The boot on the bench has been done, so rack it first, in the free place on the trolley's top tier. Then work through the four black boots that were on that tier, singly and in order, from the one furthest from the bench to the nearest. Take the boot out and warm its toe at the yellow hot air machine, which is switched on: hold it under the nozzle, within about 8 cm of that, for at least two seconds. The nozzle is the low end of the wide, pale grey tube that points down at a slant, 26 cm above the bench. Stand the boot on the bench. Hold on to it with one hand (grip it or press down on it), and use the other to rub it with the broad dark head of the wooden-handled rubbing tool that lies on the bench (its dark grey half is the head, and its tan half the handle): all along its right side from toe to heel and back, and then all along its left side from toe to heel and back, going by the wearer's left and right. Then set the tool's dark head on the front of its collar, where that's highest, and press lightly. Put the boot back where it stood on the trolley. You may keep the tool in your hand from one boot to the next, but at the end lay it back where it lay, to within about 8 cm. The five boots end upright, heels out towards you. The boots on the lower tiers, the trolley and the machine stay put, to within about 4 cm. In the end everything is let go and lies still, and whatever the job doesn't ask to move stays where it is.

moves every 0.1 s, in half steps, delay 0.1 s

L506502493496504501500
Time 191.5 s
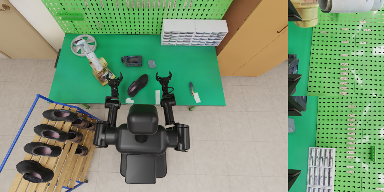C570 R544784424497497600600498503108e553780280 L431778420493490599600497507109e427780277

L512504487491508504500
L524504471481516508500e431490473
L536506458473524509500e409482470
L544504450469528515500
L547504448469528515500
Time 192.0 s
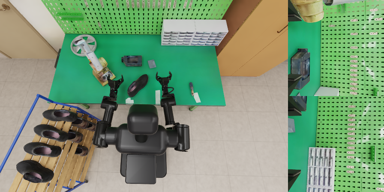C570 R544784424497497600600498503108e553780280 L436781414506507600600501494109e416778273

L544502450470530513500
L542502451468528512500
L539500453468528512500
L541496453470530513500
L537496454469528515500
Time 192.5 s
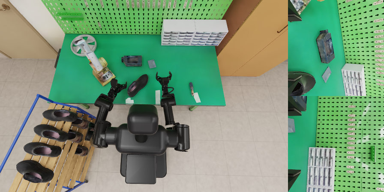C570 R544784424497497600600498503108e553780280 L448785400529539587594505467109e404773275

L541496453469528515500
L543492454470530513500
L545496454468532512500
L533492469477522510500
L523492483486514507500e492476554
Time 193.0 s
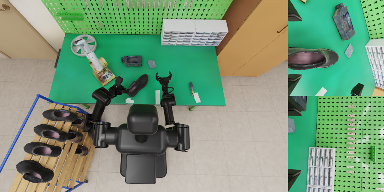C570 R544784424497497600600498503108e553780280 L458787387542567561582501442109e400769290

L515496491493508502500e487482527
L495500503
hold
hold
hold
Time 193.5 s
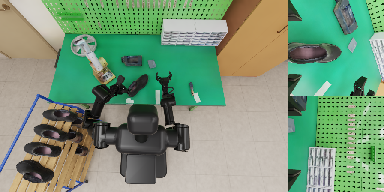C570 R544784424497497600600498503108e553780280 L461786385544570556578500438109e400766297

L525520517
L549538534500498500500
L566546534
L566544534498498499500
L551546528
L539546523e499490518
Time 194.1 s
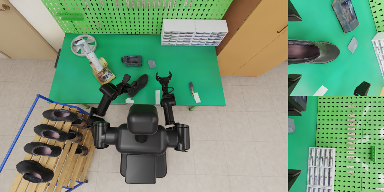C570 R544784424497497600600498503108e553780280 L470794392542571557580501440109e406768301

L524552519e489488511
L512554518
L512542509
L511532507
L509520506
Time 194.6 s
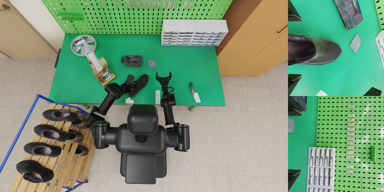C570 R544784424497497600600498503108e553780280 L477806397542571556580501440109e407767303

L508514502
L506512502
L508512502
L506508500501500498460
L506502500501500498460
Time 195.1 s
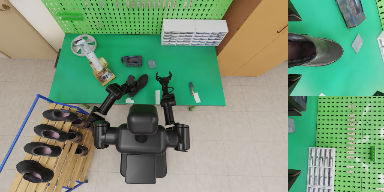C570 R544784424497497600600498503108e553780280 L477810399542571557580501440109e407767304

L504500499500500500460
L498502499500500500460
L496504501500500500460
L498504501500500500460
L498504501499498502460
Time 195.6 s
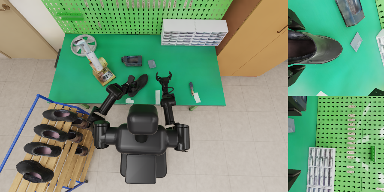C570 R544784424497497600600498503108e553780280 L478810398543570556579500439078e407767303

L496504501
L496504501
L496504501
L496504499
L496504499
L496504499
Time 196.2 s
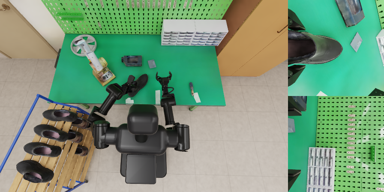C570 R544784424497497600600498503108e553780280 L479810399543571556580500440078e407767304

L496504501
L496504501
L496504501
L498504499
L498504501
L496504501
L496504501
L496480499
L497456495
L494418492502500499460
L498382491505502495460
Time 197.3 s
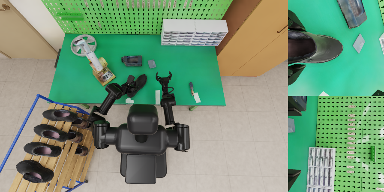C570 R544784424497497600600498503108e553780280 L476807396540573555580500440075e408767304

L494366492507502496460
L492366490507500496490
L501412498505500495490e508488523
L504456509505500495490
L502486507
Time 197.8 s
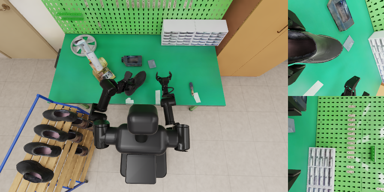C570 R544784424497497600600498503108e553780280 L474785393541572556580500440075e410765309

L505488505
L505488503
L505488503
L506490502
L504492501
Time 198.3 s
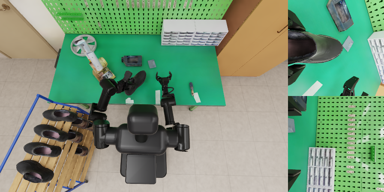C570 R544784424497497600600498503108e553780280 L474784393541572556580500440075e410765309

L502496501
hold
hold
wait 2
L493496496
L486492490500496500490
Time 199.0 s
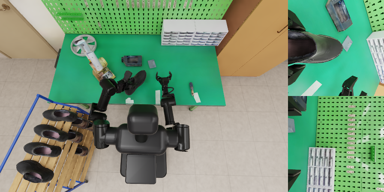C570 R544784424497497600600498503108e553780280 L474783393542571556580500440075e410765309

L468484481500490500490
L455478474500486500490
L446474471499482502490
L444474471499482502490e458490479
L442474470499482502490e441478474
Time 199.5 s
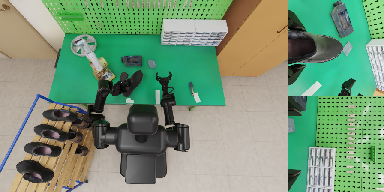C570 R544784424497497600600498503108e553780280 L468777387538571560585500447075e405764306

L437472465499482504490
L433468457499480504490
L427464454499478502490e408446449
L417456447499474502490e395430435
L405452438498472506490
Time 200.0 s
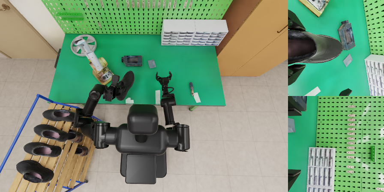C570 R544784424497497600600498503108e553780280 L451766376526571566594498465075e386755296

L398452438498470506490
L398452440499468504490e437434409
L398456448499468504490e451444411
L399464453497468503490
L396468464498464501490
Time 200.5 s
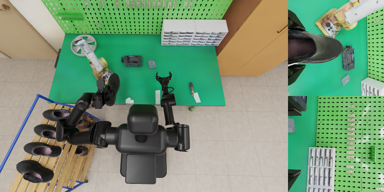C570 R544784424497497600600498503108e553780280 L430754363509572569599499488075e370741277

L396468470499464502490e494488436
L391468475499462502490e489470433
L380472477499458502490
L371472478499454502490
L367472479498452501490e488446435
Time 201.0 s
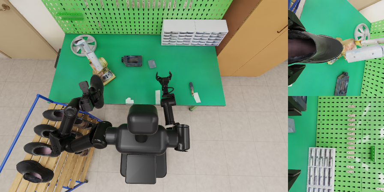C570 R544784424497497600600498503108e553780280 L400744355483572568597499525076e369737261

L365472477498452501490
L365472477498454501490
L365470477498452501490
L364470476498452501490e493432465
L369470478497454503490
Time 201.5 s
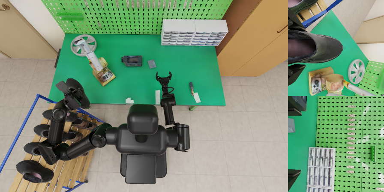C570 R544784424497497600600498503108e553780280 L367735350457572555578498563076e367724249

L372472476497456503490
L407480484498468501490
L437486488498478501490e497458495
L470494494498490501490e499472498
L486500496
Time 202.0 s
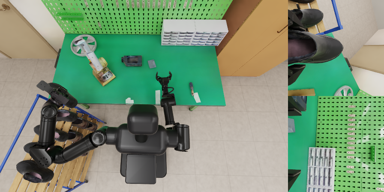C570 R544784424497497600600498503108e553780280 L345730346443572540557499582076e366713246

L496502501
L496500501
L496500501
L496500501
hold
hold
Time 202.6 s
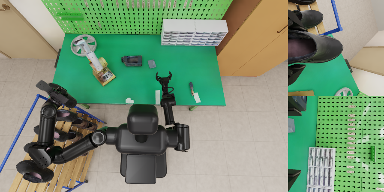C570 R544784424497497600600498503108e553780280 L344730346443572539556500583076e365712246

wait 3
L495500480500498500490
L487502462500494500490
L476504419500488500490
L468506388500484500490e549490399
L460506369500480500490e566482385
L462508362498480499490
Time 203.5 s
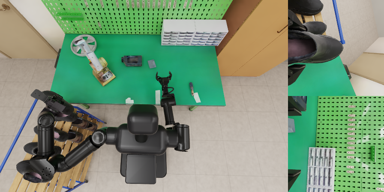C570 R544784424497497600600498503108e553780280 L338731329440572534549500587076e373713231

L462510364500480500490
L461508366500478500490e585486413
L463506366500480500490e590472418
L463506360498482501490
L463506360500484500490
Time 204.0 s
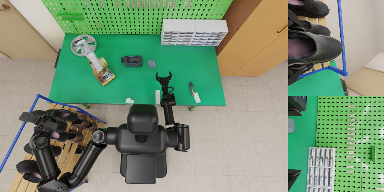C570 R544784424497497600600498503108e553780280 L329733299436572525536500593076e391710210

L465504360501484498490e575508458
L466502361500488500490e566510468
L468500361500492500490
L474498365502494499490
L475498367
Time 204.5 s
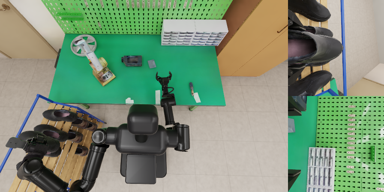C570 R544784424497497600600498503108e553780280 L320734261434573518528501596076e408713201

L477496382e515528498
L479496399
L483496417
L486496428e507504498
L486494436e512494495
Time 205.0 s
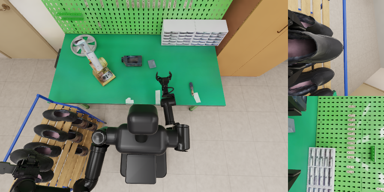C570 R544784424497497600600498503108e553780280 L315735234434573517526501596076e411718200

L489494433
L489496433
L488496437e531468485
L489496433e542448480
L490500421
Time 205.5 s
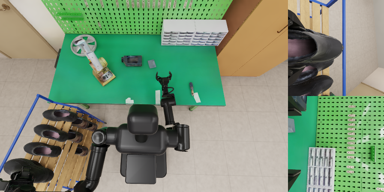C570 R544784424497497600600498503108e553780280 L311734217433572520527499596076e414715199

L488502414
L486502412
L484502395
L483502386
L484502382
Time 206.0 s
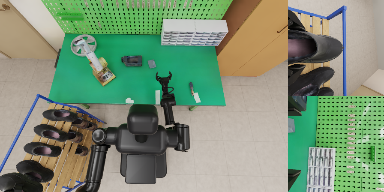C570 R544784424497497600600498503108e553780280 L307734197433572520527499596076e419704197

L482502388
L486500420
L492500446
L494498478
L498500493
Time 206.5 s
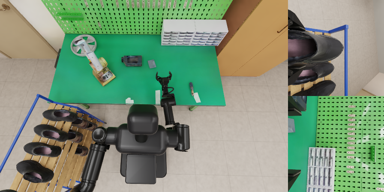C570 R544784424497497600600498503108e553780280 L303734173434573518526500597076e413698199

hold
hold
L495512503
L489526503499498502490
L478560506500496500490
L468586510502496501490
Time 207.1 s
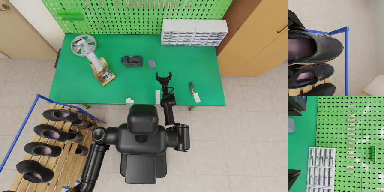C570 R544784424497497600600498503108e553780280 L302738172433572516524501597076e412700199

L463598513502496501490
L464598509502494499490
L462590513
L457584513
L458580512
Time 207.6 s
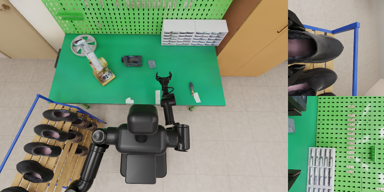C570 R544784424497497600600498503108e553780280 L293758174433572514520500598076e405711202

L458580510
L466568510
L475558510
L484540506
L493530504
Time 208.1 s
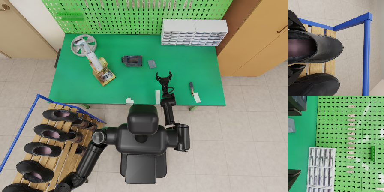C570 R544784424497497600600498503108e553780280 L284776176433572514520500598076e393718210

L495518503
L497512503
L497504503499500502534
L498502501500500500534
L499502502500500500529
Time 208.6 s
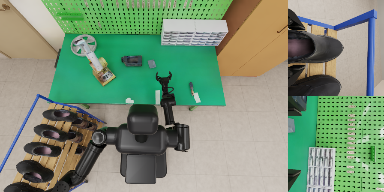C570 R544784424497497600600498503108e553780280 L283780176432572514520500598087e391720212

L502504501500500500512
L502504501
L502504499
hold
hold
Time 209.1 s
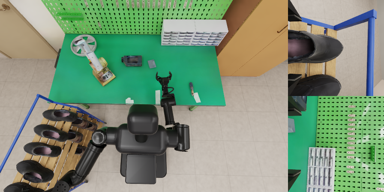C570 R544784424497497600600498503108e553780280 L282780176432572514520500598108e391720212

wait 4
L504492499
L509482498
L520458493
L529440493
L534432503
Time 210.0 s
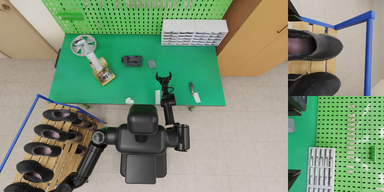C570 R544784424497497600600498503108e553780280 L286775177433572515520499598108e396719208

L536434514498502501500
L540442535498506501500
L542452551499506502500
L545460572499508504500
L548464583499508504500
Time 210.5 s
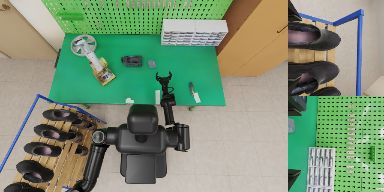C570 R544784424497497600600498503108e553780280 L295763183433572516522499597108e409715200

L548468591501508502500
L547468589501508502500
L535474565499508504500
L523482539e514532504
L510490517e503522505
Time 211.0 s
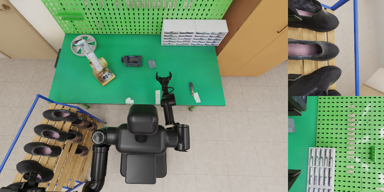C570 R544784424497497600600498503108e553780280 L306756204433571521529500596108e421719197

L502494507
hold
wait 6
L472526505
L445554512
L442572524
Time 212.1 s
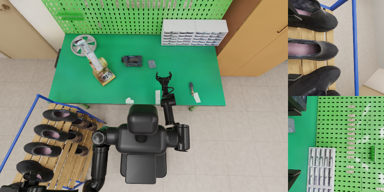C570 R544784424497497600600498503108e553780280 L304758206432570520529501596108e420724199

L451570520
L463566515
L472564513e474536522
L480554511e480534520
L483544516
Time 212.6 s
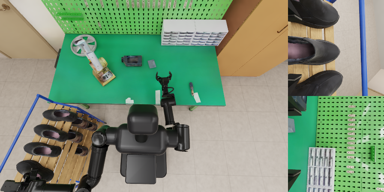C570 R544784424497497600600498503108e553780280 L294772208432571519529502596108e412730203

L489530510
L494522507
L495516505
L495516505
L497512503501500498460
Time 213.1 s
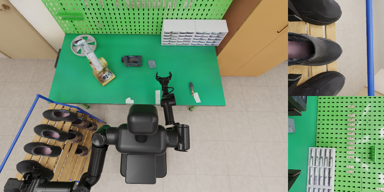C570 R544784424497497600600498503108e553780280 L292780210432571520529501596108e410734205

L499506504501500498460
L497502503500500500460
L498502501500500500460
L498502499500500500460
L498504499500500500460
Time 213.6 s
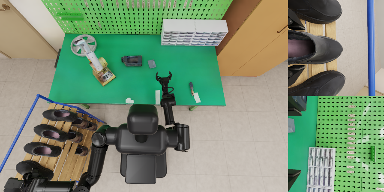C570 R544784424497497600600498503108e553780280 L291780211432571521529500596078e409734206

L499504498500500500460
L501504498
L501504498
L501504498
L501504498
L501504498
L501504498
L501504498
hold
hold
L501504498
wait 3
L505482497
L509462496
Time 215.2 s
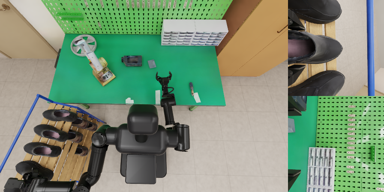C570 R544784424497497600600498503108e553780280 L291780211432571521529499596076e410734205

L527430491499500502460
L536402489501500504460
L541388484499500504460
L543384485
L538378487
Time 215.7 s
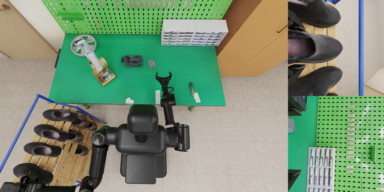C570 R544784424497497600600498503108e553780280 L300766209434572521528498596075e414728202

L532376488e512454485
L527374491e506446487
L524374496
L511418497
L499462498
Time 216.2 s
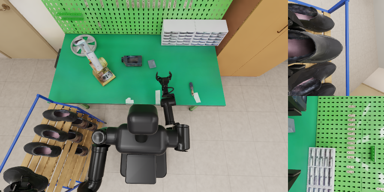C570 R544784424497497600600498503108e553780280 L310737205433572520528499596075e418716198

L497490503
L497492505
L497492505
L497492505
L497492503
L497494503
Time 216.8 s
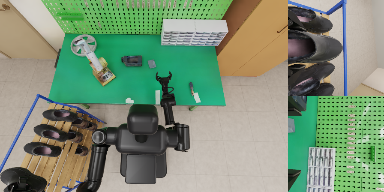C570 R544784424497497600600498503108e553780280 L310735205433571520528500596075e418714197

L499496502
hold
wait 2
L503500513
L505500526
L508500554
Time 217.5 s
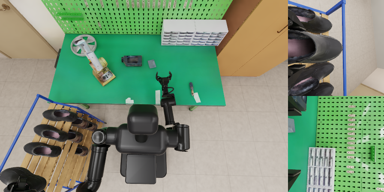C570 R544784424497497600600498503108e553780280 L310734206432571520528500596075e418714197

L512500571
L512498580e486520507
L514498574e495506503
L514502566
L512504565
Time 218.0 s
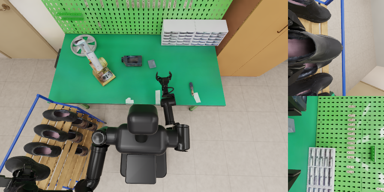C570 R544784424497497600600498503108e553780280 L313733224432571520528500596075e414719199

L513504576e515478491
L514504578e524464486
L523510585
L524510597
L529510615
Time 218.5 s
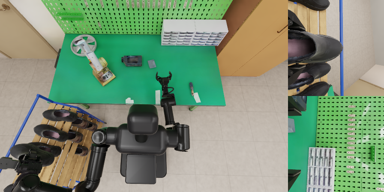C570 R544784424497497600600498503108e553780280 L317733245432570521528499596075e414715199

L529510626
L533510635498506499490
L536512636498506499490e442504524
L541512635498508499490e434504530
L542512637499512498490
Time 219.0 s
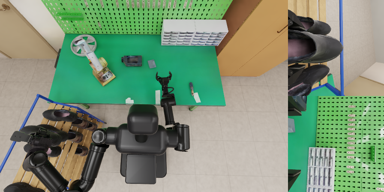C570 R544784424497497600600498503108e553780280 L324733277431570520528499596076e405711202

L545514634498512499490
L545516634498512499490
L552518632498516499490e428458551
L556520626498518499490e433448557
L566528609496524501490
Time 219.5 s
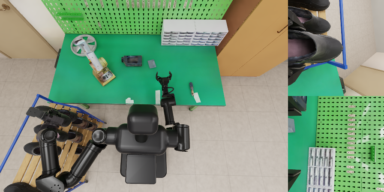C570 R544784424497497600600498503108e553780280 L335736311434570527537498593076e387707214

L577532599496532501490
L590538588498540499490
L599542580500544500490e475490531
L609546566500550500490e484496523
L615552557498554499490
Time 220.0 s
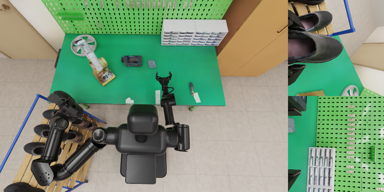C570 R544784424497497600600498503108e553780280 L353743333444570544561499579076e377704224

L618552554498556499490
L618550556498556499490
L604550552498556499490
L592550549498556499490
L572546542498554499490e478520544
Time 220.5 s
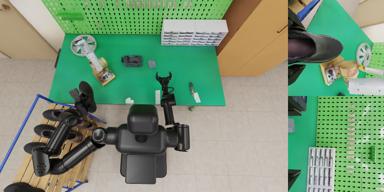C570 R544784424497497600600498503108e553780280 L382755348472570566592499540076e371705232

L554544539498552499490e481522540
L537536539500546500490
L530534535500544500490
L521526522500532500490
L511518513499520502490
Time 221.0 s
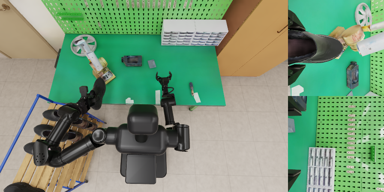C570 R544784424497497600600498503108e553780280 L397766359507570571600499491076e366708243

L504508507500510500490
L501504502
hold
hold
hold
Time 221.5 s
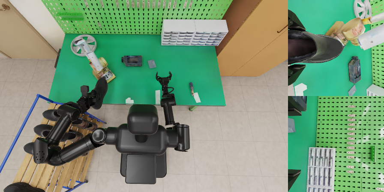C570 R544784424497497600600498503108e553780280 L398768360511570570599499485076e365708245

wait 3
L497498510
L497496518
L498494539
L498492555
L496490561
L496488561
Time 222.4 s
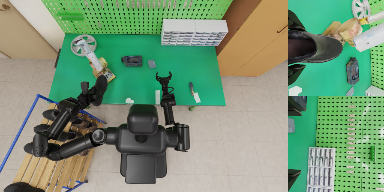C570 R544784424497497600600498503108e553780280 L397767368511571570599499485076e363708253

L498490547
L500492533
L500496515
L498496506
L499496502
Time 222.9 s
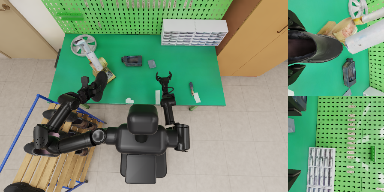C570 R544784424497497600600498503108e553780280 L397766376511571570599499484076e362708262

L499496502
hold
hold
hold
hold
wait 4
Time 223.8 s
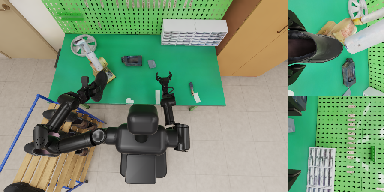C570 R544784424497497600600498503108e553780280 L397765377511570570599499485076e362708262

hold
hold
hold
hold
hold
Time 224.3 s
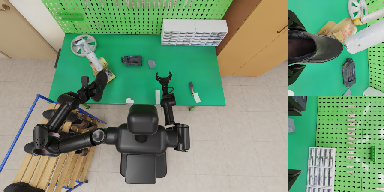C570 R544784424497497600600498503108e553780280 L397765377511570570599499485076e362708262

hold
hold
hold
hold
hold
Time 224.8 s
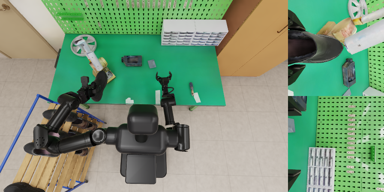C570 R544784424497497600600498503108e553780280 L397765377511570570599499485076e362708262

hold
hold
hold
hold
hold
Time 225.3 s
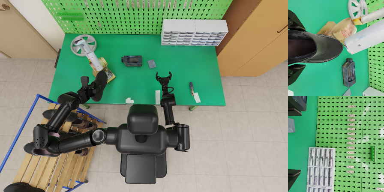C570 R544784424497497600600498503108e553780280 L397765377511570570599499485076e362708262

hold
hold
hold
R500498500e500500500
R501492502501500502500e503500503
R505482505504502507500e507498506
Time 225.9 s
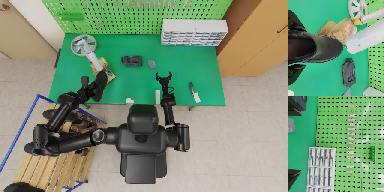C570 R544784424497497600600498503108e553780281 L397765377511570570599499485076e362708262

R508474508508504510500e510498509
R510466509510504511500e511496511
R514462510510504515500e515496514
R519456513512504518500e518494517
R525454515511506520500e522494520
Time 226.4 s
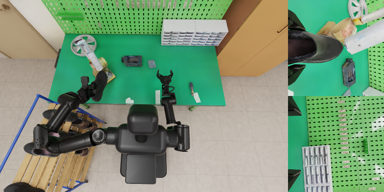C570 R547776426502490599599510499108e556779283 L397765377511570570599499485076e362708262

R531452514510508523500e523492521
R538452514512508526500e525490523
R546454514511510528500e527488524
R554458514509512529500e528488526
R559460513508514531500e530486527
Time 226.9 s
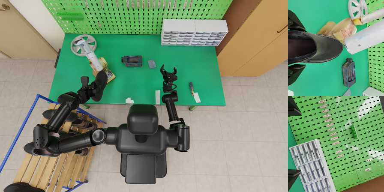C570 R556766429513483598594532494108e561777288 L397765377511570570599499485076e362708262

R567468512507516535500e532484527
R574476511505516536500e534482528
R580486511502518538500e536480528
R586494510500520539500e536478528
R589504509496520538500e536476528
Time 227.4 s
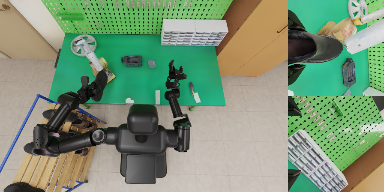C570 R577760431536488593572566481108e570772295 L397765377511570570599499485076e362708262

R592514504494522540500e537474526
R593524500493524542500e537472526
R590534495491524543500e537470526
R587542490486524544500e538470522
R583546483484526543500e538468522
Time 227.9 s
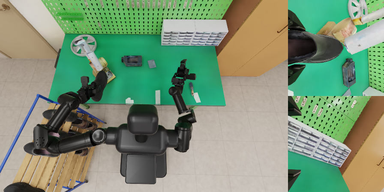C570 R600769431554515583533586462108e579766301 L397765377511570570599499485076e362708262

R579552475482528543500e536466522
R572556469481526542500e534466519
R566556462481528542500e535466516
R558556453481528542500e533464515
R546554450479528542500e532466513
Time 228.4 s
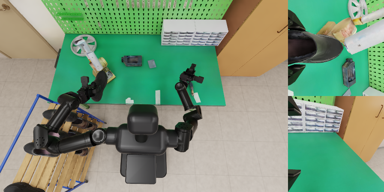C570 R617785423559550564489583445108e587758306 L397765377511570570599499485076e362708262

R540550444479528540500e530466512
R527544443479528540500e530466510
R520540439480526538500e529466508
R514532440480526536500e528468505
R508526440480526536500e526470505
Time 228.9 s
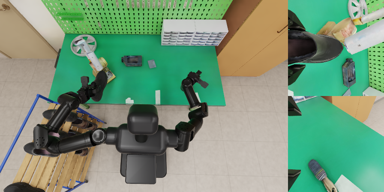C570 R624801406542584534442554439108e595750308 L397765377511570570599499485076e362708262

R500520444483524535500e524470504
R496514445485522533500e523474500
R493508448486522529500e521476499
R491504454487520527500e516476500
R489500462487516526500e514480502
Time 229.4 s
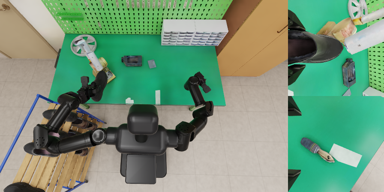C570 R621807391517598513417521448108e600743309 L397765377511570570599499485076e362708262

R490498466490516522500e512482501
R491496473492514516500e511484499
R494496478493510513500e508488500
R495496486496506509500e506492500
R498498491498504506500e504496499
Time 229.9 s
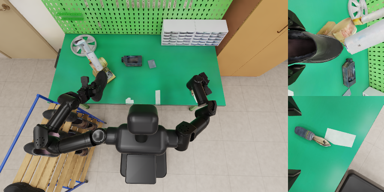C570 R618807384501600504410502457108e603739309 L397765377511570570599499485076e362708262

R499498496e502498499
hold
hold
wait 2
L502502486
L506502470498500501490
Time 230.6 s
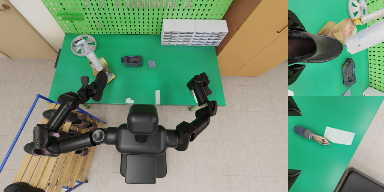C570 R618806383499600503409500458108e603739308 L397765376511570570599499485076e362708261

L517504444496502501490
L528506427
L561516442496514499490
L590524464496526501490
L622530485498536499490
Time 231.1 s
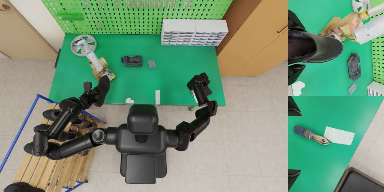C570 R618806383499600503409500458108e603739308 L403767365513572568598500481076e363708253

L637534497498540499490
L645536499498544499490
L643536499498544499490
L641538498496542499490
L641538500498542499490
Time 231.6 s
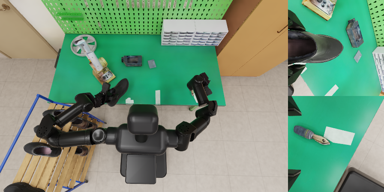C570 R618806383499600503409500458108e603739308 L439774365538572558584500446076e362708277

L638536501498542499490
L639536498498542499490
L637536499498542499490e564488635
L637538499498542499490e579484633
L631536504501542504490
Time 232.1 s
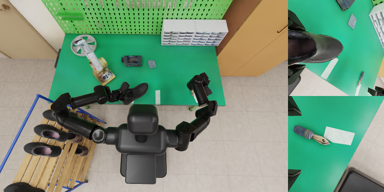C570 R618806383499600503409500458108e603739308 L475783366557572539558499419076e373708310

L633532506499540502490
L636534503498540499490
L635532505500540500490
L635534505500540500490
L635532505500540500490
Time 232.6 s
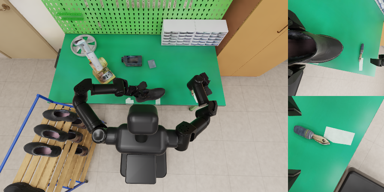C570 R618806383499600503409500458108e603739308 L509791367567573516524499403076e400709336

L615540503500532500490
L596546505500524500490
L562560502500514500490e577532514
L537566500
L513560497
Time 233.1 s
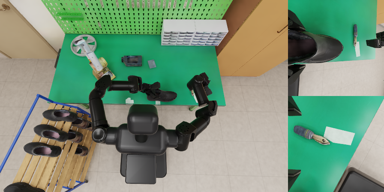C570 R618806383499600503409500458108e603739308 L534801369569572502502500400075e425715344

L507544496
L503530495
L499524496
L499518496
L499514496
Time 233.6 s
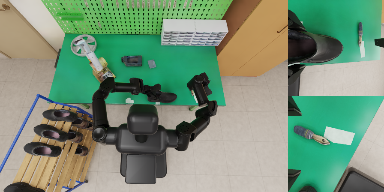C570 R618806383499600503409500458108e603739308 L535809369569572501502500400075e429720344

L499512496e497516497
L497510495e497514497
L496508493
L495510495
L495510495
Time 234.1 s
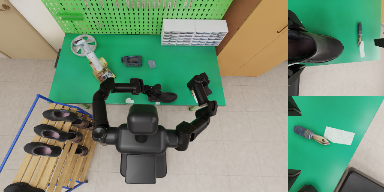C570 R618806383499600503409500458108e603739309 L536810369569572501502500400076e429722344

L495510495
L495508495
L495508495
L495508495
L497506495
L497506495
L497508495
L497508495
L497506495
L497506495
L497506495
L497506495
R507522496500514500460 L497506495
R512542493500530500460 L497506495
R507556489499536502460 L497506495
R504556491499536502465 L497506495
R504556491501534504478 L497506495
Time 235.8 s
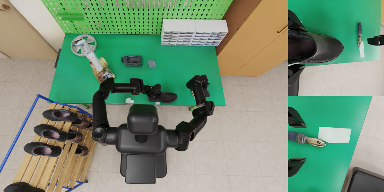C570 R621814382501600504403502477064e598743311 L536810369569572501502500400076e429722344

R504554491501532504488 L497506495
R502552492499524504500 L497506495
R495544495499514502500e462516519 L497506495
R494532500501508502500e470512513 L497506495
R490532499501504504500 L497506495
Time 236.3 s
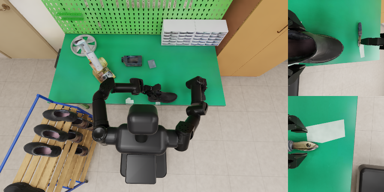C570 R623825380501600505400501498047e590747315 L536810369569572501502500400076e429722344

R496524499 L497506495
R496520501 L497506495
R496516501 L497506495
R498510501 L497506495
R498510501 L497506495
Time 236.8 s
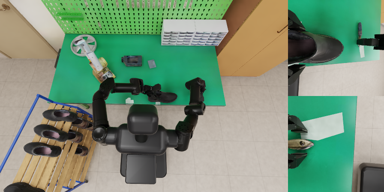C570 R623831380500600505400500499047e587748316 L536810369569572501502500400076e429722344

R498512501 L497506495
R497510503 L497506495
R496514501 L497506495
R492512498 L497506495
R500500500500500500500 L497506495
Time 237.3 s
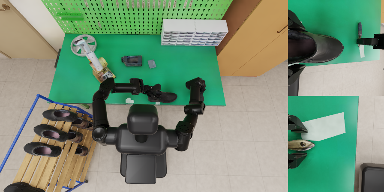C570 R623831381500600506400500500047e587747317 L536810369569572501502500400076e429722344

R500500500 L497506495
R500492500 L497506495
R500492500 L497506495
R502496501 L497506495
L497506495
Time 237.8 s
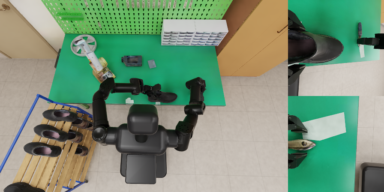C570 R623830381500600506400500500047e587747317 L536810369569572501502500400076e429722344

L497506495
L497506495
L497506495
R497498495 L497506495
R494498490501498498500 L497506495
R495500486 L497506495
R497502487 L497506495
R500502494498498499460 L497506495
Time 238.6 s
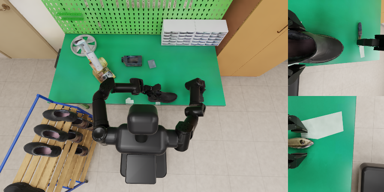C570 R622830379501600506400501499047e588750314 L536810369569572501502500400076e429722344

R500502500498498499460 L497506495
R502500501500500500465 L497506495
R499500502500500500475 L497506495
R499500502500500500475 L497506495
R500500500500500500475 L497506495
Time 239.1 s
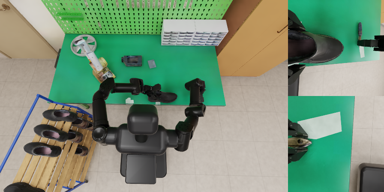C570 R622830379501600505400501499026e589750313 L536810369569572501502500400076e429722344

L497506495
L497506495
L497506495
L497506495
L497506495
L497506495
L497506495
L497506495
L497506495
L497506495
L497506495
L497506495
L497506495
R500490500 L497506495
R500482500 L497506495
R506464502501498496490 L497506495
R508450502500496494490 L497506495
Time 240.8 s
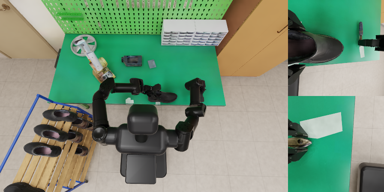C570 R622827379500600505400501498026e590749313 L536810369569572501502500400076e429722344

R527440513501486482490 L497506495
R547436525504476470490 L497506495
R556434531504468462490 L497506495
R560436532503466457490 L497506495
R559436534503466457490e519496484 L497506495
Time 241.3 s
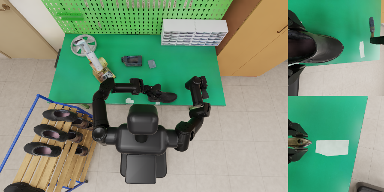C570 R631812384522597509405523480026e596747310 L536810369569572501502500400076e429722344

R561434535503466457490e520498480 L497506495
R551446528502464461490 L497506495
R547446527502464459490 L497506495
R538450520501464459490 L497506495
R528456520498464460490 L497506495
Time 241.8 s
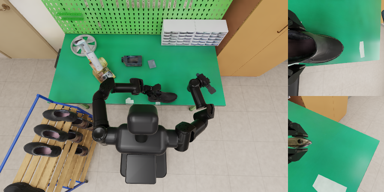C570 R644796393552582525432557454026e602745304 L536810369569572501502500400076e429722344

R519464515496464462490 L497506495
R509468513493462463490 L497506495
R496476507491462463490 L497506495
R489478503491462463490 L497506495
R475488500489460464490 L497506495
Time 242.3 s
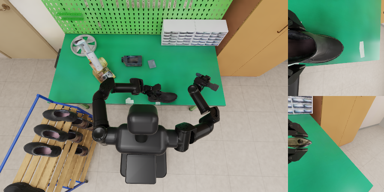C570 R646787398565562543474572435026e610743295 L536810369569572501502500400076e429722344

R468492496489462464490 L497506495
R456498493486462465490 L497506495
R448502493484460467490 L497506495
R446504492483460464490 L497506495
R447504490484462465490 L497506495
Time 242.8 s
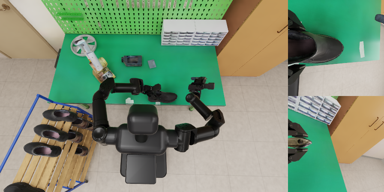C570 R637784398565548559518566427026e615739287 L536810369569572501502500400076e429722344

R447506490484462467490 L497506495
R447502490484460467490 L497506495
R446500492484462465490 L497506495
R446500492484462465490 L497506495
R446502492484462467490 L497506495
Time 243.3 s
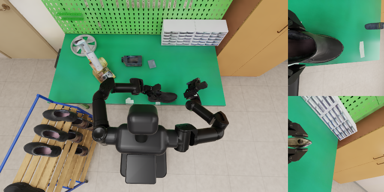C570 R620784396553537577565540436026e620733282 L536810369569572502502500400076e429722344

R448498493486462467490 L497506495
R448496494486462465490 L497506495
R448496494484462465490 L497506495
R450496495486462467490 L497506495
R450494495488464468490 L497506495
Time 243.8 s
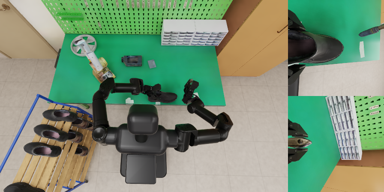C570 R606785394536535587590510458026e623727278 L536810369569572502502500400076e429722344

R466496497492474477490 L497506495
R477496500495484486490 L497506495
R494496500498494493490 L497506495
R498496499 L497506495
L497506495
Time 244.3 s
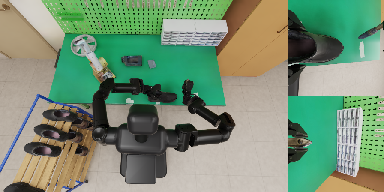C570 R598784394524536590597491478026e624724277 L536810369569572502502500400076e429722344

L497506495
L497506495
L497506495
L497506495
L497506495
L497506495
L497506495
L497506495
L497506495
L497506495
R469516500 L497506495
R439532503498500501490 L497506495
R417544501 L497506495
R419542501497498503490 L497506495
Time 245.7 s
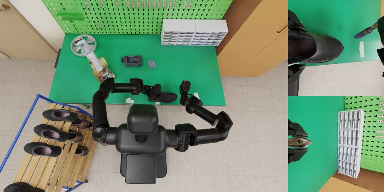C570 R591788394524537590597491478026e622728280 L536810369569572502502500400076e429722344

R429538496 L497506495
R439530490 L497506495
R458520485493500502490 L497506495
R472512482487500503490 L497506495
R487500493478502505490 L497506495
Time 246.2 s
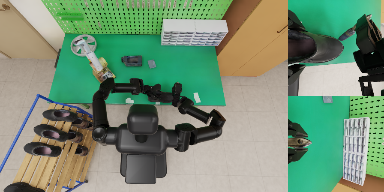C570 R577795392523540589597492478026e618736285 L536810369569572502502500400076e429722344

R496496501471502507490 L497506495
R497492505471502507490 L497506495
R497494505471502507490 L497506495
R497494505469502506490 L497506495
R497494505469502506490 L497506495
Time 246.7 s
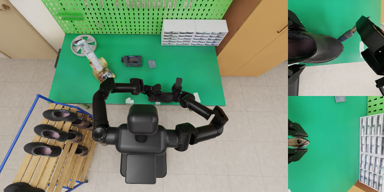C570 R576796390522565573597491478026e618731289 L536810369569572502502500400076e429722344

R498496508471502507490 L497506495
R498496508471504509490 L497506495
R498496508469504508490 L497506495
R498496508469502506490 L497506495
R498496508469502506490 L497506495
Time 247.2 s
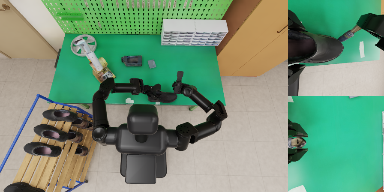C570 R576796390519585550597491478026e615728298 L536810369569572502502500400076e429722344

R498496508469504508490 L497506495
R498496508469504508490 L497506495
R497496510469502506490 L497506495
R497496510469502506490 L497506495
R498496508469504506490 L497506495
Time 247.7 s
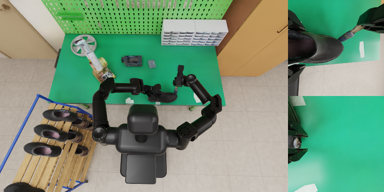C570 R576796390514597521597491479026e608726310 L536810369569572502502500400076e429722344

R512492518484502504490e470472542 L497506495
R528490528e485468525 L497506495
R540486515507496498490 L497506495
R535490499513492499490 L497506495
R533498478516488502490 L497506495
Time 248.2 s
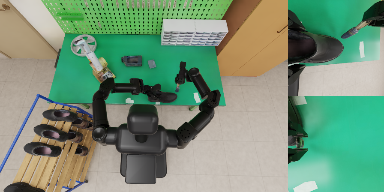C570 R581795393510598515598493481026e604722316 L536810369569572502502500400076e429722344

R532502465520486503490 L497506495
R532502459520484503490 L497506495
R532502457520482503490 L497506495
R532502457522484502490 L497506495
R533504455522484502490 L497506495
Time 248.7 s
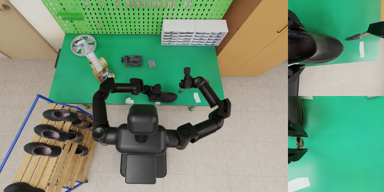C570 R588794385503594534600498495026e617720298 L536810369569572502502500400076e429722344

R528508458518484503490 L497506495
R527510462516488502490 L497506495
R517520475508494500490 L497506495
R510532484 L497506495
R501522496 L497506495
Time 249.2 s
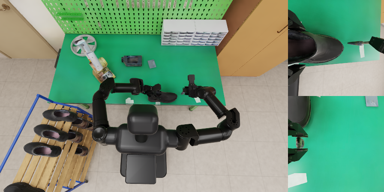C570 R593797377498588547600500505026e624716282 L536810369569572502502500400076e429722344

R500508500 L497506495
L497506495
L497506495
L497506495
L497506495
L497506495
L497506495
L497506495
L497506495
L497506495
L497506495
L497506495
R499510498498500499509 L497506495
R499520498494500500500 L497506495
R497520497485500500500 L497506495
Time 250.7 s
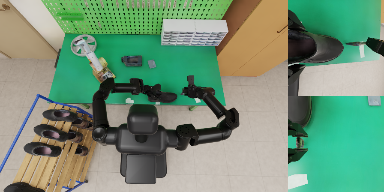C570 R593799377498589546600500505026e624716283 L536810369569572502502500400076e429722344

R497516497482500499500 L497506495
R497516495480498499500 L497506495
R498518493479498501500 L497506495
R497516495479500501500 L497506495
R498516493478500498500 L497506495
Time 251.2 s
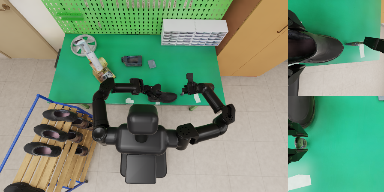C570 R593802378498595533600501505027e621719292 L536810369569572502502500400076e429722344

R496514491486498498500 L497506495
R495510495 L497506495
R498510491 L497506495
R501508490 L497506495
R501508490 L497506495
R501508490 L497506495
R501508490 L497506495
R500508492 L497506495
R500508492 L497506495
R500508492 L497506495
R500508492 L497506495
R500508492 L497506495
R500508492 L497506495
R500500492496500499490 L497506495
R500494492 L497506495
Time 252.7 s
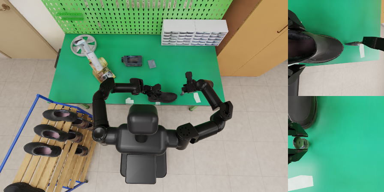C570 R593803378498596526600500505027e618720297 L536810369569572502502500400076e429722344

R500480492500498500490 L497506495
R500466494 L497506495
R499464479510494501490 L497506495
R495468465516488500490 L497506495
R497482441519484499490 L497506495
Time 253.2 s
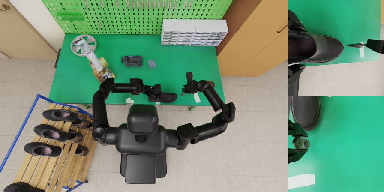C570 R592798374498596529600500509026e621717291 L536810369569572502502500400076e429722344

R494490430523482500490 L497506495
R494496420523482500490 L497506495
R494500414523482500490 L497506495
R492502413521482499490 L497506495
R492502413519482499490 L497506495
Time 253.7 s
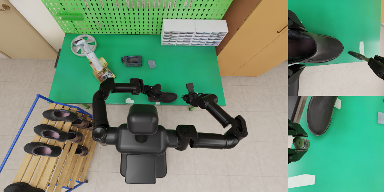C570 R590795358491587549597496525026e627707267 L536810369569572502502500400076e429722344

R495502434512488501490 L497506495
R498504452506494502490 L497506495
R499500479 L497506495
R498500491 L497506495
L497506495
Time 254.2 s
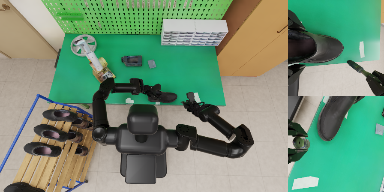C570 R589796347487582556594493532026e626698254 L536810369569572502502500400076e429722344

L497506495
L497506495
L497506495
L497506495
L497506495
L497506495
L497506495
L497506495
L497506495
L497506495
R473506507 L497506495
R446514517 L497506495
R439514521 L497506495
R451508522 L497506495
R472502520512496503490 L497506495
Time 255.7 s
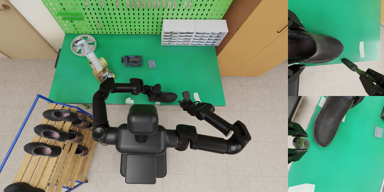C570 R581797350487582556595493532026e627703259 L536810369569572502502500400076e429722344

R486502513521496508490 L497506495
R497508495520498509490 L497506495
R497510489522498510490 L497506495
R497510489524498511490 L497506495
R499510489524498511490 L497506495
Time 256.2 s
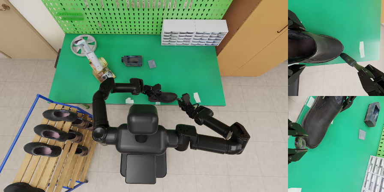C570 R578796354481567572594492533026e627703258 L536810369569572502502500400076e429722344

R492512483514500508490 L497506495
R483514477507502504490 L497506495
R471510478505502503490 L497506495
R460510473505500503490 L497506495
R449508472507500504490 L497506495
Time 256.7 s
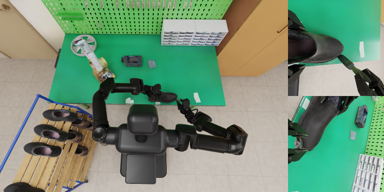C570 R576797351479557580595492531026e627704257 L536810369569572502502500400076e429722344

R444508471507502506490 L497506495
R439506473509502506490 L497506495
R436506477511500507490 L497506495
R430504482511500507490 L497506495
R432502484511500507490 L497506495
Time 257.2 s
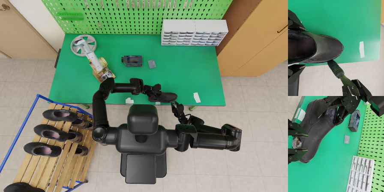C570 R562797346480547586596492527027e626713263 L536810369569572502502500400076e429722344

R429500485513500507490 L497506495
R431502488514502508490 L497506495
R431506488516502508490 L497506495
R431508488516502508490 L497506495
R431508488516502510490 L497506495
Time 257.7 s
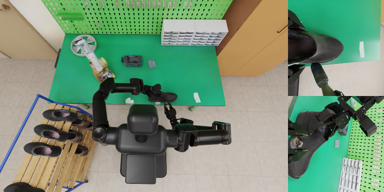C570 R548795344480534592597493523027e624726271 L536810369569572502502500400076e429722344

R430508490516502510490 L497506495
R432506492513502507490 L497506495
R433504495510502509490 L497506495
R436500498510504509490e458562510 L497506495
R438500498508504508490e458560503 L497506495
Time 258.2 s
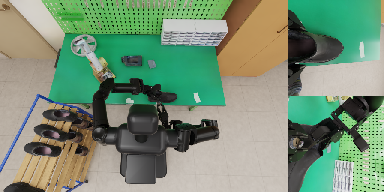C570 R531796343482518597598498519027e614745279 L536810369569572502502500400076e429722344

R445502498506506510490 L497506495
R451504499503506511490 L497506495
R456504501504506509490 L497506495
R462500502504506509490 L497506495
R472500503502506509490e471534478 L497506495
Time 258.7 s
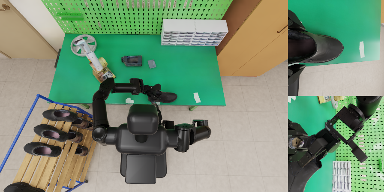C570 R520796344486513598599505514027e605757281 L536810369569572502502500400076e429722344

R482500504502506507490e477530469 L497506495
R499506498503508505490 L497506495
R506504493503506505490 L497506495
R520502493503506505490 L497506495
R530502496503506503490e507500465 L497506495
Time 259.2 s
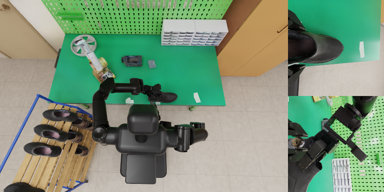C570 R517795344491509599599511508026e600762276 L536810369569572502502500400076e429722344

R542504497503506503490e515494458 L497506495
R553506493501506502490 L497506495
R555508494502504501490 L497506495
R559506495504504501490 L497506495
R563506496 L497506495
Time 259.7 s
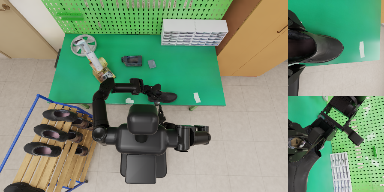C570 R529795343495506600599515504027e605759270 L536810369569572502502500400076e429722344

R565508498501502498490e528472472 L497506495
R566506501497504497490e530468473 L497506495
R570508500493504496490 L497506495
R564502500494502498490 L497506495
R565502503495502497490 L497506495
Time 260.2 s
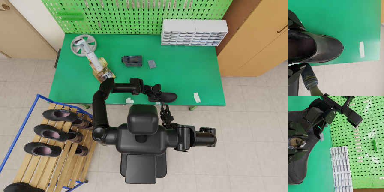C570 R545796344498508600599514501026e612751266 L536810369569572502502500400076e429722344

R564502502495500497490 L497506495
R565502505495500497490 L497506495
R564504507495502497490 L497506495
R564504509495502497490 L497506495
R561502512 L497506495
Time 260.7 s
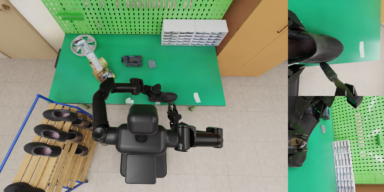C570 R561797345499513599599513499026e618741265 L536810369569572502502500400076e429722344

R560500514497500495490 L497506495
R555500519497500495490 L497506495
R550498522497502495490 L497506495
R542496521 L497506495
R536496522499500498490 L497506495
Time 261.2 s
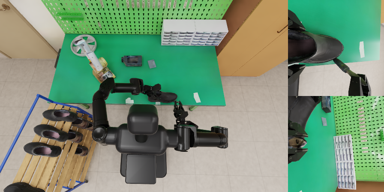C570 R574797350500516599599511498026e622733265 L536810369569572502502500400076e429722344

R525496521497500497490 L497506495
R520494520 L497506495
R526492503499500498490 L497506495
R539492485 L497506495
R543490501490496497490 L497506495
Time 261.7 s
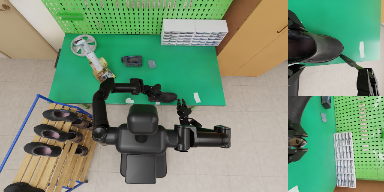C570 R581795354501517598600509497026e623729265 L536810369569572502502500400076e429722344

R541494523482494497490 L497506495
R541482548480494497490 L497506495
R536478561478492498490 L497506495
R532474566478492498490 L497506495
R532472568478494496490 L497506495
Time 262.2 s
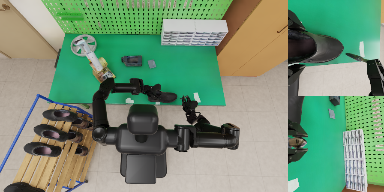C570 R592795362496537593600509501026e627714264 L536810369569572502502500400076e429722344

R521476568479498494490 L497506495
R513478568479500494490 L497506495
R497484567481504495490 L497506495
R490488568481508495490 L497506495
R477496564481512495490 L497506495
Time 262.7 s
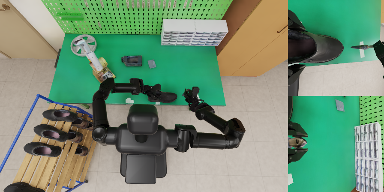C570 R596793376499558582600504498026e627710267 L536810369569572502502500400076e429722344

R474496568481516493490 L497506495
R466500566481514495490 L497506495
R466498567483514493490 L497506495
R468498566481516493490 L497506495
R464500565481516495490 L497506495
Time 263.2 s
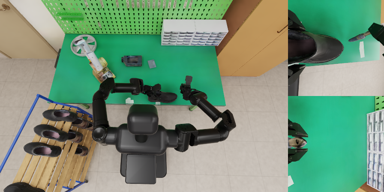C570 R591795390516573567598494483026e622725282 L536810369569572502502500400076e429722344

R476496545490508497490 L497506495
R486494523 L497506495
L497506495
L497506495
L497506495
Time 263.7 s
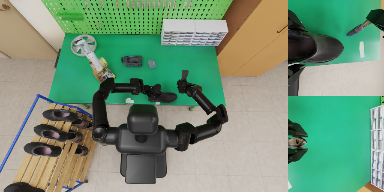C570 R587795397520577561597491478026e617731293 L536810369569572502502500400076e429722344

L497506495
L497506495
L497506495
L497506495
L497506495
L497506495
L497506495
L497506495
R470508490496502501490 L497506495
R441514480491502504490 L497506495
R434512476493498504490 L497506495
R455506476 L497506495
R476504481491500502490 L497506495
R489506489484500504490 L497506495
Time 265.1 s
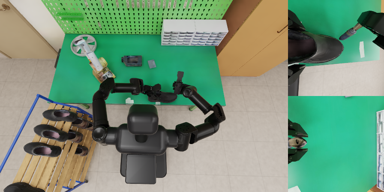C570 R577797392520580556597491478026e614734295 L536810369569572502502500400076e429722344

R490500508488500505490 L497506495
R484500514493498504490 L497506495
R471500517493498504490 L497506495
R464500517492498506490 L497506495
R452500518492496506490 L497506495
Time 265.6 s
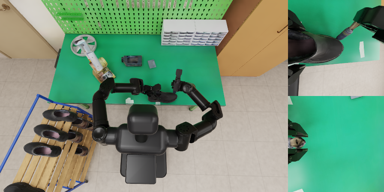C570 R573798393517586548597492479026e611735301 L536810369569572502502500400076e429722344

R448502515491496504490 L497506495
R441500513490496506490 L497506495
R439498511488496505490 L497506495
R438496508488496505490 L497506495
R434496507488496505490 L497506495
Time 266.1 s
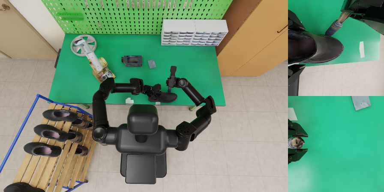C570 R560798396512591539598494482026e602736311 L536810369569572502502500400076e429722344

R434496505486496505490e464482544 L497506495
R434496505484496506490e463476546 L497506495
R440492509484496504490 L497506495
R437494510484494504490 L497506495
R434498507486494505490 L497506495
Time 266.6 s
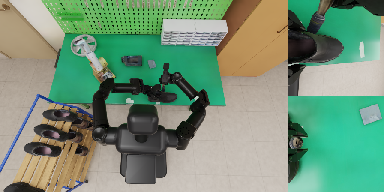C570 R544798397506596526599497486026e592734322 L536810369569572502502500400076e429722344

R436498508486496505490e448472542 L497506495
R437496504486494505490e452466539 L497506495
R442492507489494503490 L497506495
R443494504492494506490 L497506495
R444496500494494509490 L497506495
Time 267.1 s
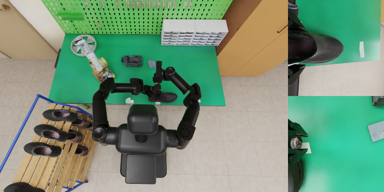C570 R528797397501599514600501491026e579729331 L536810369569572502502500400076e429722344

R451498497494494509490e471480517 L497506495
R453500498496492509490e476478514 L497506495
R465500499498492508490 L497506495
R470500496497492510490 L497506495
R481500495496494509490 L497506495
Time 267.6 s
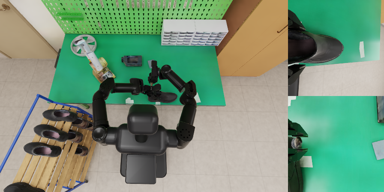C570 R516797396491599509600509498026e572726334 L536810369569572502502500400076e429722344

R487500494496494507490 L497506495
R496500499497494505490 L497506495
R506500502497494503490 L497506495
R521498506497496503490 L497506495
R533500509498496501490 L497506495
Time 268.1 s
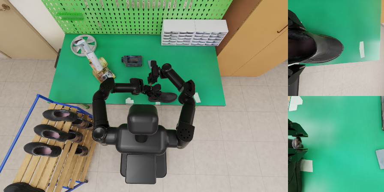C570 R514797396486599505599514503026e570725335 L536810369569572502502500400076e429722344

R545500508498496501490 L497506495
R550500507 L497506495
R558502507498498501490 L497506495
R562504506 L497506495
R567502505498498499490 L497506495
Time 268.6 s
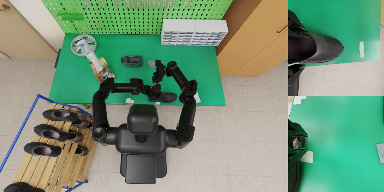C570 R524797397483598502598517507026e571723336 L536810369569572502502500400076e429722344

R568502501 L497506495
R570502502502500501490 L497506495
R570502500504500501490 L497506495
R569500498506500500490e557484482 L497506495
R567500497506500500490e557482480 L497506495
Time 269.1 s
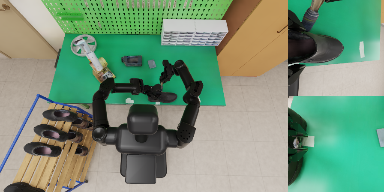C570 R541798397482598502598518508026e577721334 L536810369569572502502500400076e429722344

R575502497505498497490 L497506495
R573502499505500497490 L497506495
R567500497505500497490 L497506495
R566500495506500500490 L497506495
R562498492504500499490 L497506495
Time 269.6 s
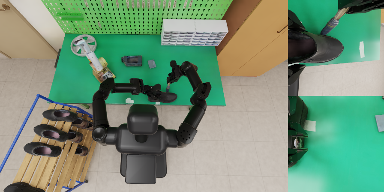C570 R559799396483598507598516510026e589717329 L536810369569572502502500400076e429722344

R561498489505500497490 L497506495
R554498485505498497490e543482472 L497506495
R550496484505500497490e543480470 L497506495
R548496482506500493490 L497506495
R538494481505500495490 L497506495
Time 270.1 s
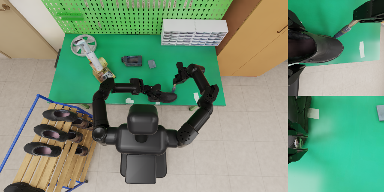C570 R573798393486598511598513511026e599715323 L536810369569572502502500400076e429722344

R526496480505500497490 L497506495
R517496482507500496490 L497506495
R512478501 L497506495
R513462520 L497506495
R494438515507504506490 L497506495
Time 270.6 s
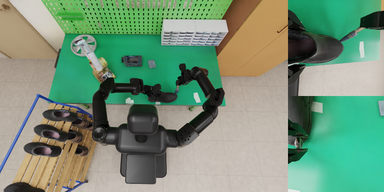C570 R579796390489598515599509512026e606713316 L536810369569572502502500400076e429722344

R472424495514506510490 L497506495
R458416470517506513490e560476431 L497506495
R448410453521508516490e563476417 L497506495
R446408446521508516490 L497506495
R446410444521508516490 L497506495
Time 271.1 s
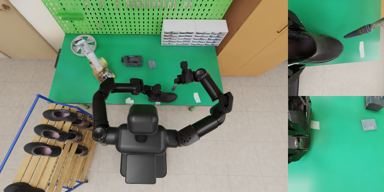C570 R568775385480594528598519508026e615708305 L536810369569572502502500400076e429722344

R443410448521508516490 L497506495
R443414448521508516490 L497506495
R453448461515506512490 L497506495
R461480469513502507490 L497506495
R470522482505500503490 L497506495
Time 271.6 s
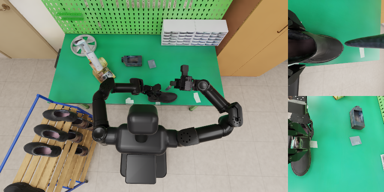C570 R556757375471585544595530505026e623706289 L536810369569572502502500400076e429722344

R477548492 L497506495
R487538494 L497506495
R491516494 L497506495
L497506495
L497506495
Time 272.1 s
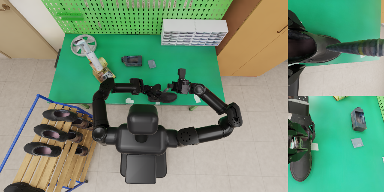C570 R551763373470584545595531505026e623707287 L536810369569572502502500400076e429722344

L497506495
L497506495
L497506495
L497506495
L497506495
L497506495
L497506495
L497506495
L497506495
R499508502502502501507 L497506495
R498516501 L497506495
R497520497 L497506495
R500520500 L497506495
R500514500 L497506495
R498514499 L497506495
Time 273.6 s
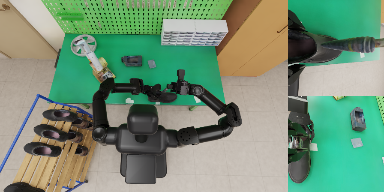C570 R550766373470583547595531505026e623708287 L536810369569572502502500400076e429722344

R498514499 L497506495
R497516497 L497506495
R499510498 L497506495
R499506498 L497506495
L497506495
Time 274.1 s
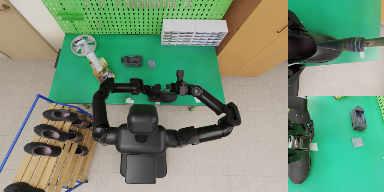C570 R549768373470583547595531505026e623709288 L536810369569572502502500400076e429722344

L497506495
L497506495
L497506495
L497506495
L497506495
L497506495
L497506495
L497506495
L497506495
L497506495
L497506495
L497506495
R499504498 L497506495
R499508498 L497506495
R499506498 L497506495
R499506496 L497506495
R499506496 L497506495
R499506496 L497506495
R499506496 L497506495
R499506496 L497506495
R499506496 L497506495
R499506496 L497506495
R499506496 L497506495
R499506496 L497506495
R499506496 L497506495
R499506496 L497506495
R499506496 L497506495
R500506494 L497506495
R500506494 L497506495
R502496494500500500490 L497506495
R505486495 L497506495
R526466496499500498490 L497506495
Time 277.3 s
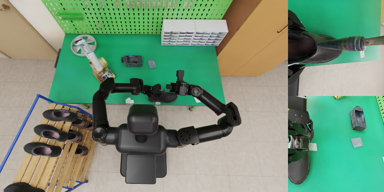C570 R549769373470583547595531505026e623709287 L536810369569572502502500400076e429722344

R545446504 L497506495
R590442513506502491490 L491494496
R621452511506502485490 L487480494
R629468505508504484490 L476448496
R620478499512502485490 L472418503501498498490e451458499
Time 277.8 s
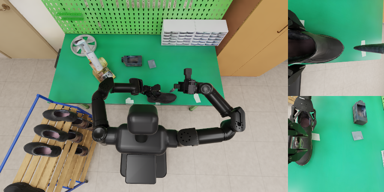C570 R567761371476586546597524507026e625706280 L533809367568573500502499400076e426720343

R602502483514498487490 L450408508503484497490e424454490
R584516479518496488490 L431412504503472497490
R561534466519492491490 L402428495502464499490
R550544461519490491490 L388434493503456497490
R542552457517490490490 L378440491501452496490
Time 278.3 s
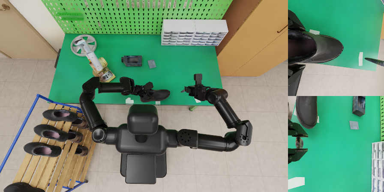C570 R588766367482580557598511516026e627705262 L514792366566574516525499403076e405711338

R538552456519492492490 L378440491501452496490
R536556456519490492490 L380438493503452497490
R537558454519490492490 L380438493502450499490
R537558454518492494490 L378440493502450499490
R537558454516492494490e485482457 L380438493505452497490
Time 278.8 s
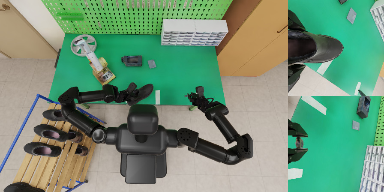C570 R597779357480570569596499529026e624704243 L481781363551574543565499424076e377708316

R530544465512494495490e492484477 L377440494505450497490
R526534472505498495490 L377440494505450497490
R517514490 L377440494505450497490
R511500499 L375440494504450499490
R507492504 L373440495504450499490
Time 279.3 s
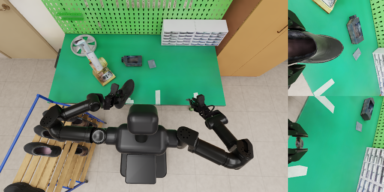C570 R601788351479566573594494533026e622702238 L448769359527574561592499461076e363708284

R507492506 L372440497506448500490
R507492506 L372440497506448500490e508542392
R505492505 L373442493504450499490e514548407
R505494505 L374438498507450498490
R503496503 L368438498506448500490
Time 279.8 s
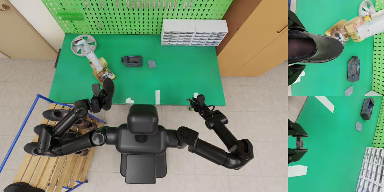C570 R601788351479565573594494532026e622702238 L416757356497574567600500505076e363714258

R503496503 L367440494506448500490
R504498501 L368442492506448502490
L372446485504448501490
L378450478504452499490
L385454465504456499490
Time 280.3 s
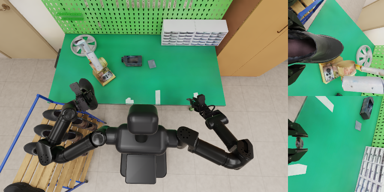C570 R602788351480565573594493532026e622702238 L384745351467574559588501548076e366717245

L390458456504458501490
L397464444504460501490e522478442
L402468433504462499490e528468433
L409476414502466501490
L415478407502468501490
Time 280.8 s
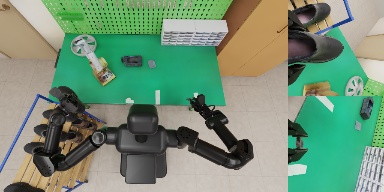C570 R602788351480565573594493532026e622702238 L358738337449573545566500575076e372714233

L424482397502472501490e557482418
L428484388502474501490e569472413
L429490376499476502490
L434490375501476502490
L436490375503476503490e581482435
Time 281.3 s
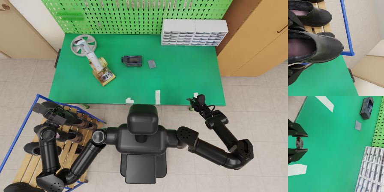C570 R602788351480565573594493532026e622702238 L342736313441573534550500587076e385712215

L436490375504478501490e577478444
L438490368499478502490
L442490369501480502490
L452490369502486501490
L456492368502488501490
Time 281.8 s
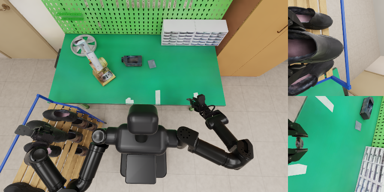C570 R602788351480565573594493532026e622702238 L326735278436573523534501594076e404711202

L460490369504492501490e532534490
L466492371504496501490e522538495
L472490387506496502490
L477490399506496502490
L481492416
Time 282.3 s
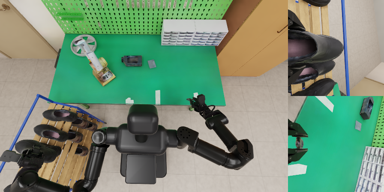C570 R602788351480565573594493532026e622702238 L318735246435574520531501595076e411716200

L482492427e504506499
L483490438e512494495
L487490430
L485490430501500502490
L486492434e535464484
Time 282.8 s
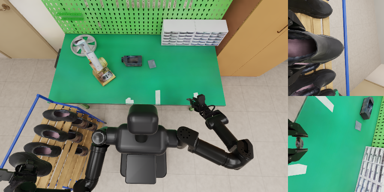C570 R602788351480565573594493532026e622702238 L314735227435573521531500595076e412717200

L488496437e544448481
L488504429
L483520431
L480532441500500500490
L479558463
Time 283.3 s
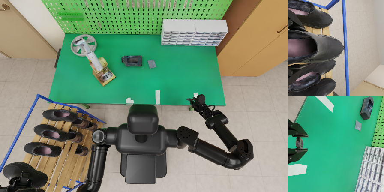C570 R602788351480565573594493532026e622702238 L310736212435572522531500595076e419710197

L476578481
L472590503
L468592512
L462586519
L460582518
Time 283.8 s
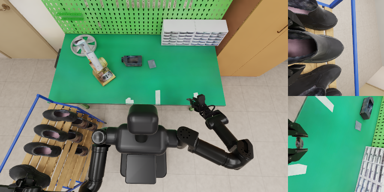C570 R602788351480565573594493532026e622702238 L303757207435573521531500595076e417718198

L458576518e467552522
L458574520e464550526
L463562523
L472550520
L483534510
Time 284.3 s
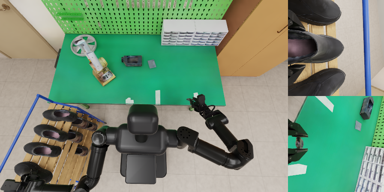C570 R602788351480565573594493532026e622702238 L294775210435573521531500595076e410728203

L489524510
L492514508
L492508506
L495502505502502501534
L497500505502502501534
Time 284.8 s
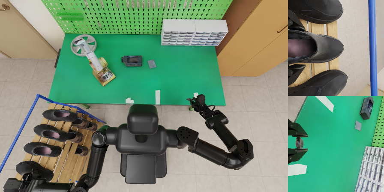C570 R602788351480565573594493532026e622702238 L292780210435573522531499595077e409730204

L497500505502500501529
L499502504500500500512
L499502504
hold
hold
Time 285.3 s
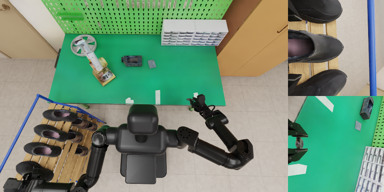C570 R602788351480565573594493532026e622702238 L292780210435573522532499595108e408730204

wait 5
L504490499
L511480497
L521454491
L531436485
L533428500
L535432517499496504500
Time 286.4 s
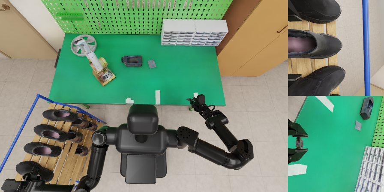C570 R602788351480565573594493532026e622702238 L297771211436573523532499595108e412728202

L534444544499494504500e516524502
L532456558501494502500
L526466573503496505500
L522470572501496504500
L522474572503498503500
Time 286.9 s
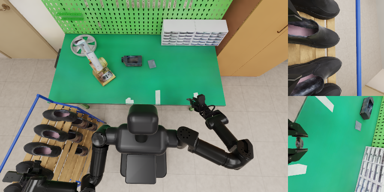C570 R602788351480565573594493532026e622702238 L305761221434573518527500596108e414733203

L519472569503496505500e482532522
L518474565503496505500e488518515
L519480555501496502500
L518482557501496502500
L517484554502496501500e516472479
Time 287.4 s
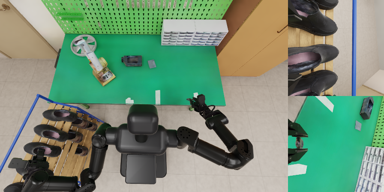C570 R602788351480565573594493532026e622702238 L311755239432571516523500597108e409741209

L513490538e522462471
L513498514494496498500
L507500506
hold
hold
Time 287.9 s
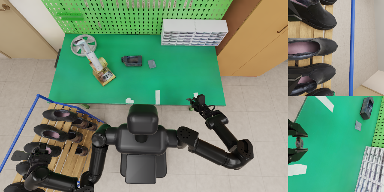C570 R602788351480565573594493532026e622702238 L314753248431571515521500598108e411736206

hold
hold
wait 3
L474528505
L445556512500498500500
L444568524
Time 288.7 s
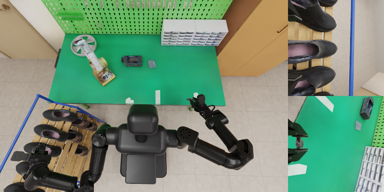C570 R602788351480565573594493532026e622702238 L310756247430571512519502598108e410738207

L452566525e486512515
L464562517504500499500e497504503
L475564508
L482556506
L486548507
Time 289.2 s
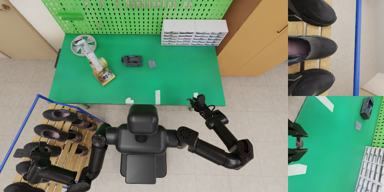C570 R602788351480565573594493532026e622702238 L300770250430570513519501598108e406742212

L491532504
L495520505
L495514503
L496516501
L498510501500500500460
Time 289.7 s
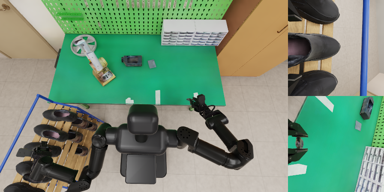C570 R602788351480565573594493532026e622702238 L297778251430571514519500598108e406744213

L499504502500500500460
L500502500500500500460
L499504496500498500460
L500506494499498498460
L500506494499498498460
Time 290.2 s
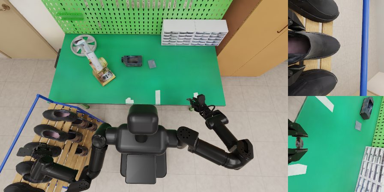C570 R602788351480565573594493532026e622702238 L297778252430570515520500598077e406745213

L500506494501498498460
L500506494
L500506494
L500506494
L500506494
L500506494
L499506496
L499506496
L500506494
L499506496
L499506496
L499506496
L499506496
L499506496
L505484495
L509464496
L526432496499500502460
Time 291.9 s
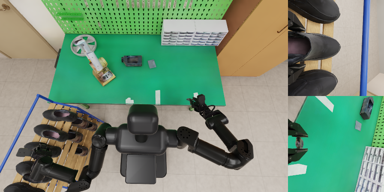C570 R602788351480565573594493532026e622702238 L298778252431571514519499598073e406745213

L535404495500500506460
L542392490501500504460
L544392483e515438458
L538388483e516420455
L532386480495498505490
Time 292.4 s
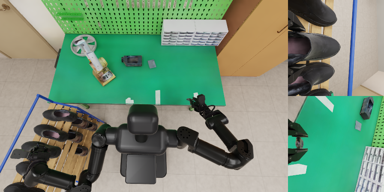C570 R602788351480565573594493532026e622702238 L309755251432571515520497598073e408735207

L527382484
L524380488
L511426490
L499472489
L497496495
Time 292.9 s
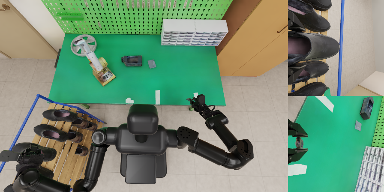C570 R602788351480565573594493532026e622702238 L316732249430571514519500598073e410717200

L497496497
L499496498
L499496498
L498496499
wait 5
L506500518500502500490
L511502536
L526508581501508498490
L536512615501512498490e472512513
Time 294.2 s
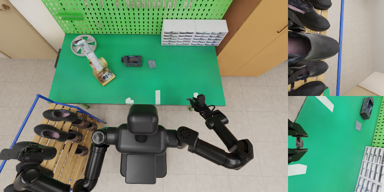C570 R602788351480565573594493532026e622702238 L317732253430570513519500598073e409717201

L543514634498514499490e462508519
L545514636500512500490
L547514636500514500490
L547514636498514499490e446460525
L547514636499514498490e438444531
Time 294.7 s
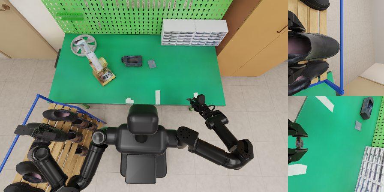C570 R602788351480565573594493532026e622702238 L326733285431570520526499596073e399717206

L550518633496514499490
L553520628496516499490
L558520625498520499490e433456559
L568524611498526499490e450450549
L578534597496532501490
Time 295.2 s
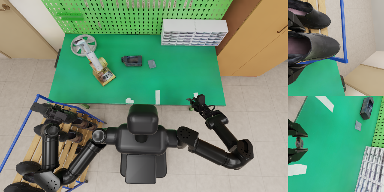C570 R602788351480565573594493532026e622702238 L338736317434570529538498592073e383707218

L592540584498540499490
L604544577498546499490
L611548567498552499490e481496524
L619550560498556499490e484500523
L619554552498554499490
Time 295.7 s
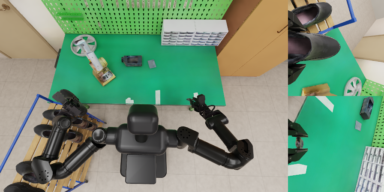C570 R602788351480565573594493532026e622702238 L362746338450570551571499570073e375705227

L618552556498556499490
L610548554498556499490
L602544552498556499490
L587540548498554499490
L574536549498554499490
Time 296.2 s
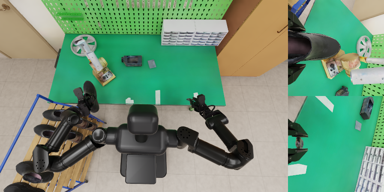C570 R602788351480565573594493532026e622702238 L388757351477570568595500532073e369706236

L555528550498548499490e476514560
L547524550498544499490e479514563
L528510559500530500490
L515506562500518500490
L500500564502508501490
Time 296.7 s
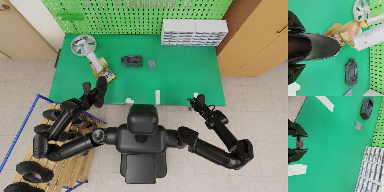C570 R602788351480565573594493532026e622702238 L402764366507571570599500490074e363707252

L494496561
L494494546
L498494532
L500496516
L502496507
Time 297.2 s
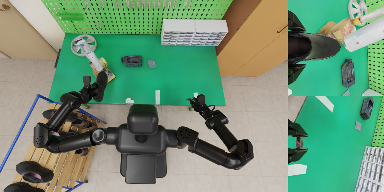C570 R602788351480565573594493532026e622702238 L400764377508571570599500488074e361707264

L503496503
L503496503
L501496502
hold
hold
hold
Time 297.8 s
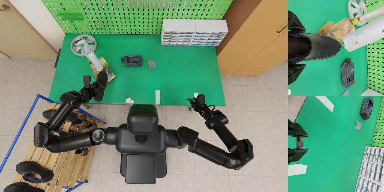C570 R602788351480565573594493532026e622701238 L401763377509570571599500488074e361707265

hold
Re500498500
R502498499e499492502
R507498496e501482504
R512498493501502498490e500472508
R516500488e501466513
R516502488497502497490e500462516
R516504488e500458523
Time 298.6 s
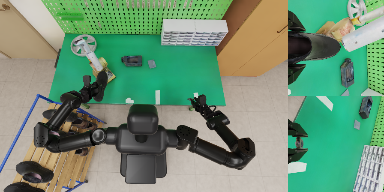C570 R604786350481564574595492531026e622696240 L401763377509570571599500488074e361707265

R511502490e501456529
R508506492e501458533
R504506493e500460539
R497508495e501464544
R493510496e500468546
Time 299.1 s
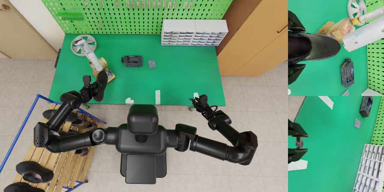C570 R606785350482564575595491531026e622687246 L401763377509570571599500488074e361707265

R490514497e500476546
R488514499498498501490e501482544
R486514498e500486539
R488514499498498501490e499490535
R488510499e499494527
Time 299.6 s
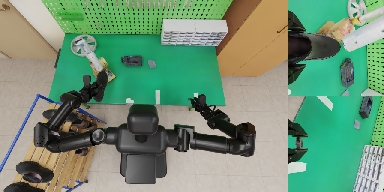C570 R603786351481564574595492531026e623681257 L401763377509570571599500488074e361707265

R494508498e500496516
R499504498e500498506
hold
hold
hold
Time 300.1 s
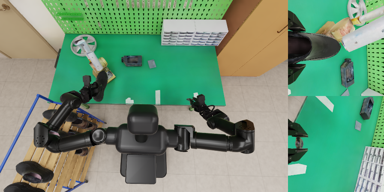C570 R602787351480565574594492532026e623680260 L401763377509570571599500488074e361707264

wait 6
L504502486
L505502472
L515506444498502501490
L522508425496504501490
L558516439496514501490
L588520463498524501490
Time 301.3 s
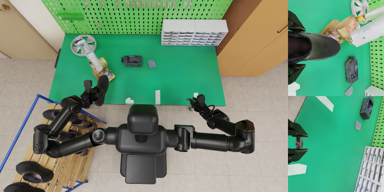C570 R602787351480565574594492532026e623680260 L405764367510572569599500485074e362707258

L619530482498534499490
L634534494498540499490
L642536496498542499490
L642536496500542500490
L642536494498542499490
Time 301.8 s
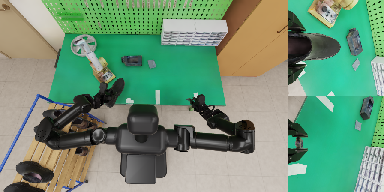C570 R602787351480565574594492532026e623680260 L435771364530572563590501456074e362707273

L642536494498542499490
L637536497498540499490
L635536496498540499490
L637536497498542499490e566490633
L637536499500542500490e579484631
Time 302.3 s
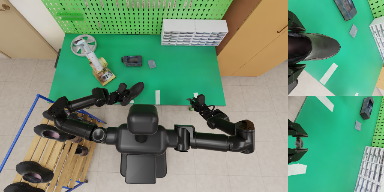C570 R602787351480565574594492532026e623680260 L470779364551572547568500426074e370709304

L630534501501540502490
L632532502501540502490
L635534498499540502490
L636532501500540500490
L636530503501540498490
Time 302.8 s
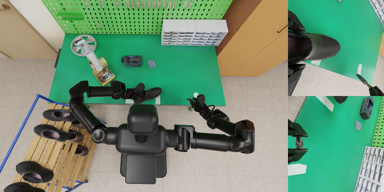C570 R602787351480565574594492532026e623680260 L505788364564572525536500407074e394708332

L634532502500538500490
L614540501500530500490e617514541
L595546502501524498490
L558560501499512502490
L535566501
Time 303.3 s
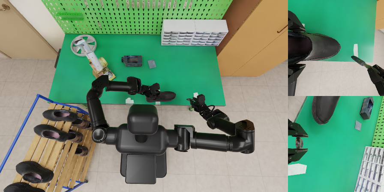C570 R602787351480565574594492532026e623680260 L533797365569572506509501400074e421712344

L517556498
L507542496
L503528495
L502522494
L501514496
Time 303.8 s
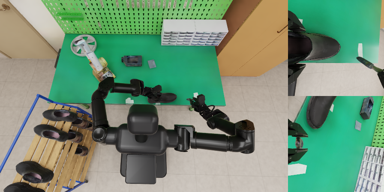C570 R602787351480565574594492532026e623680260 L536807365569572506509500400074e428719344

L499514496
L499512496e497516497
L500510494e497516497
L498510493
L498510493
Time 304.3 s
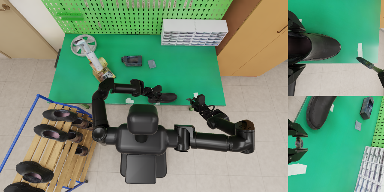C570 R602787351480565574594492532026e623680260 L537808366569572506508501400074e428721344

L496510493
L496510493
L496510493
L498510493
L498508493
L498508493
L497508495
L497508495
L498508493
R469514500498500501490 L498508493
R440528499 L498508493
R418532499498496501490 L498508493
R418534497 L497508495
R423528502498498501490 L497508495
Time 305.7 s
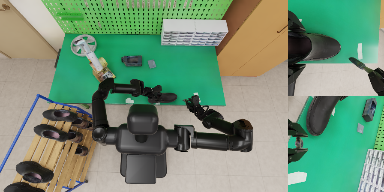C570 R592793351481566573594492532026e624686262 L537808366569572506509501400074e428721344

R427528503 L498508493
R440514515 L498508493
R454506519503496505490 L498508493
R475498516511496505490 L497508495
R492498508517498507490 L497508495
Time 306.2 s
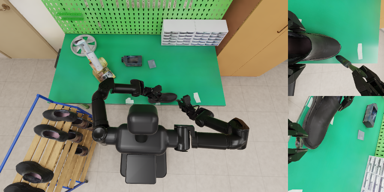C570 R579797352479567572594494533026e626696264 L537808366569572506509501400074e428721344

R491506494513502506490 L498508493
R485508486508502502490 L498508493
R470506480507502504490 L497508495
R461504475507502504490 L497508495
R448504472507500506490 L498508493
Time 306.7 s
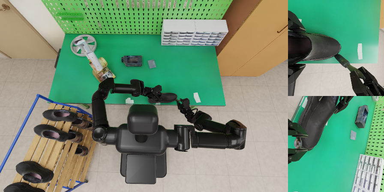C570 R575797351479556580595492531026e627702264 L537808366569572506509501400074e428721344

R445504473509500506490 L498508493
R440502476511502507490 L497508495
R437500479511502507490 L497508495
R432498482512502509490 L498508493
R432498484513502507490 L498508493
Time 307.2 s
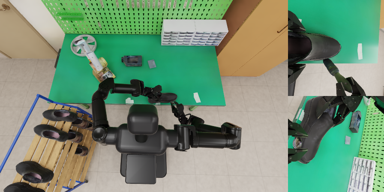C570 R562797346478548585596493528026e627712264 L537808366569572506509501400074e428721344

R430498484514502508490 L497508495
R429496485516502508490 L497508495
R432500484516504510490 L498508493
R434502485516504510490 L498508493
R434504483516504508490 L497508495
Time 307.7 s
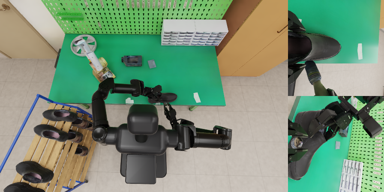C570 R547796343478534591597494525026e624728263 L537808366569572506509501400074e428721344

R436504485516504508490 L497508495
R435502487514504510490 L498508493
R439500490512506509490 L498508493
R440500492510506511490 L497508495
R440500492508506510490 L497508495
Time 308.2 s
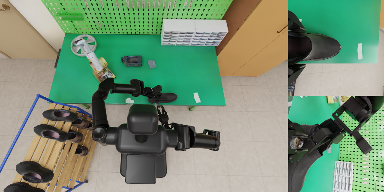C570 R532796340481519596598498520026e615747261 L537808366569572506509501400074e428721344

R445500496506506510490 L498508493
R451500497504506509490 L498508493
R460500502504508509490 L497508495
R464500503504508509490 L497508495
R472500503502506509490 L498508493
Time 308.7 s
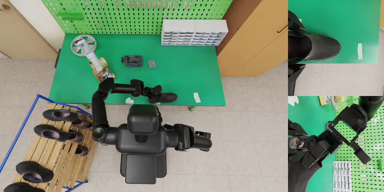C570 R519796339486513598599506513026e604760259 L537808366569572506509501400074e428721344

R481500503502506507490 L498508493
R498498501505506505490 L497508495
R506498500505506505490 L497508495
R521500499503506505490 L498508493
R529500499503506505490 L498508493
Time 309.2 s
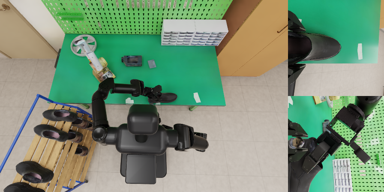C570 R517796339490510599599511509026e599764259 L537808366569572506509501400074e428721344

R543500501503506503490 L497508495
R549500501504506501490 L497508495
R557502505504506501490 L498508493
R558504507504504501490 L498508493
R564504509 L498508493
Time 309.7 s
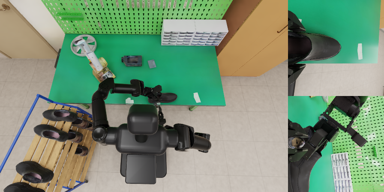C570 R528796339495506600599516504026e603760257 L537808366569572506509501400074e428721344

R566504509501504498490 L497508495
R565504511 L497508495
R565502513497502497490 L498508493
R566500515495502497490 L498508493
R564496517495502497490 L497508495
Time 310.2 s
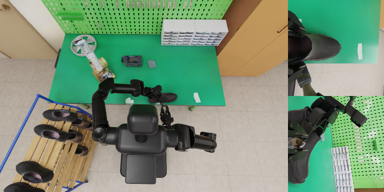C570 R545797341497508600599515501026e611752258 L537808366569572506509501400074e428721344

R562498516495500497490 L497508495
R564498517497500497490 L498508493
R564498517497502495490 L498508493
R564498517 L498508493
R561496520499500496490 L497508495
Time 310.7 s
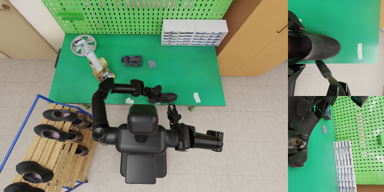C570 R559798345499513599599513500026e617743259 L537808366569572506509501400074e428721344

R560498522 L497508495
R555494525499502496490 L498508493
R551494528497502495490 L498508493
R540490529 L497508495
R534490528499500498490 L497508495
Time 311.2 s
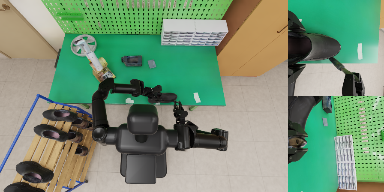C570 R573798349500516599599511498026e621735261 L537808366569572506509501400074e428721344

R526492526 L498508493
R519492522499500496490 L498508493
R528490505 L498508493
R542488490 L497508495
R544490505490498499490 L497508495
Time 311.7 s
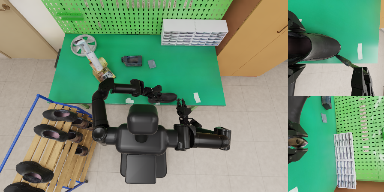C570 R580796354500518598600509498026e623730262 L537808366569572506509501400074e428721344

R541492525482496499490 L498508493
R535478548480492497490 L498508493
R534476561478490496490 L497508495
R532470566478492496490 L497508495
R530470568478492496490 L498508493
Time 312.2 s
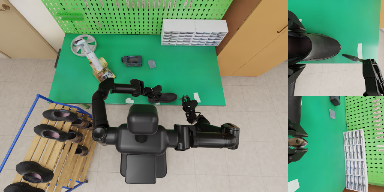C570 R591795362496537593600509501026e627714264 L537808366570572506509501400074e428721344

R517474569480496497490 L498508493
R513476570481502495490 L498508493
R495482567481504495490 L497508495
R486484569481508495490 L497508495
R478490567481512495490 L498508493
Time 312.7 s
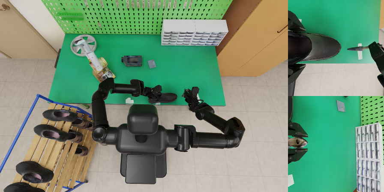C570 R595794376499558581600504498026e626710268 L537808366570572506509501400074e428721344

R471490569483514493490 L498508493
R465492569485516494490 L498508493
R463494569483516495490 L497508495
R463494569483516495490 L497508495
R465492571483516495490 L498508493
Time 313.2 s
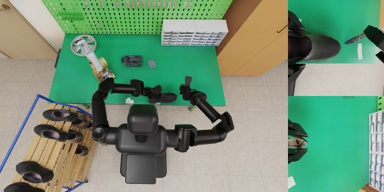C570 R590796389516574566598494483026e621729280 L537808366570572506509501400074e428721344

R473490547492508500490 L498508493
R483488525 L498508493
R498496506 L497508495
L497508495
L498508493
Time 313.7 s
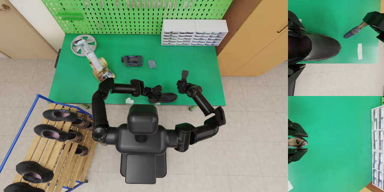C570 R586795396520577561597492478026e615737291 L537808366570572506509501400074e428721344

L498508493
L498508493
L497508495
L497508495
L498508493
L498508493
L498508493
L497508495
R472506490 L497508495
R445512481501500498490 L498508493
R439516473 L498508493
R454512471 L498508493
R478506480491500502490 L497508495
R489504489482500504490 L497508495
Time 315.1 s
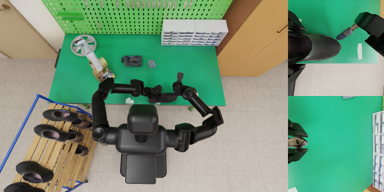C570 R577797392520577560597491478026e613740292 L537808366570572506509501400074e428721344

R491500504486500505490 L498508493
R485500510491498504490 L498508493
R474502514493498504490 L498508493
R462500517492498506490 L497508495
R452502516490498506490 L497508495
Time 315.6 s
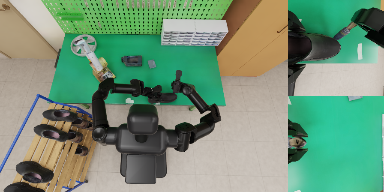C570 R574798393518583553598492480026e610741297 L537808366570572506509501400074e428721344

R446502515490496506490 L498508493
R441500511488496505490 L498508493
R442498509486496505490 L498508493
R434496507486496507490 L497508495
R435494503488496507490 L497508495
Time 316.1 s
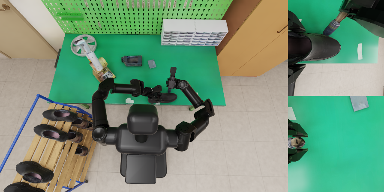C570 R560798396513590543598494483026e601743308 L537808366570572506509501400074e428721344

R434494501486496507490e470482544 L498508493
R436496500484496504490e469476546 L498508493
R437494502485494502490 L498508493
R435494502482494504490 L497508495
R434496499482494506490 L497508495
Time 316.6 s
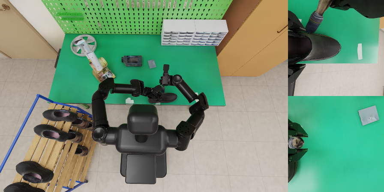C570 R544798395507595530599497487026e592740318 L537808366570572506509501400074e428721344

R434498499484494506490e462466544 L498508493
R436498498486494507490e469460539 L498508493
R445494498489494503490 L498508493
R445492496490494506490 L497508495
R444496493492494508490 L497508495
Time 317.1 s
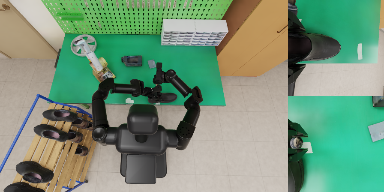C570 R528797394500599517600501492026e582734327 L537808366570572506509501400074e428721344

R450498493494494509490e483474518 L498508493
R453500490495492511490e489470518 L498508493
R469498492496492507490 L498508493
R473500493496492507490 L497508495
R479500492496492507490 L497508495
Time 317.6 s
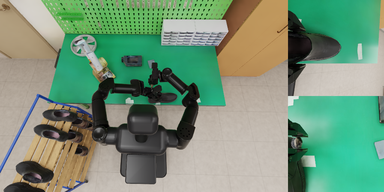C570 R517797392491599512600509498026e578730331 L537808366570572506509501400074e428721344

R486500492496494507490 L498508493
R497500495495494505490e500480506 L498508493
R504500499495494505490e498476508 L498508493
R525500507496494501490 L497508495
R533500509495496503490 L497508495
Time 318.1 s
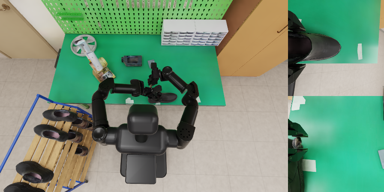C570 R515797391486599508599514503026e576728332 L537808366570572506509501400074e428721344

R543498509 L498508493
R549498511498498501490 L498508493
R559502511498496501490 L498508493
R561502510498498501490 L497508495
R564502509498500501490 L495508495
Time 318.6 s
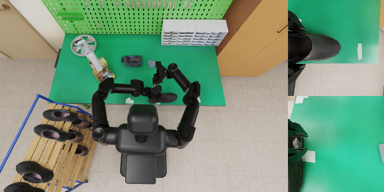C570 R526797394483598504598517508026e578725333 L537808366570572506509501400074e428721344

R566504507498498501490 L498508493
R571502506500498500490 L497508495
R571498506504500499490 L497508495
R569498506 L498508493
R565500503504500501490 L498508493
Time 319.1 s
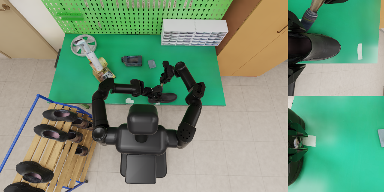C570 R541798395483598503598517509026e582722332 L537808366570572506509501400074e428721344

R565500503506500500490 L497508495
R567500503e540478484 L497508495
R565500498504500501490e535476484 L498508493
R573500499505500495490 L498508493
R566500493 L497508495
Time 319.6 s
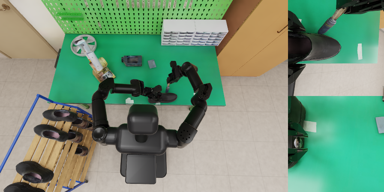C570 R559799396482598508598517511026e590719328 L537808366570572506509501400074e428721344

R557498488503500497490 L497508495
R554496485505498497490 L498508493
R550494484505498497490 L498508493
R542496482505500497490e539482471 L497508495
R534496480505500497490e539482469 L497508495
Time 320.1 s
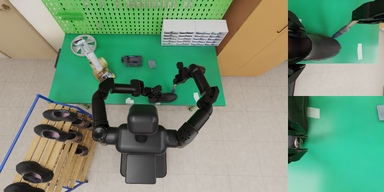C570 R573798393485598512598513512026e599717322 L537808366570572506509501400074e428721344

R530494481504500493490 L498508493
R519494482505500495490 L498508493
R510480501 L497508495
R514466518 L497508495
R498446514505504503490 L498508493
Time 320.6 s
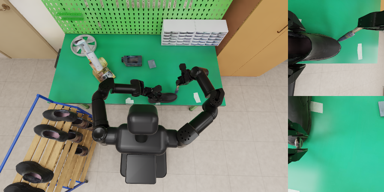C570 R578797390488598514599510513026e605714317 L537808366570572506509501400074e428721344

R480436499509504506490 L498508493
R466430470514506510490 L497508495
R454422455517508513490e564480422 L497508495
R451422442517506515490e560480414 L498508493
R452424440517506513490 L498508493
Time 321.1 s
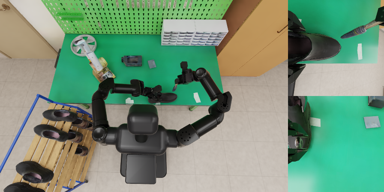C570 R572780387482595524598516509026e613710308 L537808366570572506509501400074e428721344

R449422441517506515490 L497508495
R447420441517506515490 L497508495
R450426445517506513490 L498508493
R450432447517506513490 L498508493
R459464460512504509490 L497508495
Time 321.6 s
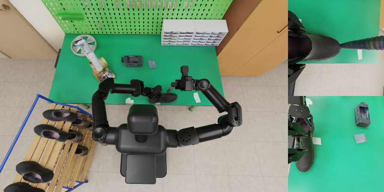C570 R557759372472587541596528506026e623707289 L537808366570571506509501400074e428721344

R466494470507502506490 L497508495
R475528483 L498508493
R480550489 L498508493
R488538491 L497508495
R492516492 L497508495
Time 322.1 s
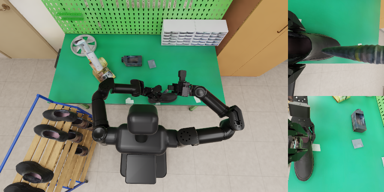C570 R550761368470584546595531506026e625707283 L537808366570571506509501400074e428721344

L498508493
L498508493
L497508495
L497508495
L498508493
L498508493
L497508495
L497508495
L498508493
L498508493
L497508495
R499510502502500501507 L495508495
R499520504 L498508493
R500524500 L497508495
R500520500 L497508495
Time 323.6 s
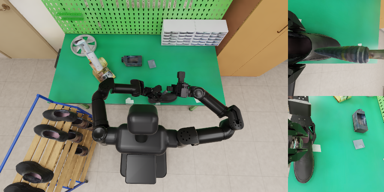C570 R549765368469583546595532506026e625708283 L537808366570571506509501400074e428721344

R500512500 L498508493
R498512499 L496508493
R498512499 L495508495
R496516499 L497508495
R496514499 L497508495
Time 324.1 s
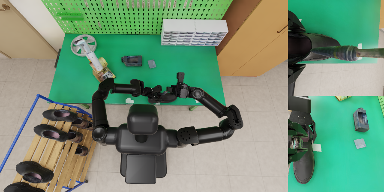C570 R549767368469583546595532506026e624709284 L537808366570571506509501400074e428721344

R495512495 L498508493
R496510491 L498508493
R496510491 L497508495
R496510491 L497508495
R496510491 L498508493
R496510491 L497508495
R498510491 L495508495
R498510491 L498508493
R496510491 L497508495
R496510491 L495508495
R498510491 L498508493
R498510491 L497508495
R496510491 L495508495
R496510491 L498508493
R498510491 L497508495
R500500492498500499490 L495508495
R504490491 L498508493
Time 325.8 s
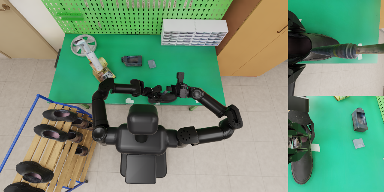C570 R549768369470583547595531506026e624709284 L537808366570571506509501400074e428721344

R524470496499500498490 L497508495
R546450506499500496490 L495508495
R591446524504502491490 L491494494
R622456530506502487490 L487480494
R632474525508504486490 L474448495
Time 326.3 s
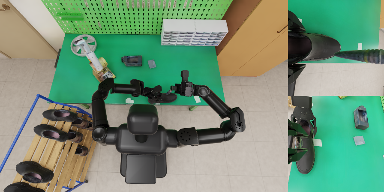C570 R560761368473585545596527508026e625706280 L536808365569572506508500400074e426720343

R624484516510502484490 L468418502502498499490
R602506496512498487490 L446408508505484497490
R582520487516496488490 L424414505503472497490
R564538469517492490490 L395430497501460496490
R551548462517490492490 L382436494503454497490
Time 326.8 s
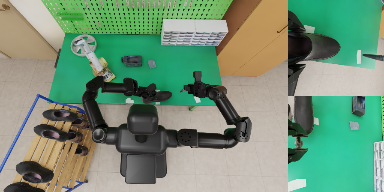C570 R586762369481582554598513514026e627705267 L521793364566573516524500403074e410712340

R545556456517492490490 L372442491502452499490
R539558454519492491490 L374442490501450498490
R536562450519490492490 L376440492501450496490
R538562450516490494490 L375440494503450497490
R536564450516490494490 L373442495505450497490
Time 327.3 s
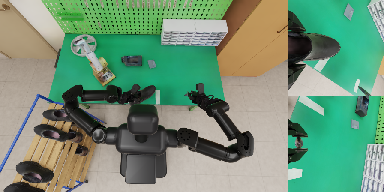C570 R596776360481572567597501526026e625703247 L487781361552573544564500423074e381708321

R538562452517492492490e486482459 L373442493503450497490
R529550460509496496490e492484477 L373442493503448497490
R525540469503498497490 L373442495504448499490
R516516488 L373442495504448499490
R509504496 L371442495504450499490
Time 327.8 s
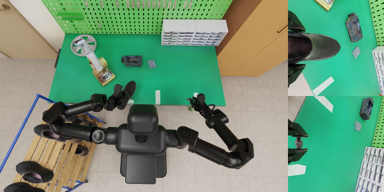C570 R602787352479566573594494533026e622701239 L454769358526574562592501461074e364708290

R506496502 L369442496504450499490
R506496502 L368442498506448500490
R506496502 L369442496506446500490e508540392
R506496502 L369442494504448499490e514546409
R505498503 L371440497507448498490
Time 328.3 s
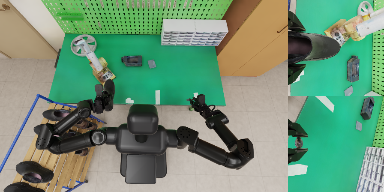C570 R602788351480566573594494532026e622701238 L420758355495574567600501506074e362712261

R503498503 L364440499506446500490
L365444493504448499490
L366444491506448502490
L371448480506450502490
L379454472504454499490
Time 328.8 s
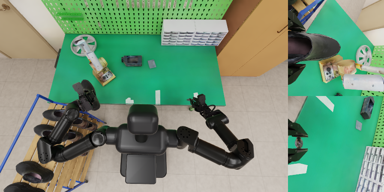C570 R603787351480566573594493532026e622701238 L387746352465573559587502550074e366717247

L387458458504456499490e514482454
L392460449504458501490e518474447
L401468430501462502490
L407472420502466501490
L417478408502470501490e546484419
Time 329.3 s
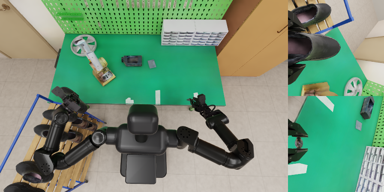C570 R603787351480565573594493532026e622701238 L360738338446572544564501577074e371714235

L421480399502472501490e556474413
L428484382499474502490
L434486375501478502490
L439488370502478501490e591480412
L442488369502478501490e595468422
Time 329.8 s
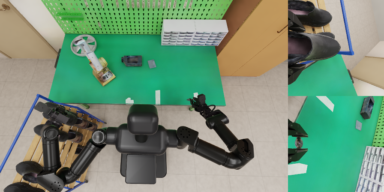C570 R603787351480565573594493532026e622701238 L343735311439572532547501588074e386713215

L439488364499478502490
L438490366501478502490
L440488366502478501490
L442488367502478501490
L440488368501478502490
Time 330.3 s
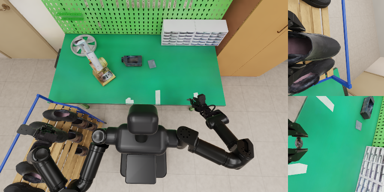C570 R603787351480565573594493532026e622701238 L329734278435573521532501595074e405711202

L441492371504478501490
L448508391504482501490
L454522409502486501490e500548506
L462552449504492499490e490574516
L464572480506494502490
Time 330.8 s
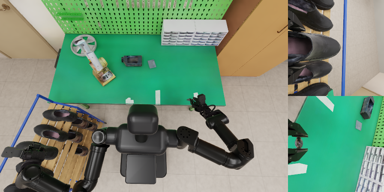C570 R603787351480565573594493532026e622701238 L316737250432572510518503598074e410717200

L469588506
L470592513
L467586516
L464580517
L462574519
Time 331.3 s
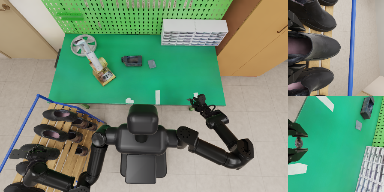C570 R603787351480565573594493532026e622701238 L306759249431572510516502599074e408734207

L462572519
L469560517
L476550514
L483536510
L490524508
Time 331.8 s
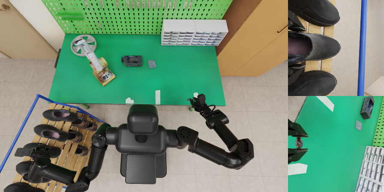C570 R603787351480565573594493532026e622701238 L299775251432572510516501599074e405742212

L495514505
L497508503
L499504504502500501536
L499504502502500501536
L499502502502500501531
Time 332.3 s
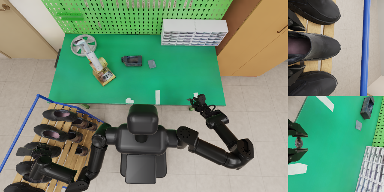C570 R603787351480565573594493532026e622701238 L297777252431572511517501599086e405743213

L502502501501500498513
hold
hold
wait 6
L504490499
L511480499
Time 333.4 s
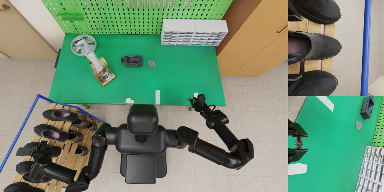C570 R603787351480565573594493532026e622701238 L298778252432572511517500599108e405743212

L522454495
L531436494
L538432506
L546438521499502504500
L558450553499506504500
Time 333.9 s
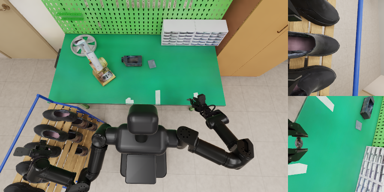C570 R603787351480565573594493532026e622701238 L305765253432572512517500599108e406740210

L565458573499508502500
L569468591499510502500
L571474593499510502500
L555484574499510502500
L535490548499506502500
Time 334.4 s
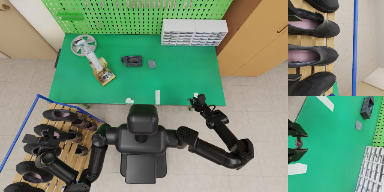C570 R603787351480565573594493532026e622701238 L321755272432571516523500597108e407739209

L517494523
L508498510e500488494
Le502488492
hold
hold
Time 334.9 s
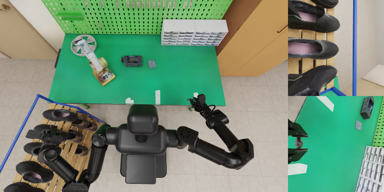C570 R603787351480565573594493532026e622701238 L324754277431571518525500597108e407739209

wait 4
L476524506
L453550512
L449560520
L453560521
L462556517
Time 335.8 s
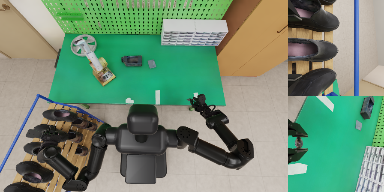C570 R603787351480565573594493532026e622701238 L316763279431570517524501597108e404743213

L474554514
L479550511
L481550509
L486538507
L490528506
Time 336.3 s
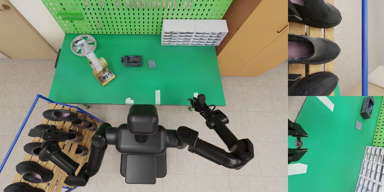C570 R603787351480565573594493532026e622701238 L309775281431570517525501597108e403748217

L493518504
L497514503
L497512503
L496514501
L498510499501498498460e499494496
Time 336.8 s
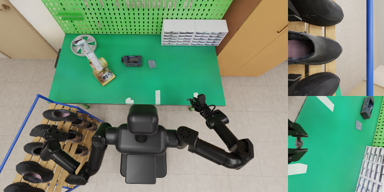C570 R603787351480565573594493532026e622701238 L308780282431570518525500597108e403749219

L498504499501498498460e497492495
L499502498498500499460
L500502500500500500460
L502502501498500499460
L502502499498500499460
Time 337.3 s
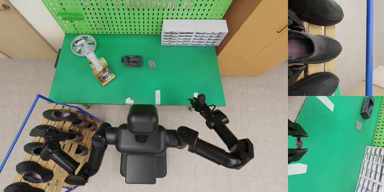C570 R603787351480565573594493532026e622701238 L307780282431570518524499597077e403749218

L502504499498500499460
L502504499
L501504498
L501506498
L502504499
L502504499
L501504498
L501504498
L501504498
L501504498
L501504498
L501504498
L501504498
L501504498
L506484500
L511462499
L524430496
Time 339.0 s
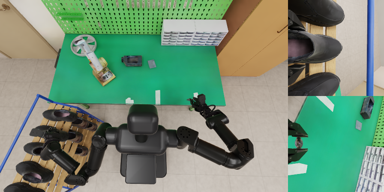C570 R603787351480565573594493532026e622701238 L309779282432572516524500597076e403748218

L533402494
L539388492502502507490
L544386489
L538382487
L532380488e497402456
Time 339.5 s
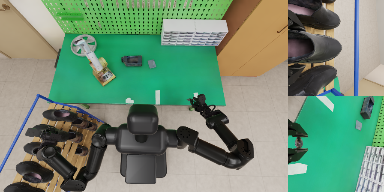C570 R603787351480565573594493532026e622701238 L319760280433572518525499597076e403741212

L527376491e498382454
L525376490497498505490
L511422490497498505490
L498466499e500468492
L499490504e501484496
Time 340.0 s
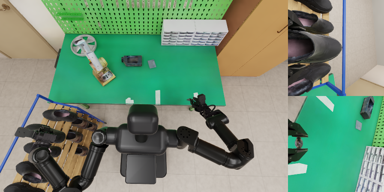C570 R603787351480565573594493532026e622701238 L327734278432571517524500597076e402719204

L498492501
L498492501
L498492501
L498494501
L499496502
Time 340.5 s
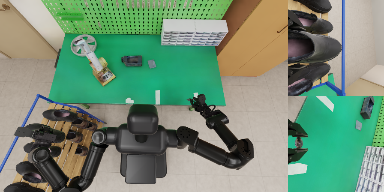C570 R603787351480565573594493532026e622701238 L326733278431571517524500597076e403717204

hold
hold
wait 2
L506502518500502500490
L511504538500504500490
L523510578500510500490e470462511
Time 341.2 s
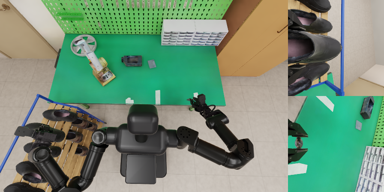C570 R603787351480565573594493532026e622701238 L326733279431570517524500597076e402717204

L532512608501514498490e453446521
L540516622494516498490
L541518625496516499490
L550522625498522499490e434458553
L554522616498524499490e443452553
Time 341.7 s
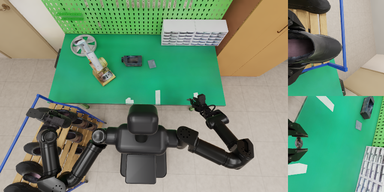C570 R603787351480565573594493532026e622701238 L335735309434570526535499593076e388709213

L567532598496530501490
L577536591498536499490
L591540578498544499490
L599542570498548499490e481496526
L608548560498550499490e484502523
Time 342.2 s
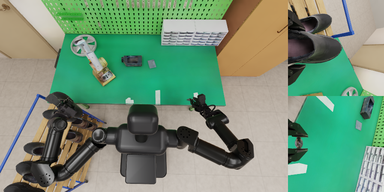C570 R603787351480565573594493532026e622701238 L354742333445570546563499577076e377704224

L612552554498552499490
L614552553498554499490
L610550554498554499490
L598548553499554498490
L586544550498554499490
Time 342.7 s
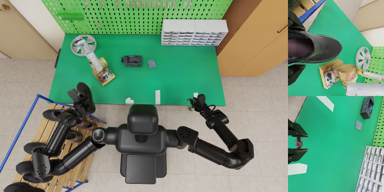C570 R603787351480565573594493532026e622701238 L379753346469570564590500543076e372705231

L564540548498552499490
L552538547500550500490e478518550
L533532548500542500490e480518553
L528526551501538498490
L514516557500526500490
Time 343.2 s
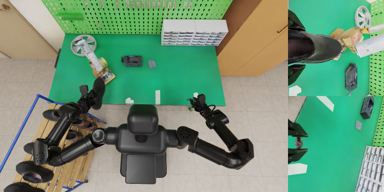C570 R603787351480565573594493532026e622701238 L398764360505570571600500493076e366708245

L503510559498514499490
L494500562500506500490
L490496561
L492496547
L493496533
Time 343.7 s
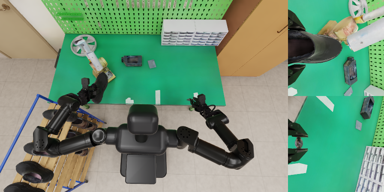C570 R603787351480565573594493532026e622701238 L398766374512571570599500483076e362708260

L495496517
L498496506
L499496502
L497496503
L497496503
L497496503
L498498501
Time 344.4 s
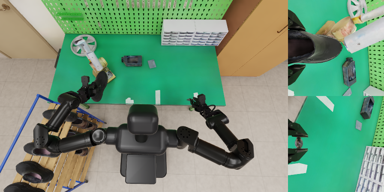C570 R603787351480565573594493532026e622701238 L398765377512571570599500483076e361707263

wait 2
R501500498e500498500
R505498497e499490502
R510498494e501478504
R515500490501502498490e499468510
R516502486e500460515
R517502484497504497490e501456521
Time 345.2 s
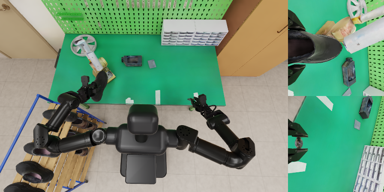C570 R604786351480564574594492532026e622697240 L397765377512570570599500483076e361707263

R516502488497504497490e501452529
R509504490e501454535
R504508491e501456542
R500510494e500460546
R493512496496498499490e499466549
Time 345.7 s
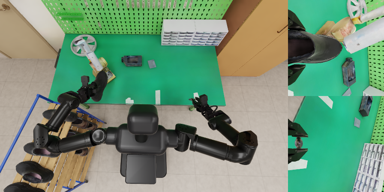C570 R606785351482564575595491530026e622687247 L397765377512570570599500483076e361707263

R489514495e499472549
R488516497496498501490e498480545
R488516497495496503490e500486539
R490512497e500490531
R495508497e499494518
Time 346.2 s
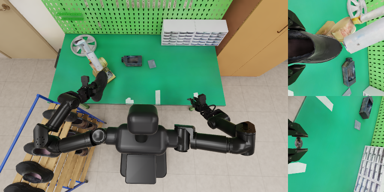C570 R603786351480565574594493532026e622681258 L397765377512570570599500483076e361707263

R499504498e500498508
hold
hold
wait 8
L504500486
L505502472
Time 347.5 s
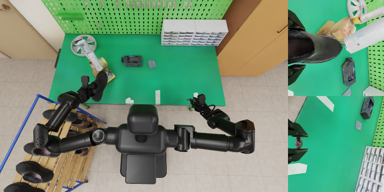C570 R603787351480565573594493532026e622680260 L397765377512570570599500483076e362707262

L517506444500502500490
L526508426499504502490
L560518437498516501490
L589524459498526499490
L621530482498534499490
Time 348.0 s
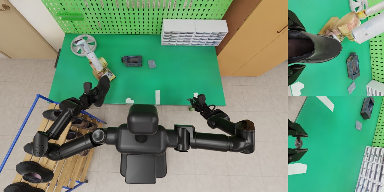C570 R603787351480565573594493532026e622680260 L405767365516570569597500477076e363708254

L637532497500540500490
L646534502500544500490e490508601
L645536499498544499490
L646532502498544499490
L644532503498542499490
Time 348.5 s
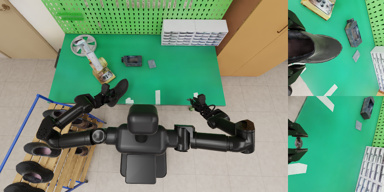C570 R603787351480565573594493532026e622680260 L439775365539570560584500445076e362709275

L640536502498542501490
L639536499499542502490
L641534500499542502490
L641536500498542499490
L640534502500542500490e592490628
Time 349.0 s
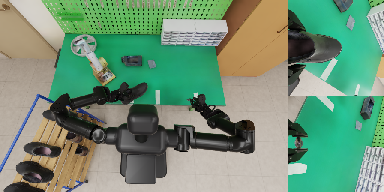C570 R603787351480565573594493532026e622680260 L475782366558570541558500419076e373708309

L638534501499542502490e603490618
L636534503501542502490
L637532507502540501490
L638532503500542500490
L640530504500540500490
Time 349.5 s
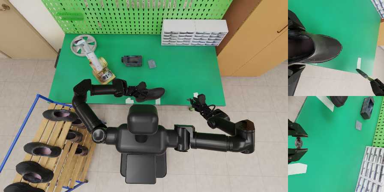C570 R603787351480565573594493532026e622680260 L509791367569571517524500403076e399709335

L621538505500532500490
L602544504500526500490e612526530
L568558501500514500490e581532515
L542566499
L518560494
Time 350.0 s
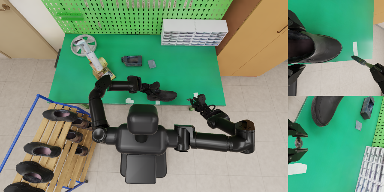C570 R603787351480565573594493532026e622680260 L534799369572570501501501400076e424714344

L510544492
L507526496
L503522495
L503514495
L503512495
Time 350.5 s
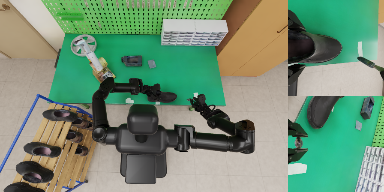C570 R603787351480565573594493532026e622680260 L536809369571570501502500400076e428721344

L503508495e499516496
L502508494e499516496
L500508492
L500508492
L500508492
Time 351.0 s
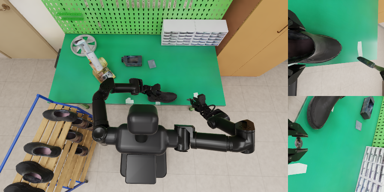C570 R603787351480565573594493532026e622680260 L536810369571570501501501400076e428723344

L500506494
L500506494
L500506494
L500506494
L500506494
L500506494
L500506494
L500506494
R469514498 L500506494
R439528496502500501490 L500506494
R417536493 L500506494
R418536491501498504490 L500506494
R422530496 L500506494
R426530497 L500506494
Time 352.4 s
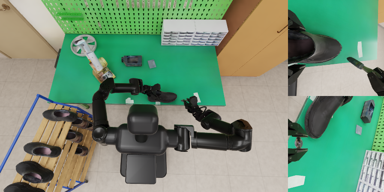C570 R588794350480564574595492532026e625688262 L536810369571570501501501400076e428723344

R442518509501498502490 L500506494
R454510517 L500506494
R477502515509498504490 L500506494
R488498507515498506490 L500506494
R494508490510500503490 L500506494
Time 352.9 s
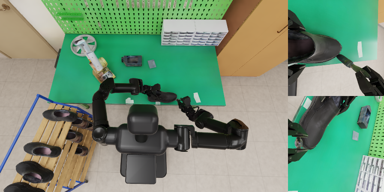C570 R577796353478561576594493533026e627698264 L536810369571570501501501400076e428723344

R486508484508502502490 L500506494
R474506481507502504490 L500506494
R463508476507502506490 L500506494
R451506475507502506490 L500506494
R445506473507502506490 L500506494
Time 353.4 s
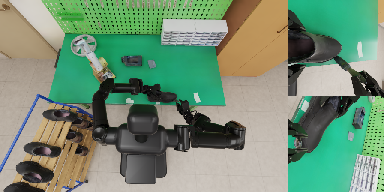C570 R573797349478553582595492530026e627704264 L536810369571570501501501400076e428723344

R440504476509500506490 L500506494
R437502479511500507490 L500506494
R434500485513502507490 L500506494
R431500486513504507490 L500506494
R431500488513502507490 L500506494
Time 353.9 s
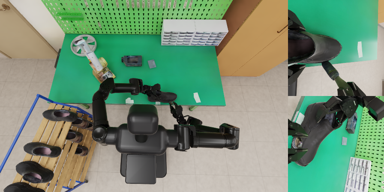C570 R559797345478543588596493527026e626716264 L536810369571570501501501400076e428723344

R430500490514502508490 L500506494
R434502493516504508490 L500506494
R434506491516504508490 L500506494
R434506491516504508490 L500506494
R434506493516504508490 L500506494
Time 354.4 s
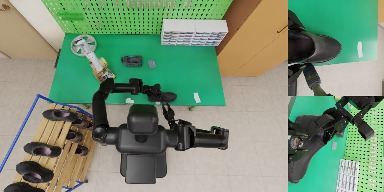C570 R542796343479527594597495523026e621735263 L536810369571570501501501400076e428723344

R435504495514504510490 L500506494
R436504498510504509490 L500506494
R440502499508506508490 L500506494
R442500501508506508490 L500506494
R444500500506506510490 L500506494
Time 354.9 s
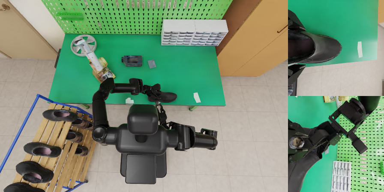C570 R529796343482516597598499519026e612751262 L536810369571570501501501400076e428723344

R450502501504506509490 L500506494
R458504501502506509490 L500506494
R464504503502506509490 L500506494
R472502503502506507490 L500506494
R481500503504506507490 L500506494
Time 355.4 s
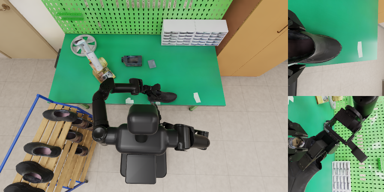C570 R517796344487511599599507512026e601763262 L536810369571570501501501400076e428723344

R496500501504506507490 L500506494
R505502497503506505490 L500506494
R520502495503506503490 L500506494
R530500496503506503490 L500506494
R542502499503506503490 L500506494
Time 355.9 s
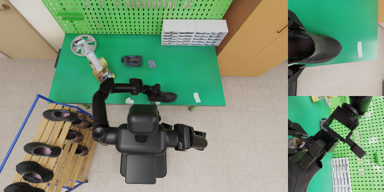C570 R518796343492507599599512507026e598765261 L536810369571570501501501400076e428723344

R548502498503506503490 L500506494
R556504498504506501490 L500506494
R559506497 L500506494
R563506498501502498490 L500506494
R564506500500504500490 L500506494
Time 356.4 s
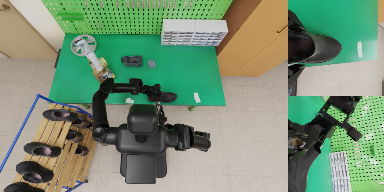C570 R531796343496504600599515503026e604760259 L536810369571570501501501400076e428723344

R565504503498504499490 L500506494
R565504503495502497490 L500506494
R565502503495500495490 L500506494
R563500504495500497490 L500506494
R565502505493500496490 L500506494
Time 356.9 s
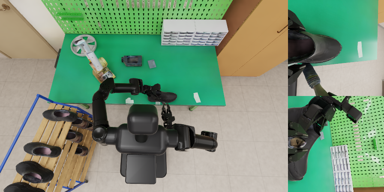C570 R546797343498507600599515501026e611752259 L536810369571570501501501400076e428723343

R564502507495500497490 L500506494
R564502509497502495490 L500506494
R564502509497502495490 L500506494
R560502514497500497490 L500506494
R560500516497500497490 L500506494
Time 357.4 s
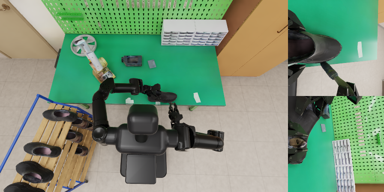C570 R563797346499513599599513499026e618741260 L536810369571570501501501400076e428723343

R555498521497502495490 L500506494
R549496525497502495490 L500506494
R541494525 L500506494
R537492524499500496490 L500506494
R527494522497500495490 L500506494
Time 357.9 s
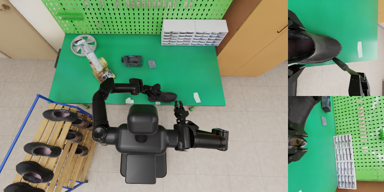C570 R576797351500516599599511498026e622733261 L536810369571570501501501400076e428723343

R520494520 L500506494
R526492503499500498490 L500506494
R538490489 L500506494
R542490505490496499490 L500506494
R541494525482494497490 L500506494
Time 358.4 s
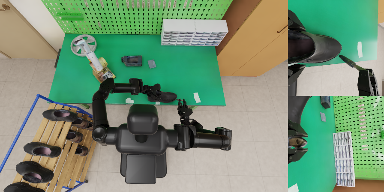C570 R583795353500519598600509498026e624727262 L536810369571570501501501400076e428723343

R539480548478492496490 L500506494
R536478561476492498490 L500506494
R534472569478492496490 L500506494
R529472570478492496490 L500506494
R519474567479496494490 L500506494
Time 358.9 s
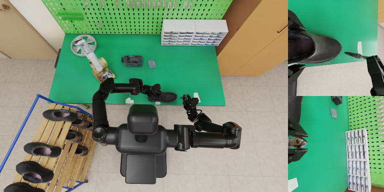C570 R592794363495539592600509501026e627711265 L536810369571570501501501400076e428723343

R511476567481500495490 L500506494
R497484567481506495490 L500506494
R490488568481510495490 L500506494
R478490569483512495490 L500506494
R474492568483514493490 L500506494
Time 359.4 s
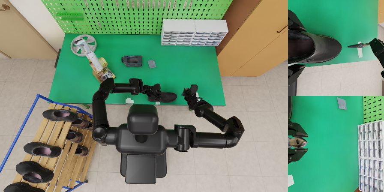C570 R595794377500560580600504497026e627710268 L536810369571570501501501400076e428723343

R466496567483516495490 L500506494
R465496569481516495490 L500506494
R463494571481516495490 L500506494
R465492571483516495490 L500506494
R475492547492508498490 L500506494
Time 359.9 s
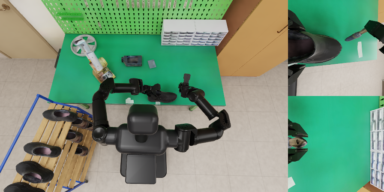C570 R589796392519575563598492480026e619733285 L536810369571570501501501400076e428723343

R484492523 L500506494
L500506494
L500506494
L500506494
L500506494
L500506494
L500506494
L500506494
L500506494
L500506494
L500506494
L500506494
R472508490498500501490 L500506494
R443516481494500500490 L500506494
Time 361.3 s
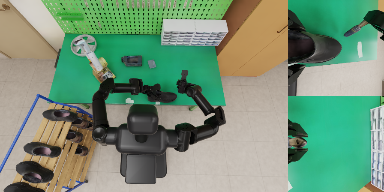C570 R586795397521577561597491478026e615737292 L536810369571570501501501400076e428723343

R436516475493498502490 L500506494
R453510475 L500506494
R477504484493500504490 L500506494
R489504489484500506490 L500506494
R490498506486500505490 L500506494
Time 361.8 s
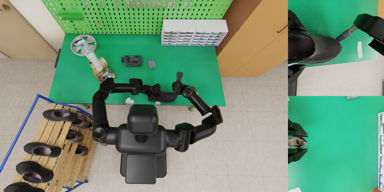C570 R576797391519581555597491479026e612740294 L536810369571570501501501400076e428723343

R484498514493500504490 L500506494
R471500517493498504490 L500506494
R462502517490498506490 L500506494
R450500518492496506490 L500506494
R446500515492496506490 L500506494
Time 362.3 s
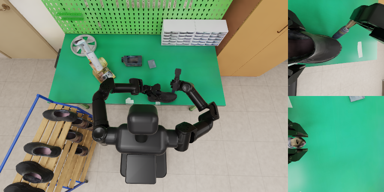C570 R571798394516586548598492480026e607741301 L536810369571570501501501400076e428723343

R443500512488496505490 L500506494
R439498511488496507490 L500506494
R433496509488496507490 L500506494
R434494505486496505490e467484545 L500506494
R433494505486496507490e469478548 L500506494
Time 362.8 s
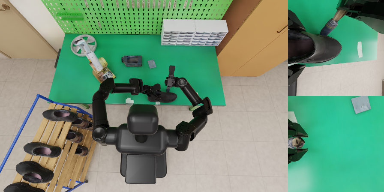C570 R556798396511592538598495483026e598742311 L536810369571570501501501400076e428723343

R438492506486496505490 L500506494
R438494506484496504490 L500506494
R433496505482494506490 L500506494
R432496507484494506490e454466548 L500506494
R432496507484494506490e455458546 L500506494
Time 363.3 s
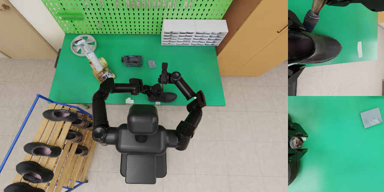C570 R542797397506596526599497487026e589739321 L536810369571570501501501400076e428723343

R442494507487494503490 L500506494
R440492507490496506490 L500506494
R440494501492494508490 L500506494
R443496497492494508490e467470524 L500506494
R447498496493494511490e476468521 L500506494
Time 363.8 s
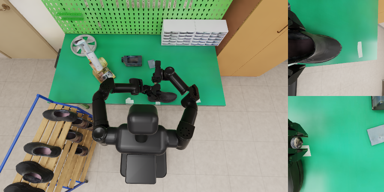C570 R525797397498599514600503493026e577732331 L536810369571570501501501400076e428723343

R459496499496492507490 L500506494
R466498497496492507490 L500506494
R468500496496492509490 L500506494
R477500494496494509490 L500506494
R485500494496494507490e498486506 L500506494
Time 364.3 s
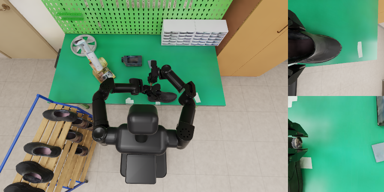C570 R515797397490599509600510499026e571728334 L536810369571570501501501400076e428723343

R495500497496494507490e498482506 L500506494
R510498503497494503490 L500506494
R523498506497496503490 L500506494
R531500506495496503490 L500506494
R544500505496496501490 L500506494
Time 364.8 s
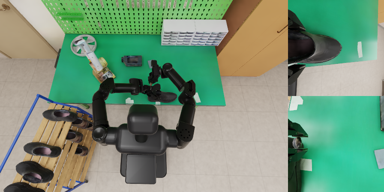C570 R516796396484599505599515504026e570725335 L536810369571570501501501400076e428723343

R548500506498496501490 L500506494
R554500506 L500506494
R562502506498500501490 L500506494
R565502503 L500506494
R567502503499498502490 L500506494
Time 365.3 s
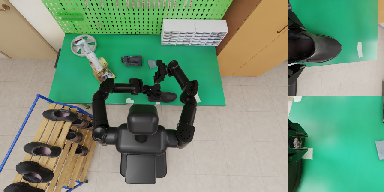C570 R527797397483599502598517508026e572722335 L536810369571570501501501400076e428723343

R568502499 L500506494
R568498499502500501490 L500506494
R568498499506500502490 L500506494
R565498497506500502490e555484479 L500506494
R566502495504500499490e551480480 L500506494
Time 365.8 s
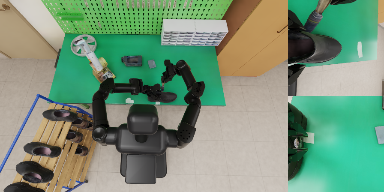C570 R545797398483598504598517510026e579720333 L536810369571570501501501400076e428723343

R573502499505500495490 L500506494
R569500498504500499490 L500506494
R564500494504500499490 L500506494
R560498493504500499490 L500506494
R556498490504500499490 L500506494
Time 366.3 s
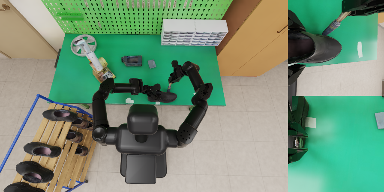C570 R563798396484598508598515511026e591717328 L536810369571570501501501400076e428723343

R553496487505500497490 L500506494
R548494484505500497490e545482471 L500506494
R540496482507500498490e544482468 L500506494
R539494479505500495490 L500506494
R526494480505500497490 L500506494
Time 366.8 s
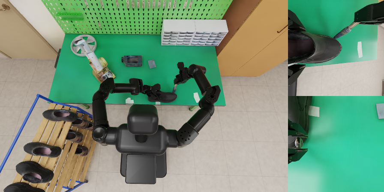C570 R574798393486598512599512512026e600715322 L536810369571570501501501400076e428723343

R515494481505500497490 L500506494
R510478501 L500506494
R511462521 L500506494
R492438514509502506490 L500506494
R470424494514506510490 L500506494
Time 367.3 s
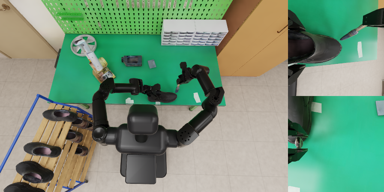C570 R579792392488598515599510512026e605712317 L536810369571570501501501400076e428723343

R457416466517508515490 L500506494
R446410453521508516490e566478416 L500506494
R442408445521508516490e558478412 L500506494
R443408443521506516490 L500506494
R442412445520506518490 L500506494
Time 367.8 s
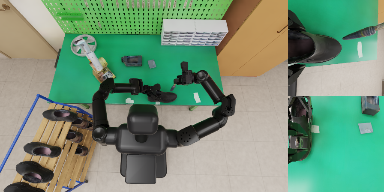C570 R565770383478592532598521507026e617708301 L536810369571570501501501400076e428723343

R443414448520508518490 L500506494
R451448458515506512490 L500506494
R459478468510504509490 L500506494
R470522482505502503490 L500506494
R478548490 L500506494
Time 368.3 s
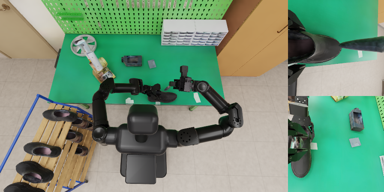C570 R553757374470584546595531505026e623706288 L536810369571570501501501400076e428723343

R486540490 L500506494
R492516492 L500506494
R496500499 L500506494
L500506494
L500506494
L500506494
L500506494
L500506494
L500506494
L500506494
L500506494
L500506494
L500506494
R498510501499500502507 L500506494
R497520503 L500506494
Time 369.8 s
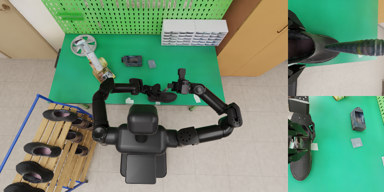C570 R551763373470584546595531505026e623708287 L536810369571570501501501400076e428723343

R499524504 L500506494
R501520504 L500506494
R501514502 L500506494
R501514502 L500506494
R500516500 L500506494
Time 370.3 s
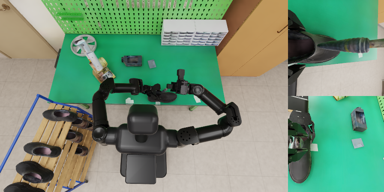C570 R550767373469583546595532506027e623709288 L536810369571570501501501400076e428723343

R498516499 L500506494
R498512499 L500506494
R499510498 L500506494
R499508496 L500506494
R500508494 L500506494
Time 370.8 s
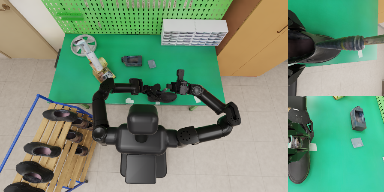C570 R550768374470583547595532505027e623709288 L536810369571570501501501400076e428723343

R500508494 L500506494
R500508494 L500506494
R500508494 L500506494
R500508494 L500506494
R500508494 L500506494
R500508494 L500506494
R500508494 L500506494
R499508496 L500506494
R499508496 L500506494
R500508494 L500506494
R500508494 L500506494
R500508494 L500506494
R503498495498498499490 L500506494
R505488495 L500506494
R526468496499500498490 L500506494
R547448504501502496490 L500506494
R592444512504504491490 L495494495
R622452509506502485490 L489480493
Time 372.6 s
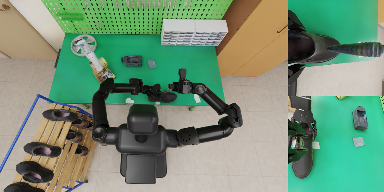C570 R555763372471585544595529507026e624707286 L536810369571570501501501400076e427722343

R629470505508502484490 L477448494
R620482499510502484490 L471420501
R600506483514498487490 L447412505502484499490
R583520476518496488490 L423418500502472499490
R564538463517492490490 L395432491502464499490
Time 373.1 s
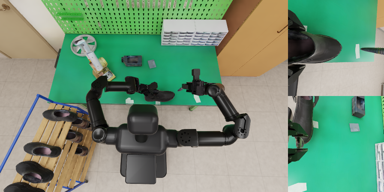C570 R582761370481584551598516512026e626705272 L526797368570571506509499400075e416714342

R550548459519492492490 L383438490502456499490
R543554455517492492490 L375444488501452498490
R539558453517490490490 L376444486501452498490
R537558454519490492490 L376442486502452499490
R536560450518492494490 L376442486502452499490
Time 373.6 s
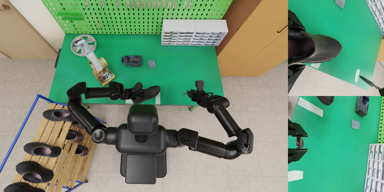C570 R593772363482576562597505523026e626704252 L498786365562571532546499411075e388708328

R538560450517492492490 L375444488502452499490
R538562452517492492490e485482455 L375446488502450499490
R528548464512494495490e490484475 L375444488502450499490
R525540467503498497490 L375444488502452499490
R516514488 L374444491504450499490
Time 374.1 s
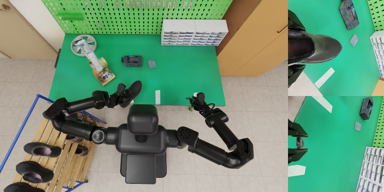C570 R601786352480566572594494532026e622702239 L461773361539572558584499445076e366707296

R511502497 L372444491504450499490
R508496502 L372444491504450501490
R508496502 L370442492504450501490
R507496504 L372442493506450502490e510540393
R505496503 L370444492506450502490e516544407
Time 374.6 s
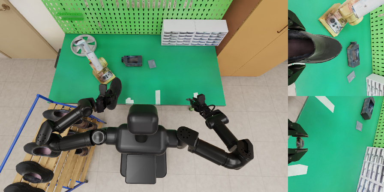C570 R602787351480566572594494532026e622702238 L428761358508572569599500488076e362711265

R501498502 L373442493506450500490
R502498501 L365442493504448501490
L366444491504448501490
L366446489504450501490
L371450478504452501490
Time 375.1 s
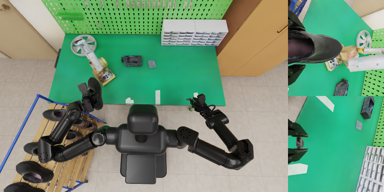C570 R602787351480566573595493532026e622702238 L395749354477572566594500533076e366717248

L375452471504452501490
L385456459504456501490
L391460450503458503490
L399466436501462502490e524478442
L405472427502464501490e530470433
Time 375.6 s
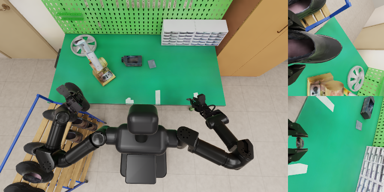C570 R602787351480566573595493532026e622702238 L366739344453571552574500567076e370718238

L410478410499466502490
L419482400499468502490
L426484389501472502490e564480414
L432488381501474502490e578470409
L433490369499474504490
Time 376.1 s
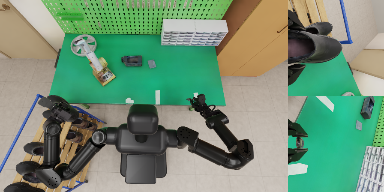C570 R602787351480566573595493532026e622702238 L346735320441571538553499585076e382714220

L437492370499476502490
L437490372499476502490e582482441
L436490373501476502490e575480450
L443508388497478503490
L448524408499482502490
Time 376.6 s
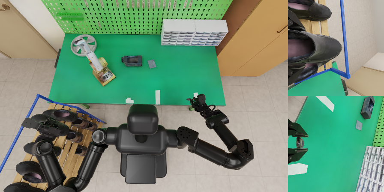C570 R602787351480566573595493532026e622702238 L332734292435571527537499593076e400711204

L460554448500490500490
L466576472500494500490
L473590499e500576516
L472592505e496576522
L467588514
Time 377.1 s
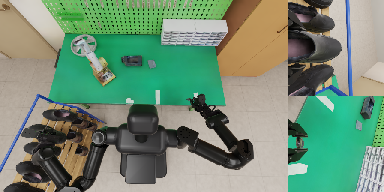C570 R602787351480566573595493532026e622702238 L320751278431570519528501596076e405723204

L467582516
L463576515
L462574517
L467562514
L477552510
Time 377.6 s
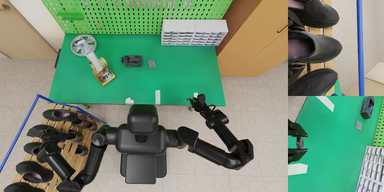C570 R602787351480566573595493532026e622702238 L311772281432570520528501596076e402735210

L486536507
L492524506
L495512505
L495506503
L497502503502500501534
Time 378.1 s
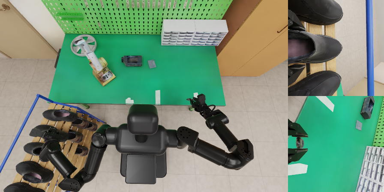C570 R602787351480566573595493532026e622702238 L308779282432571520528500596076e401738212

L499500504500500500534
L499500502500500500529
L500500500500500500512
hold
hold
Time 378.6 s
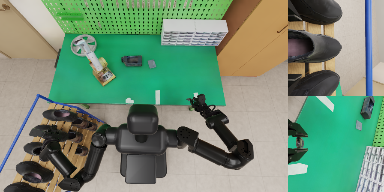C570 R602787351480566573595493532026e622702238 L308779283432570520528500596108e401739212

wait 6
L504492499
L509482496
L518460494
L527442493
L532436504
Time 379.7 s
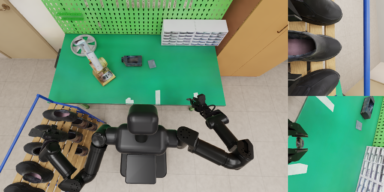C570 R602787351480566573595493532026e622702238 L310776282432571520528499596108e402738211

L535438516
L543446542499498502500
L545450564499496502500
L553460590499498502500
L556466602500496500500
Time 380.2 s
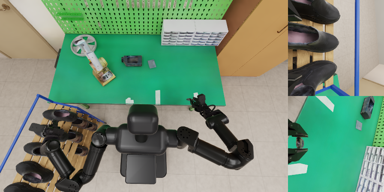C570 R602787351480566573595493532026e622702238 L320762288432571517525500597108e400734211

L557472604501498498500e434470536
L553474597502498501500e432456538
L546482576
L544486569498500499500
L530488549e453418523
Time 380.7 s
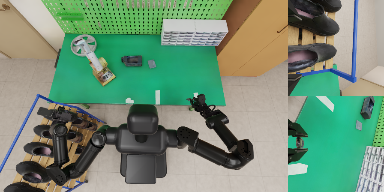C570 R602787351480566573595493532026e622702238 L332754312430570514518498598108e384728221

L522496526494502500500e467430516
L508500510
L505500505
hold
hold
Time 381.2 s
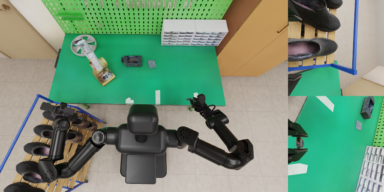C570 R602787351480566573595493532026e622702238 L336753317431571513518500598108e378717224

hold
L479530509500488500500
L456562519500476500500
L454580519499478498500e463486552
L459578514498484499500e469482548
L466572503496490499500
L473568501
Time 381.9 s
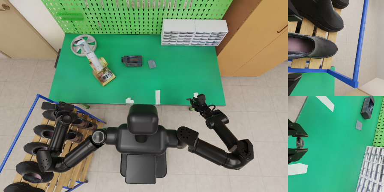C570 R602787351480566573595493532026e622702238 L326767322429571503503499600108e371716234

L476554498
L480546497e490486516
L488532499e490480514
L495522497
L497516497
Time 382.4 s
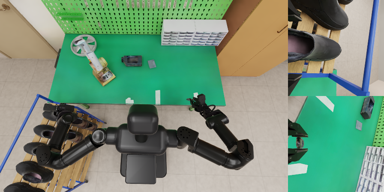C570 R602787351480566573595493532026e622702238 L321778322429571502502499600108e369714238

L496516499
L496510499500500500460
L498504499499500502460e497490505
L498502499499500502460e497488505
L503506503498502499460
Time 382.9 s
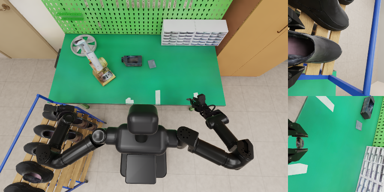C570 R602787351480566573595493532026e622702238 L320779321429570501501499600083e368713239

L505508495497502497460
L506508491497500497460
L504504493499500498460
L504506493499500498460
L503506495
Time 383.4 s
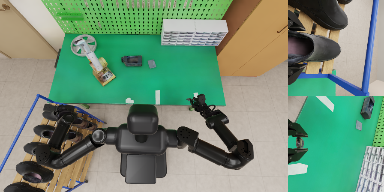C570 R602787351480566573595493532026e622702238 L320778322429570502502499600075e368713239

L503506495
L503506495
L503506495
L503504495
L503504495
L503504497
L503504497
L503504497
L503504497
L503504497
L503504497
L503504497
L503504497
L503504497
L505488495
L507470496
L513448499
L517428507507500506490
L530412510507502506490e506468485
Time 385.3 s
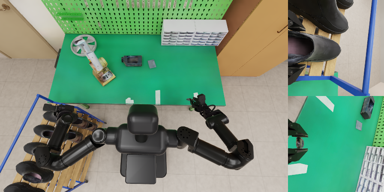C570 R602787351480566573595493532026e622702238 L324773319430572499501502600075e369711236

L539404508505502503490e506460487
L539396508505502505490
L537396508505502505490
L531392508505502505490e509392504
L523390506502502507490e517388505
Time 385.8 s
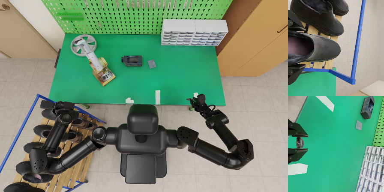C570 R602787351480566573595493532026e622702238 L335752319431573501502500600075e371699233

L519388507502502509490
L518386509504500507490
L508426508505500505490e521446499
L496464509504502507490e510474501
L497488505
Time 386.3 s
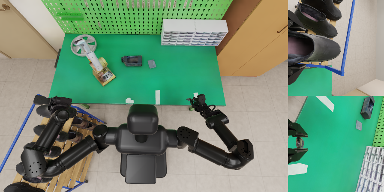C570 R602787351480566573595493532026e622702238 L340732319430572501502501600075e376680233

L496488507
L494488507
L494488507
L497490505
L497494503
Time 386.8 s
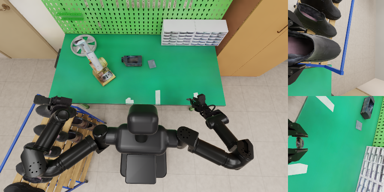C570 R602787351480566573595493532026e622702238 L340732320429571502502500600075e376680233

L498496501
hold
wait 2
L512506509500508500490
L526514517500516500490
L557534534498536499490e513476499
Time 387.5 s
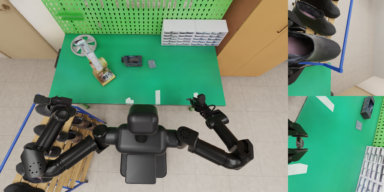C570 R602787351480566573595493532026e622702238 L341731321429570505506498600075e376679233

L581548546496550499490e515470500
L593554545494556498490
L592554549496556499490
L593556547496556499490
L596560550495558497490
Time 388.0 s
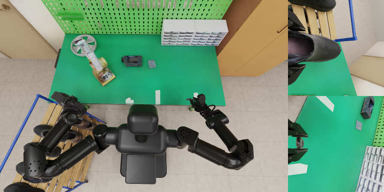C570 R602787351480566573595493532026e622702238 L359741333436570533545499589075e378676233

L597560548495556497490
L594558550497556497490e468530535
L593556547495556497490e467536537
L588550550497556497490
L575542551499556498490
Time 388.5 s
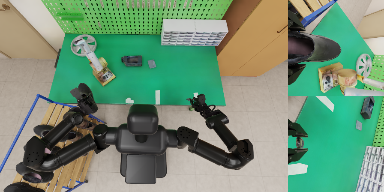C570 R602787351480566573595493532026e622702238 L385755349465571561587500550075e371682242

L571544546497556497490
L556534548498550499490
L546526552498546499490e476536552
L530518558500532500490e477540554
L518506565502520499490
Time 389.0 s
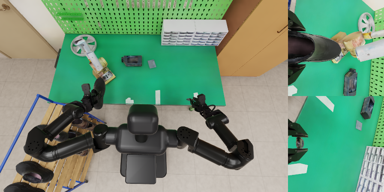C570 R602787351480566573595493532026e622702238 L400764361496572569600500505075e365687254

L505500566501510498490
L497498565
L497496549
L501496533
L502500515
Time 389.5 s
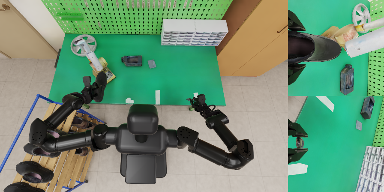C570 R602787351480566573595493532026e622702238 L400763376501572569600500499075e362694266

L503500505
L504502499
L504502499
L504502499
L504502499
L504500499
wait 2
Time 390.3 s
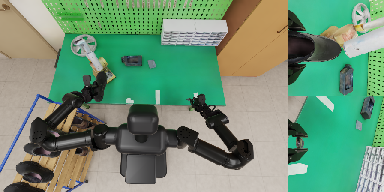C570 R602787351480566573595493532026e622701238 L400763377501572569600499499075e362695267

hold
Re500498500
R504498499e499492502
R507498496e501482504
R513500491501502498490e500472508
R516502488e501466511
R516502488497502497490e500460516
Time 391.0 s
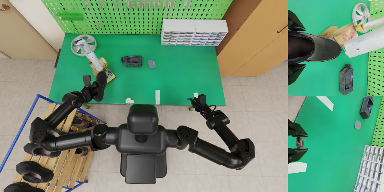C570 R604786351481565574595492532026e622698239 L400763377501572569600499499075e362695267

R515502490e500458523
R513502491e501456529
R511506490497502497490e501456533
R504508493e500458539
R495508495e501462544
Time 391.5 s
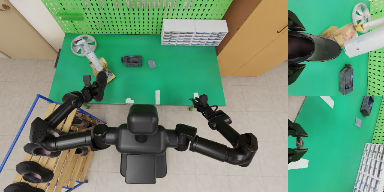C570 R607785350483565574595491530026e622688245 L400763377501572569600499499075e362695267

R493510496498498501490e500468546
R490512497e500474546
R490516497496498501490e501480544
R486514498e499486541
R490512499498498501490e499490535
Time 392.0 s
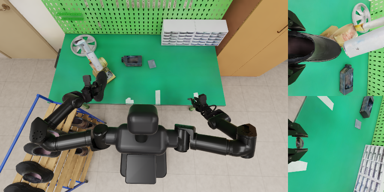C570 R604785351481565574595492531026e622681255 L400763377501572569600499499075e362695267

R490512499e501494527
R494510498e500498516
R498504499e500500508
hold
hold
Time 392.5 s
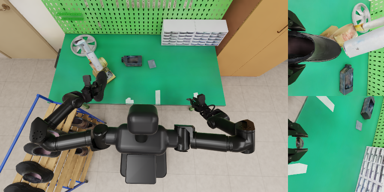C570 R602787351480566573594493532026e622679260 L400763377501572569600499499075e362695267

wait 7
L504502486
L505502472
L510508445499502502490
L517510426
L552518435498514499490
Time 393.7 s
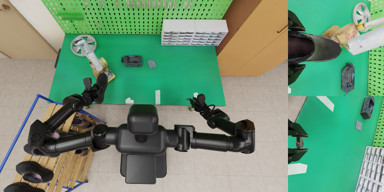C570 R602787351480566573594493532026e622679260 L402764370501572570600500498075e362693263

L582524457498524499490
L612528482499532498490
L632534494499538498490e485558571
L641534500498542499490e489570590
L642530502501542498490
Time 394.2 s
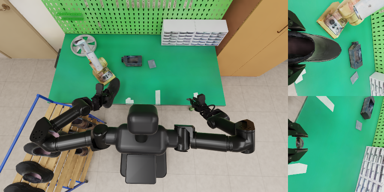C570 R602787351480566573594493532026e622679260 L427770363519572566596500473075e362698269

L639530506501542498490
L634534502498542499490
L638532503498542499490
L637530505501540498490
L639530506501540498490
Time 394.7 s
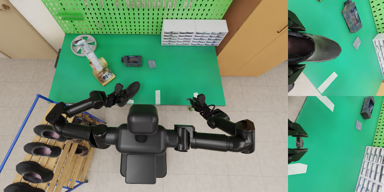C570 R602787351480566573594493532026e622679260 L459777363540573556581500442075e365714294

L638534501498540499490e571536614
L638532501498542499490e580522610
L633530504502542501490
L633530506502540501490
L636534503498540501490
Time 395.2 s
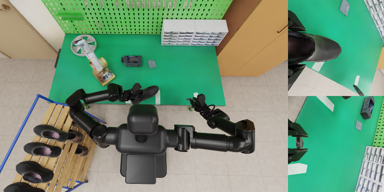C570 R602787351480566573594493532026e622679260 L497785365560572536551500414075e387724323

L636534503498540501490
L633532504500540500490e619494567
L611542502500532500490e605494548
L589548507501524502490
L557560505499512502490
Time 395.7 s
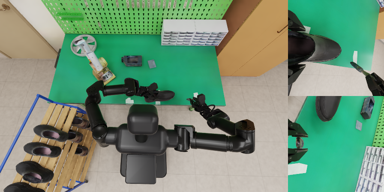C570 R602787351480566573594493532026e622679260 L529794365568572514520499402075e413727339

L537564500
L516558496
L508544494
L503528497
L501524496
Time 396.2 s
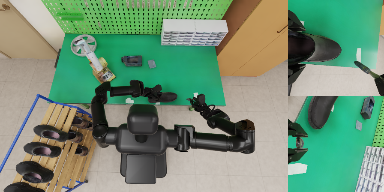C570 R602787351480566573594493532026e622679260 L536806366568572512517500401075e423732340

L499518496
L502514494
L501510496
L499506496
L499506496
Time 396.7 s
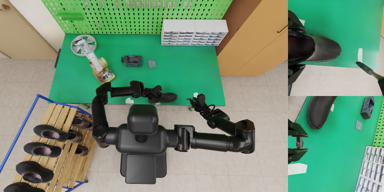C570 R602787351480566573594493532026e622679260 L537808366569572511517500401075e423733339

L499506496
L499506496
L499506496
L499506496
L499504498
L499504498
L499504498
L499504498
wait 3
L501504498
L501506498
L500504500
L498504499
L498504499
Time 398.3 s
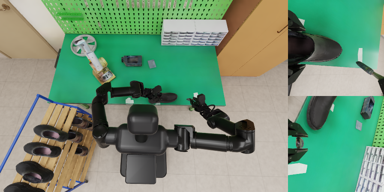C570 R602787351480566573594493532026e622679260 L537809366569572511517499401075e423734339

L498504499
L498504499
L498504499
L498504499
L498504499
L498504499
L498504499
L498504499
L498504499
L498504499
R472514497 L498504499
R441528495498500501490 L498504499
R418536491495498503490 L498504499
R419534493 L498504499
R422532496 L498504499
R428528500497498503490 L498504499
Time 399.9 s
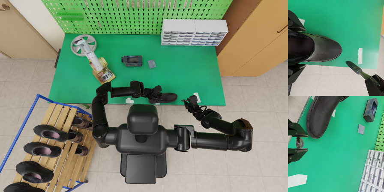C570 R589794350482567572595492531026e625687262 L537809366569572511517499401075e423734339

R442516509 L498504499
R456506517503498503490 L498504499
R476502514513498506490 L498504499
R488502505518498509490 L498504499
R492510490513500506490 L498504499
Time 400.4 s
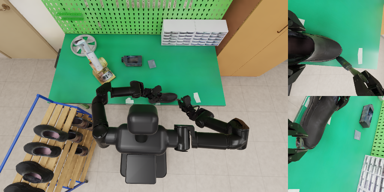C570 R578796353479562575594493533026e626697264 L537809366569572511517499401075e423734339

R484510483508502502490 L498504499
R471508478505502503490 L498504499
R462506473507502506490 L498504499
R449506472507502506490 L498504499
R446506471507502506490 L498504499
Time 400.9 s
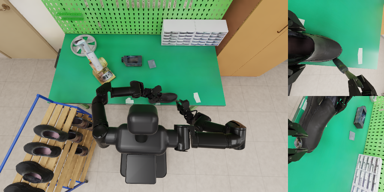C570 R574797349479555581595492530026e627702264 L537809366569572511517499401075e423734339

R438502475509500506490 L498504499
R436502477511502507490 L498504499
R433500480513502507490 L498504499
R430500484512502509490 L498504499
R429498485514502510490 L498504499
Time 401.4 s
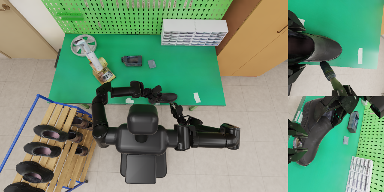C570 R560797344479545587596493527026e626715264 L537809366569572511517499401075e423734339

R430498484516502508490 L498504499
R432502482516504508490 L498504499
R434506483516504508490 L498504499
R434506483516504508490 L498504499
R434506483516504510490 L498504499
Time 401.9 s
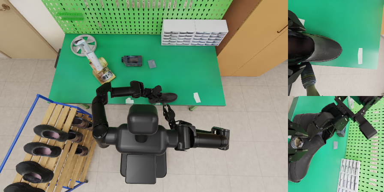C570 R543796341480529594597495523026e621734262 L537809366569572511517499401075e423734339

R433504486512504509490 L498504499
R435502489510504509490 L498504499
R438500492510504509490 L498504499
R440500492508506510490 L498504499
R446500494506506510490 L498504499
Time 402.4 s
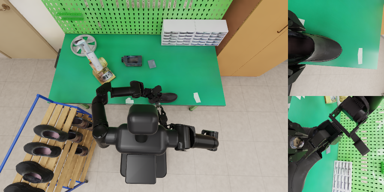C570 R528796339482516597598500518026e612751260 L537809366569572511517499401075e423734339

R449502497504506509490 L498504499
R459504499502506509490 L498504499
R463500500503506511490 L498504499
R473500501504508509490 L498504499
R479500503502508507490 L498504499
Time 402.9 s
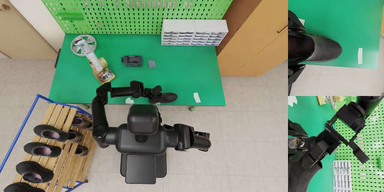C570 R518796338488512599599507512026e602761259 L537809366569572511517499401075e423734339

R494500500503506505490 L498504499
R504498499505504505490 L498504499
R519500497505506505490 L498504499
R530500497503506503490 L498504499
R541500501503506503490 L498504499
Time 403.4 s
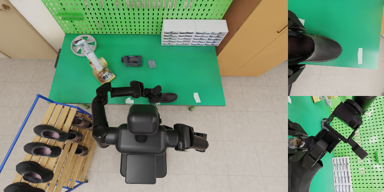C570 R519796338492508599599513507026e599764258 L537809366569572511517499401075e423734339

R549500501503506503490 L498504499
R555504502504504501490 L498504499
R557506505504504501490 L498504499
R562506508 L498504499
R562506508500502500490 L498504499
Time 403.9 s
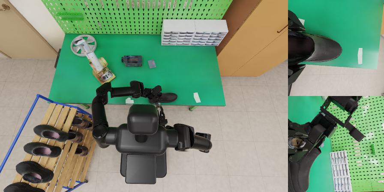C570 R532796339496505600599516503026e604759257 L537809366569572511517499401075e423734339

R566504509497502497490 L498504499
R565502511495502497490 L498504499
R563498512495502497490 L498504499
R562498514495502497490 L498504499
R562498514495500497490 L498504499
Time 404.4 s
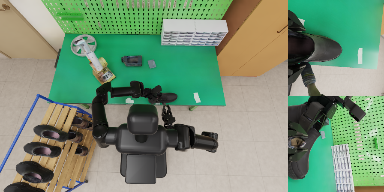C570 R549797341499510600599514500026e612750258 L537809366569572511517499401075e423734339

R563498512 L498504499
R562498514497500497490 L498504499
R564502517 L498504499
R559498518499502496490 L498504499
R559498520497502495490 L498504499
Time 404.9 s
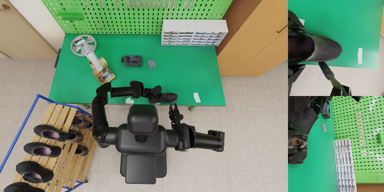C570 R564798345499513599599513499026e619740260 L537809366569572511517499401075e423734339

R552496524 L498504499
R549494525499500496490 L498504499
R541494525497500495490 L498504499
R537492526 L498504499
R525492523499502498490 L498504499
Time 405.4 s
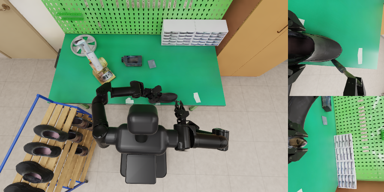C570 R576797350500517599599510498026e622733261 L537809366569572511517499401075e423734339

R520494520 L498504499
R526492505499500498490 L498504499
R538490489 L498504499
R543488503490496499490 L498504499
R541492523482494499490 L498504499
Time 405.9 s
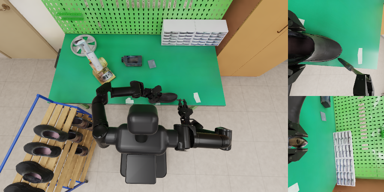C570 R583795353501517599600509497026e624728262 L537809366569572511517499401075e423734339

R537480547480492497490 L498504499
R534476559478490496490 L498504499
R533472564478492496490 L498504499
R530472566478494496490 L498504499
R518476567478496496490 L498504499
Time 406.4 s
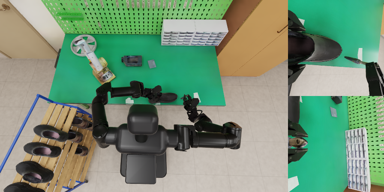C570 R594794364496541591600508501026e627710265 L537809366569572511517499401075e423734339

R511478567478500496490 L498504499
R497482565480504497490 L498504499
R486484567481508495490 L498504499
R476492566481512493490 L498504499
R469490568483514493490 L498504499
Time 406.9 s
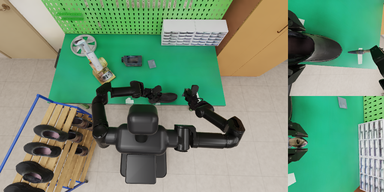C570 R596794377503562579600503495026e626711269 L537809366569572511517499401075e423734339

R464494567483516495490 L498504499
R463494569483516495490 L498504499
R463494569483516495490 L498504499
R463494569483516495490 L498504499
R473492547492508500490 L498504499
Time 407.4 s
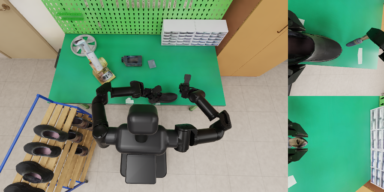C570 R591796390518574564598493481026e620732282 L537809366569572511517499401075e423734339

R481490524 L498504499
R499496504 L498504499
L498504499
L498504499
L498504499
L498504499
L498504499
L498504499
L498504499
L498504499
L498504499
L498504499
R472508490 L498504499
R441516480498500499490 L498504499
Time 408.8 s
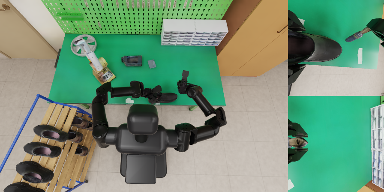C570 R587794395521576561597492477026e616736290 L537809366569572511517499401075e423734339

R437516473 L498504499
R453510473 L498504499
R479504484491500502490 L498504499
R490504491484500504490 L498504499
R490498506488500505490 L498504499
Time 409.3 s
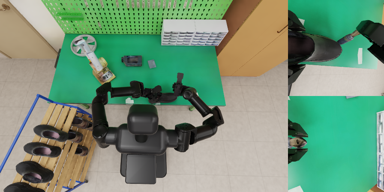C570 R577797390520579558597491478026e614740291 L537809366569572511517499401075e423734339

R485500510491498504490 L498504499
R471500515493498504490 L498504499
R462500517493498504490 L498504499
R454502517493496504490 L498504499
R450502518490496506490 L498504499
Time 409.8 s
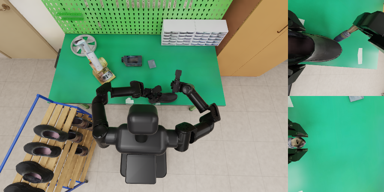C570 R572797392517585550598493479026e610741298 L537809366569572511517499401075e423734339

R445498514488496505490 L498504499
R441496513488496505490 L498504499
R437494510488496505490 L498504499
R436494506488496505490e470486544 L498504499
R435494503486496507490e472480544 L498504499
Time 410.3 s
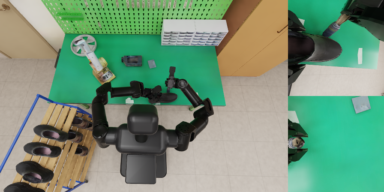C570 R557798395511591540598495483026e600742309 L537809366569572511517499401075e423734339

R439492503484496504490 L498504499
R437494504484496504490 L498504499
R435496503484494504490 L498504499
R437498502484494504490e463468546 L498504499
R435496502484496506490e465460545 L498504499
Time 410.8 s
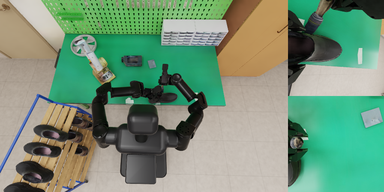C570 R541797394505596526599498488026e590739320 L537809366569572511517499401075e423734339

R445492504487496503490 L498504499
R442492501491494504490 L498504499
R443496497492494506490 L498504499
R446498494492494508490e477468525 L498504499
R452498494494492509490e486464521 L498504499
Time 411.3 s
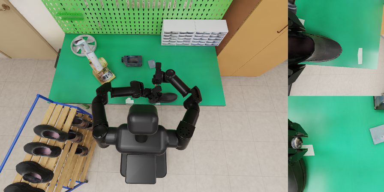C570 R527796394500599516600502492026e582735327 L537809366569572511517499401075e423734339

R464496497497492505490 L498504499
R467498493496492509490 L498504499
R469502492496492509490 L498504499
R481502495498494508490e498482508 L498504499
R485500494498494508490e502478507 L498504499
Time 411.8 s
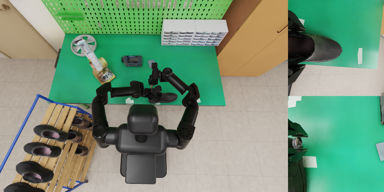C570 R516796391489599510599511499026e578730331 L537809366569572511517499401075e423734339

R506498502497494503490 L498504499
R513498506495496503490 L498504499
R527500509496496501490 L498504499
R533500509498496501490 L498504499
R544500512498496501490 L498504499
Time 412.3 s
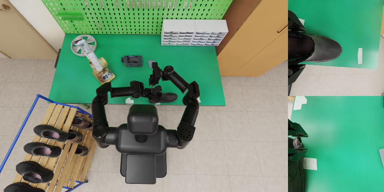C570 R517796391484599506599515504026e578726332 L537809366569571511517499401075e423734339

R551500511498496501490 L498504499
R561502512498498501490 L498504499
R563504511 L498504499
R570504510498500499490 L498504499
R568502510 L498504499
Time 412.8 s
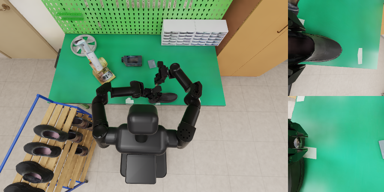C570 R530797393482598503598518507026e580724332 L537809366569571511517499401075e423734339

R570502508502500501490 L498504499
R569500506 L498504499
R571500506504500499490 L498504499
R571500506506500500490 L498504499
R569500504506500500490e537480485 L498504499
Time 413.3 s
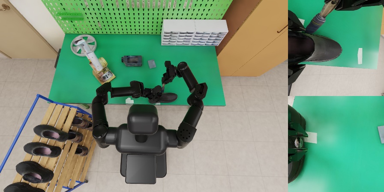C570 R547797395482598504598517509026e585721330 L537809366569571511517499401075e423734339

R568502501e535478484 L498504499
R570500500505500495490 L498504499
R569500498 L498504499
R564500494505500497490 L498504499
R560498491 L498504499
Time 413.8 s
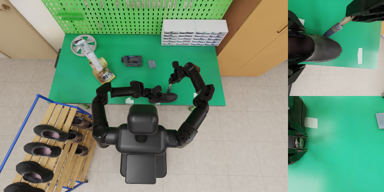C570 R563798395483598508598516510026e594718326 L537809366569571511517499401075e423734339

R553496487505500497490 L498504499
R552496483505500497490e541480470 L498504499
R544496481505500497490e541480470 L498504499
R544496481504500493490 L498504499
R527496482506500493490 L498504499
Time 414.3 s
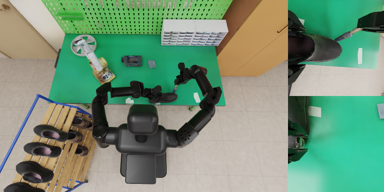C570 R575797391485598512598514511026e602715320 L537809366569571511517499401075e423734339

R519496484505500495490 L498504499
R514482502 L498504499
R515466521 L498504499
R498446516508502502490 L498504499
R482436499511504505490 L498504499
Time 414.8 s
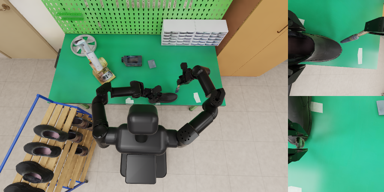C570 R580792390488598515599510511026e606713316 L537809366569571511517499401075e423734339

R466430470513504512490e551474441 L498504499
R456424453517506513490e560476421 L498504499
R455422443518508511490 L498504499
R451422442517508513490 L498504499
R451420444519506515490 L498504499
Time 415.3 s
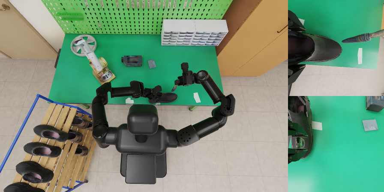C570 R568774382480594528598519507026e617708301 L537809366569571511517499401075e423734339

R450420445519506513490 L498504499
R452426446517506513490 L498504499
R450432447515506512490 L498504499
R462466463513506507490 L498504499
R467494475509502504490 L498504499
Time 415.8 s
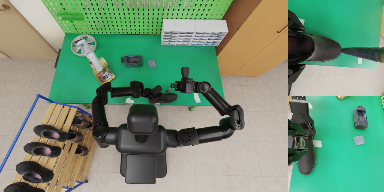C570 R556757369471586542595529505026e624706285 L537809366569571511517499401075e423734339

R475528483 L498504499
R480550491 L498504499
R489538493 L498504499
R495514495 L498504499
L498504499
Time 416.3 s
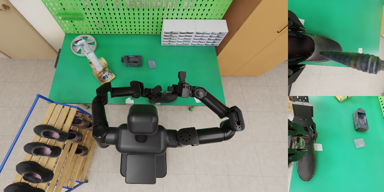C570 R551762366470584545595531505026e625707282 L537809366569571511517499401075e423734339

L498504499
L498504499
L498504499
L498504499
L498504499
L498504499
L498504499
L498504499
L498504499
L498504499
R501510502496500501507 L498504499
R505518505494498500500 L498504499
R505520505492498500500 L498504499
R503518503 L498504499
R500518500 L498504499
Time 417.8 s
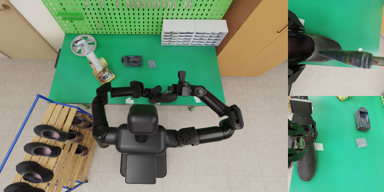C570 R551764367470585542595531505027e624708284 L537809366569571511517499401075e423734339

R500516500 L498504499
R498514499 L498504499
R496514499 L498504499
R498512499 L498504499
R499506498 L498504499
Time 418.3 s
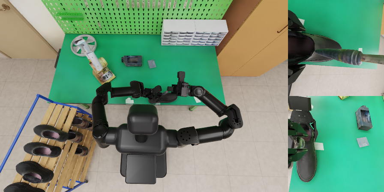C570 R551767367470585542595531505027e624708285 L537809366569571511517499401075e423734339

R499506498 L498504499
R499506496 L498504499
R499504496 L498504499
R499504496 L498504499
R499504496 L498504499
R499504496 L498504499
R499504498 L498504499
R499504498 L498504499
R499504498 L498504499
R499504498 L498504499
R499504498 L498504499
R499504498 L498504499
R499504498 L498504499
R501504498 L498504499
R499506498 L498504499
R499508498 L498504499
R499508498 L498504499
R497508495 L498504499
R497508495 L498504499
R497508495 L498504499
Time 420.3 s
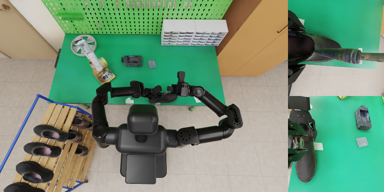C570 R551767368470585543595531505027e624709285 L537809366569571511517499401075e423734339

R498508493 L498504499
R498508493 L498504499
R498508493 L498504499
R498508493 L498504499
R498508493 L498504499
R498508493 L498504499
R498508493 L498504499
R498508493 L498504499
R498508493 L498504499
R498508493 L498504499
R498508493 L498504499
R502498494496498499490 L498504499
R505488495 L498504499
R525466500 L498504499
R543446509503500497490 L498504499
R588444525507504489490 L494490498
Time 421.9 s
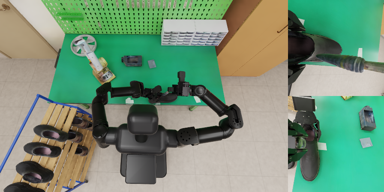C570 R553765366469587539595531506026e624708285 L537809366569571511517499401075e423733339

R617454529506504487490 L490476499501502502490
R628464534503510488490 L477444500501500502490
R619470534503514490490 L471414507502496501490
R598486530502524494490 L447404511504484499490
R578498527498534499490 L425412509504472499490
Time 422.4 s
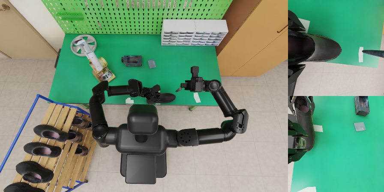C570 R577759370479589540598522502026e625705281 L532802363566574510517498401075e419729340

R555514521494546507490 L398430504502460499490
R542524521493552511490 L384436500505454497490
R533532515493554513490 L372442497504452499490e388470439
R531532514493554513490 L373442493503450497490e394462433
R529532514491552512490 L371442497504450499490
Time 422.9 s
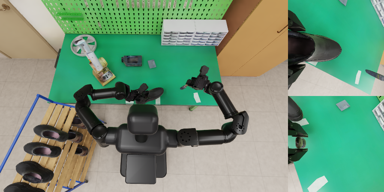C570 R591763377492591541586527458026e626706278 L502786362556574536555499417075e392723328

R529532516491552512490 L369444494504450499490
R527532515493554511490 L371442495504450499490
R527532515493552511490 L369444494502448499490
R525530515491552512490 L369444494502448499490
R526530517491552512490 L367444496504448499490
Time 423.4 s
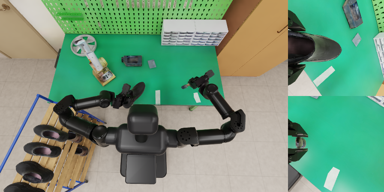C570 R598772380500593536556530423026e626708279 L472775360537575556584499446075e372716308

R528530520493552513490 L367444496506448502490
R528530518493554513490 L367442496506448502490
R528530518493554511490 L367442494504448501490
R528530520493552511490e486532538 L365440495506448502490
R527528522493552513490e481538540 L364440497506448502490
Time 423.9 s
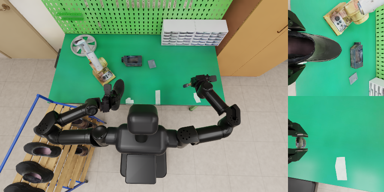C570 R606781384505596526505526404026e623712288 L435763357504575566600499495075e362705276

R526534519492554514490 L365440495506448502490e506506398
R525534517490554514490 L363440495506448502490e511520412
R525528521493554513490 L364438497506446500490
R527526524495554511490e467544547 L360438498505446503490
R525528521493554513490 L362440497505446503490
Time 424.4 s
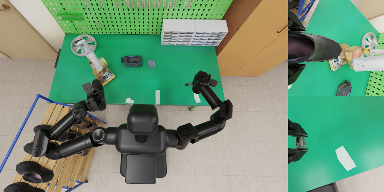C570 R612789388505598517460517410026e618719297 L405752353477575561593500536075e363704254

R524534519492554514490 L363442493506446502490
R523530521492554514490 L362442488506446502490
R523524523494552513490e446534554 L368446475505446503490
R521520522495548511490e443532553 L375450463503448503490
R511520513497534510490 L389458442504448501490e517474459
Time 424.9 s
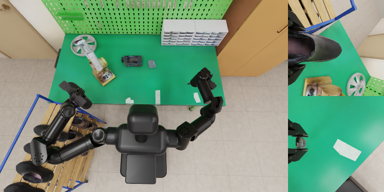C570 R620798392500600507420504441026e607728311 L368740349448574542563501577075e365703246

R506512510498522508490 L395462427504448501490e524450446
R504500507499512504490 L406472403499448502490
R500492506 L411476390499448504490
R501492504e492514500 L423494399501456504490e543450441
R503494503e492518498 L434510412501462504490e537458454
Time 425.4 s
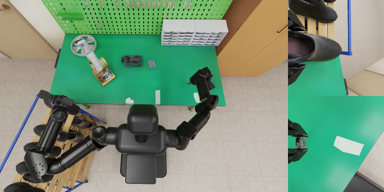C570 R621800394498600505412500452026e600730317 L344734327435574516523499597075e372694234

R496502501 L449544443499476502490
L458568470498486501490
R502494501 L464586486498494499490e493480517
R502496501 L465590499e489480526
L463586499
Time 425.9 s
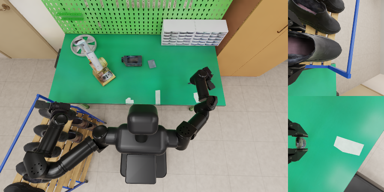C570 R621800394497600505412500452026e599732317 L333747319433574507508498600075e375689230

L460582502
L456576503
L454572502
L460558502
L468548504
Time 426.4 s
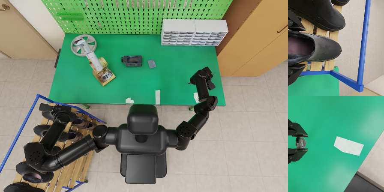C570 R621800394497600506412500453026e599732317 L323770319433574506508500600075e370691238

L481532503
L487522503
L491510502
L493504502
L494500500501498502534
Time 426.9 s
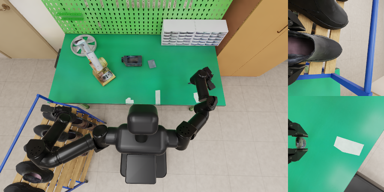C570 R621800394497600506412500453026e599732317 L320778320433574506508500600075e367693243

L496498501499498502534
L498496501500500500530
L498496501500500500512
L498496499
L498496499
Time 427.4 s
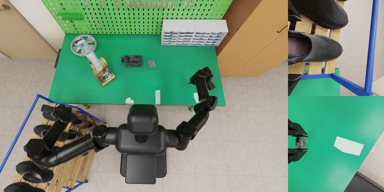C570 R621800394497600506412500453026e599732317 L319778320433574505508500600108e367694243

hold
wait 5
R500512500 L513474497
R502526499 L524450496
R508534486 L532438498
R511534474 L532438498
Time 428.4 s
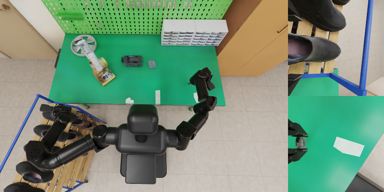C570 R622803394497600506412500452026e599734316 L322771319432573504507500600108e369692240

R516534469 L533436499502504501500
R516536469 L533432499501508502500
R510528478e503524480 L521458499
R507530481e498526485 L518458501501506502500
R503538482 L528446497499508502500
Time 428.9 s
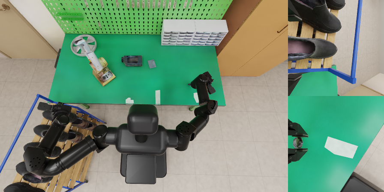C570 R625809388498600506412501452026e601738312 L328758318431572507510500599108e373688233

R505532483 L521452499501506502500
R504534485 L520452501501508502500
R504536486 L525448498501510502500e526466480
R502534486 L521450499501508504500e527462484
R501536490 L511478499
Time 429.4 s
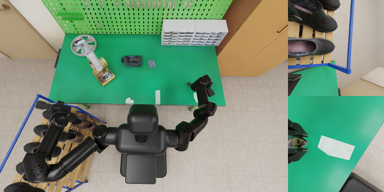C570 R627817385497600506412501453026e601742309 L335744318431571513517499598108e379683227

R500538494 L504496501
R500536492e484522500
R497520495e486518498 Le507478504
R495520497 Le509474506
R499520498
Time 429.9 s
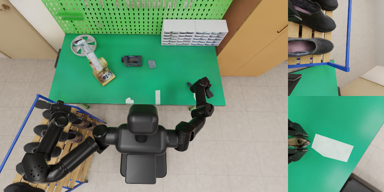C570 R627824384497600506412500452026e598745310 L335743318430571513518500598108e380680227

R499518498
R498516499
R498518499
R498516499 Le509476506
R498512499 Le509476506
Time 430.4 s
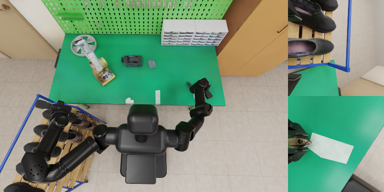C570 R627828384497600506412500452026e596746311 L336743318430571513519500598108e381678228

R498506501500500500540
R496504501500500500540
R498500501502500501531
R500500500502500501512
hold
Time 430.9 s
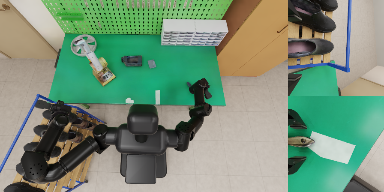C570 R626830384497600506412500452064e595746311 L336743318430571513519501598108e381676228

hold
hold
hold
hold
hold
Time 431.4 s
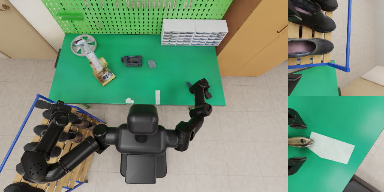C570 R627830384497600506412500452065e596746310 L336743318430571513519500598108e381675229

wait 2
R501464498500500500540
R503430497500500500540
R509414498501498498533
R507416496501498498514
R507414496
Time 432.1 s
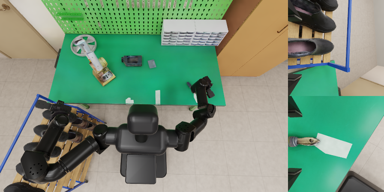C570 R626817383496600506412499453106e601744307 L336743318430571513519500598108e381675229

R509412498
R508446500
R505480503
hold
hold
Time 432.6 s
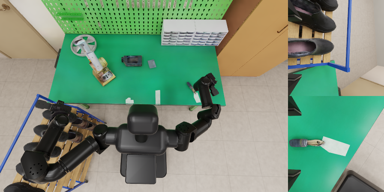C570 R628803382497600506412500452108e606739304 L336743318430571513519500598108e381675229

hold
hold
hold
hold
hold
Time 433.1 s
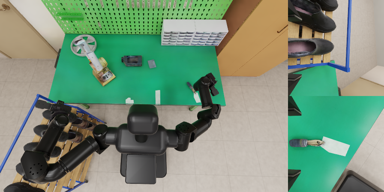C570 R628803382497600506412500452108e606739304 L336743318430571513519500598108e381675229

hold
hold
hold
hold
hold
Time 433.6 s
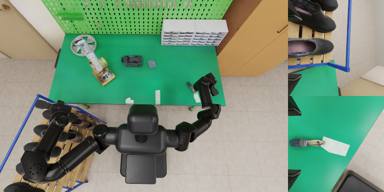C570 R628803382497600506412500452108e606739305 L336743318430571513519500598108e381675229

hold
hold
hold
hold
hold
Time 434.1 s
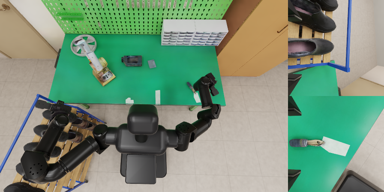C570 R628803382497600506412500452108e606739305 L336743318430571513519500598108e381675229

done
